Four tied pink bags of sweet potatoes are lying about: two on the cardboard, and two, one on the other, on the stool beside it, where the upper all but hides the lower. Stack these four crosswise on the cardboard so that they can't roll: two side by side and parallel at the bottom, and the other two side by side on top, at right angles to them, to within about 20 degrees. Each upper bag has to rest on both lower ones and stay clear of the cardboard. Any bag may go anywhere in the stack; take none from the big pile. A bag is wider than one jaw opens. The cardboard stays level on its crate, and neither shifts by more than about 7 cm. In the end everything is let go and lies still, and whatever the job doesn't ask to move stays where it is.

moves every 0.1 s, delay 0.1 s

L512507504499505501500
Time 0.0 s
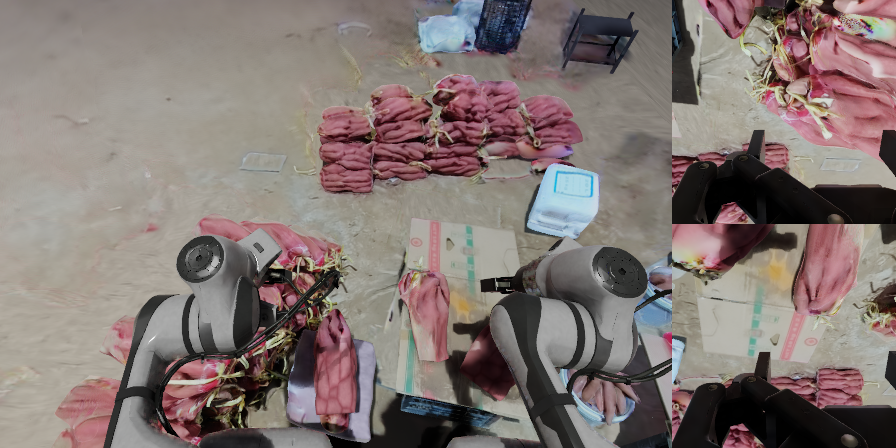C548 R594674355502588548400501502089e572630206 L453674362504588548400502505089e460628213

L525515509499511502500
L526515509499511502500
L533519512499513502500
L536521514499515502500
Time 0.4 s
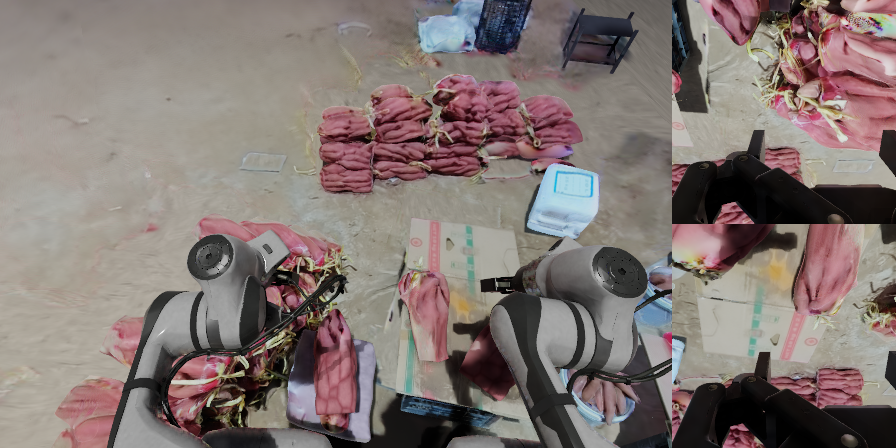C548 R594674355502588548400501502089e572630206 L459677364506589546401500514089e457626215

L531518513499513502500
L534520514499514502500
L537521514499516503500
L540522515499516503500
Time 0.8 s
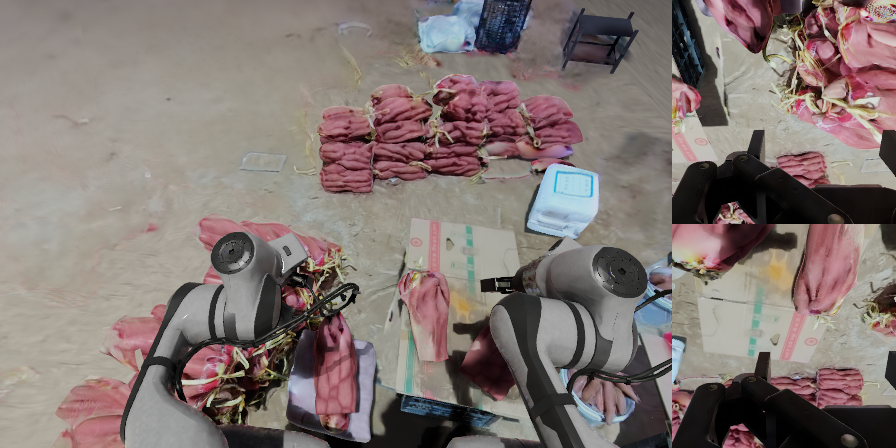C548 R594674355502588548400501502089e572630206 L468683367509590543404496528089e453622221

L543524515499517503500
L543526515499517503500
L542526515499517503500
L542526515499516504500
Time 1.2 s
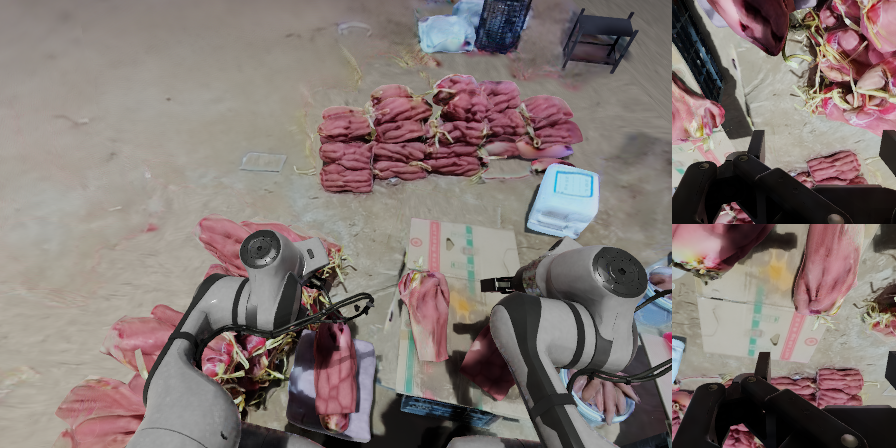C548 R594674355502588548400501502089e572630206 L480690371512591540410493544089e450616229

L542527515499516504500
L542525515499516504500
L542525516498516505500
L542525518498516505500
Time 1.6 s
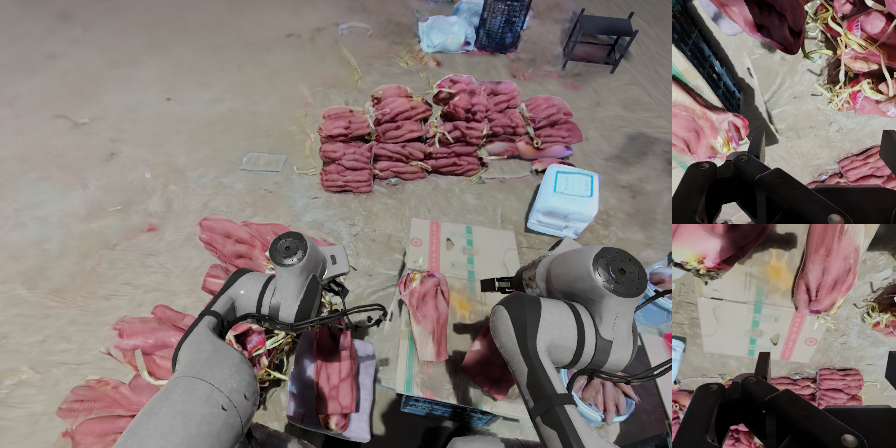C548 R594674355502588548400501502089e572630206 L491699374514592537419489558089e450610241

L542524519499515506500
L542526519499515506500
L542527519499515507500
L540527518499514507500
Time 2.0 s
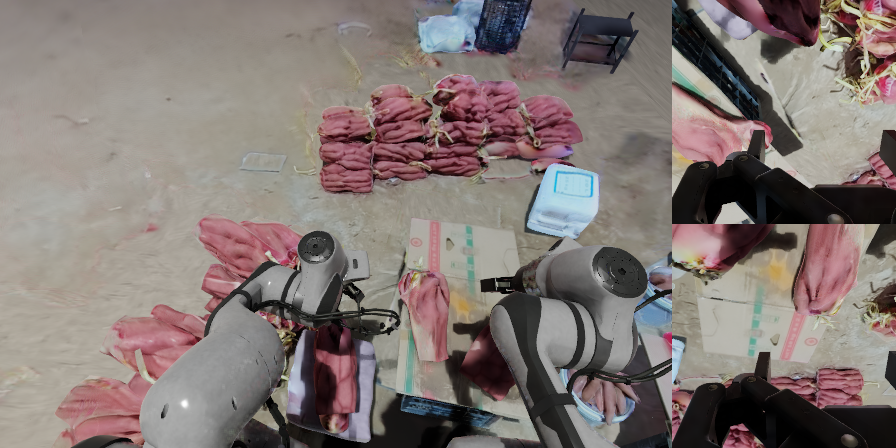C548 R594674355502588548400501502089e572630206 L503707377513593534429485569089e454605254

L540528518499514508500
L539529519499514509500
L538529519499514509500
L538530519499513509500
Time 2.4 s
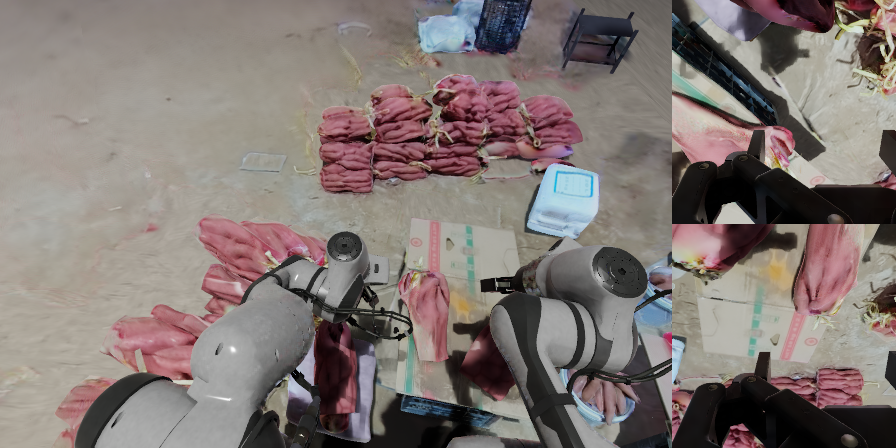C548 R594674355502588548400501502089e572630206 L514715380510595530440481578089e461603267

L538531519499513509500
L537531519500513508500
L538533519499512508500
L538535518499511507500
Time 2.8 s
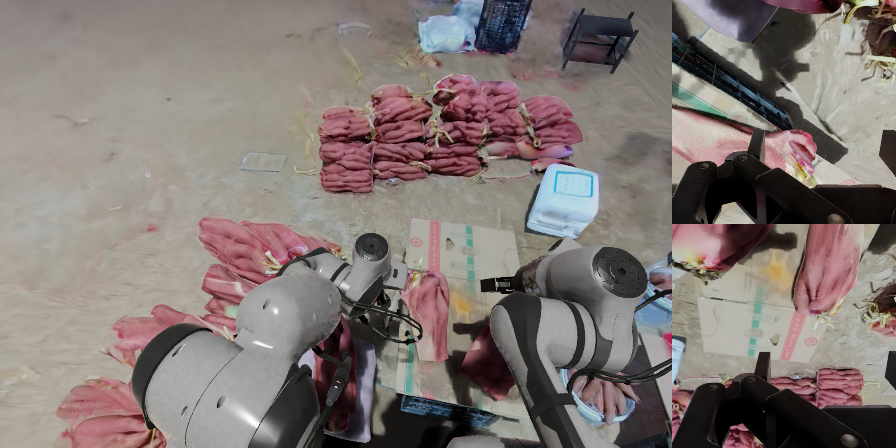C548 R594674355502588548400501502089e572630206 L524724384506596528454478586089e469603280

L537535517499510507500
L536536517498511506500
L536537517497511505500
L534537518497511505500
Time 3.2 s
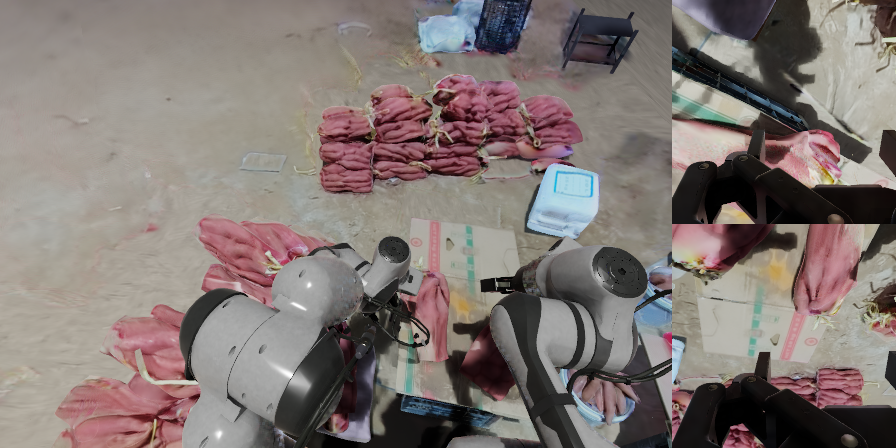C548 R594674355502588548400501502089e572630206 L533735386503597525465478591089e476606293

L532540518496512503500
L531542518496513502500
L529542517495513501500
L526544516494514498500
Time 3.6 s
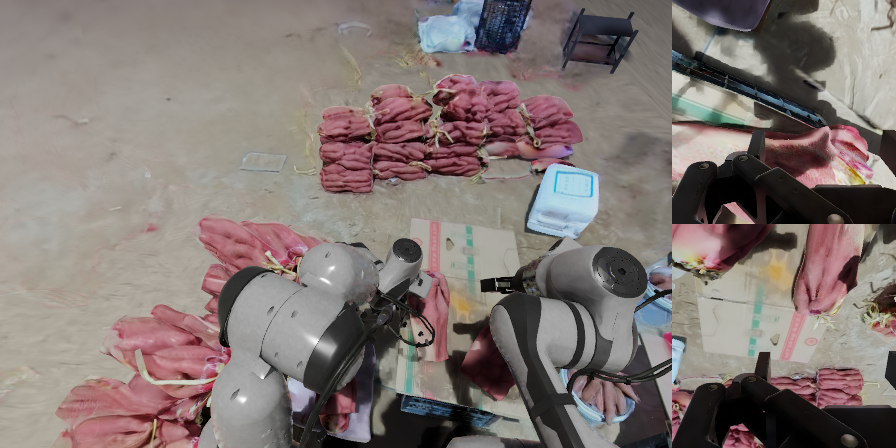C548 R594674355502588548400501502089e572630206 L541746390502598520476481595089e482612305

L525545516493514496500
L522545516492513494500
L519546515492513492500
L517546514492512490500
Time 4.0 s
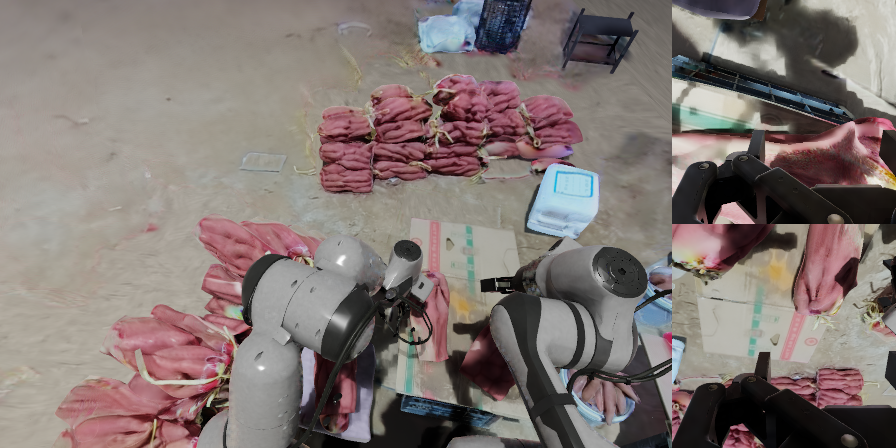C548 R594674355502588548400501502089e572630206 L546759392508599512489489599089e485620317

L515544512492510490500
L512533510494507492500
L511528508495505493500
L511522505497504495500
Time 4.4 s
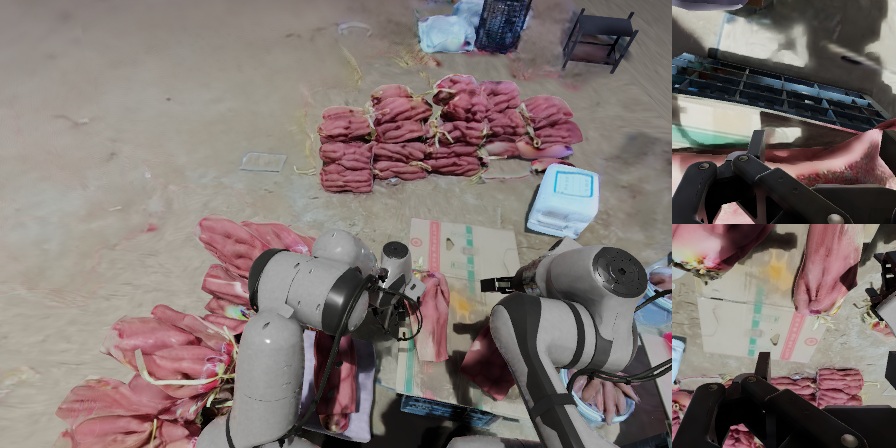C548 R594674355502588548400501502089e572630206 L548771395515599504497497600089e484628328

L511519503498503495500
L509517503498502496500
L508514502498502496500
L506512503499501497500
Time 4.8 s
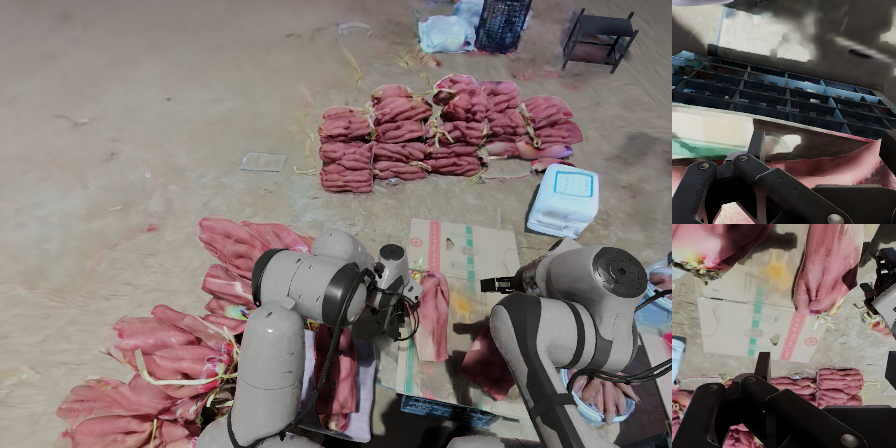C548 R594674355502588548400501502089e572630206 L549777395517598501500499600089e484633332

L506510503499501497500
L505510502499501497500
L505510502499501497500
L504508502499501497500
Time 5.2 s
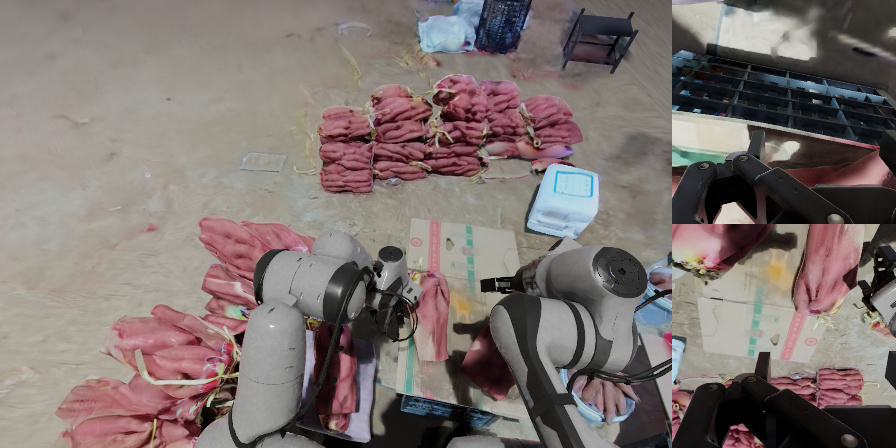C548 R594674355502588548400501502089e572630206 L550780395519598501501499600089e484635334

L504505502
L504502502
L504500501
L504500501
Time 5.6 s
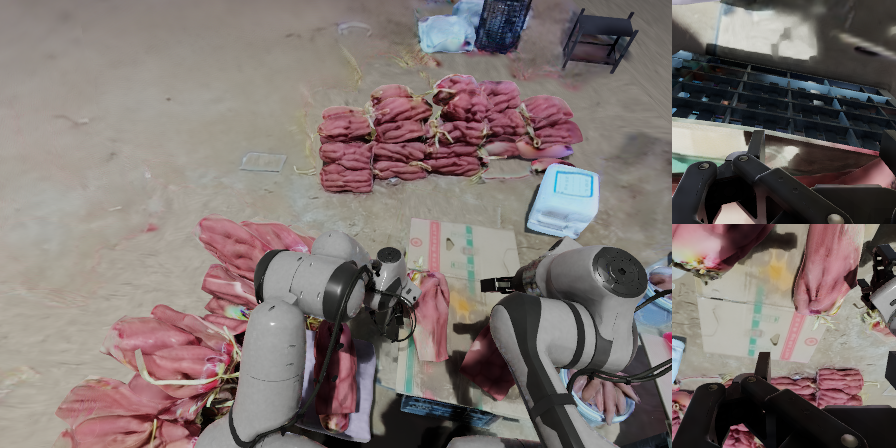C548 R594674355502588548400501502089e572630206 L550781396520598500501500600089e484637336

L503500500
hold
hold
hold
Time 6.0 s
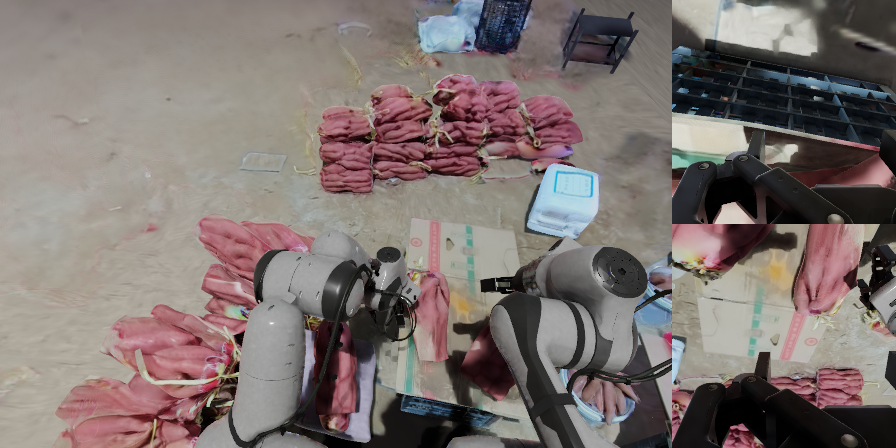C548 R594674355502588548400501502089e572630206 L551781396521598500501500600089e483637336

hold
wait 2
L502499507500501500500
L504500513500503500500
L509502516500504501500
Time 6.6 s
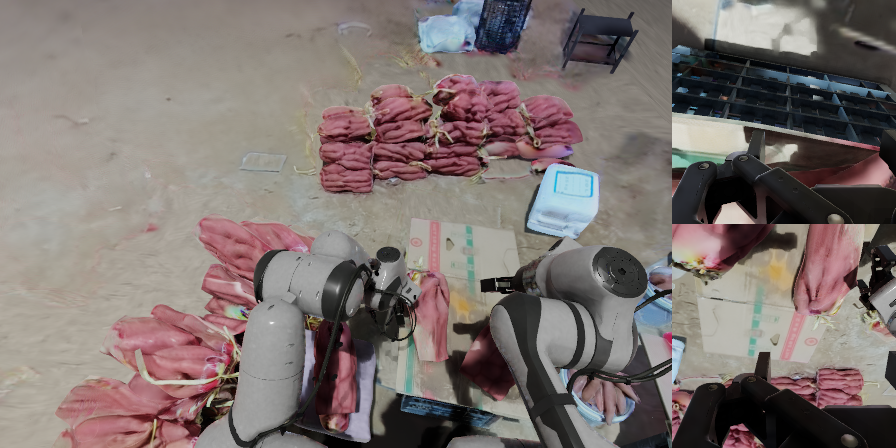C548 R594674355502588548400501502089e572630206 L552781397522598500502499600089e483638337

L512504516499504501500
L517506511498504502500
L520507506498503502500
L524506501499503501500
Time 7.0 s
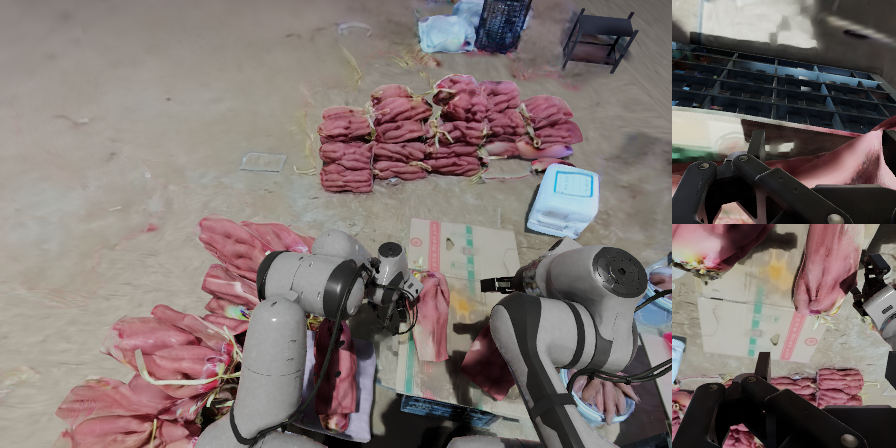C548 R594674355502588548400501502089e572630206 L556782402523597500505498600089e484641338

L527504498499502500500
L532501496500502498500
L535499495500502497500
L538498495500505498500
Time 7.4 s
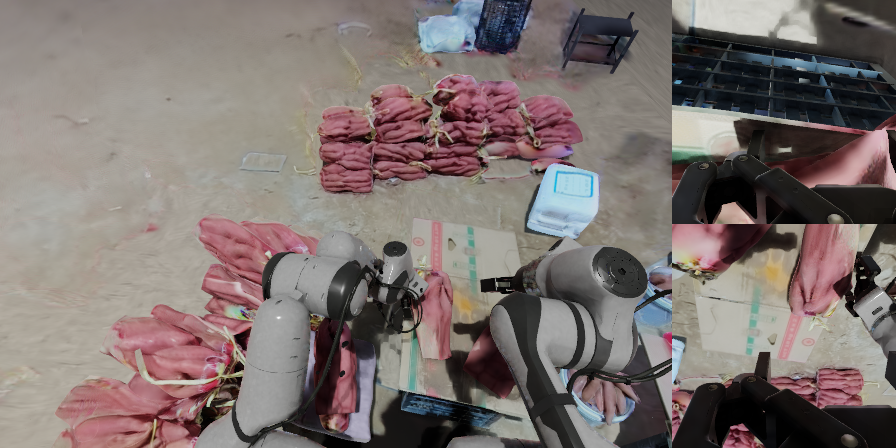C548 R594674355502588548400501502089e572630206 L559782403524597501505498600089e486643339

L546498495500509498500
L553497495500513498500
L560497495500516497500
L563499493500517498500
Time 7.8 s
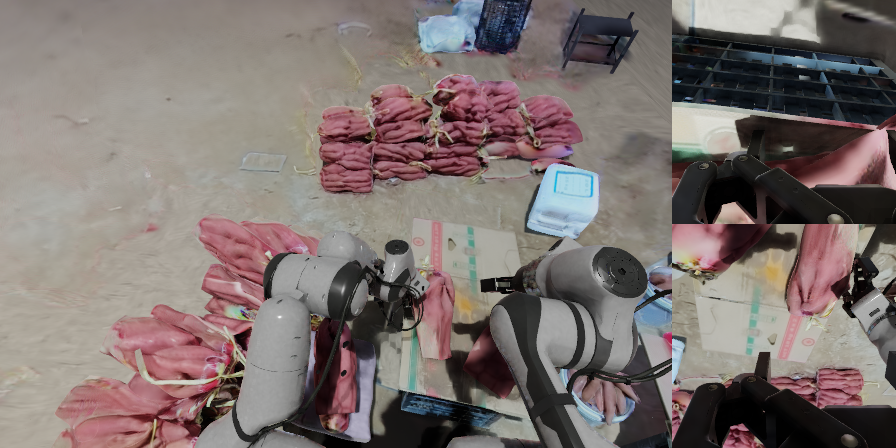C548 R594674355502588548400501502089e572630206 L563782404524597499510499599089e486644340

L563497490500517498500e521523504
L570496489500520498500
L574496485500522498500e525527504
L573496485500520498500
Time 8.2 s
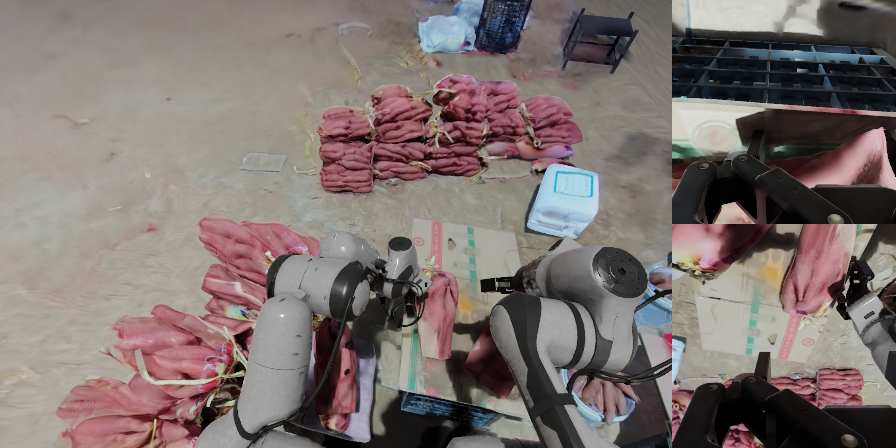C548 R594674355502588548400501502089e572630206 L566782405524597496520499598089e488647341

L571499482499517498500
L561500481499515498500
L560498479498516499500e523523501
L567497478498519499500
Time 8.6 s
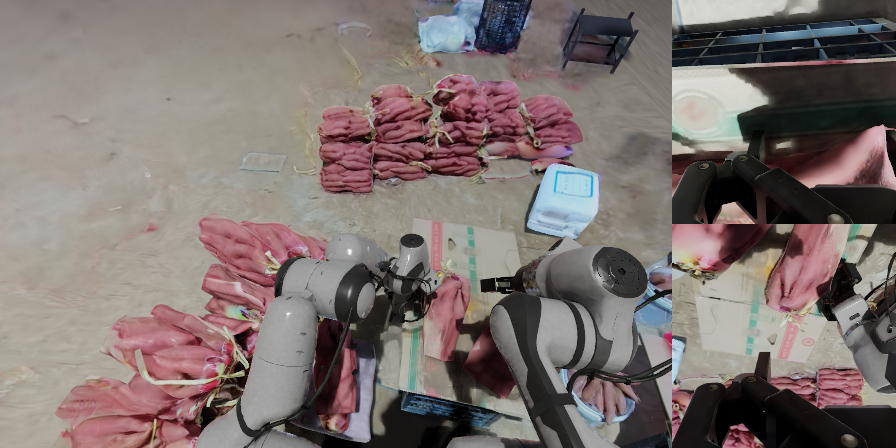C548 R594674355502588548400501502089e572630206 L574781405524597494530498595089e490651342

L569498474498520499500e528528500
L568498474498518499500
L567499470499518498500e527526498
L565498470499517498500e526524498
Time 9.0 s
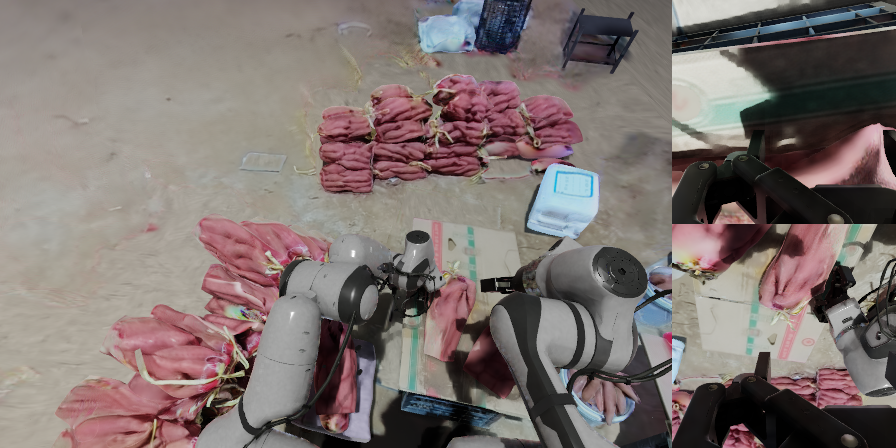C548 R594674355502588548400501502089e572630206 L577781406524597492536499593089e492654342

L565498467499517499500e525522497
L569501466499518500500
L563504465498516500500
L551503467497512500500e524521496
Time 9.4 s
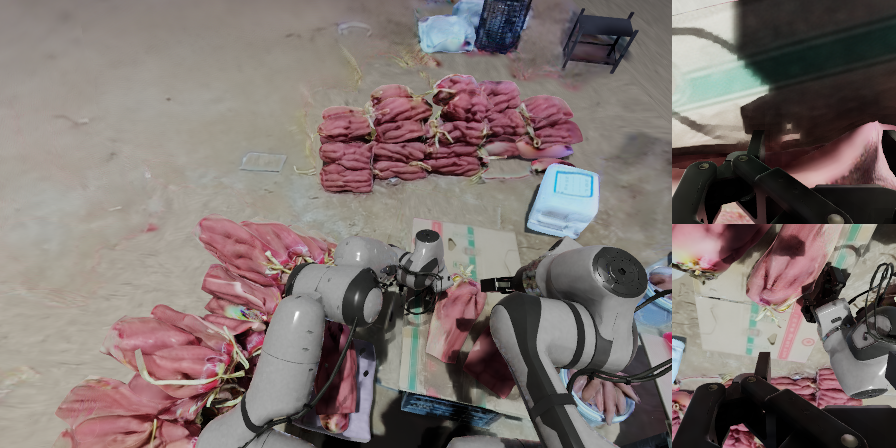C548 R594674355502588548400501502089e572630206 L584780405523597491546497589089e495657342

L555502465497514500500
L554502464497513499500
L556500462497515499500e525521494
L555501462497514500500
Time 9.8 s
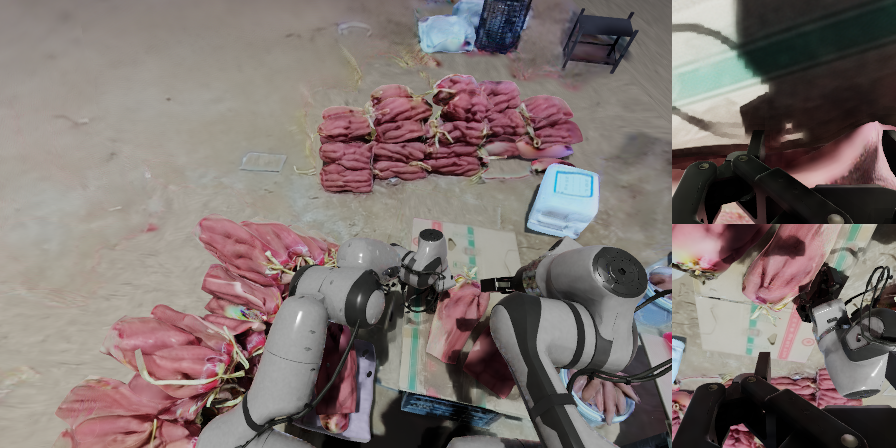C548 R594674355502588548400501502089e572630206 L587781405523597489551498586089e497659342

L555499461497514500500e525519493
L555501460497514500500
L550504460497511500500
L544506462496509500500
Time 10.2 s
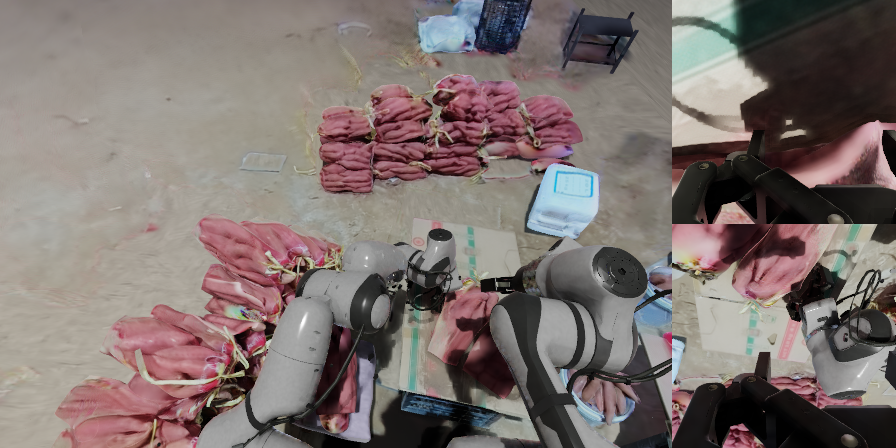C548 R594674355502588548400501502089e572630206 L593780403521597488559497581089e499662342

L539504464496508500500
L539503463496508500500e518515494
L538503464496507500500
L536503464496506500500
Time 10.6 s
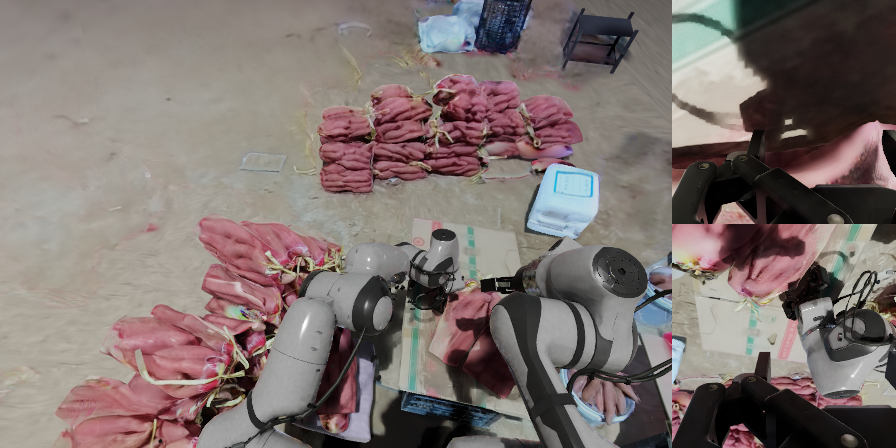C548 R594674355502588548400501502089e572630206 L594780403521597487561498579089e500663342

L535503465497505499500
L500500500500500500500
hold
hold
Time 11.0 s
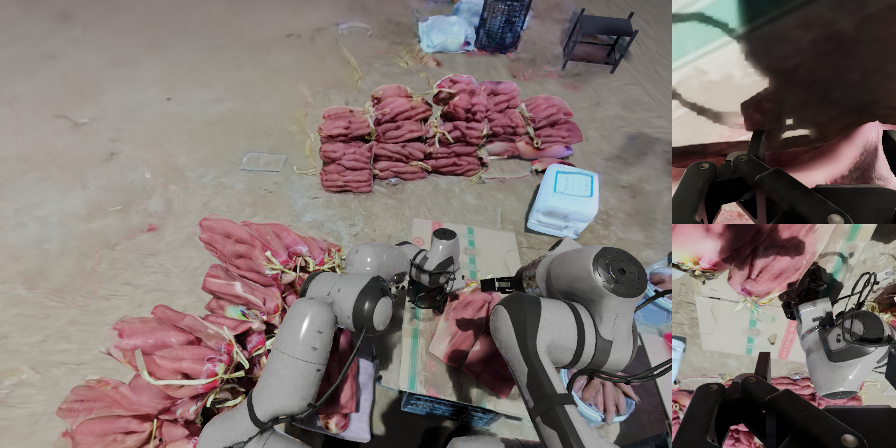C548 R594674355502588548400501502089e572630206 L594781403521597486561498579089e500664342

hold
hold
hold
hold
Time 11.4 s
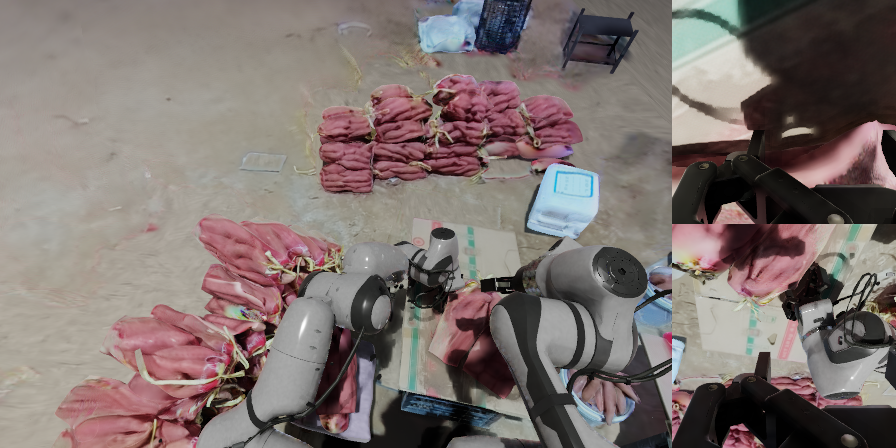C548 R594674355502588548400501502089e572630206 L594780403521597486561498580089e500664342

hold
hold
hold
hold
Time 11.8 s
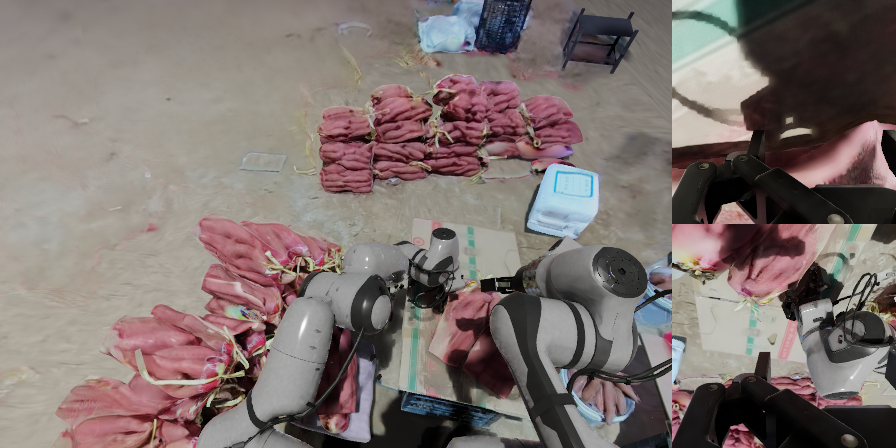C548 R594674355502588548400501502089e572630206 L594780403521597486561498579089e500664342

hold
hold
hold
R492508496497500500460 L496486500499499501500
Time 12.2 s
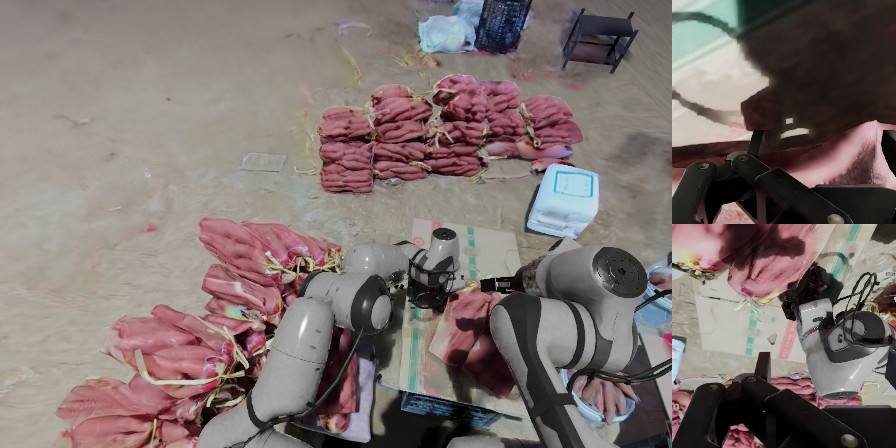C548 R594674355502588548400501502089e572630206 L594780403521597487561498579089e500664342

R483517492495500500460 L492472502499497501500
R480520490494500500460 L490466503499497501500
R473525489492500501460 L483454503498494502500
R469527487491500502460 L474449500496491503500
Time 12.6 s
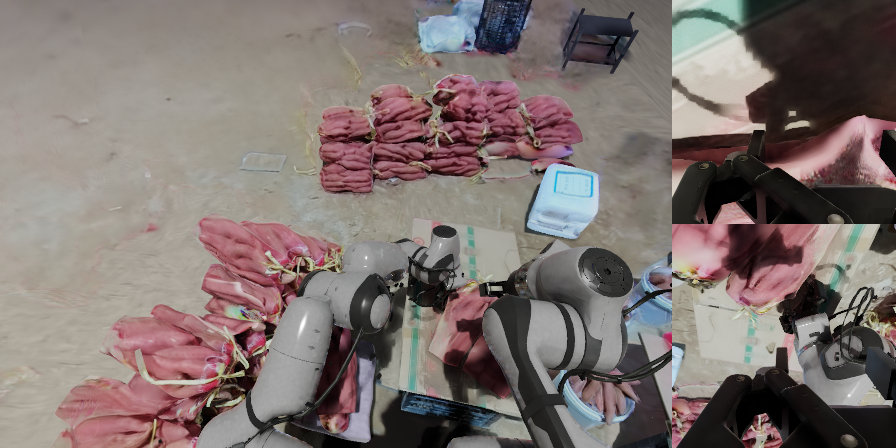C548 R590679353503590543400503502054e572630206 L595775405522597488558497581089e498661342

R466529486491500503460 L466449498495489504500
R466530487490500503460 L458452496494487504500
R466531487489499503467 L453456494493485504500
R466532488488499504478 L450461491491482505500
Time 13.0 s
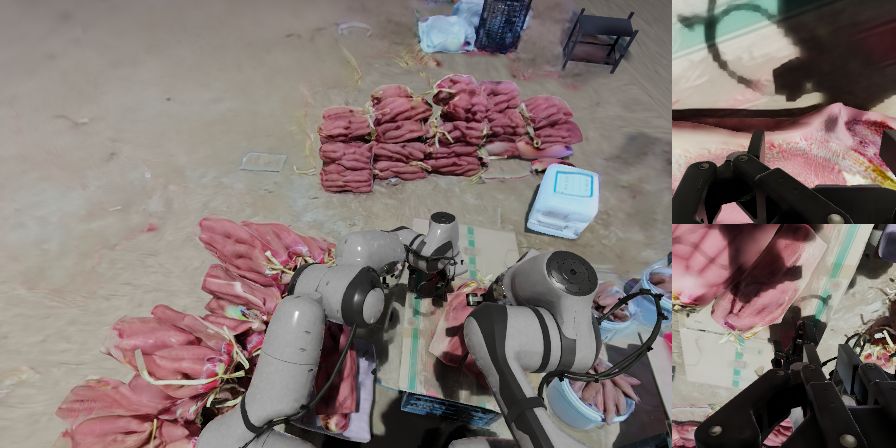C548 R581688349502594535400502500013e574629207 L589762407522597489548499588089e494652341

R466533489488499504488 L448464489491480506500
R465533490487500504500 L447466488490478506500
R465534490487500503500 L446468488490477506500
R465533490486500503500 L444471488490475507500
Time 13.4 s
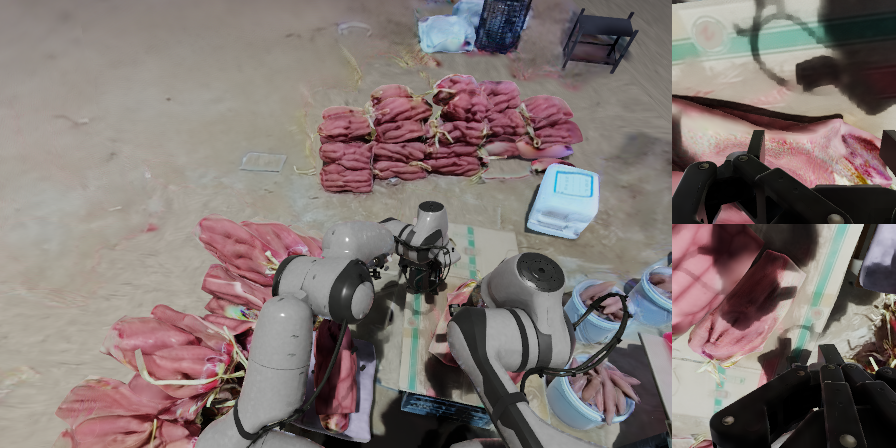C548 R572697346498597525400499499000e576626210 L579754407521597486529508596089e488643338

R466533490486499503500 L443473489489474508500
R467532490487499503500 L443476488489474508500
R468531490487500502500 L445478488489474508500
R468530490488500502500 L446480488490474508500
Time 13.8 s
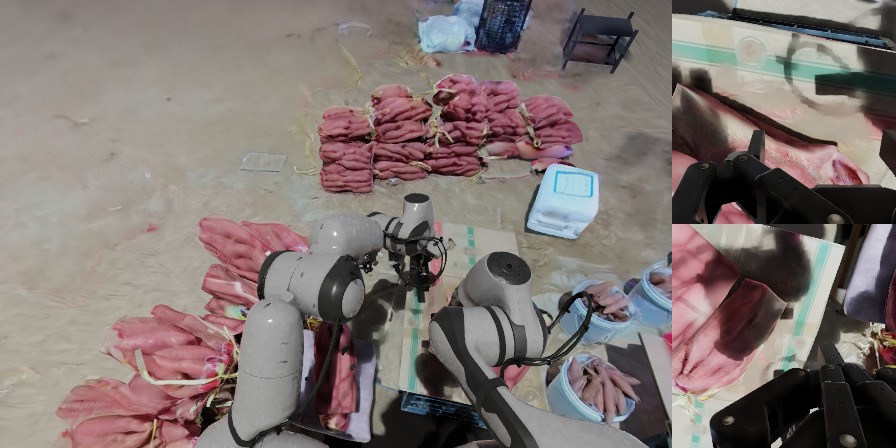C548 R564707343496599513400497497000e578620217 L566748407519597482503517598089e483636335

R468530491488500502500 L447482488490474509500
R468529492489500501500 L448483487490474509500
R469528493490500501500 L450484487489474509500
R468527493490500501500 L451485487489474509500
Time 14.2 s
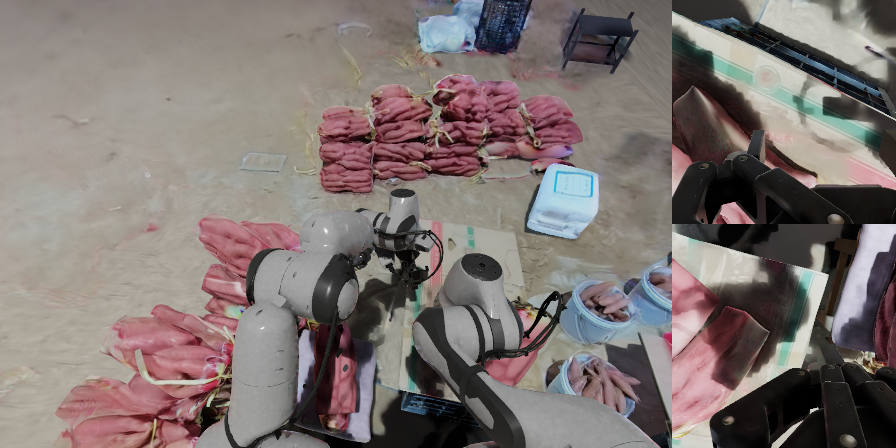C548 R556715339496600502400496496000e579615225 L553746406515597479476524594089e480631332

R468526493490501501500 L452486487490475509500
R468525493491501500500 L453488487490475509500
R468524493491501500500 L454489487490474508500
R467524493491501499500 L455490487490474509500
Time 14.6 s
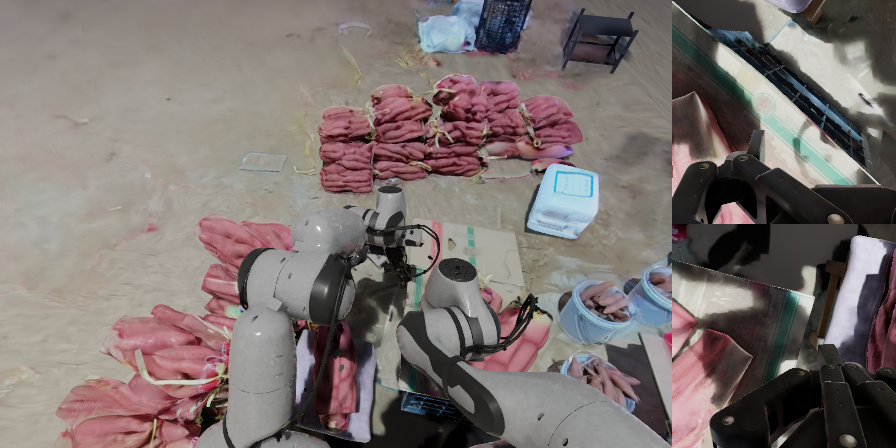C548 R549724335496600493400496495000e578610233 L541746405511596474450528582089e478628330

R467524492491501499500 L455491487491474509500
R466524492491501499500 L456492486491475509500
R466524491491501499500 L457493486491475509500
R465524490491502499500 L458494485491475509500
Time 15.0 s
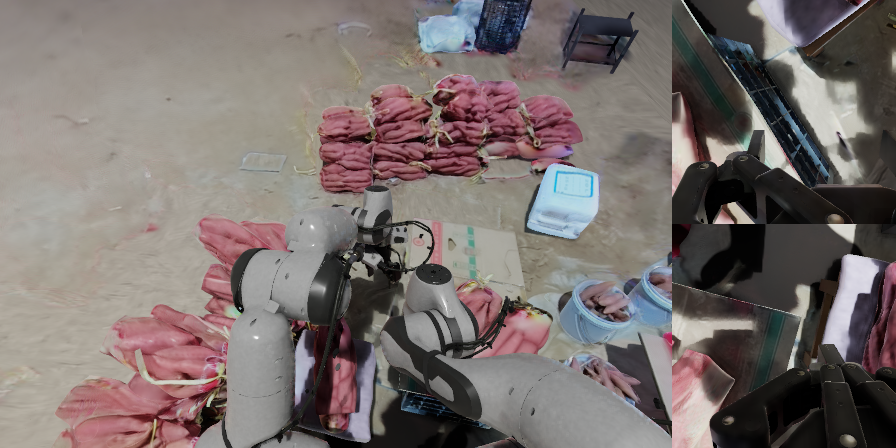C548 R541731331498599485400497494000e576606243 L529747403507595469429526565089e476627329

R464524489492502498500 L458495485492474509500
R463525488492502498500 L459496485492474509500
R462526486492502498500 L459497485493474510500
R461527484492502498500 L460498484493475510500
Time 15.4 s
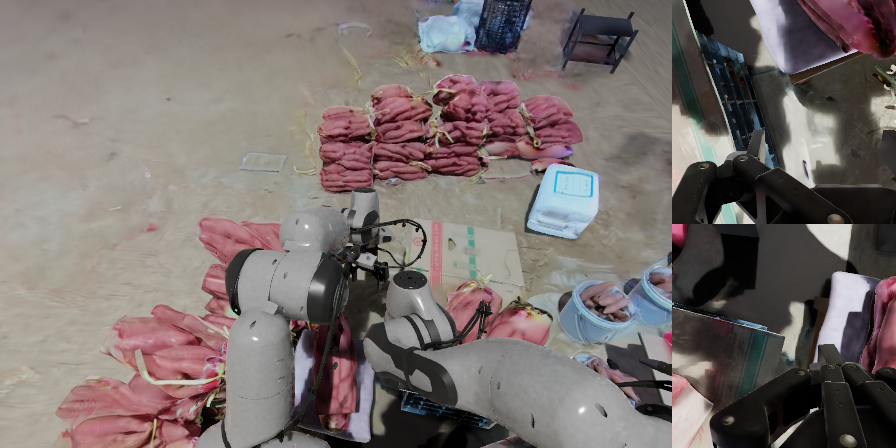C548 R533738327501598478400500494000e573604253 L517749401503594465412519543089e475627329

R461527483492503498500 L461500484493475510500
R461527482493503498500 L462501483494477509500
R460527482493503498500 L464503484495478508500
R459527480494503498500 L466505483495480507500
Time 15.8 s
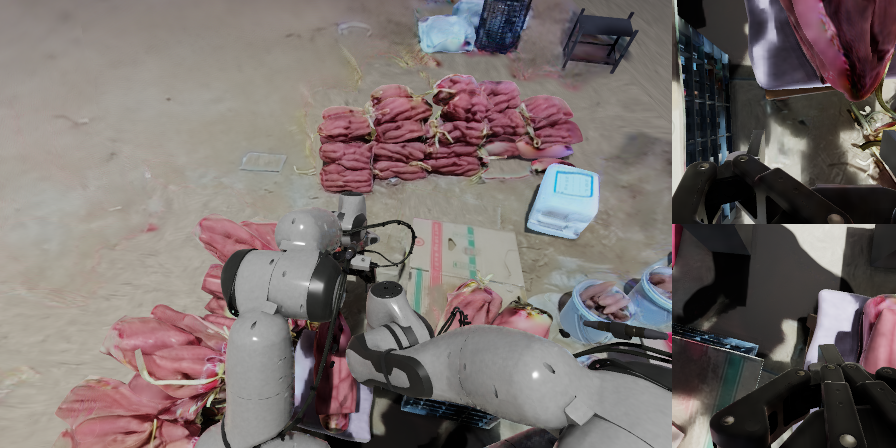C548 R524746321504596473400502495000e569603264 L506753399501592461403510521089e474627329

R459527479494503498500 L469506483496482507500
R461525479495503498500 L473506484497484505500
R469520484496503499500 L480503488498488503500
R473516487496503500500 L485503491499491501500
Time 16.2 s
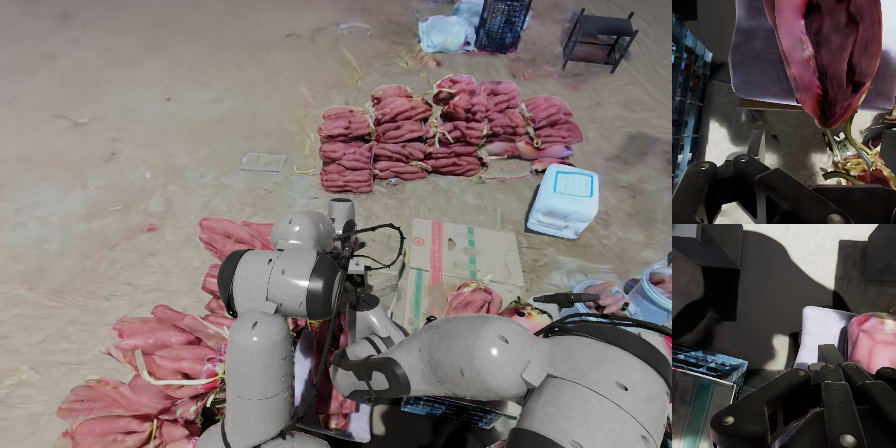C548 R515753315507595469400505495000e564603273 L497757395499590457400501506089e473627330

R476513489497503500500 L489503493500493500500
R477511490498503500500 L491503494501494499500
R479510490498503500500 L492503495501495499500
R481508491 L493502496501496498500
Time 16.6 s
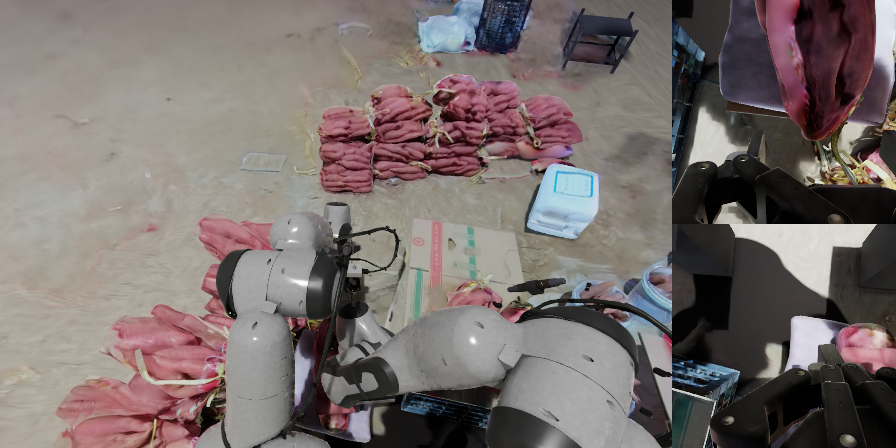C548 R511756312507594467400506495000e561604279 L495759393498590456400499501089e472627330

R483507492 L494501497501496498500
R484506493 L494501498501497498500
R485506493 L494501498501497498500
R485506493 L494501498501497498500
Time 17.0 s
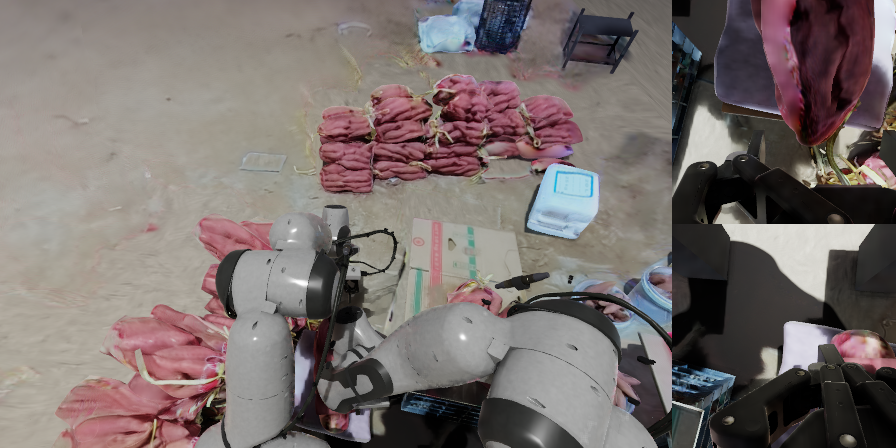C548 R508758310507594467400506495000e559605281 L493761392498590455400498500089e472627330

R486505494 L495501499501497498500
R488503496 L496500500502497498500
R490502497 L497499500502497498500
R491501498 L497498500501498497500
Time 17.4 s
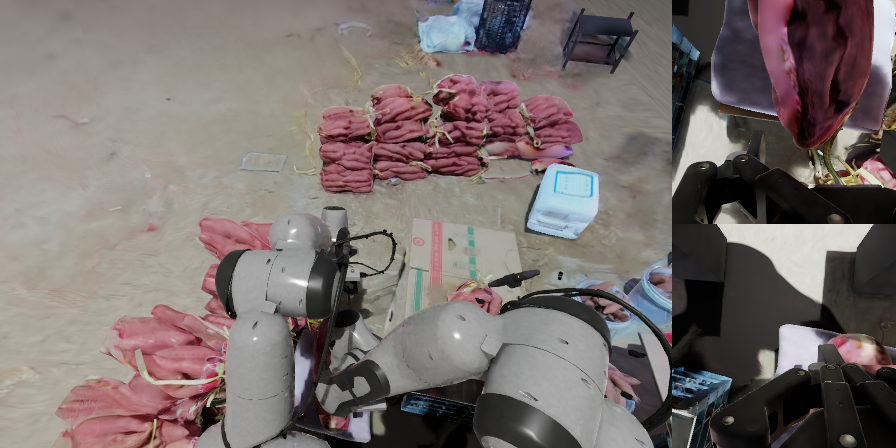C548 R507759309507594467400506495000e558605283 L493762391498590456400498499089e472627330

R491500498 L497497500501498497500
R491500498 L497496501501498497500
R493500498 L498496501501498497500
R495500499 L499496500
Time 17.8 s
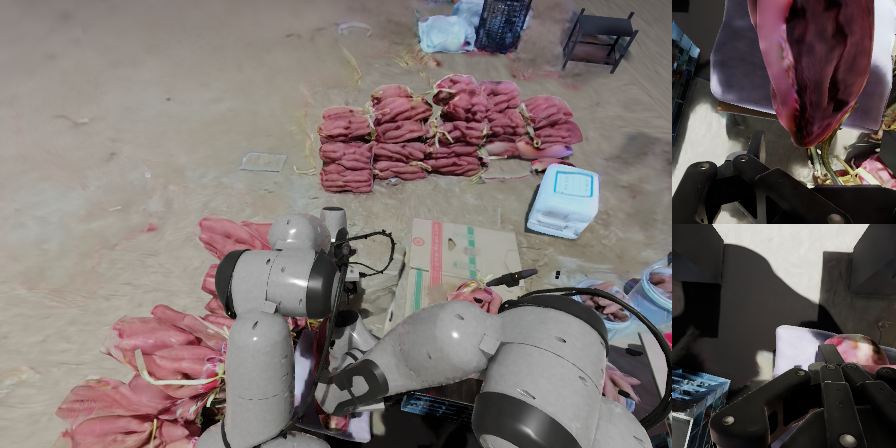C548 R506759309506594466400505497000e558606283 L492762392500590456400498497089e472627330

R498500500 L500496498
L500496498
L501497498
L500498499
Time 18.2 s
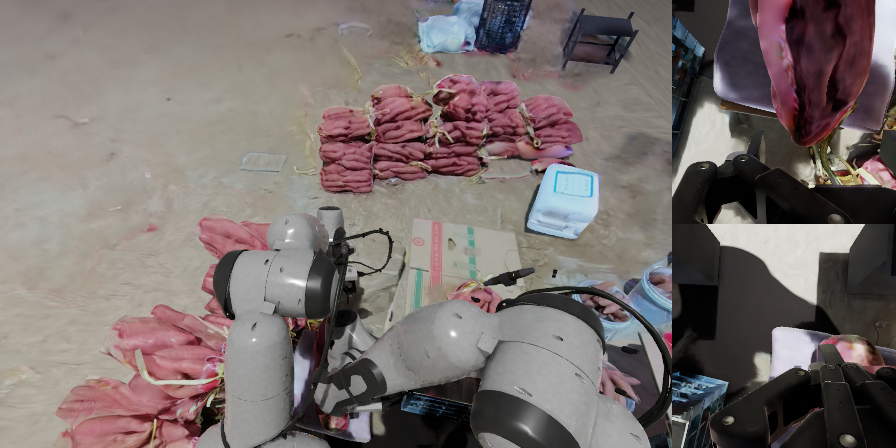C548 R505759308506594466400505497000e558606283 L492761392501590456400500497089e471626329

hold
hold
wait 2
R500508495503500500500 L501515496
R500516489505501500500 L502529491500501500500
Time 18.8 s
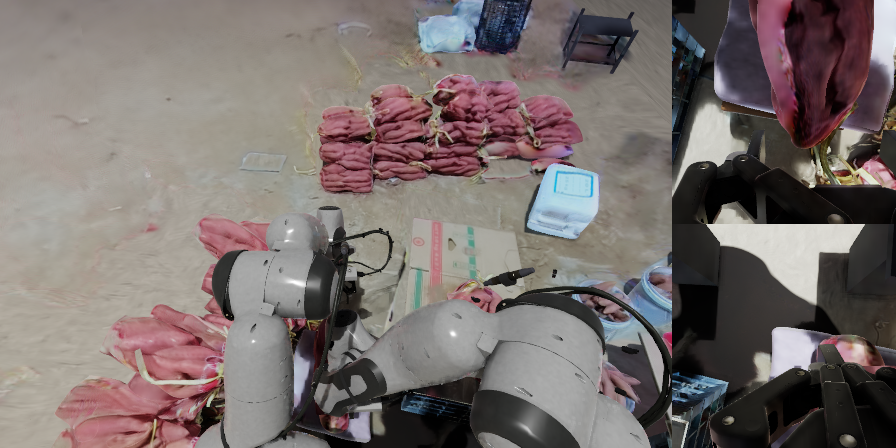C548 R504760309505594466400505498000e557606284 L492761391501590457400500497089e471626329

R501517487505501500500 L502531491
R502521486509500499500 L503534491
R502522488513500499500 L504535493499502500500
R500523492518499499500 L504533494
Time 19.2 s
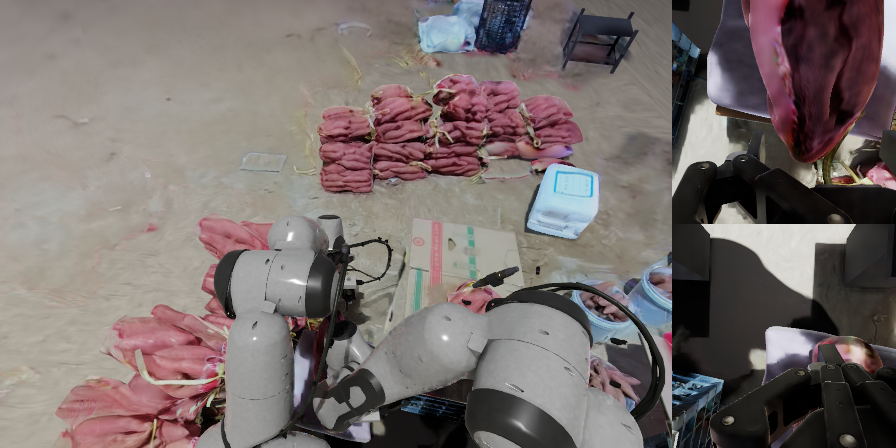C548 R503765306504596474400504500000e555607285 L492769388501590457400501498089e472628331

R498524493521498499500 L505533494
R493521495519498499500 L504528494
R490519497517499500500 L504523495
R487514500511499500500 L504517495
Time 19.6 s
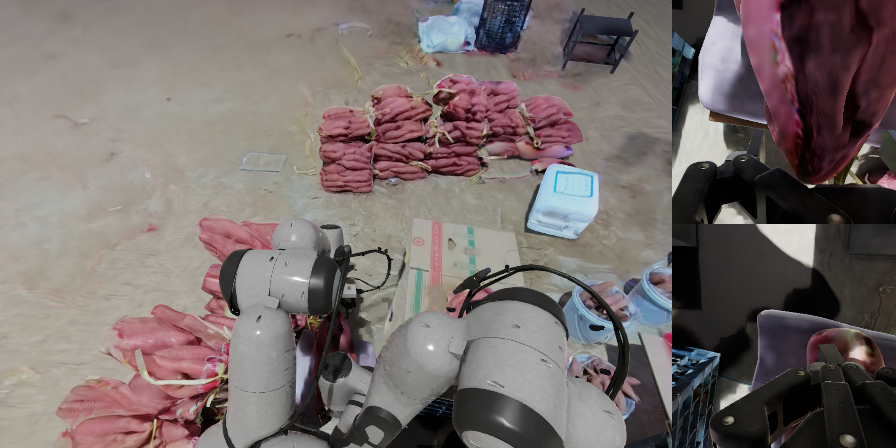C548 R500771305505600495400505500000e551609287 L492777385501590457400501498089e472630333

R485511502507499500500 L504512496
R482507504503499500500 L504508497
R481504506 L504505497
R487503508503499499500 L504504496
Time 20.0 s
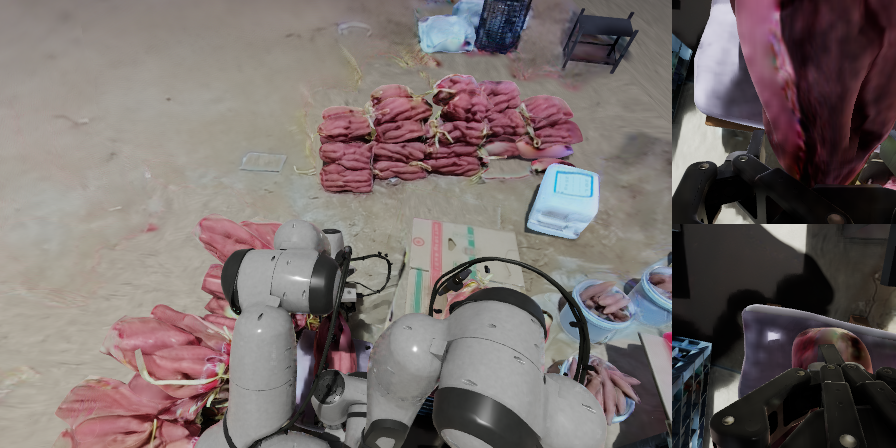C548 R495773305504600500400504501000e546611288 L492779384501590457400501499089e472631334

R493502509506498499500 L504503494
R498501509509498498500 L504502492
R500500508511498498500 L504500491
R500499507512498499500 L504499491
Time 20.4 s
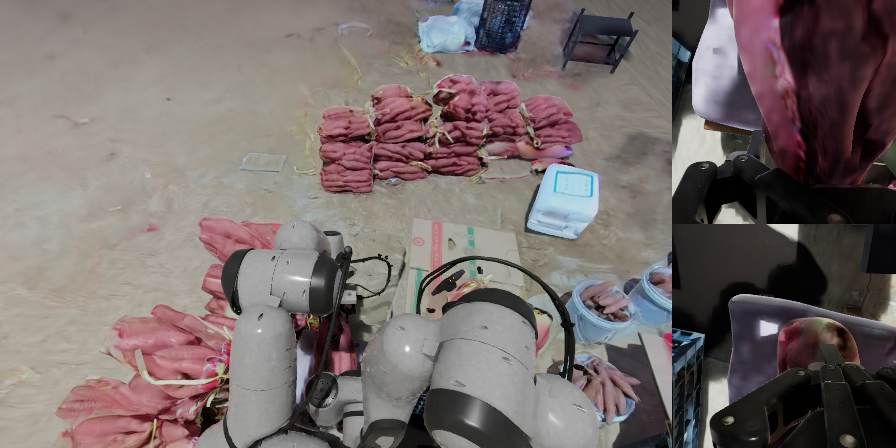C548 R493773307505600507400505501000e544611287 L492780382501590456400500499089e473631333

R500498508512498499500 L504497491
R500497510509498499500 L504496489
R501497512506499499500 L504497487499501501500
R502497515505499498500 L504497484497501501500
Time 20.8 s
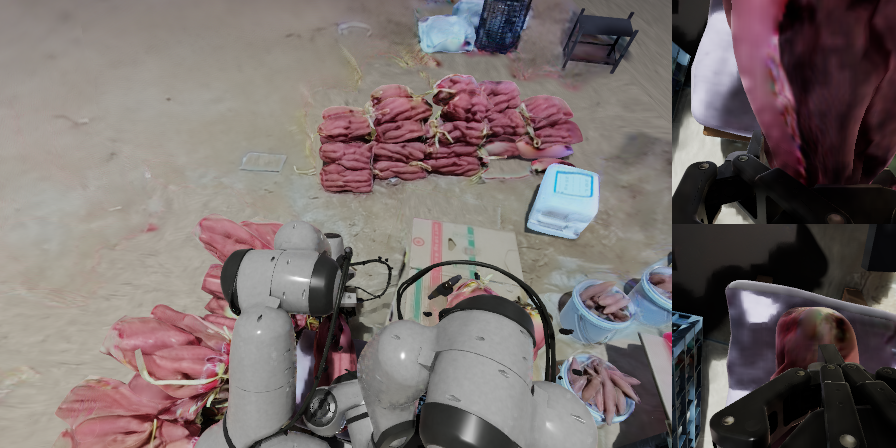C548 R492773308504599515400504501000e542611285 L492780381501590457400501499089e473630333

R503497516504499498500 L504497480495501501500
R503497517504499498500 L503498477494501501500
R503497520504499498500 L503498473493501501500
R503496523504499497500 L503498469492501501460
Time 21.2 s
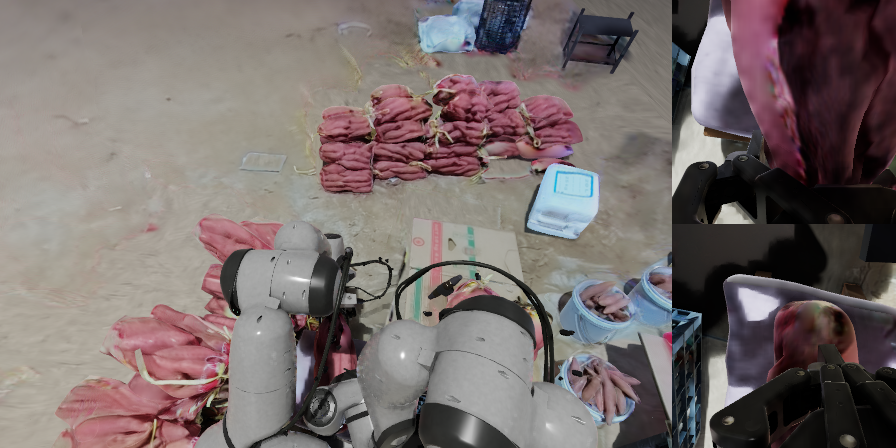C548 R492773309504599516400504501000e542611285 L492780380501590457400501499089e473630332

R503496526505499497500 L503498465491501502460
R503494528505499497500 L503497462491501502460
R503493531505500497500 L503496459490501502460
R502488531505500498500 L503488460490501502460
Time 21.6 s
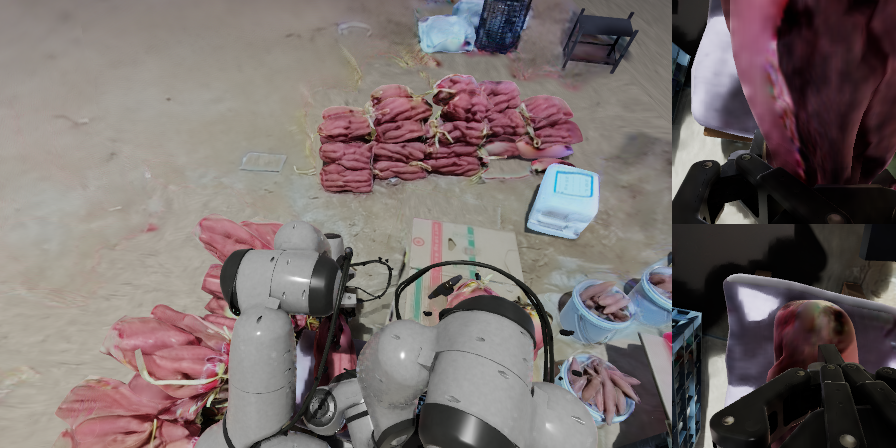C548 R492773309504599516400504501000e542611285 L492779380501590457400501499086e473630332

R500482531506500498500 L504481460490501502460
R499474531506499499500 L504471461490501502490
R499466531506499499500 L504462462490501502490
R498462531505499499500 L504457462490501502490
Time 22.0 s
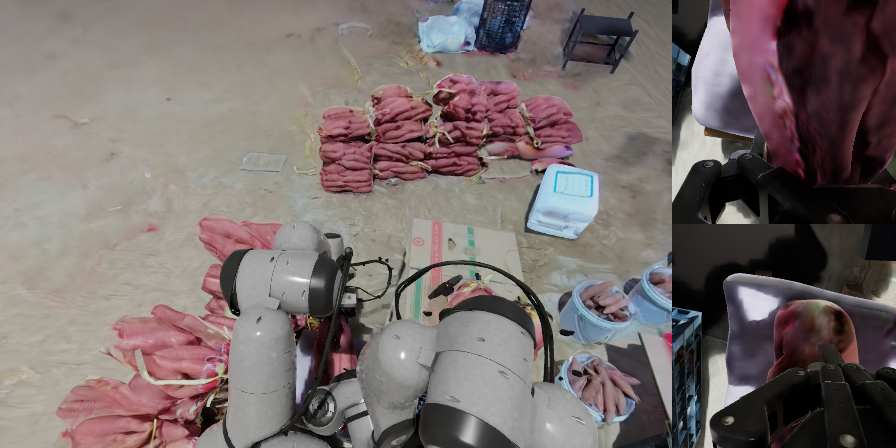C548 R492772309505599516400505501000e543611284 L492779381501591458400501499085e473629332

R497459530505500500500 L503454461490501502490
R496462530505500501500 L503459460489501502490
R496467529505500502500 L502465459489500502490
R497472528505500502500 L502471459488500502490
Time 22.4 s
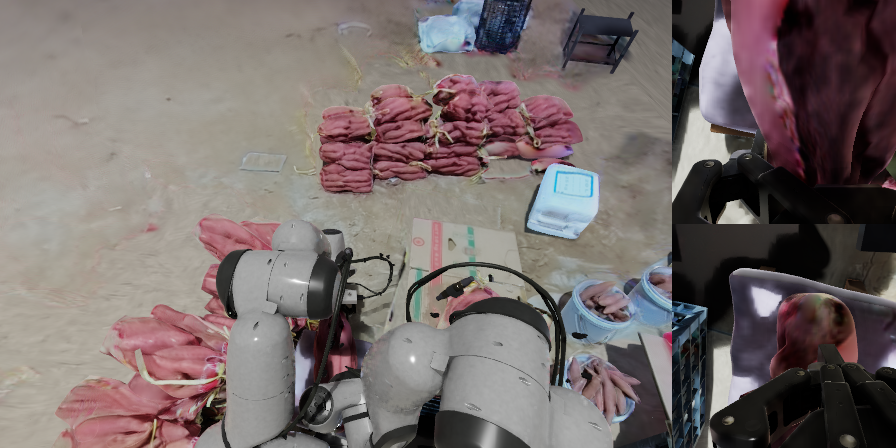C548 R492769310506598517400506501000e546609283 L492774381501591459400501500085e472626329

R496474528505500502500 L502475458488500502490
R496475528505500502500 L502476458488500502490
R496475528505500502500 L502476458488500502490
R496475528505500502500 L502476458488500502490
R496475528505500502500 L502476458488500502490
R506470538505498502500 L510471469488499502490
R516464547505496502500 L518465479488497502490
R519463550505496502500 L520464483488497502490
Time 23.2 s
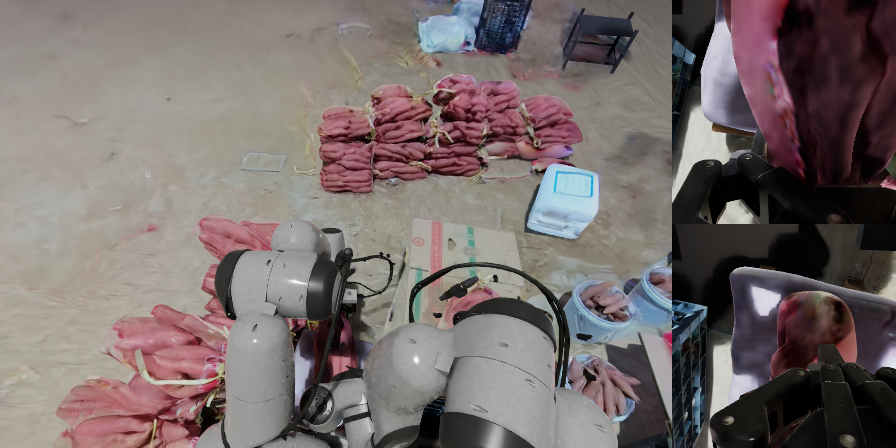C548 R493768311506598517400506501000e548608282 L493772382501591459400501499084e473626329

R527460557505495502500 L526461490488495502490
R532459560505494503500 L529461493488494502490
R534458562505493503500 L531462495487493502490
R535457563505492503500 L532463495487493502490
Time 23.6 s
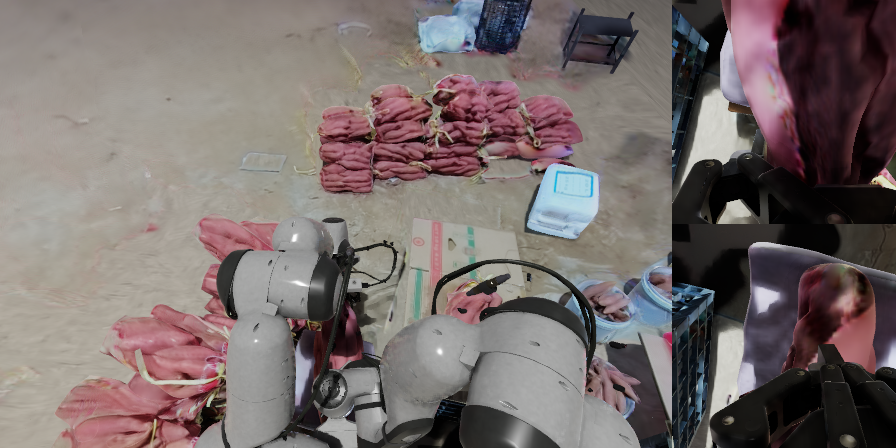C548 R501763319505598518400505496000e556606281 L498766391504592461400502496084e473626329

R535457563505492503500 L532464495486492502490
R533457562505491504500 L532465494486492502490
R533456561505491504500 L532465494486492502490
R532456561506491504500 L533465493486492502490
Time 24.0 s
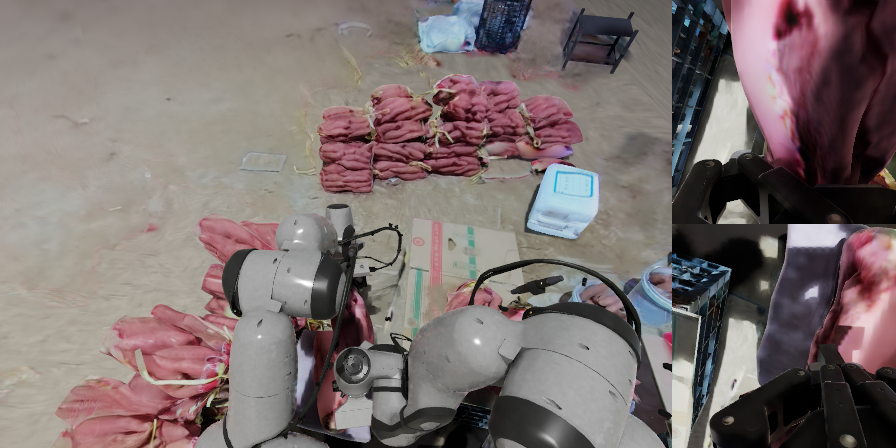C548 R511758329504598518401506489000e565604279 L504761400507592462401503489084e475629331

R531455560506491504500 L533465493486493501490
R531455560507491504500 L534464492486492501490
R532455559507491504500 L535464492486492501490
R532455558508491504500 L536464491487492501490
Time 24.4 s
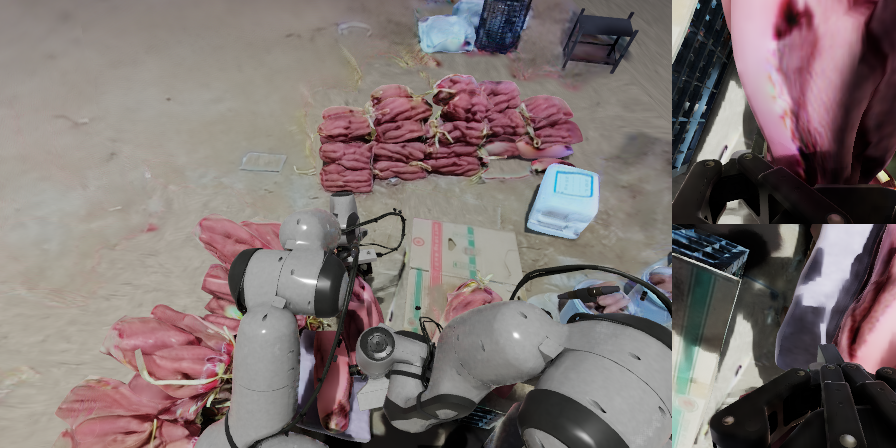C548 R522753338502598518402505482000e574603276 L509756408510592463402503482084e476632334

R534455557508491504500 L538465490487492501490
R535455556508491504500 L540465489487492501490
R535455555509490503500 L540465488487493500490
R536455553510490503500 L542466486487493500490
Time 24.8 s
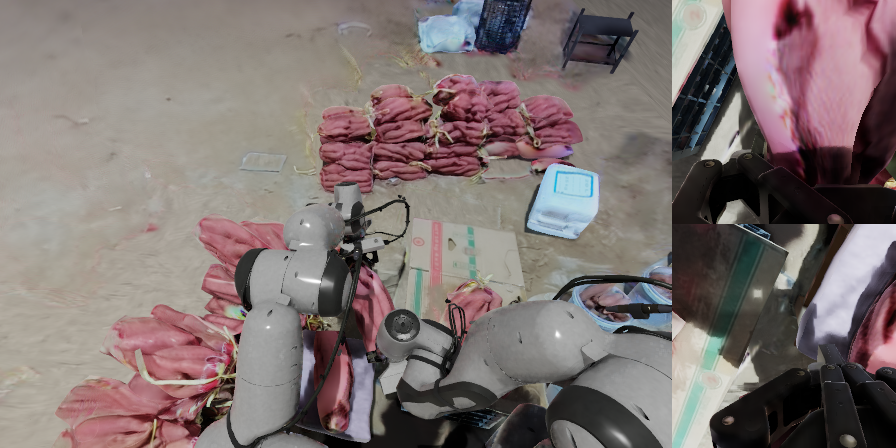C548 R534749345500598519403505475000e582603273 L516751415512593464403503474084e478635336

R537456552511490504500 L543466485487493500490
R537456551511490504500 L544466484487493500490
R539457549512490504500 L547467482488493500490
R540457548513489503500 L549467480488493500490
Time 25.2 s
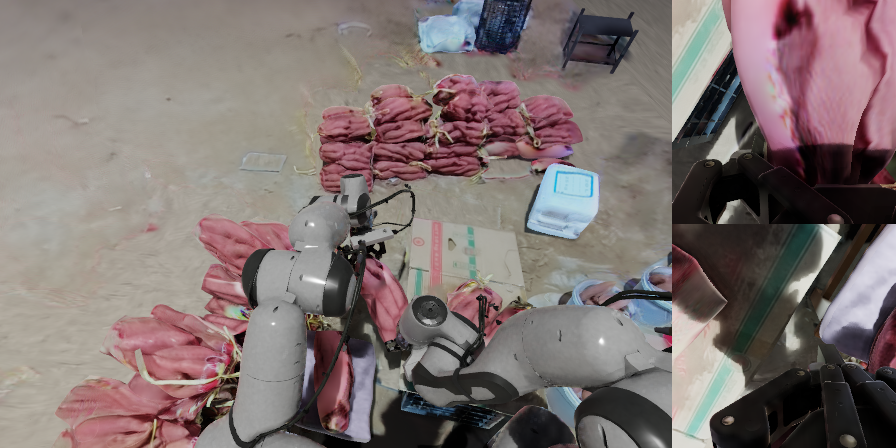C548 R546746352498598520405504469000e590604268 L523747420515593465406503467084e480638337

R539458546513489503500e539511470 L550468478488493500490
R540459543513489503500e539512469 L551469476488493499490
R540460541513489503500 L553469475488494499490
R539460540513489503500 L554470475488494499490
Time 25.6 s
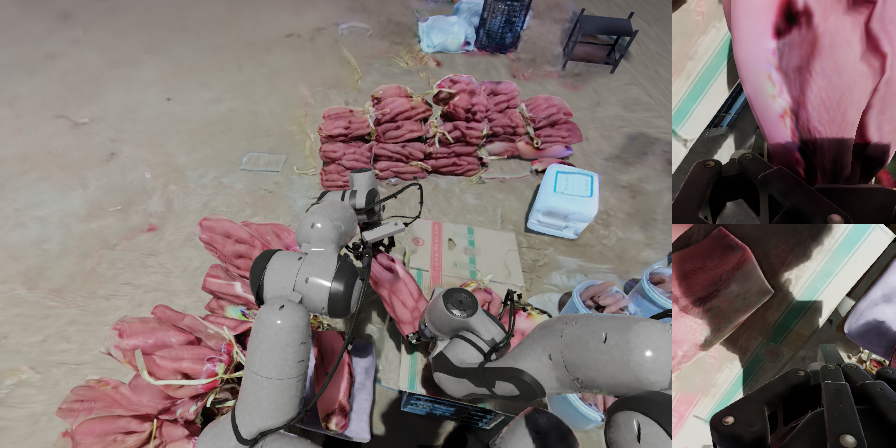C548 R561743356495597522407504463000e597605263 L532744422518593467408503460084e483640338

R540461539514489503500 L556470474489494499490
R541462538514489503500 L557471473489493499490
R541463537514488503500 L558471472490493499490
R541465535513488503500 L559472471490493499490
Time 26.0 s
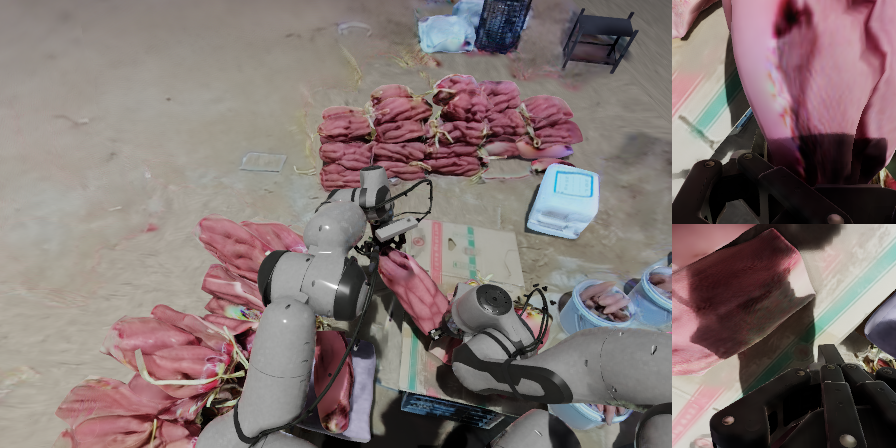C548 R575742359492597524410503457000e604608258 L542742423520593468411503454084e486642338

R541466534513488503500 L561473471491493499490
R539467533513489503500 L562474470491494498490
R539468533514489503500 L564475470491494498490
R539469532514489503500 L565477469492494498490
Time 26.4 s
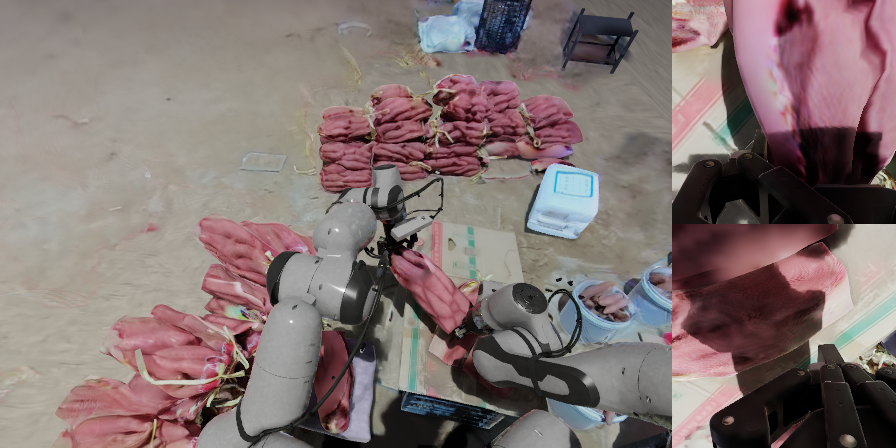C548 R590741360488596526413503451000e610612252 L553740422521593469415502448084e490643338

R538470532514488503500e540531470 L566478469492493498490
R537471531513488503500e542534470 L567479468493493497490
R535473531513488504500 L567480468493493497490
R531475531513488505500 L565480469494494497490
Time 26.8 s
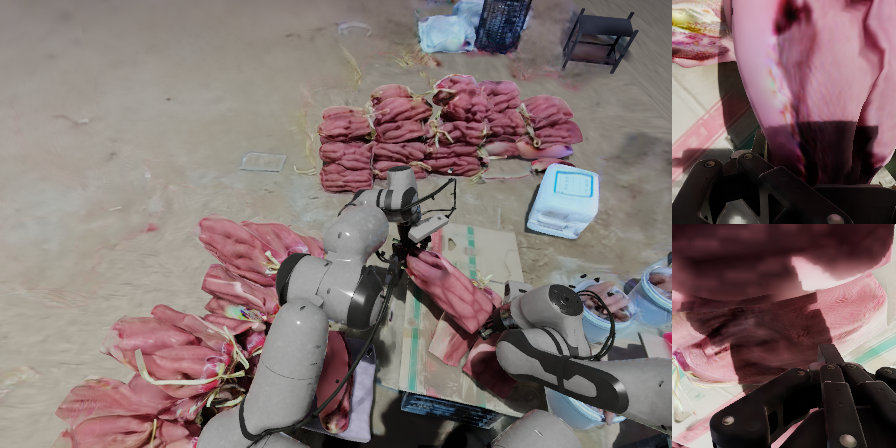C548 R607741361487595527416504445000e616616247 L565739419523593471418502442084e494645337

R529477531513488505500 L565480469494494498490
R529479531513488506500 L566481469494494498490
R528480532512488506500 L566482469494494497490
R528482532512487506500 L567483469494493497490
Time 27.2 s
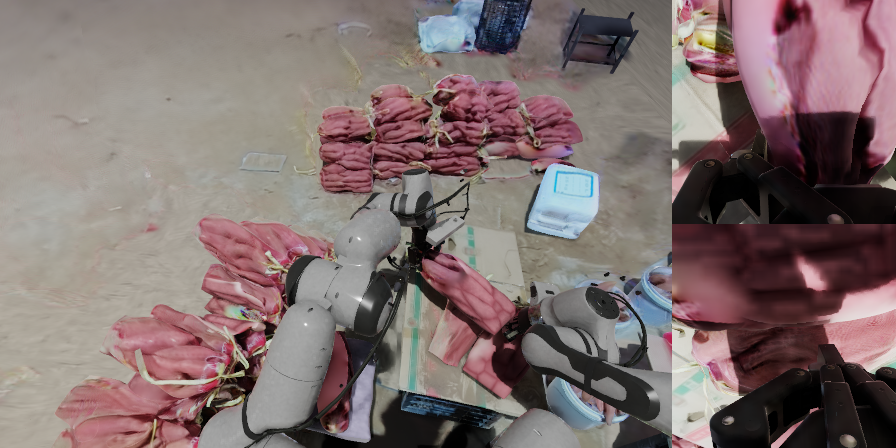C548 R622742361483594528420504440000e623623242 L577739416524593473422501437084e498647336

R527483532512487506500 L567483469495493497490
R525485532512488507500 L567483469495493497490
R524486532512488507500 L567484469495493497490
R523488532512488508500 L568485469495493497490
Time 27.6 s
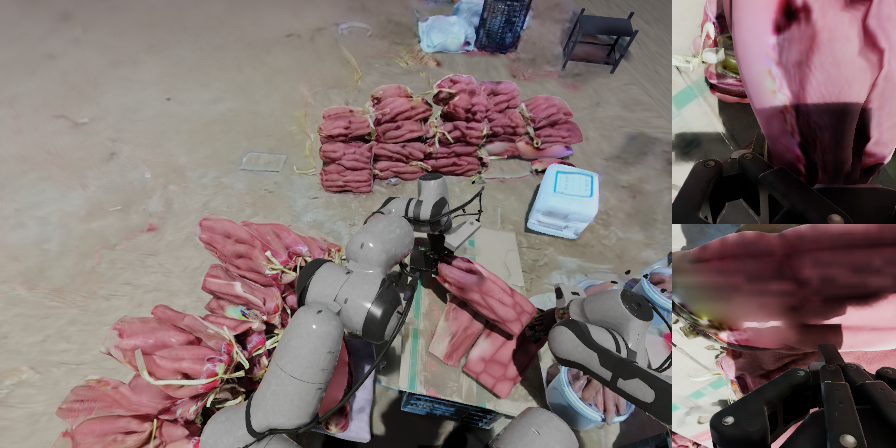C548 R637743360480594529424504435000e630630239 L588740412525593475427501432084e503649334

R521489532511488508500 L567486470496493496490
R521492532511488509500 L568487470496493496490
R521494533511487509500 L568488469496492496490
R515494533511488509500 L564488471496493496490
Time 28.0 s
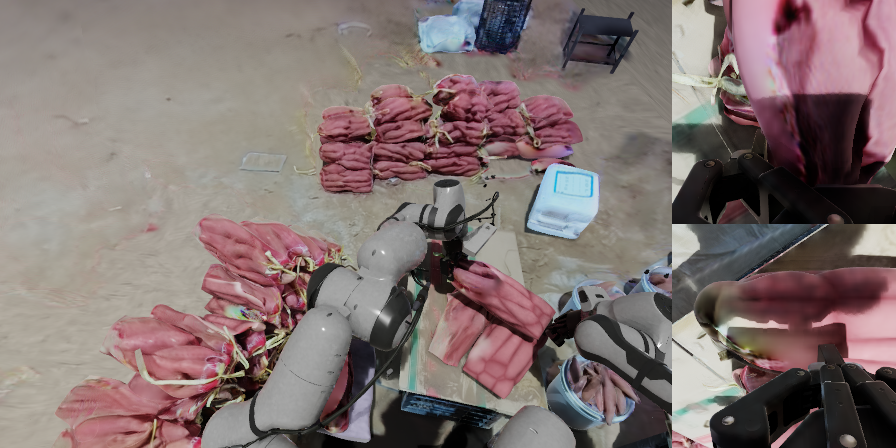C548 R652745360476593529429504429000e635637237 L599741408526594477432501427084e508652333

R510495533511489509500 L560489472496494496490
R504496533511490509500 L556489474496494496490
R493493533510492509500 L547487477496496496490
R487495533510493509500 L543489479496497496490
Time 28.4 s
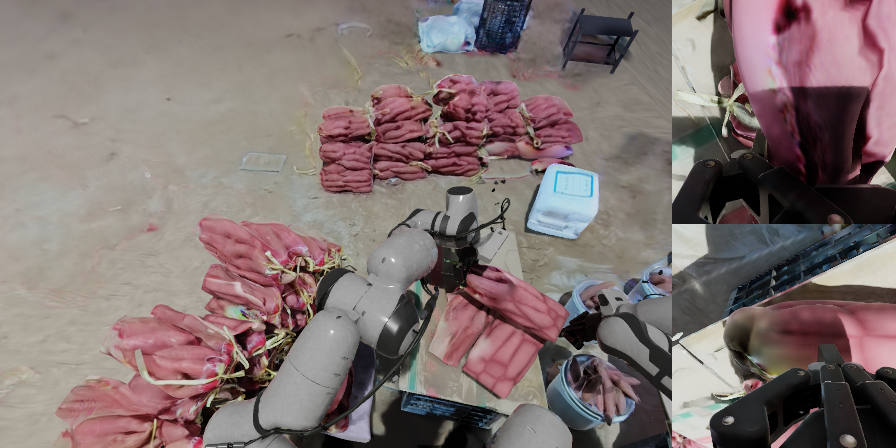C548 R662748360472592529433503426000e640644237 L607744405527594478435501424084e511656332

R484497533510493509500 L540491479497497496490
R480495532509494508500 L538489480497498496490
R478495531509494507500 L535491480497498496490
R475494530508495506500 L533491480496499496490
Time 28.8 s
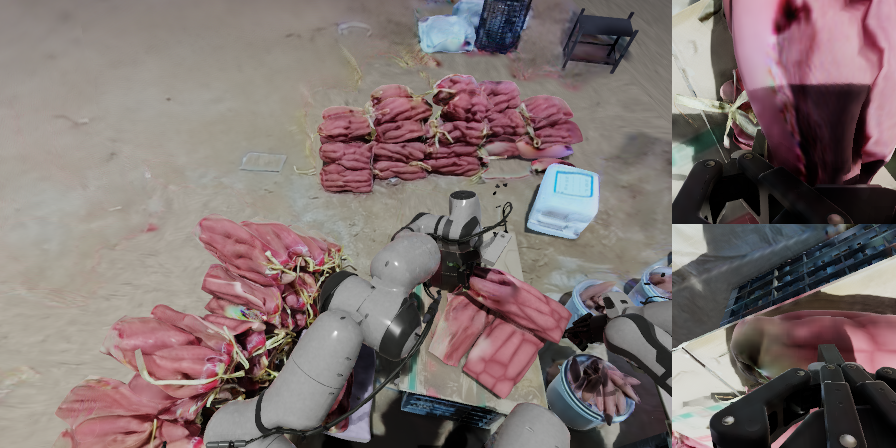C548 R664751360470591530434503425000e643648238 L609747405527594478437501423084e513658332

R474494529508495506500 L532491480496499497490
R474493528507495505500 L532490480496499496490
R474495528507495505500 L532493480496499497490
R474497528507495505500 L531496479496499497490
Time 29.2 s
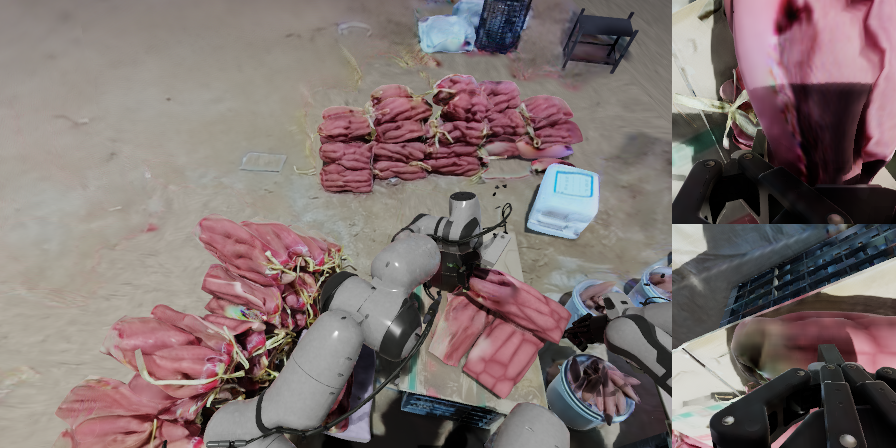C548 R664752361469590530435503424000e643649238 L609748405527594478437500422084e513659332

R474500527507495505500 L531498479496499497490
R473502527507495505500 L530501479496499497490
R473501527507495505500 L530500479496499497490
R473501527507495505500 L531500479496499497490
R473501526507495505500 L531500479496500497490
R473501526507495505500 L531499479496500497490
R473501525507495505500 L531498479496500497490
R473501525506495505500 L531497479497500497490
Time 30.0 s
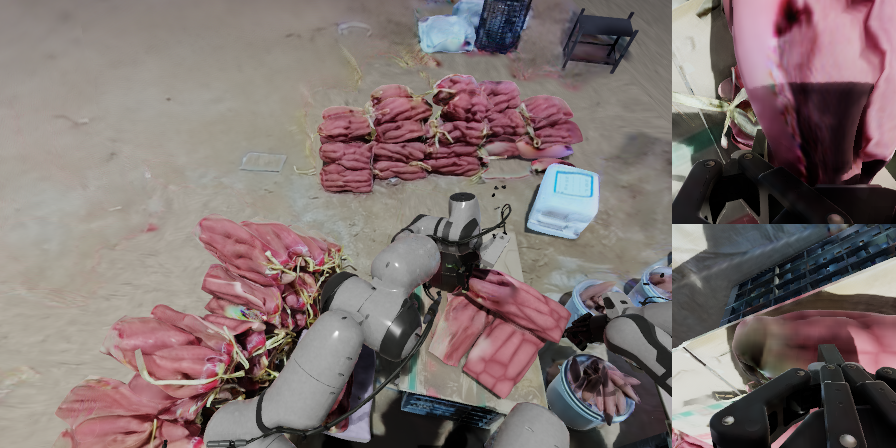C548 R664752361469590531435503424000e644650238 L609749405527594478437500422084e513659332

R474501524506495505500 L532497479497500497490
R474501524506495505500 L532496479497500497490
R474500524506495505500 L532496479497500497490
R481506516505495503500 L523507484498500499514
R489512509503496502500 L514517490499499500505
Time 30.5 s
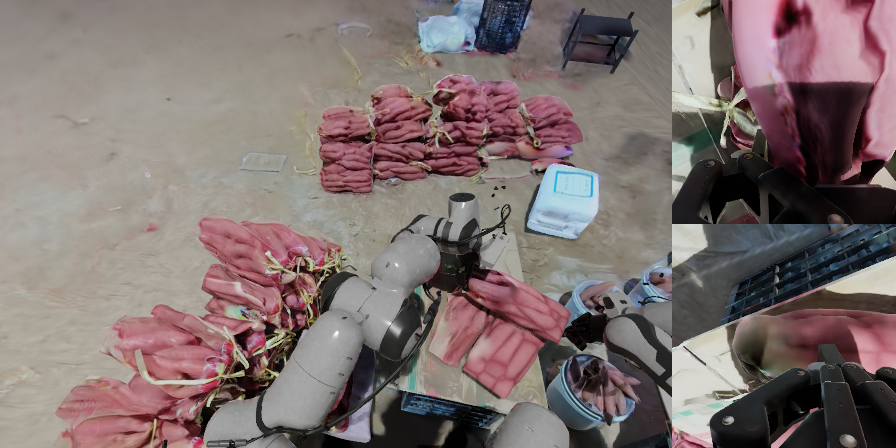C548 R664752362469590531435503424000e644650238 L609749405527594478437500422084e513659332

R491515506503496501500 L511520492499499501505
R500514500502496500500 L503518499
R511511493501497499500 L494515507500499502500
R517504490502497498500 L489512511
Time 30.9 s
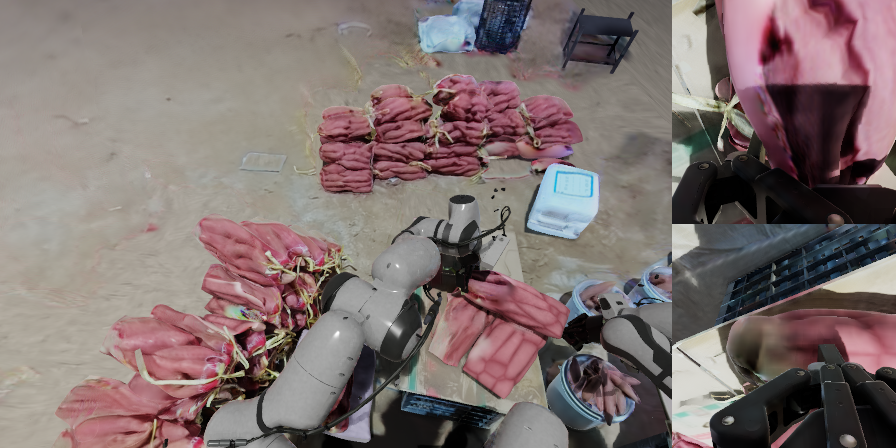C548 R663754361467589530435502424000e644651238 L609751405527594478437500422089e513660332

R519499489502497498500 L484508515
R516477488502496499500 L484486515
R513456488501496499500 L487464511
R500444488500497499540 L485453504499502502460
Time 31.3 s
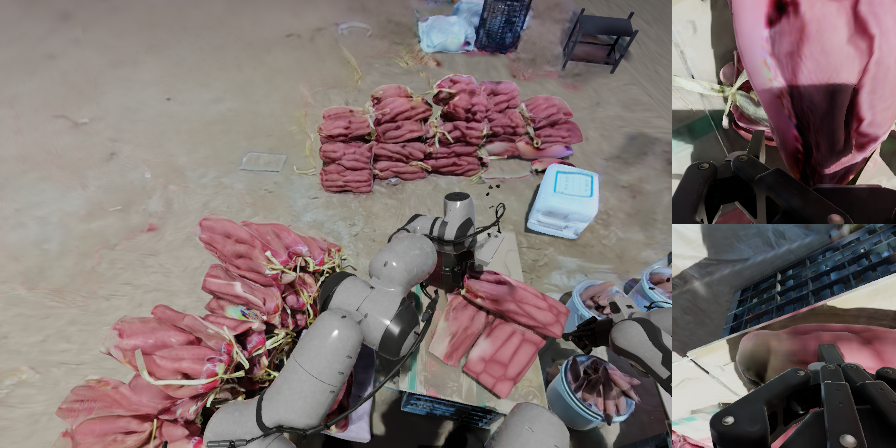C548 R669750359469590531434503425000e643650236 L606748410528594480439501421089e511658333

R489442487499498498540 L481448497498503503460
R474458482496499496540 L474465492498505504463
R461474477493501495540 L467484490498506504474
R453486474491502494540 L463501487497507505483
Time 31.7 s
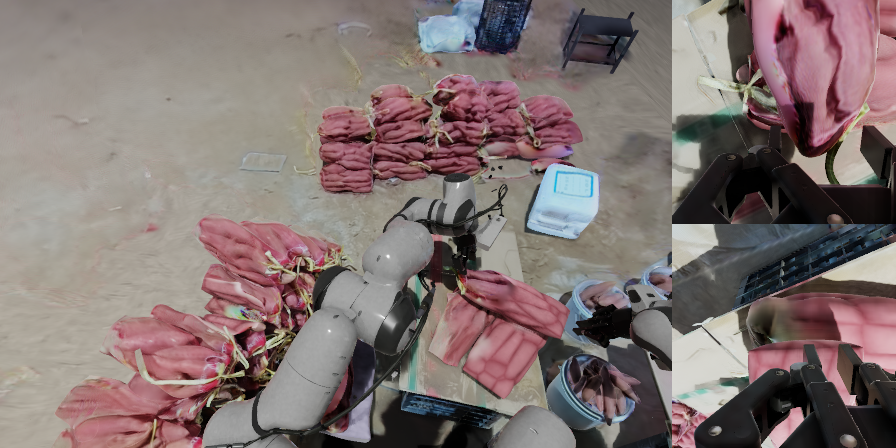C548 R666733357471590532434505425033e636644231 L602733411528594480436503423055e509652332

R451490471490503493540 L460509486497507505494
R453490471490504492540 L460510485497507505500
R456489471491504491536 L462508485497507504500
R458488471491504490527 L463506486498507504500
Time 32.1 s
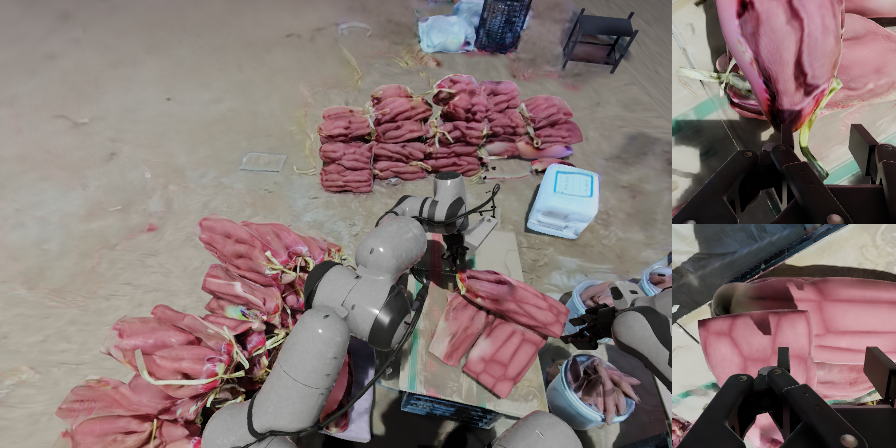C548 R652728351476594526431502428073e627636226 L593734410525594477431501427049e505646331

R459488471491504489516 L464505486498507503500
R461488471491504489507 L466506487498507503500
R461488470491504489500 L466507487498507503500
R462488470491505489500 L467507487499506503500
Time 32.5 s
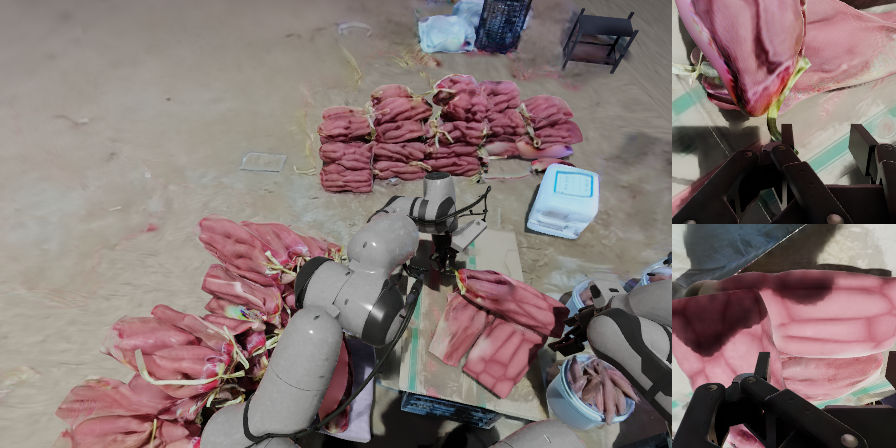C548 R640722345486597519428503431089e615629221 L584735408523594475427499432049e501642331

R463487471492505489500 L467508488499506503500
R462486471492505489500 L467508488499507503500
R461484472493504490500 L467508490499507503500
R461483472494504491500 L467509490500507503500
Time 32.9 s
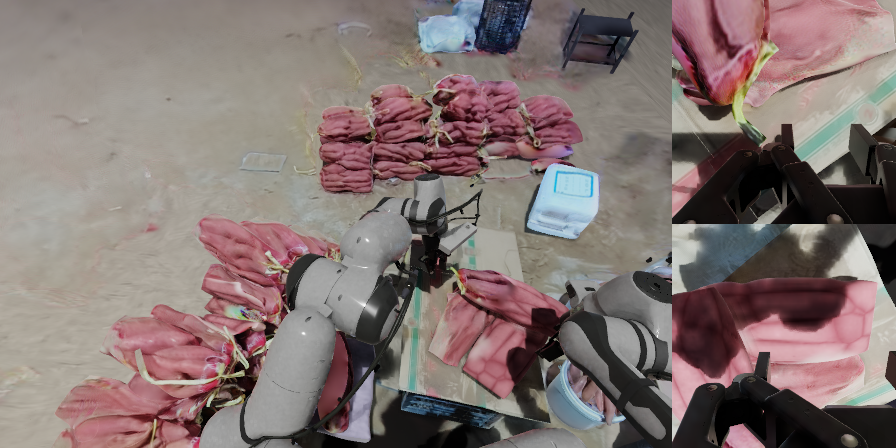C548 R629718338497599510424505435089e604627217 L576736406521594472423498437049e498638330

R459483472495505491500 L467509491500507503500
R459483472496505491500 L466510491500507503500
R461484474496505492500 L467509492500507503500
R471489479498504494500 L474508493501505504500
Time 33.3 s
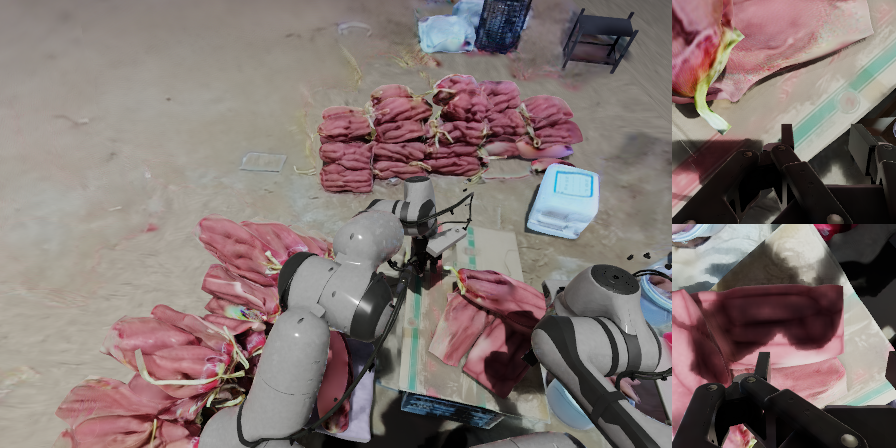C548 R617712332507600504422507438089e599629212 L568738405519593469419498442049e495635329

R476492481498504495500 L477507494501505504500
R479494482498504496500 L479507494501505504500
R481495483498503496500e500516486 L480507495501505504500
R483496485498503496500e502515488 L481507496501504503500
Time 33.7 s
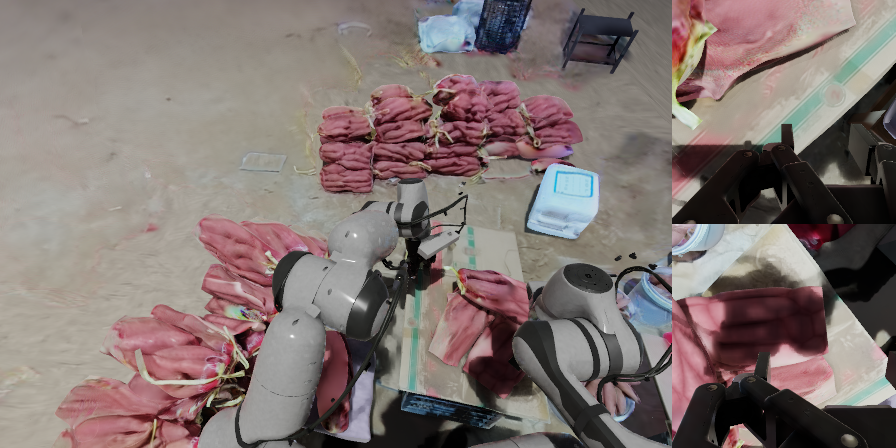C548 R610710329511599501420509441089e597632209 L564739403518593468417497445049e493633329

R485496488498502496500 L482506497501503503500
R485497490499501497500 L484505498501503503500
R487497491 L486505498501503504500
R488497491499501498500 L487505498502503504500
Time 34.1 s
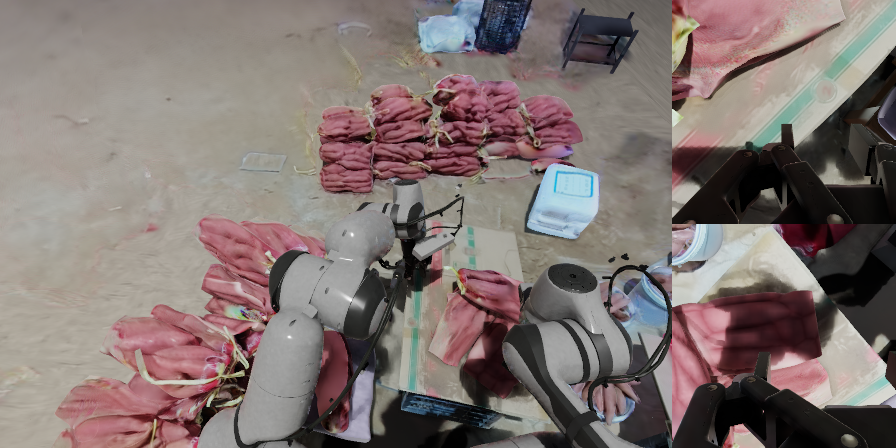C548 R606709327514599499419511442089e597633207 L561740403518593468416497446049e492632328

R489497490 L487505498502503504500
R489498491499501498500 L487505498501503503500
R492499492e508509496 L488504499501502503500
R494500493e508509496 L490503499501502503500
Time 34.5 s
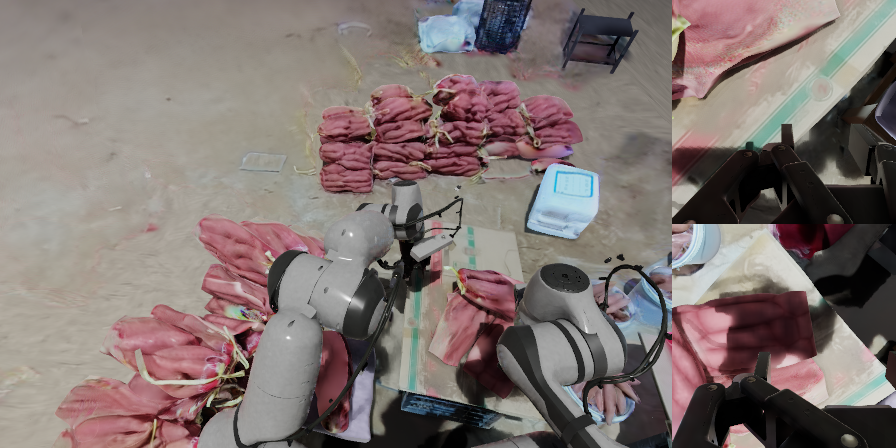C548 R604708325515599498418511443089e597634207 L559741402517593468415497447049e492632328

R496500494 L492503500501502503500
R497500495 L493503499501501504500
R498500495 L494503499501501504500
R499500496 L495502499501501503500
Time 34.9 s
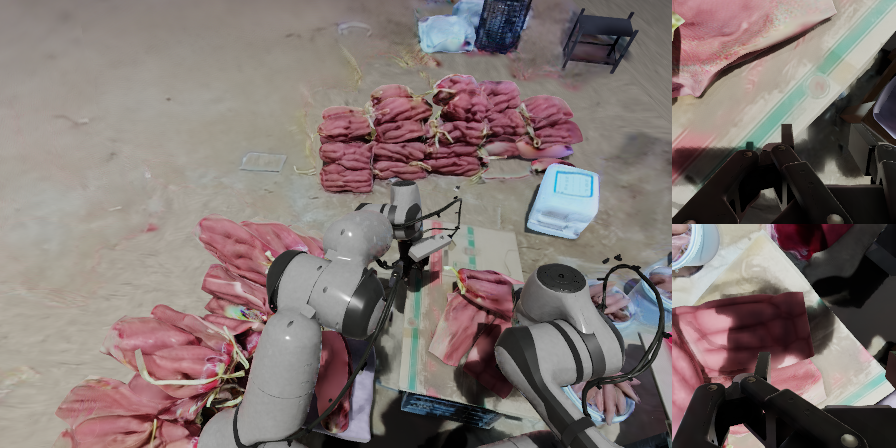C548 R603708325515599498418511443089e598635206 L558741402516593468414496448049e492632328

R500500498 L497501499
hold
hold
R502500500
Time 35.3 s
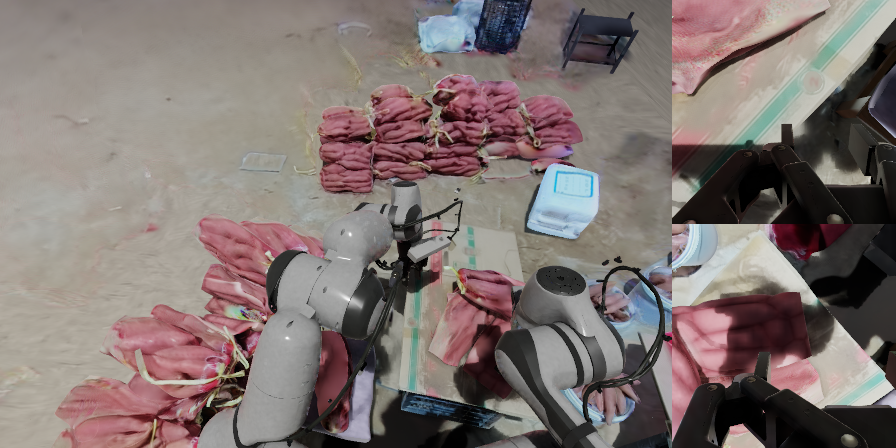C548 R602708324515599498418511443089e599636205 L557741402514594468414495449049e492631328

R503500500
R503500501
R502500501
hold
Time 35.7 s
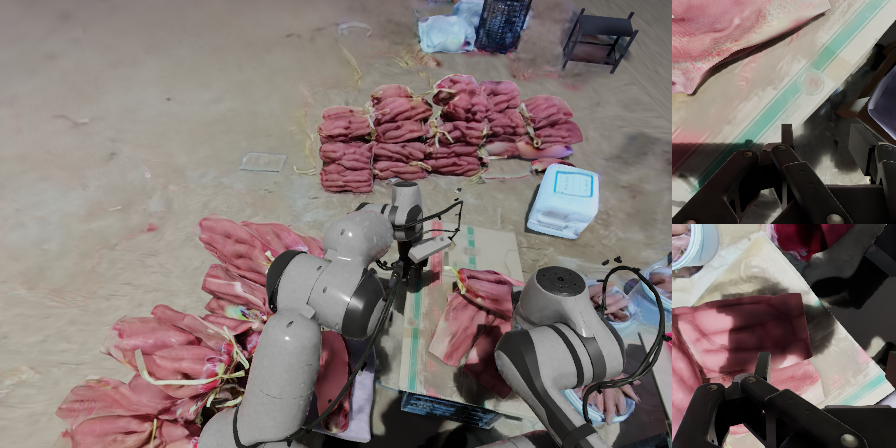C548 R603708324516599498419512443089e599636205 L557741402514594468414495449049e492631328

R487498495498502497500 L491504499500502500500
R473496490496504495500 L481507497500504500500
R461494485495506494500 L473508496500506500500
R453496484495507495500 L468509495499508499500
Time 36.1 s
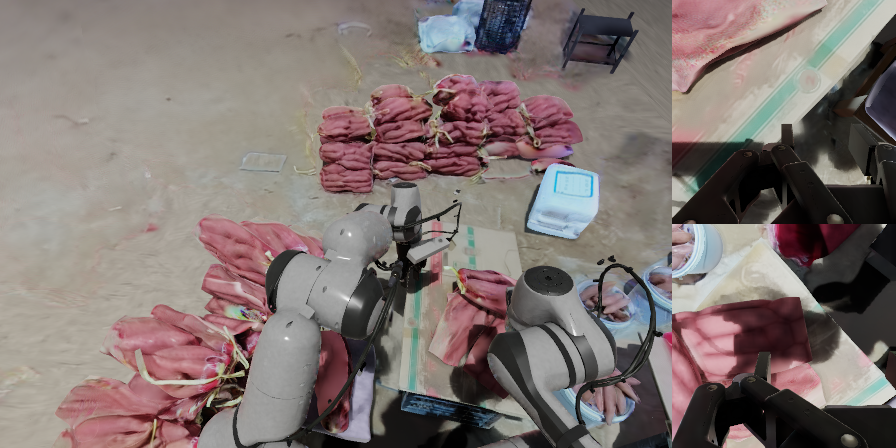C548 R598707322521598495418515445089e600636206 L554743402512594468414494450049e491631328

R451498484495508495500 L466509494499508499500
R452501484494508496500 L466509494500509498500
R452504486494508497500 L467509493500509498500
R451507487493508497500 L467510493500509498500
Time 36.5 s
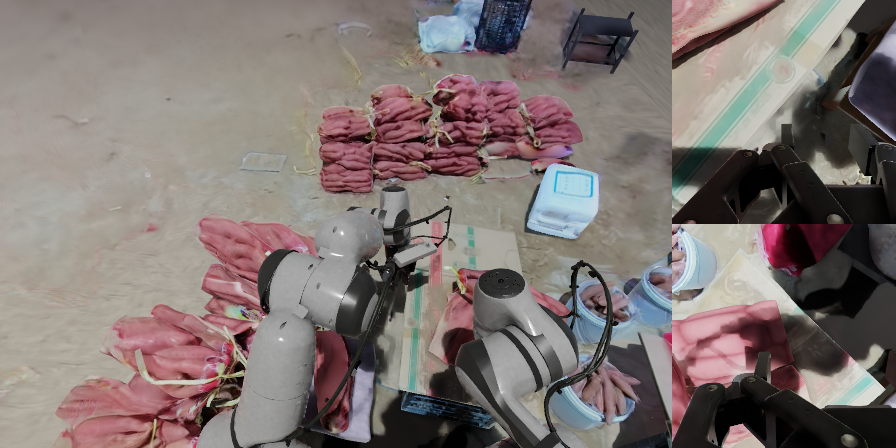C548 R584706317527596492415519451089e601633209 L544747400510594466411494456049e488629328

R451509488493509497500 L467509493500509499500
R451512490493509498500 L467510493500509499500
R450513492493509499500 L467510493500509498500
R449513496493509500500 L468510494501509498500
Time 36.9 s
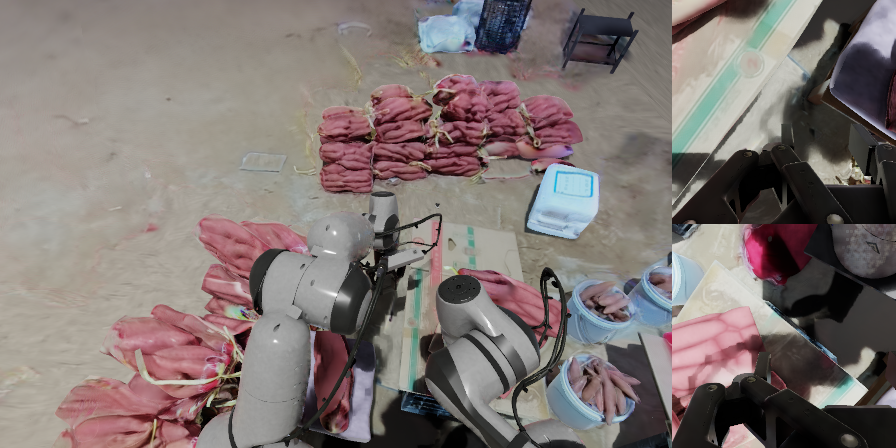C548 R571710313529595486412521457089e601627215 L535750398508593465408494462049e485627327

R449516499494509500500 L468510494501509498500
R448519501494509501500 L468510494501508498500
R448521501494509501500 L469510494500508498500
R449523502494509502500 L470510494500508498500
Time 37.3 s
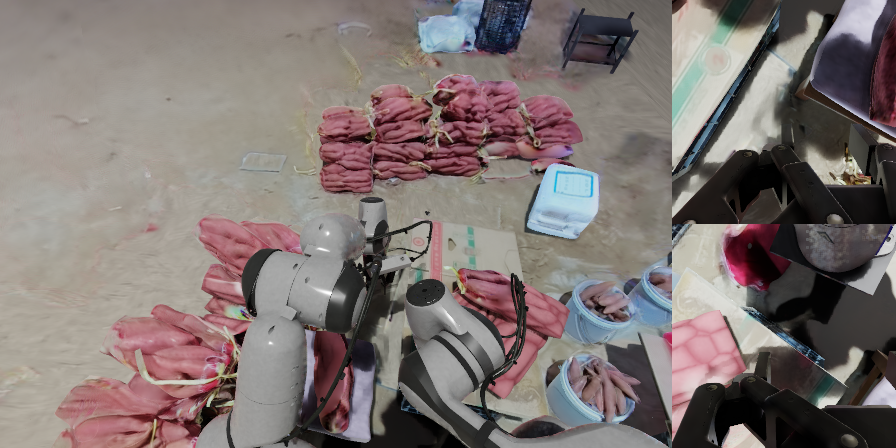C548 R559715311529594482409521463089e598618225 L526754396506593465405495468049e482626327

R449525503494509502500 L471510495500508498500
R450527503494509503500 L472510495501508498500
R451529504494509503500 L473510496501507498500
R451531504495509503500 L473511495501507498500
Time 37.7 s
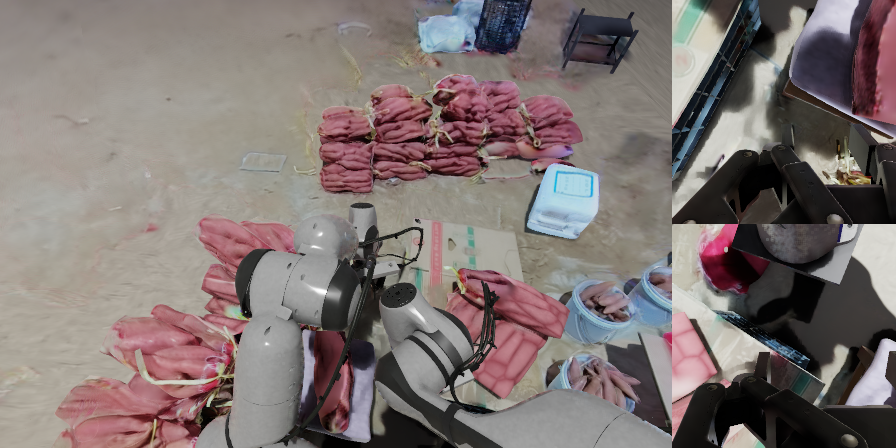C548 R547722311526594478407519469089e592611236 L518758394505593465404495474049e480625327

R452532504495509504500 L473510496501507498500
R452533504495509504500 L474511496501507498500
R453535504495509505500 L474511496501507498500
R454535505495508505500 L475510496500507498500
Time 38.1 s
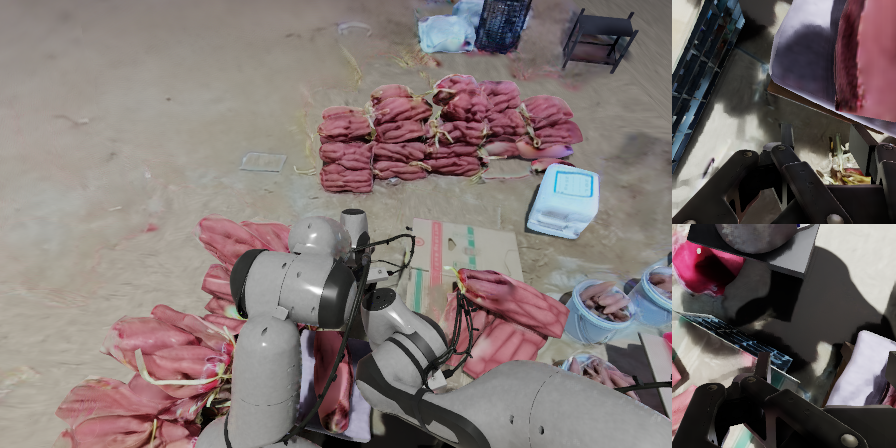C548 R535731311522594475404515475089e584605248 L510762392504594465402496479049e478625327

R455537505495508505500 L476511497500506498500
R455538505495508505500 L476511498501506498500
R456539505496508505500 L477512498501506498500
R456540504496508505500 L477513498501506498500
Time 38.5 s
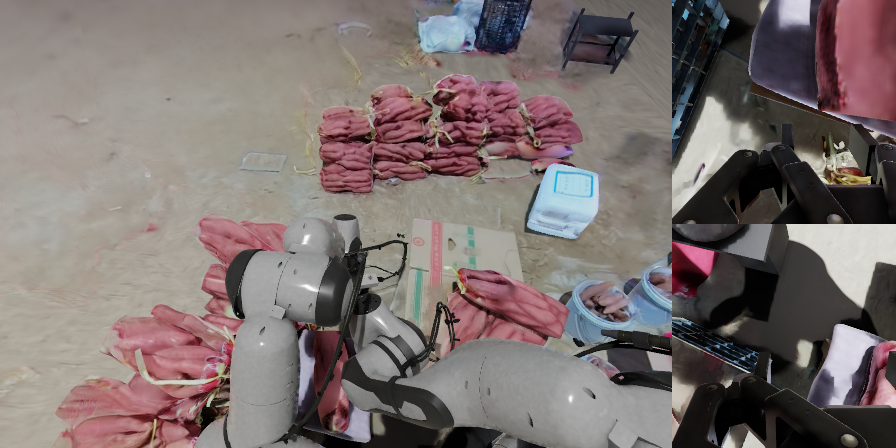C548 R525741311517595472403511479089e575603261 L504766391503594466401497483049e477625327

R457541504496508505500 L478514498500506498500
R457541503496508505500 L478515499500505498500
R458542503496508505500 L479517500500505498500
R458543502496508505500 L479520500500505498500
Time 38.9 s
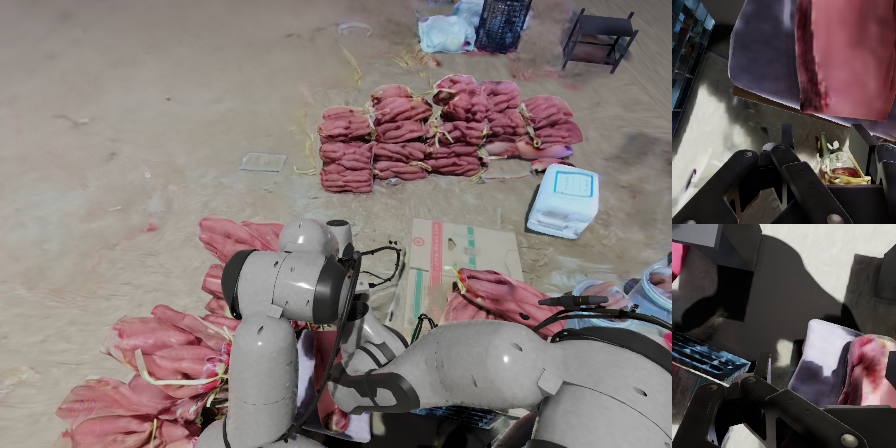C548 R515752311512595470402507484089e565603273 L498770389503594466401498487049e475625328

R459543502496508505500 L480522501500505498500
R460544500497508504500 L481524501500505498500
R462542499497507504500 L482525502500504499500
R466538499497506503500 L484523503500504499500
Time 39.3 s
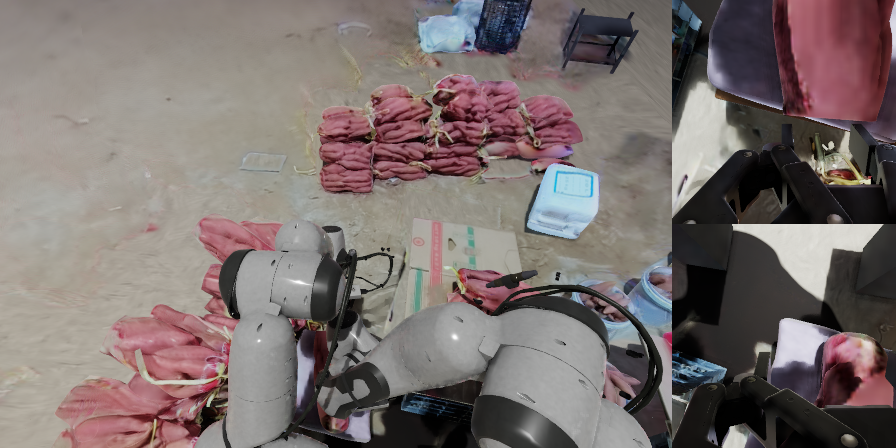C548 R505762309507595468401504487089e556607284 L492775387503594466401499490049e474627329

R470533499497506503500 L486520504500503499500
R478524502498506503500 L490515505500503499500
R481520502499505503500 L492513505
R484517502499505502500 L492512505
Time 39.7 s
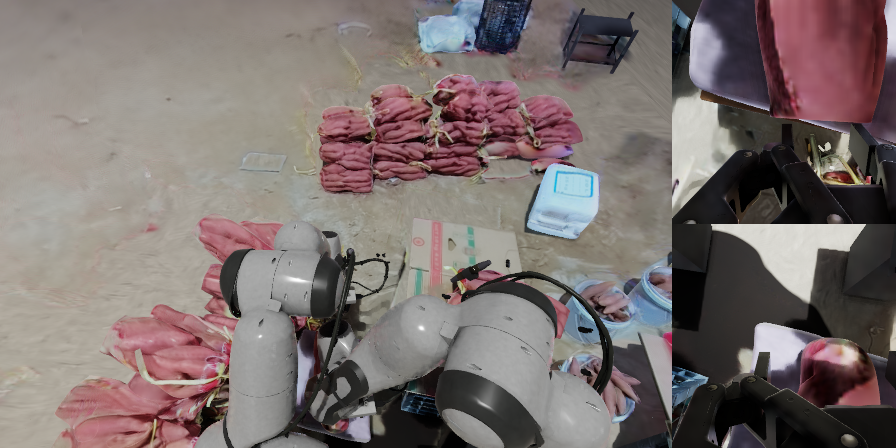C548 R499769307506594467401502489089e549611291 L490779387502594467400499491049e473628331

R485516502499505502500 L493512505
R485515502499505502500 L492512505
R486514502499505502500 L492512505
R487514502499504502500 L492512505
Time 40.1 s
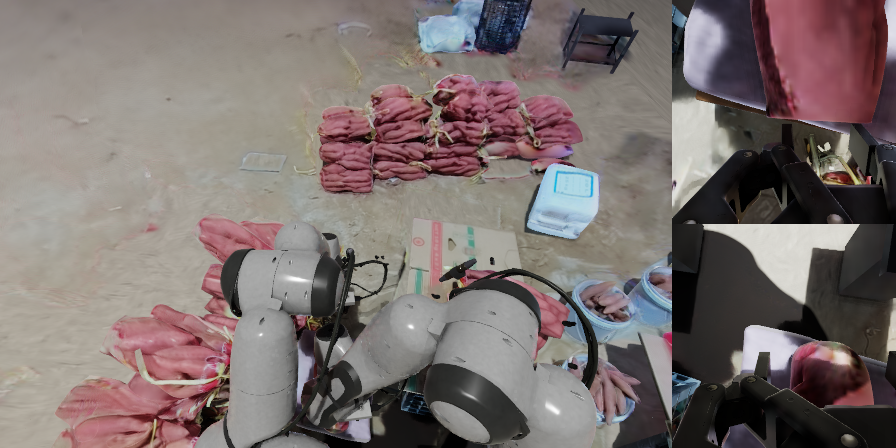C548 R497772306505594467401502489089e546612294 L489781387502594467400499491049e473629332

R488513502499504502500 L493512505
R488513502500505502500 L493511505
R490511504500505502500 L494510506
R492509505500505501500 L494508506
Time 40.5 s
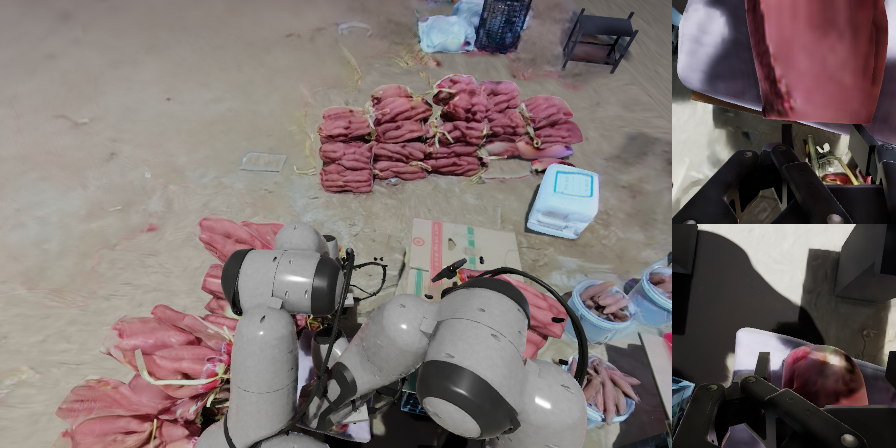C548 R495774305505594467401501489089e544614295 L488783386502594467400499491049e473630333

R493507506499504501500 L495506506
R494506506499504501500 L495506506
R495506507499504501500 L495505506
R496506506499504501500 L495505506
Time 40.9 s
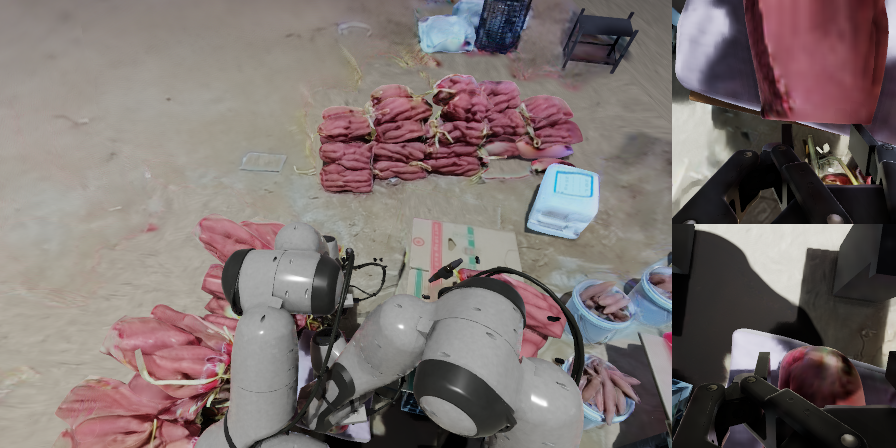C548 R494775305504594466400501490089e543614296 L488783386502594467400499492049e473631333

R497506506500503501500 L496505506
R498505506 L498504506
R500503504 L500503505
R500501503 L502501503
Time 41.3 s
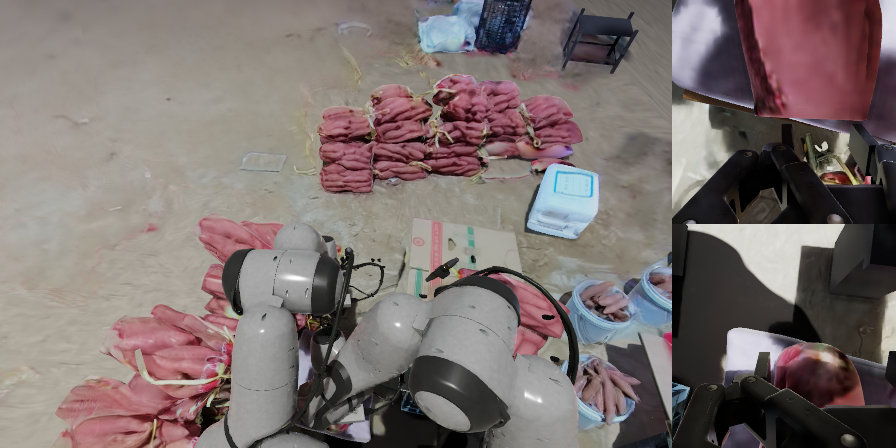C548 R493776306503594466400501493089e542615297 L487785388502594467400500493049e473631334

L502500501
L502499500
L501498498
L501498498
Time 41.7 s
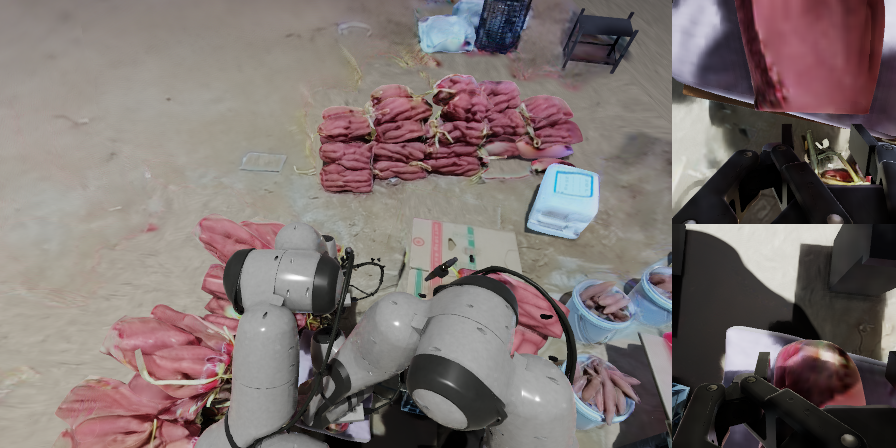C548 R493777307503594466400501493089e542616297 L487785388502594467400500493049e473632335

L501498497
L501498497
L501498497
L501498498
L501498498
L501498499
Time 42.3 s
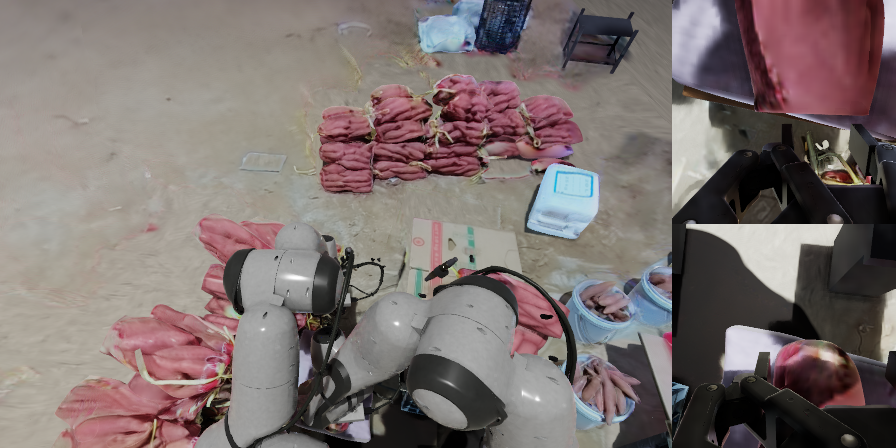C548 R493777307503594466400500493089e542616298 L487785388502594466400500493049e473632335

L501498499
L501498500
L501498500
L501498500
L501498500
R501513495503501502500 L503509503
R501527491507502504500 L504519506500501499500
R502530489506501504500 L504521507
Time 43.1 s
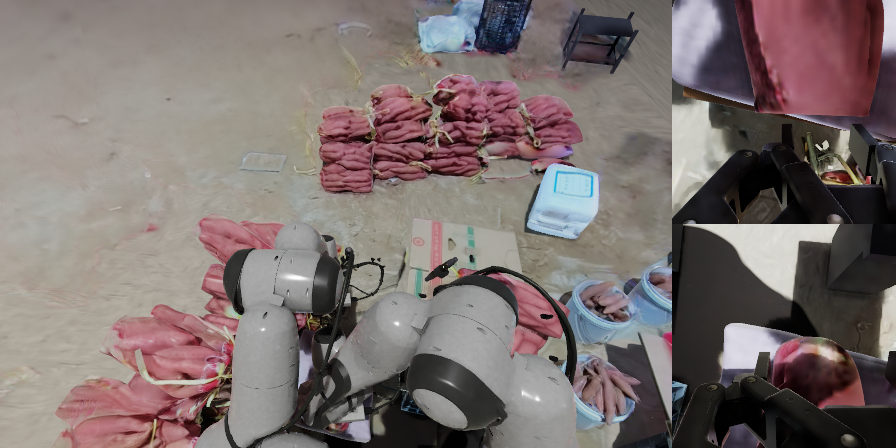C548 R493778308500595469400498494089e541617298 L487785388502594466400500493049e473633335

R502540486509501503500 L504530507
R500547488512501503500 L504536506500501500500
R499543490511501503500 L503534506
R499539490510501501500 L503532504
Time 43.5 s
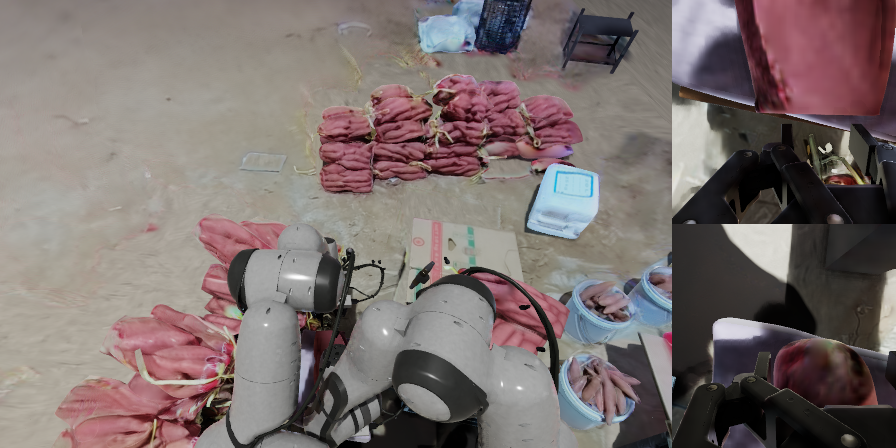C548 R493788306495598481400494495089e535622301 L488791388502593464400500494049e474637338

R498533494509501501500 L503529502
R497522499507501500500 L502523499503501499500
R498513502504501500500 L502519496503501499500
R497506505 L502515493503500499500
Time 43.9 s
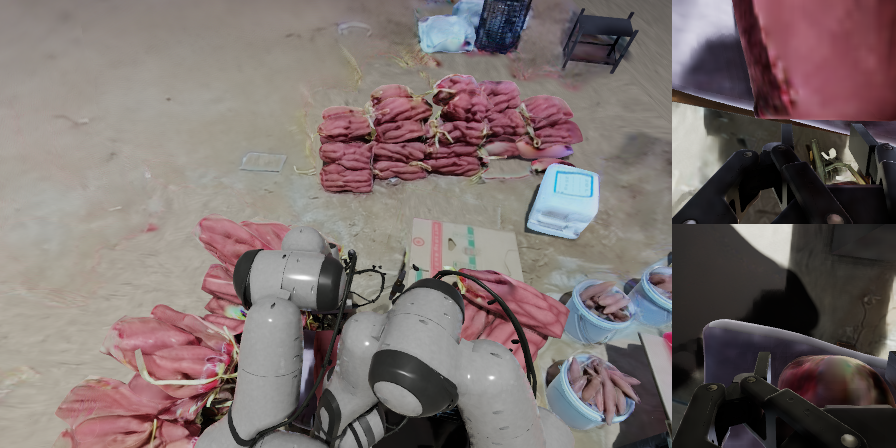C548 R494794305494599488400494493089e529627304 L488796387501593464400500495049e475640340

R496502507 L501512490503500500500
R495500508 L501510488
R494499508501502500500 L501509487
R494499508 L501507485501500500500
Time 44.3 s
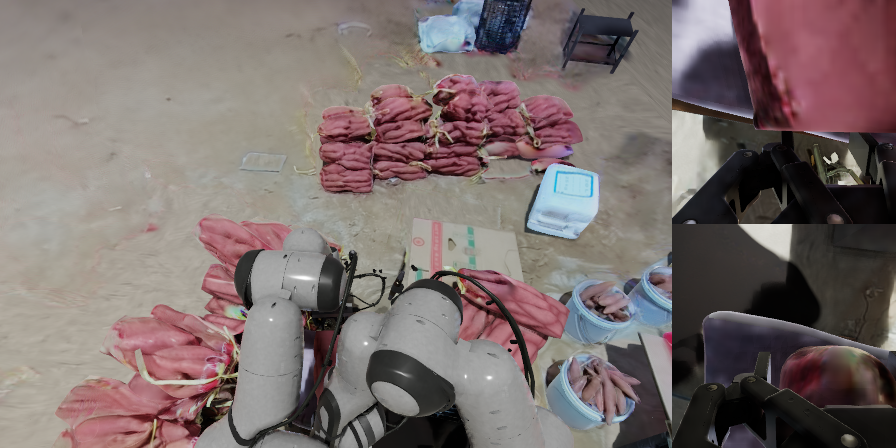C548 R494794308494599489400493495089e529628304 L489798385501593464400500495049e475640340

R494499510502501501500 L501506482
R493498514502502501460 L501506478498500500500
R492498517503502501460 L501506474
R492498521504502502460 L501506470496500500500
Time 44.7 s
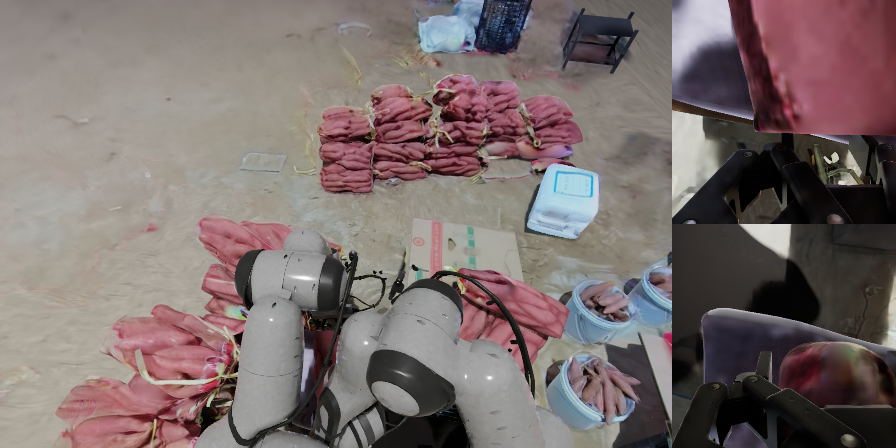C548 R493794307493599490400493495077e529628304 L489798385501594465400500495049e475640340

R494499526504502502460 L501507466495500500500
R493499530505502502460 L501507462494501500500
R492499534505502502460 L501507458493501500500
R491496536506502503460 L502505457493501500500
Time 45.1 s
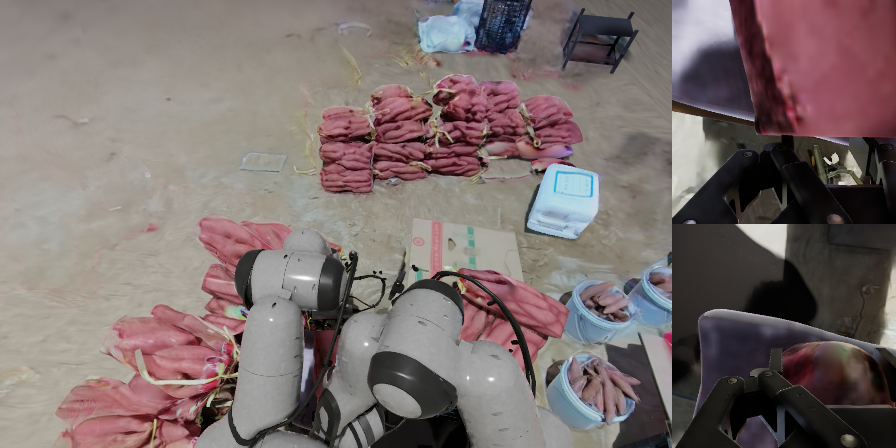C548 R493793308493599490400493495072e529627303 L489798384501594465400500495049e475640340

R490494538506502503460 L502502456493501500500
R488485539507502504490 L502493457493501500500
R487476540507502504490 L502485458493501500500
R485467540507502505490 L502475459493501500500
R484457540508502505490 L503465459493501500500
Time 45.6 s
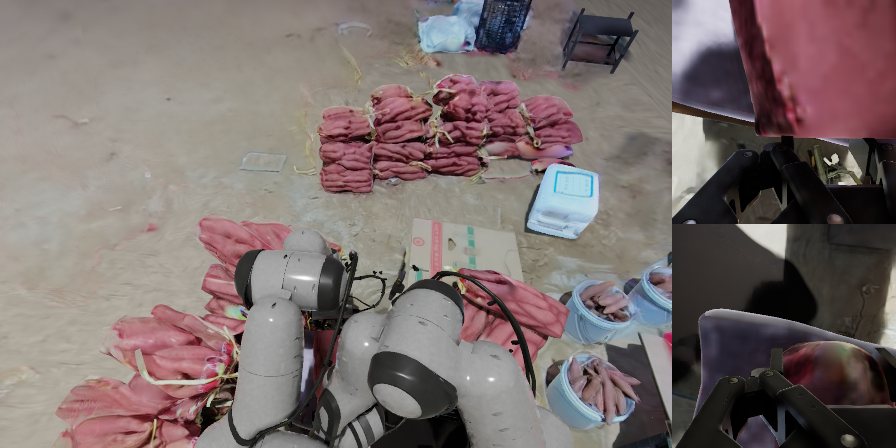C548 R493793308494599490400493496071e530626303 L489797385501594465400500495049e475639339

R484458539508502506490 L502467458493501500500
R484462537507502506490 L502472456492501500500
R484469535507502505490 L502479454491501500500
R484474534507502505490 L502485453491501500500
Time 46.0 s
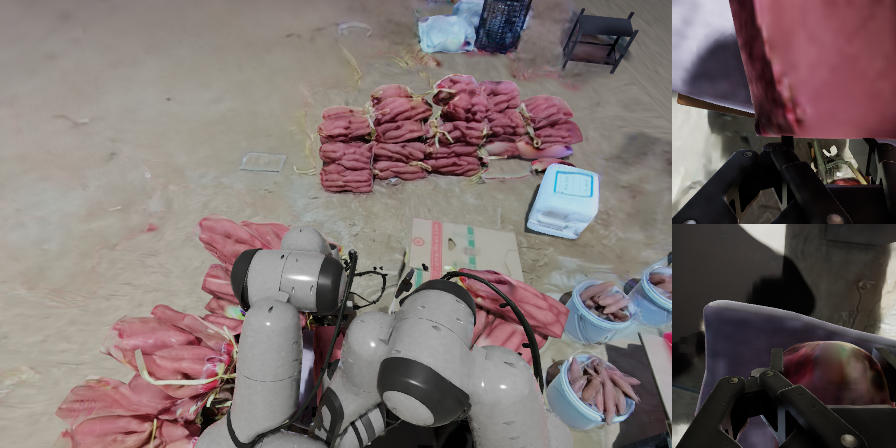C548 R493788309493599491400493496071e532623300 L489792386502594467400500495049e475636338

R484477534507502505490 L502488453490501500500
R484478534507502505490 L502489453490501500500
R484478535507502505490 L502489454491501500500
R484478535507502505490 L502489454491501500500
R495471542507500505490 L509482461491498500500
R507464549508497505490 L515475467490496500500
R509462551508497505490 L517473469490495500500
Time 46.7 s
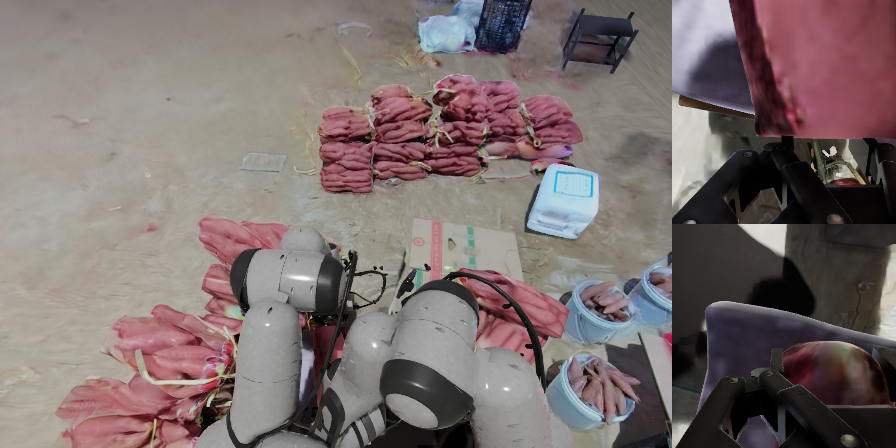C548 R494787309494599490400493495071e534621299 L489791386502594467400500494049e475635337

R516458555508495505490 L521469473490494500500
R520455557508494505490 L524466475490493500500
R523454558508492505490 L526466475490492500500
R525452558509492505490 L527464475490491500500
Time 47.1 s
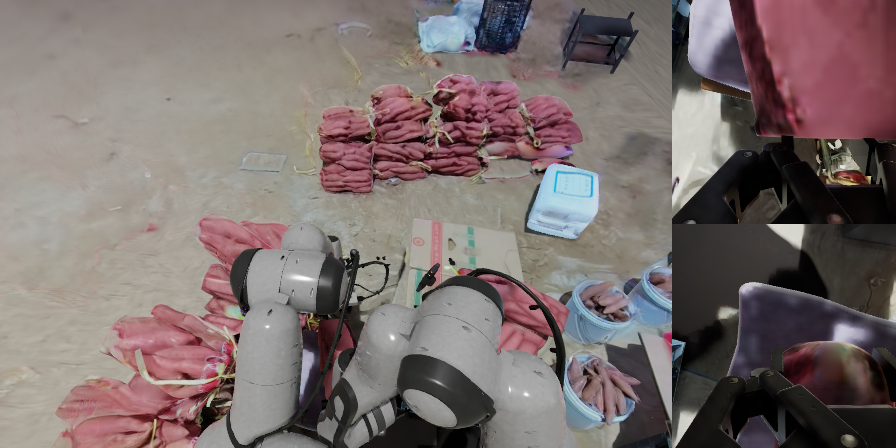C548 R503782315494599490401493489071e541616298 L494785391505594467401501488049e475634336

R526451558509491505490 L529464474489491500500
R524451557509491505490 L529464473489491500500
R529446559510490505490 L532459474489490500500
R516453553510492505490 L526466469489492500500
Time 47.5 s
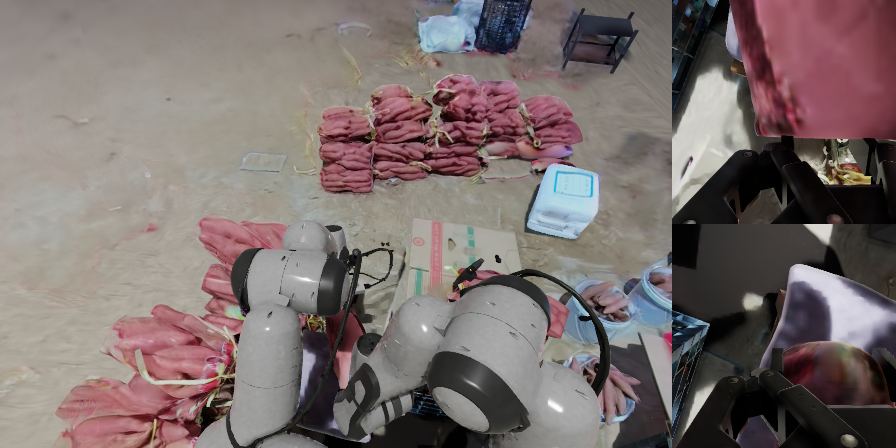C548 R515775321495599490402493480071e551611294 L499779396508594467402501479049e476633334

R521449556510491505490 L529462471489491499500
R526445557510489504490 L532458471489490498500
R517451554510491504490 L527465469489492498500
R522446556511489504490 L531460471490491498500
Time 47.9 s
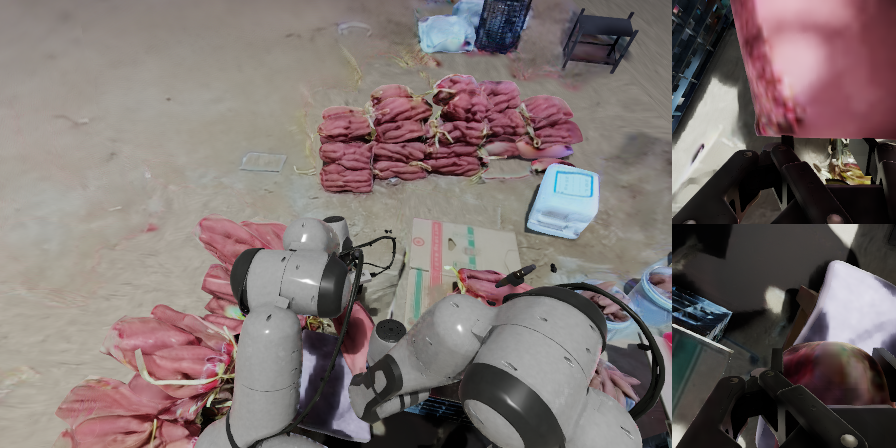C548 R527768326497599489404494472071e561606286 L504771399512594467404502471049e476631333

R527442557511488503490 L534456470490489498500
R517449553511490503490 L530463468490492498500
R522445555512489502490 L534459469490491497500
R522446553512489502490 L535460467490491497500
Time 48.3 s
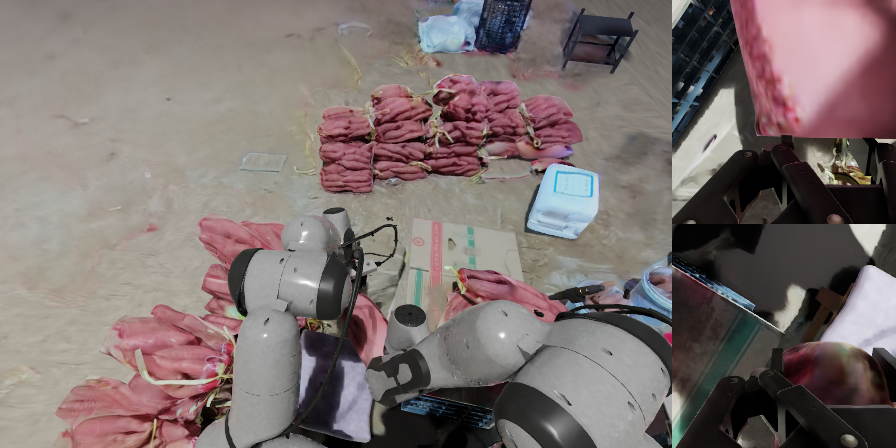C548 R538761330498599489407494463071e569603276 L509764401516593467407502462049e476628331

R526445554512488501490 L537460467491490497500
R515452550512491502490 L532467466491493497500
R514453549512491501490 L533467466491493497500
R517454549512490501490 L536468466491493496500
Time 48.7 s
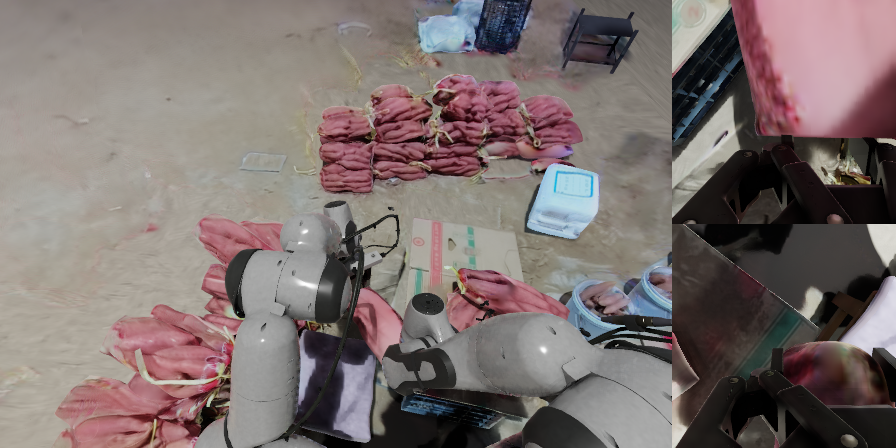C548 R548755333500599490411495455071e574602267 L513757402520593468411503455049e476626328

R524452550512489500490 L540468466491492496500
R528451551512489500490 L543467466492492496500
R531452550512489499490 L548467466492492496500
R533454548512488499490 L550468465493492495500
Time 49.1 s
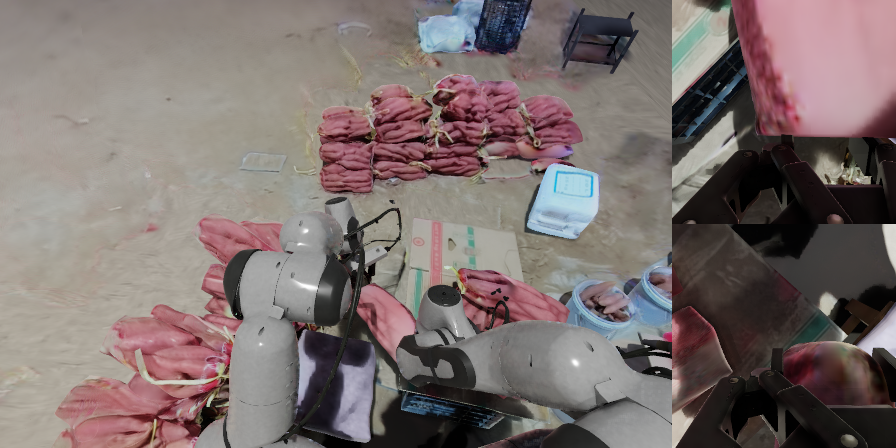C548 R559749336502600490414496448071e577603261 L519753402524592469415505447049e477624326

R534456547512488498490 L551470465493492495500
R535459546512488498490 L553473464493492495500
R536461544512489498490 L555475463494492495500
R536463543512489497490 L556477463494493495500
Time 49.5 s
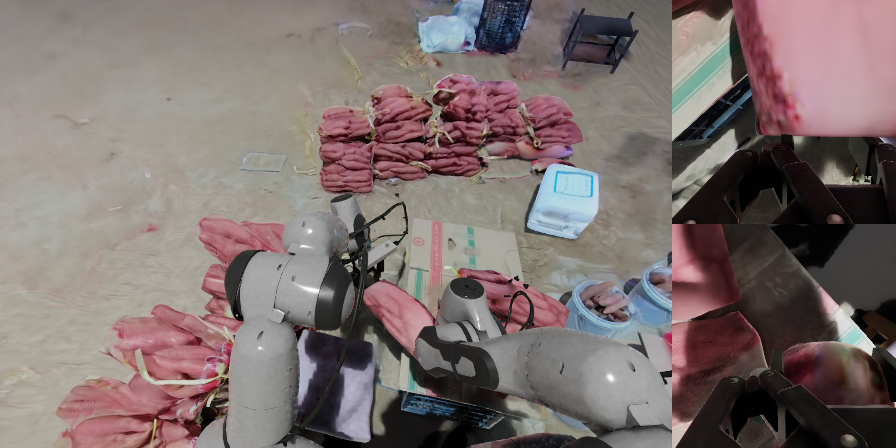C548 R573745339504600492419498442071e578603255 L527748401530591470419506441049e478623325

R538466542512489497490 L559480463495493495500
R539468541511489497490 L561482464496493496500
R539469540511489497490 L561483464496493496500
R539471539511489496490 L563485464496493496500
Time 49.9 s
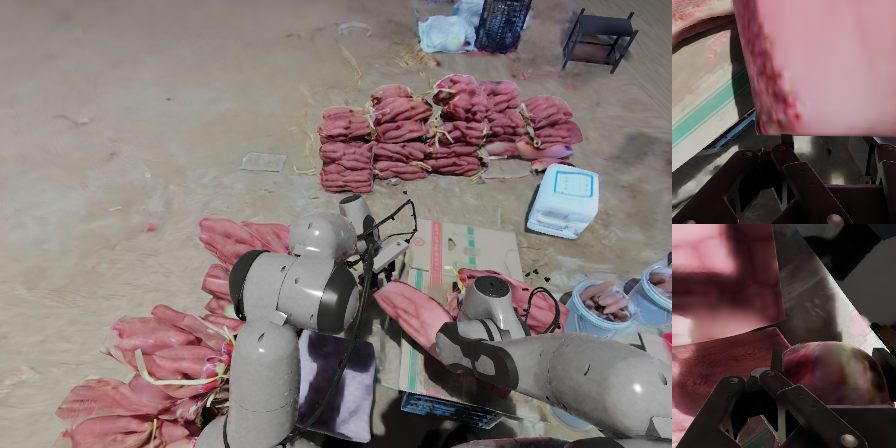C548 R587744339505600493423500437071e579604252 L538747398533590471423508436049e480623323

R540473540511489496490 L564486466497493495500
R540475541511489496490 L564486467497493495500
R541478540511489496490 L566488468497494495500
R542481540510489495490 L568490468497494495500
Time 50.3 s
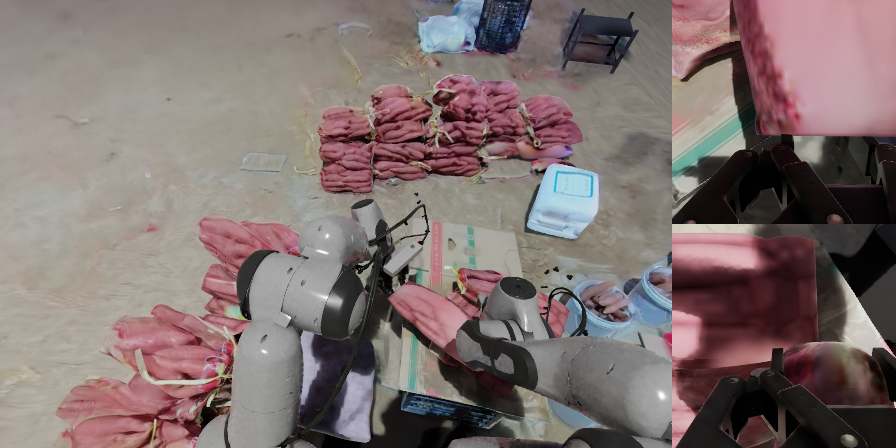C548 R601743339507600495426502433071e580604252 L549746395537589472427509433049e483623322

R542484540510490495490 L569492468497494495500
R542488539509490495490 L570496469497494495500
R543491538509490495490 L572499468497494495500
R542493538508490495490 L572500469497495495500
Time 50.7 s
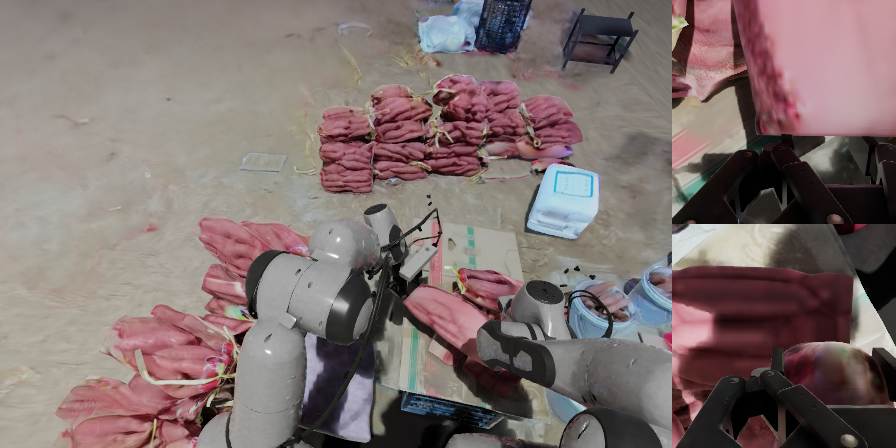C548 R615744338508600497429504430070e581603255 L560747393539588475430511430049e486624322

R541496537508491495490 L573503469496495495500
R538498537508491495490 L572503471496496494500
R531497538508492495490 L568502473496497494500
R524499538507493495490 L562503475496497494500
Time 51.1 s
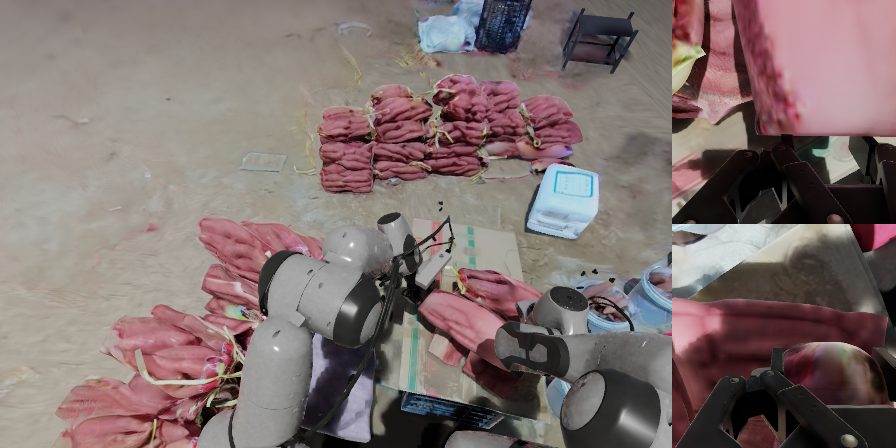C548 R627748337509600498432505427070e584603262 L571751390542588477433512427049e490626323

R516499538507493495490 L556503476496498494500
R508496538507494496490 L549499477496498495500
R501496537507495496490 L543499478496499495500
R496496536507495497490 L539497479496499496500
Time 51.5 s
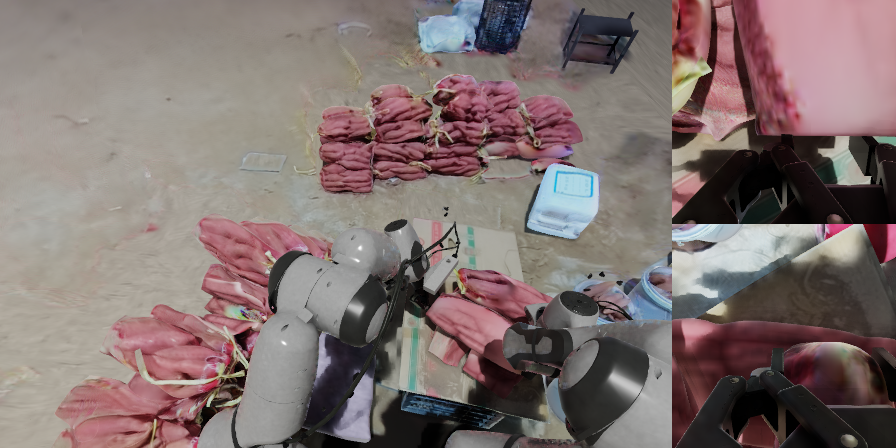C548 R633751337510599498433505426070e586603269 L576756388543587477434512426049e493629325

R493495536507495497490 L536497479497500496500
R492493536507496497490 L536494480497500496500
R491493535507496497490 L536494480497500496500
R491493535507496498490 L535494480497500496500
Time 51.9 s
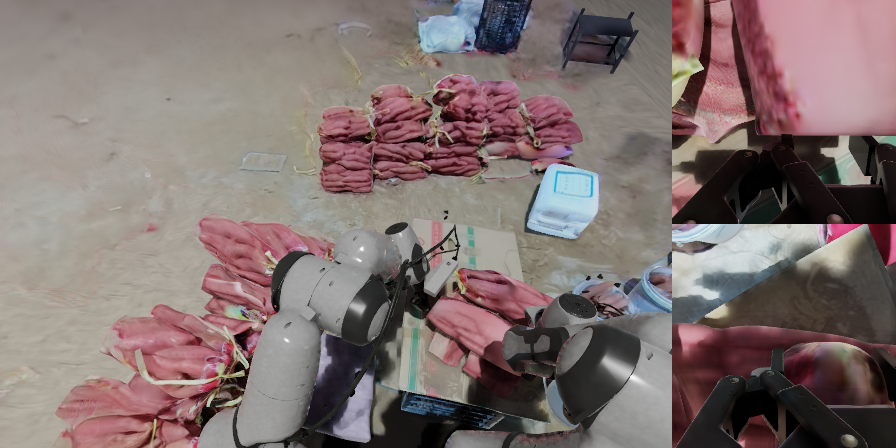C548 R634753337510599498434505425070e587603273 L576758388543587476434512426049e493631326

R490496534506496498490 L535497480497500496500
R490498534506496498490 L535500480497500496500
R490498534506496498490 L535500480497500496500
R490498534506496498490 L535500480497500496500
R490497534506496498490 L535499480497500496500
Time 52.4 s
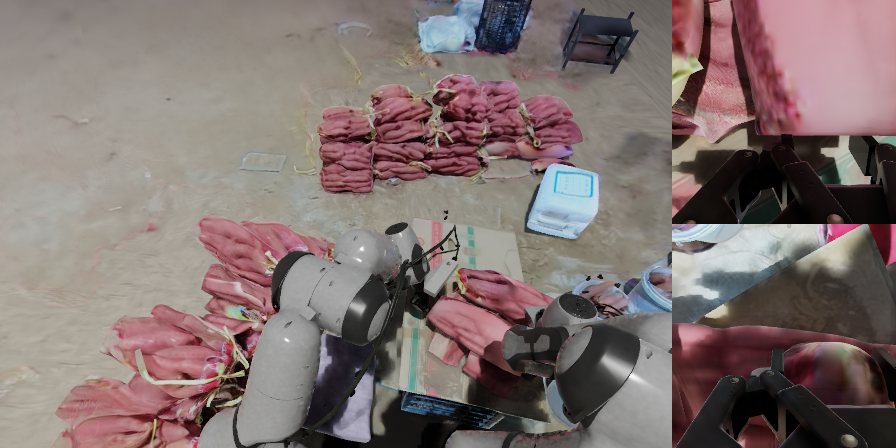C548 R634754337510599498434505425070e587603273 L576758388543587476434512426049e494631326

R490497534506496497490 L535499480498500496500
R490497534506496497490 L535499480498500496500
R490497534506496497490 L535499480498500496500
R490497534506496497490 L535498480498500496500
R490496534506496497490 L535498480498500496500
R491502529505496498490 L530505483498500497500
R492507525504497498490 L525512485
R495509520503497498519 L520515489499499498500
R498511516502498498519 L515518494500499499500
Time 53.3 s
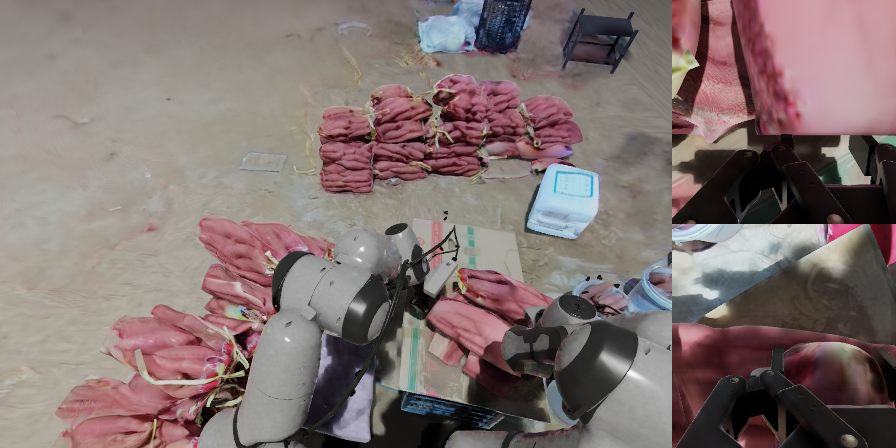C548 R634755337510599498434505425070e588603274 L576759388543587476434511425049e494631327

R502510513501498498519 L511517499501499499500
R505509508500499499512 L506515504502499500500
R510507502 L503512507
R515505496 L500509509
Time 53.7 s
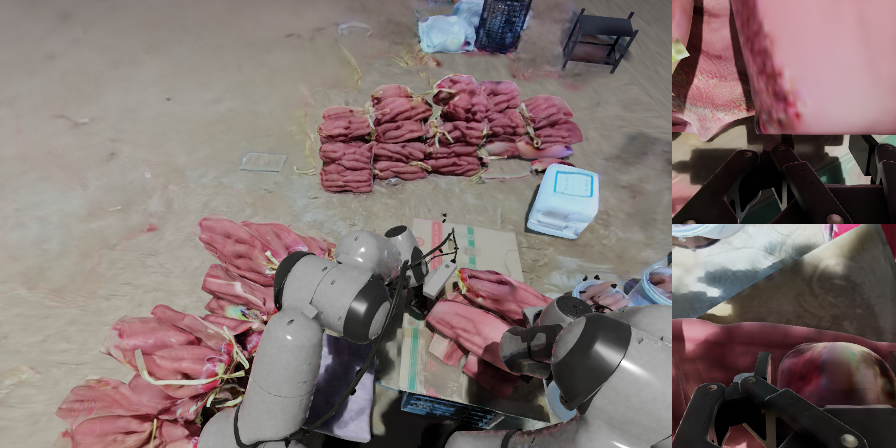C548 R634756338510599500435506425089e588604276 L576762388542587476435511425049e494632327

R518503494 L497506512
R519500494 L494503514
R516482496 L493485515
R514464498 L491468515
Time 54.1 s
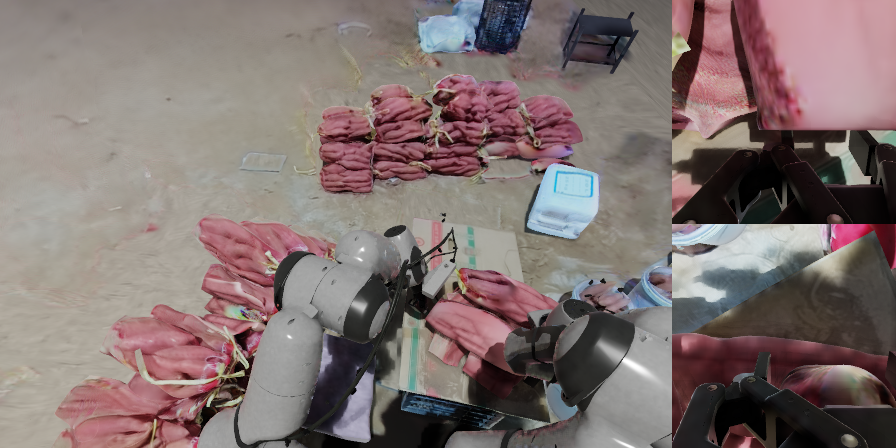C548 R637756336510599499434506425089e588604274 L576761390543587476435512425049e494632327

R511444498 L489450512
R509429498 L487437510
R507422497 L485433507
R505421497 L485435505500498503500
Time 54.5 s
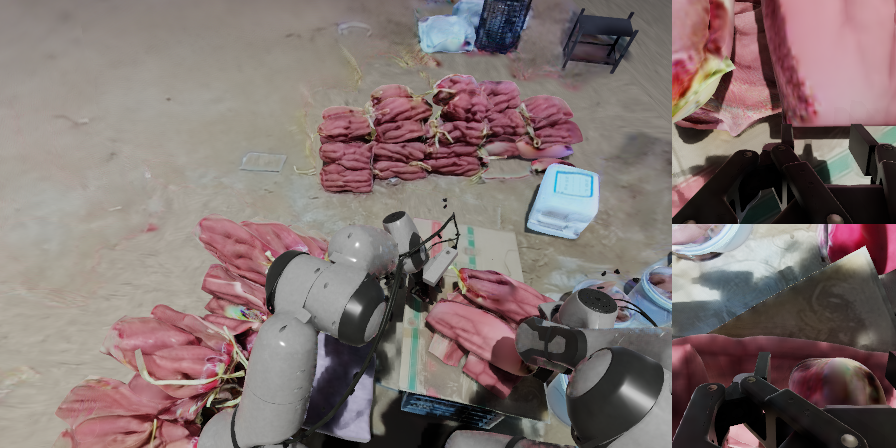C548 R639741336509600498434505425089e585604260 L576744393545586477434514426049e491626323

R505431496501499497500 L484447503500498504500
R505442496500499497500 L485458503501498504500
R505463495499499497500 L486479504501497504500
R505479496498499497500 L487495504500497505500
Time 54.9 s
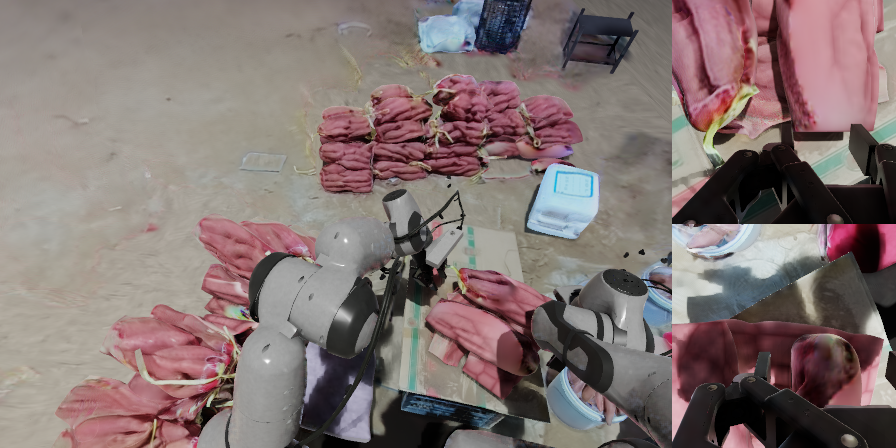C548 R639723336509600501434507425089e580606242 L575726393546586477435515426049e487620317

R506491497498499497500 L487506504500498505500
R507496497497499497500 L487511504500498505500
R507498497497499497500 L488511505500498504500
R507498497497500497500 L488511505500498504500
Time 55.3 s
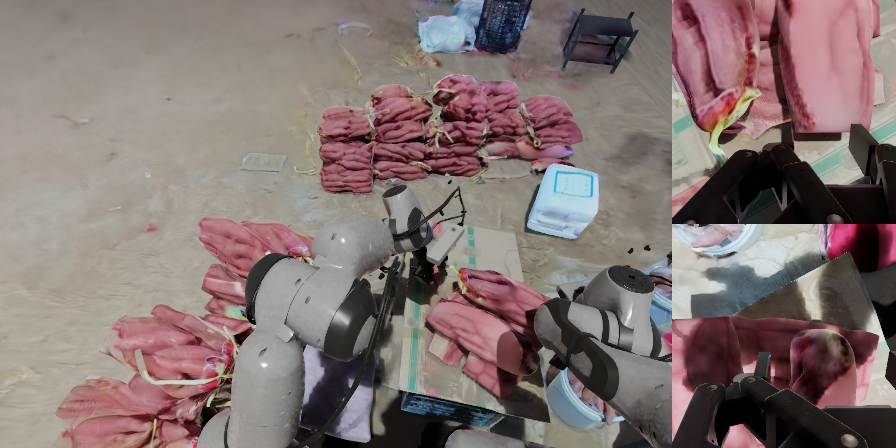C548 R639721335509600501435507425089e579607239 L574725393545586477435514426049e487619316

R508498498498500498500 L490509504500498504500
R507498499 L494507503
R505498500 L498504502
R503500501 L501502502
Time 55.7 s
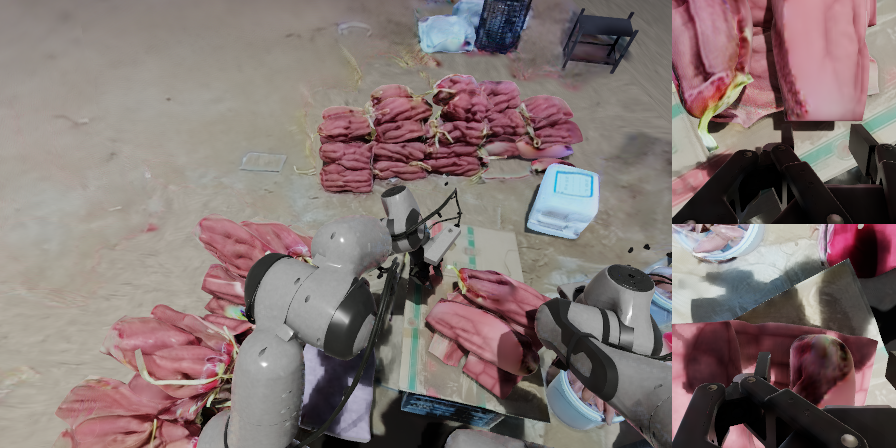C548 R640720335511599500435507424089e579607239 L572727393543587477435512425049e486619316

R502501501 L502501502
L502500502
L502500502
L502500502
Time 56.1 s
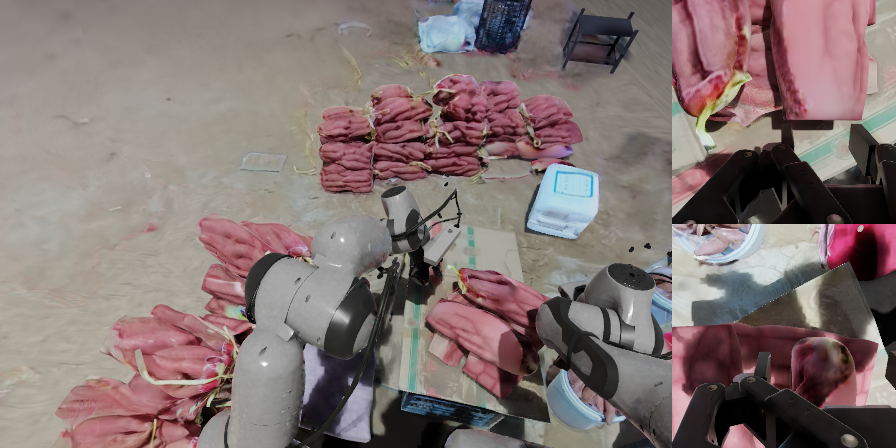C548 R641721335511599499435507424089e579607240 L571727393543588477435511425049e486619316

L502500502
L502500502
L502500501
L502500501
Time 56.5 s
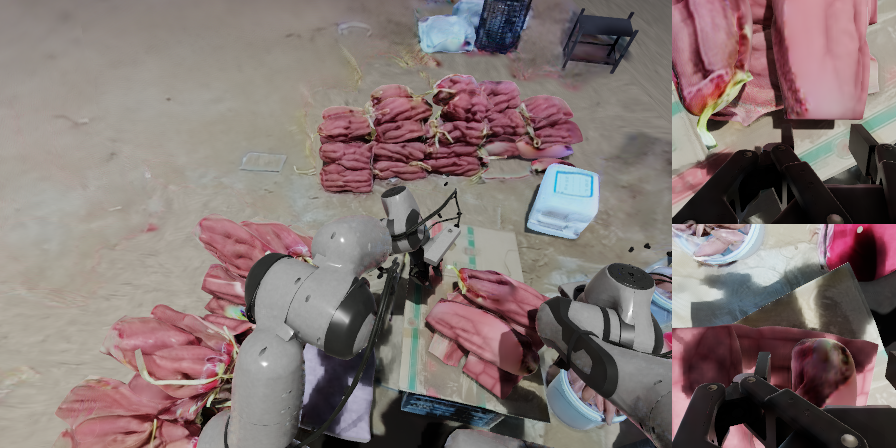C548 R641721335511599499435506424089e579607240 L571727394543588477436512424049e486619316

L502500500
hold
hold
hold
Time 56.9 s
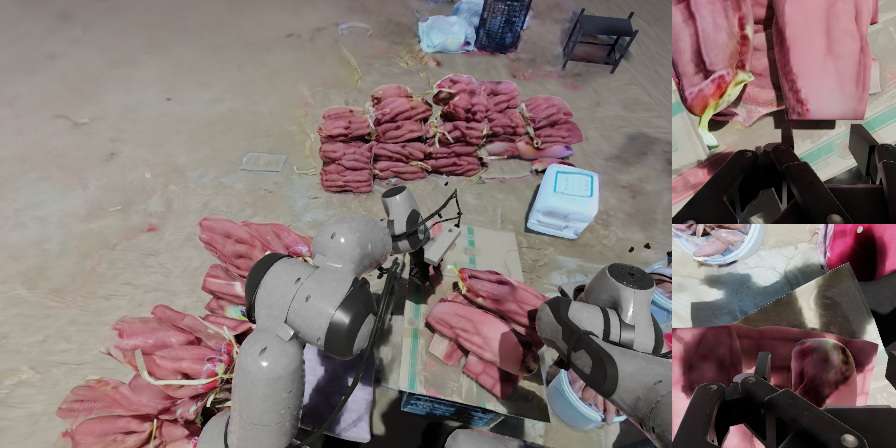C548 R641721335511599499435506424089e579607240 L572727394543588478436512425049e487619316

hold
hold
hold
hold
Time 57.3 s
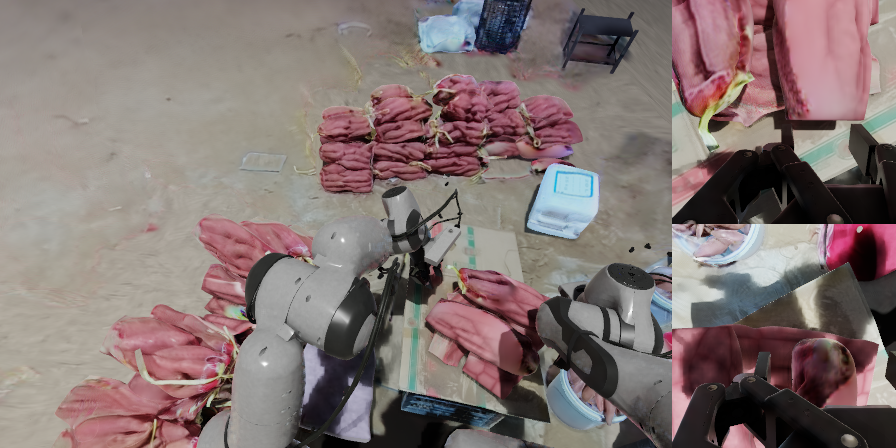C548 R641721335511599499435506424089e579607240 L572727394543588478435512425049e487619316

hold
hold
hold
hold
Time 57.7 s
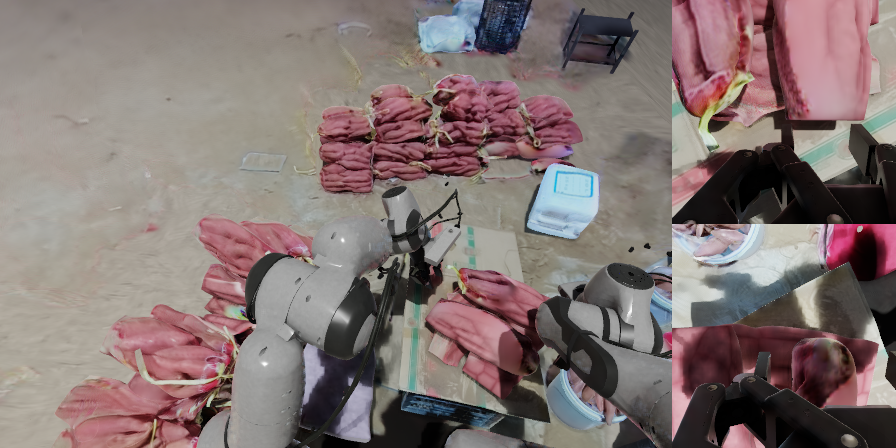C548 R641721335511599499435506424089e580607240 L572727394543588478435512425049e487619316

done
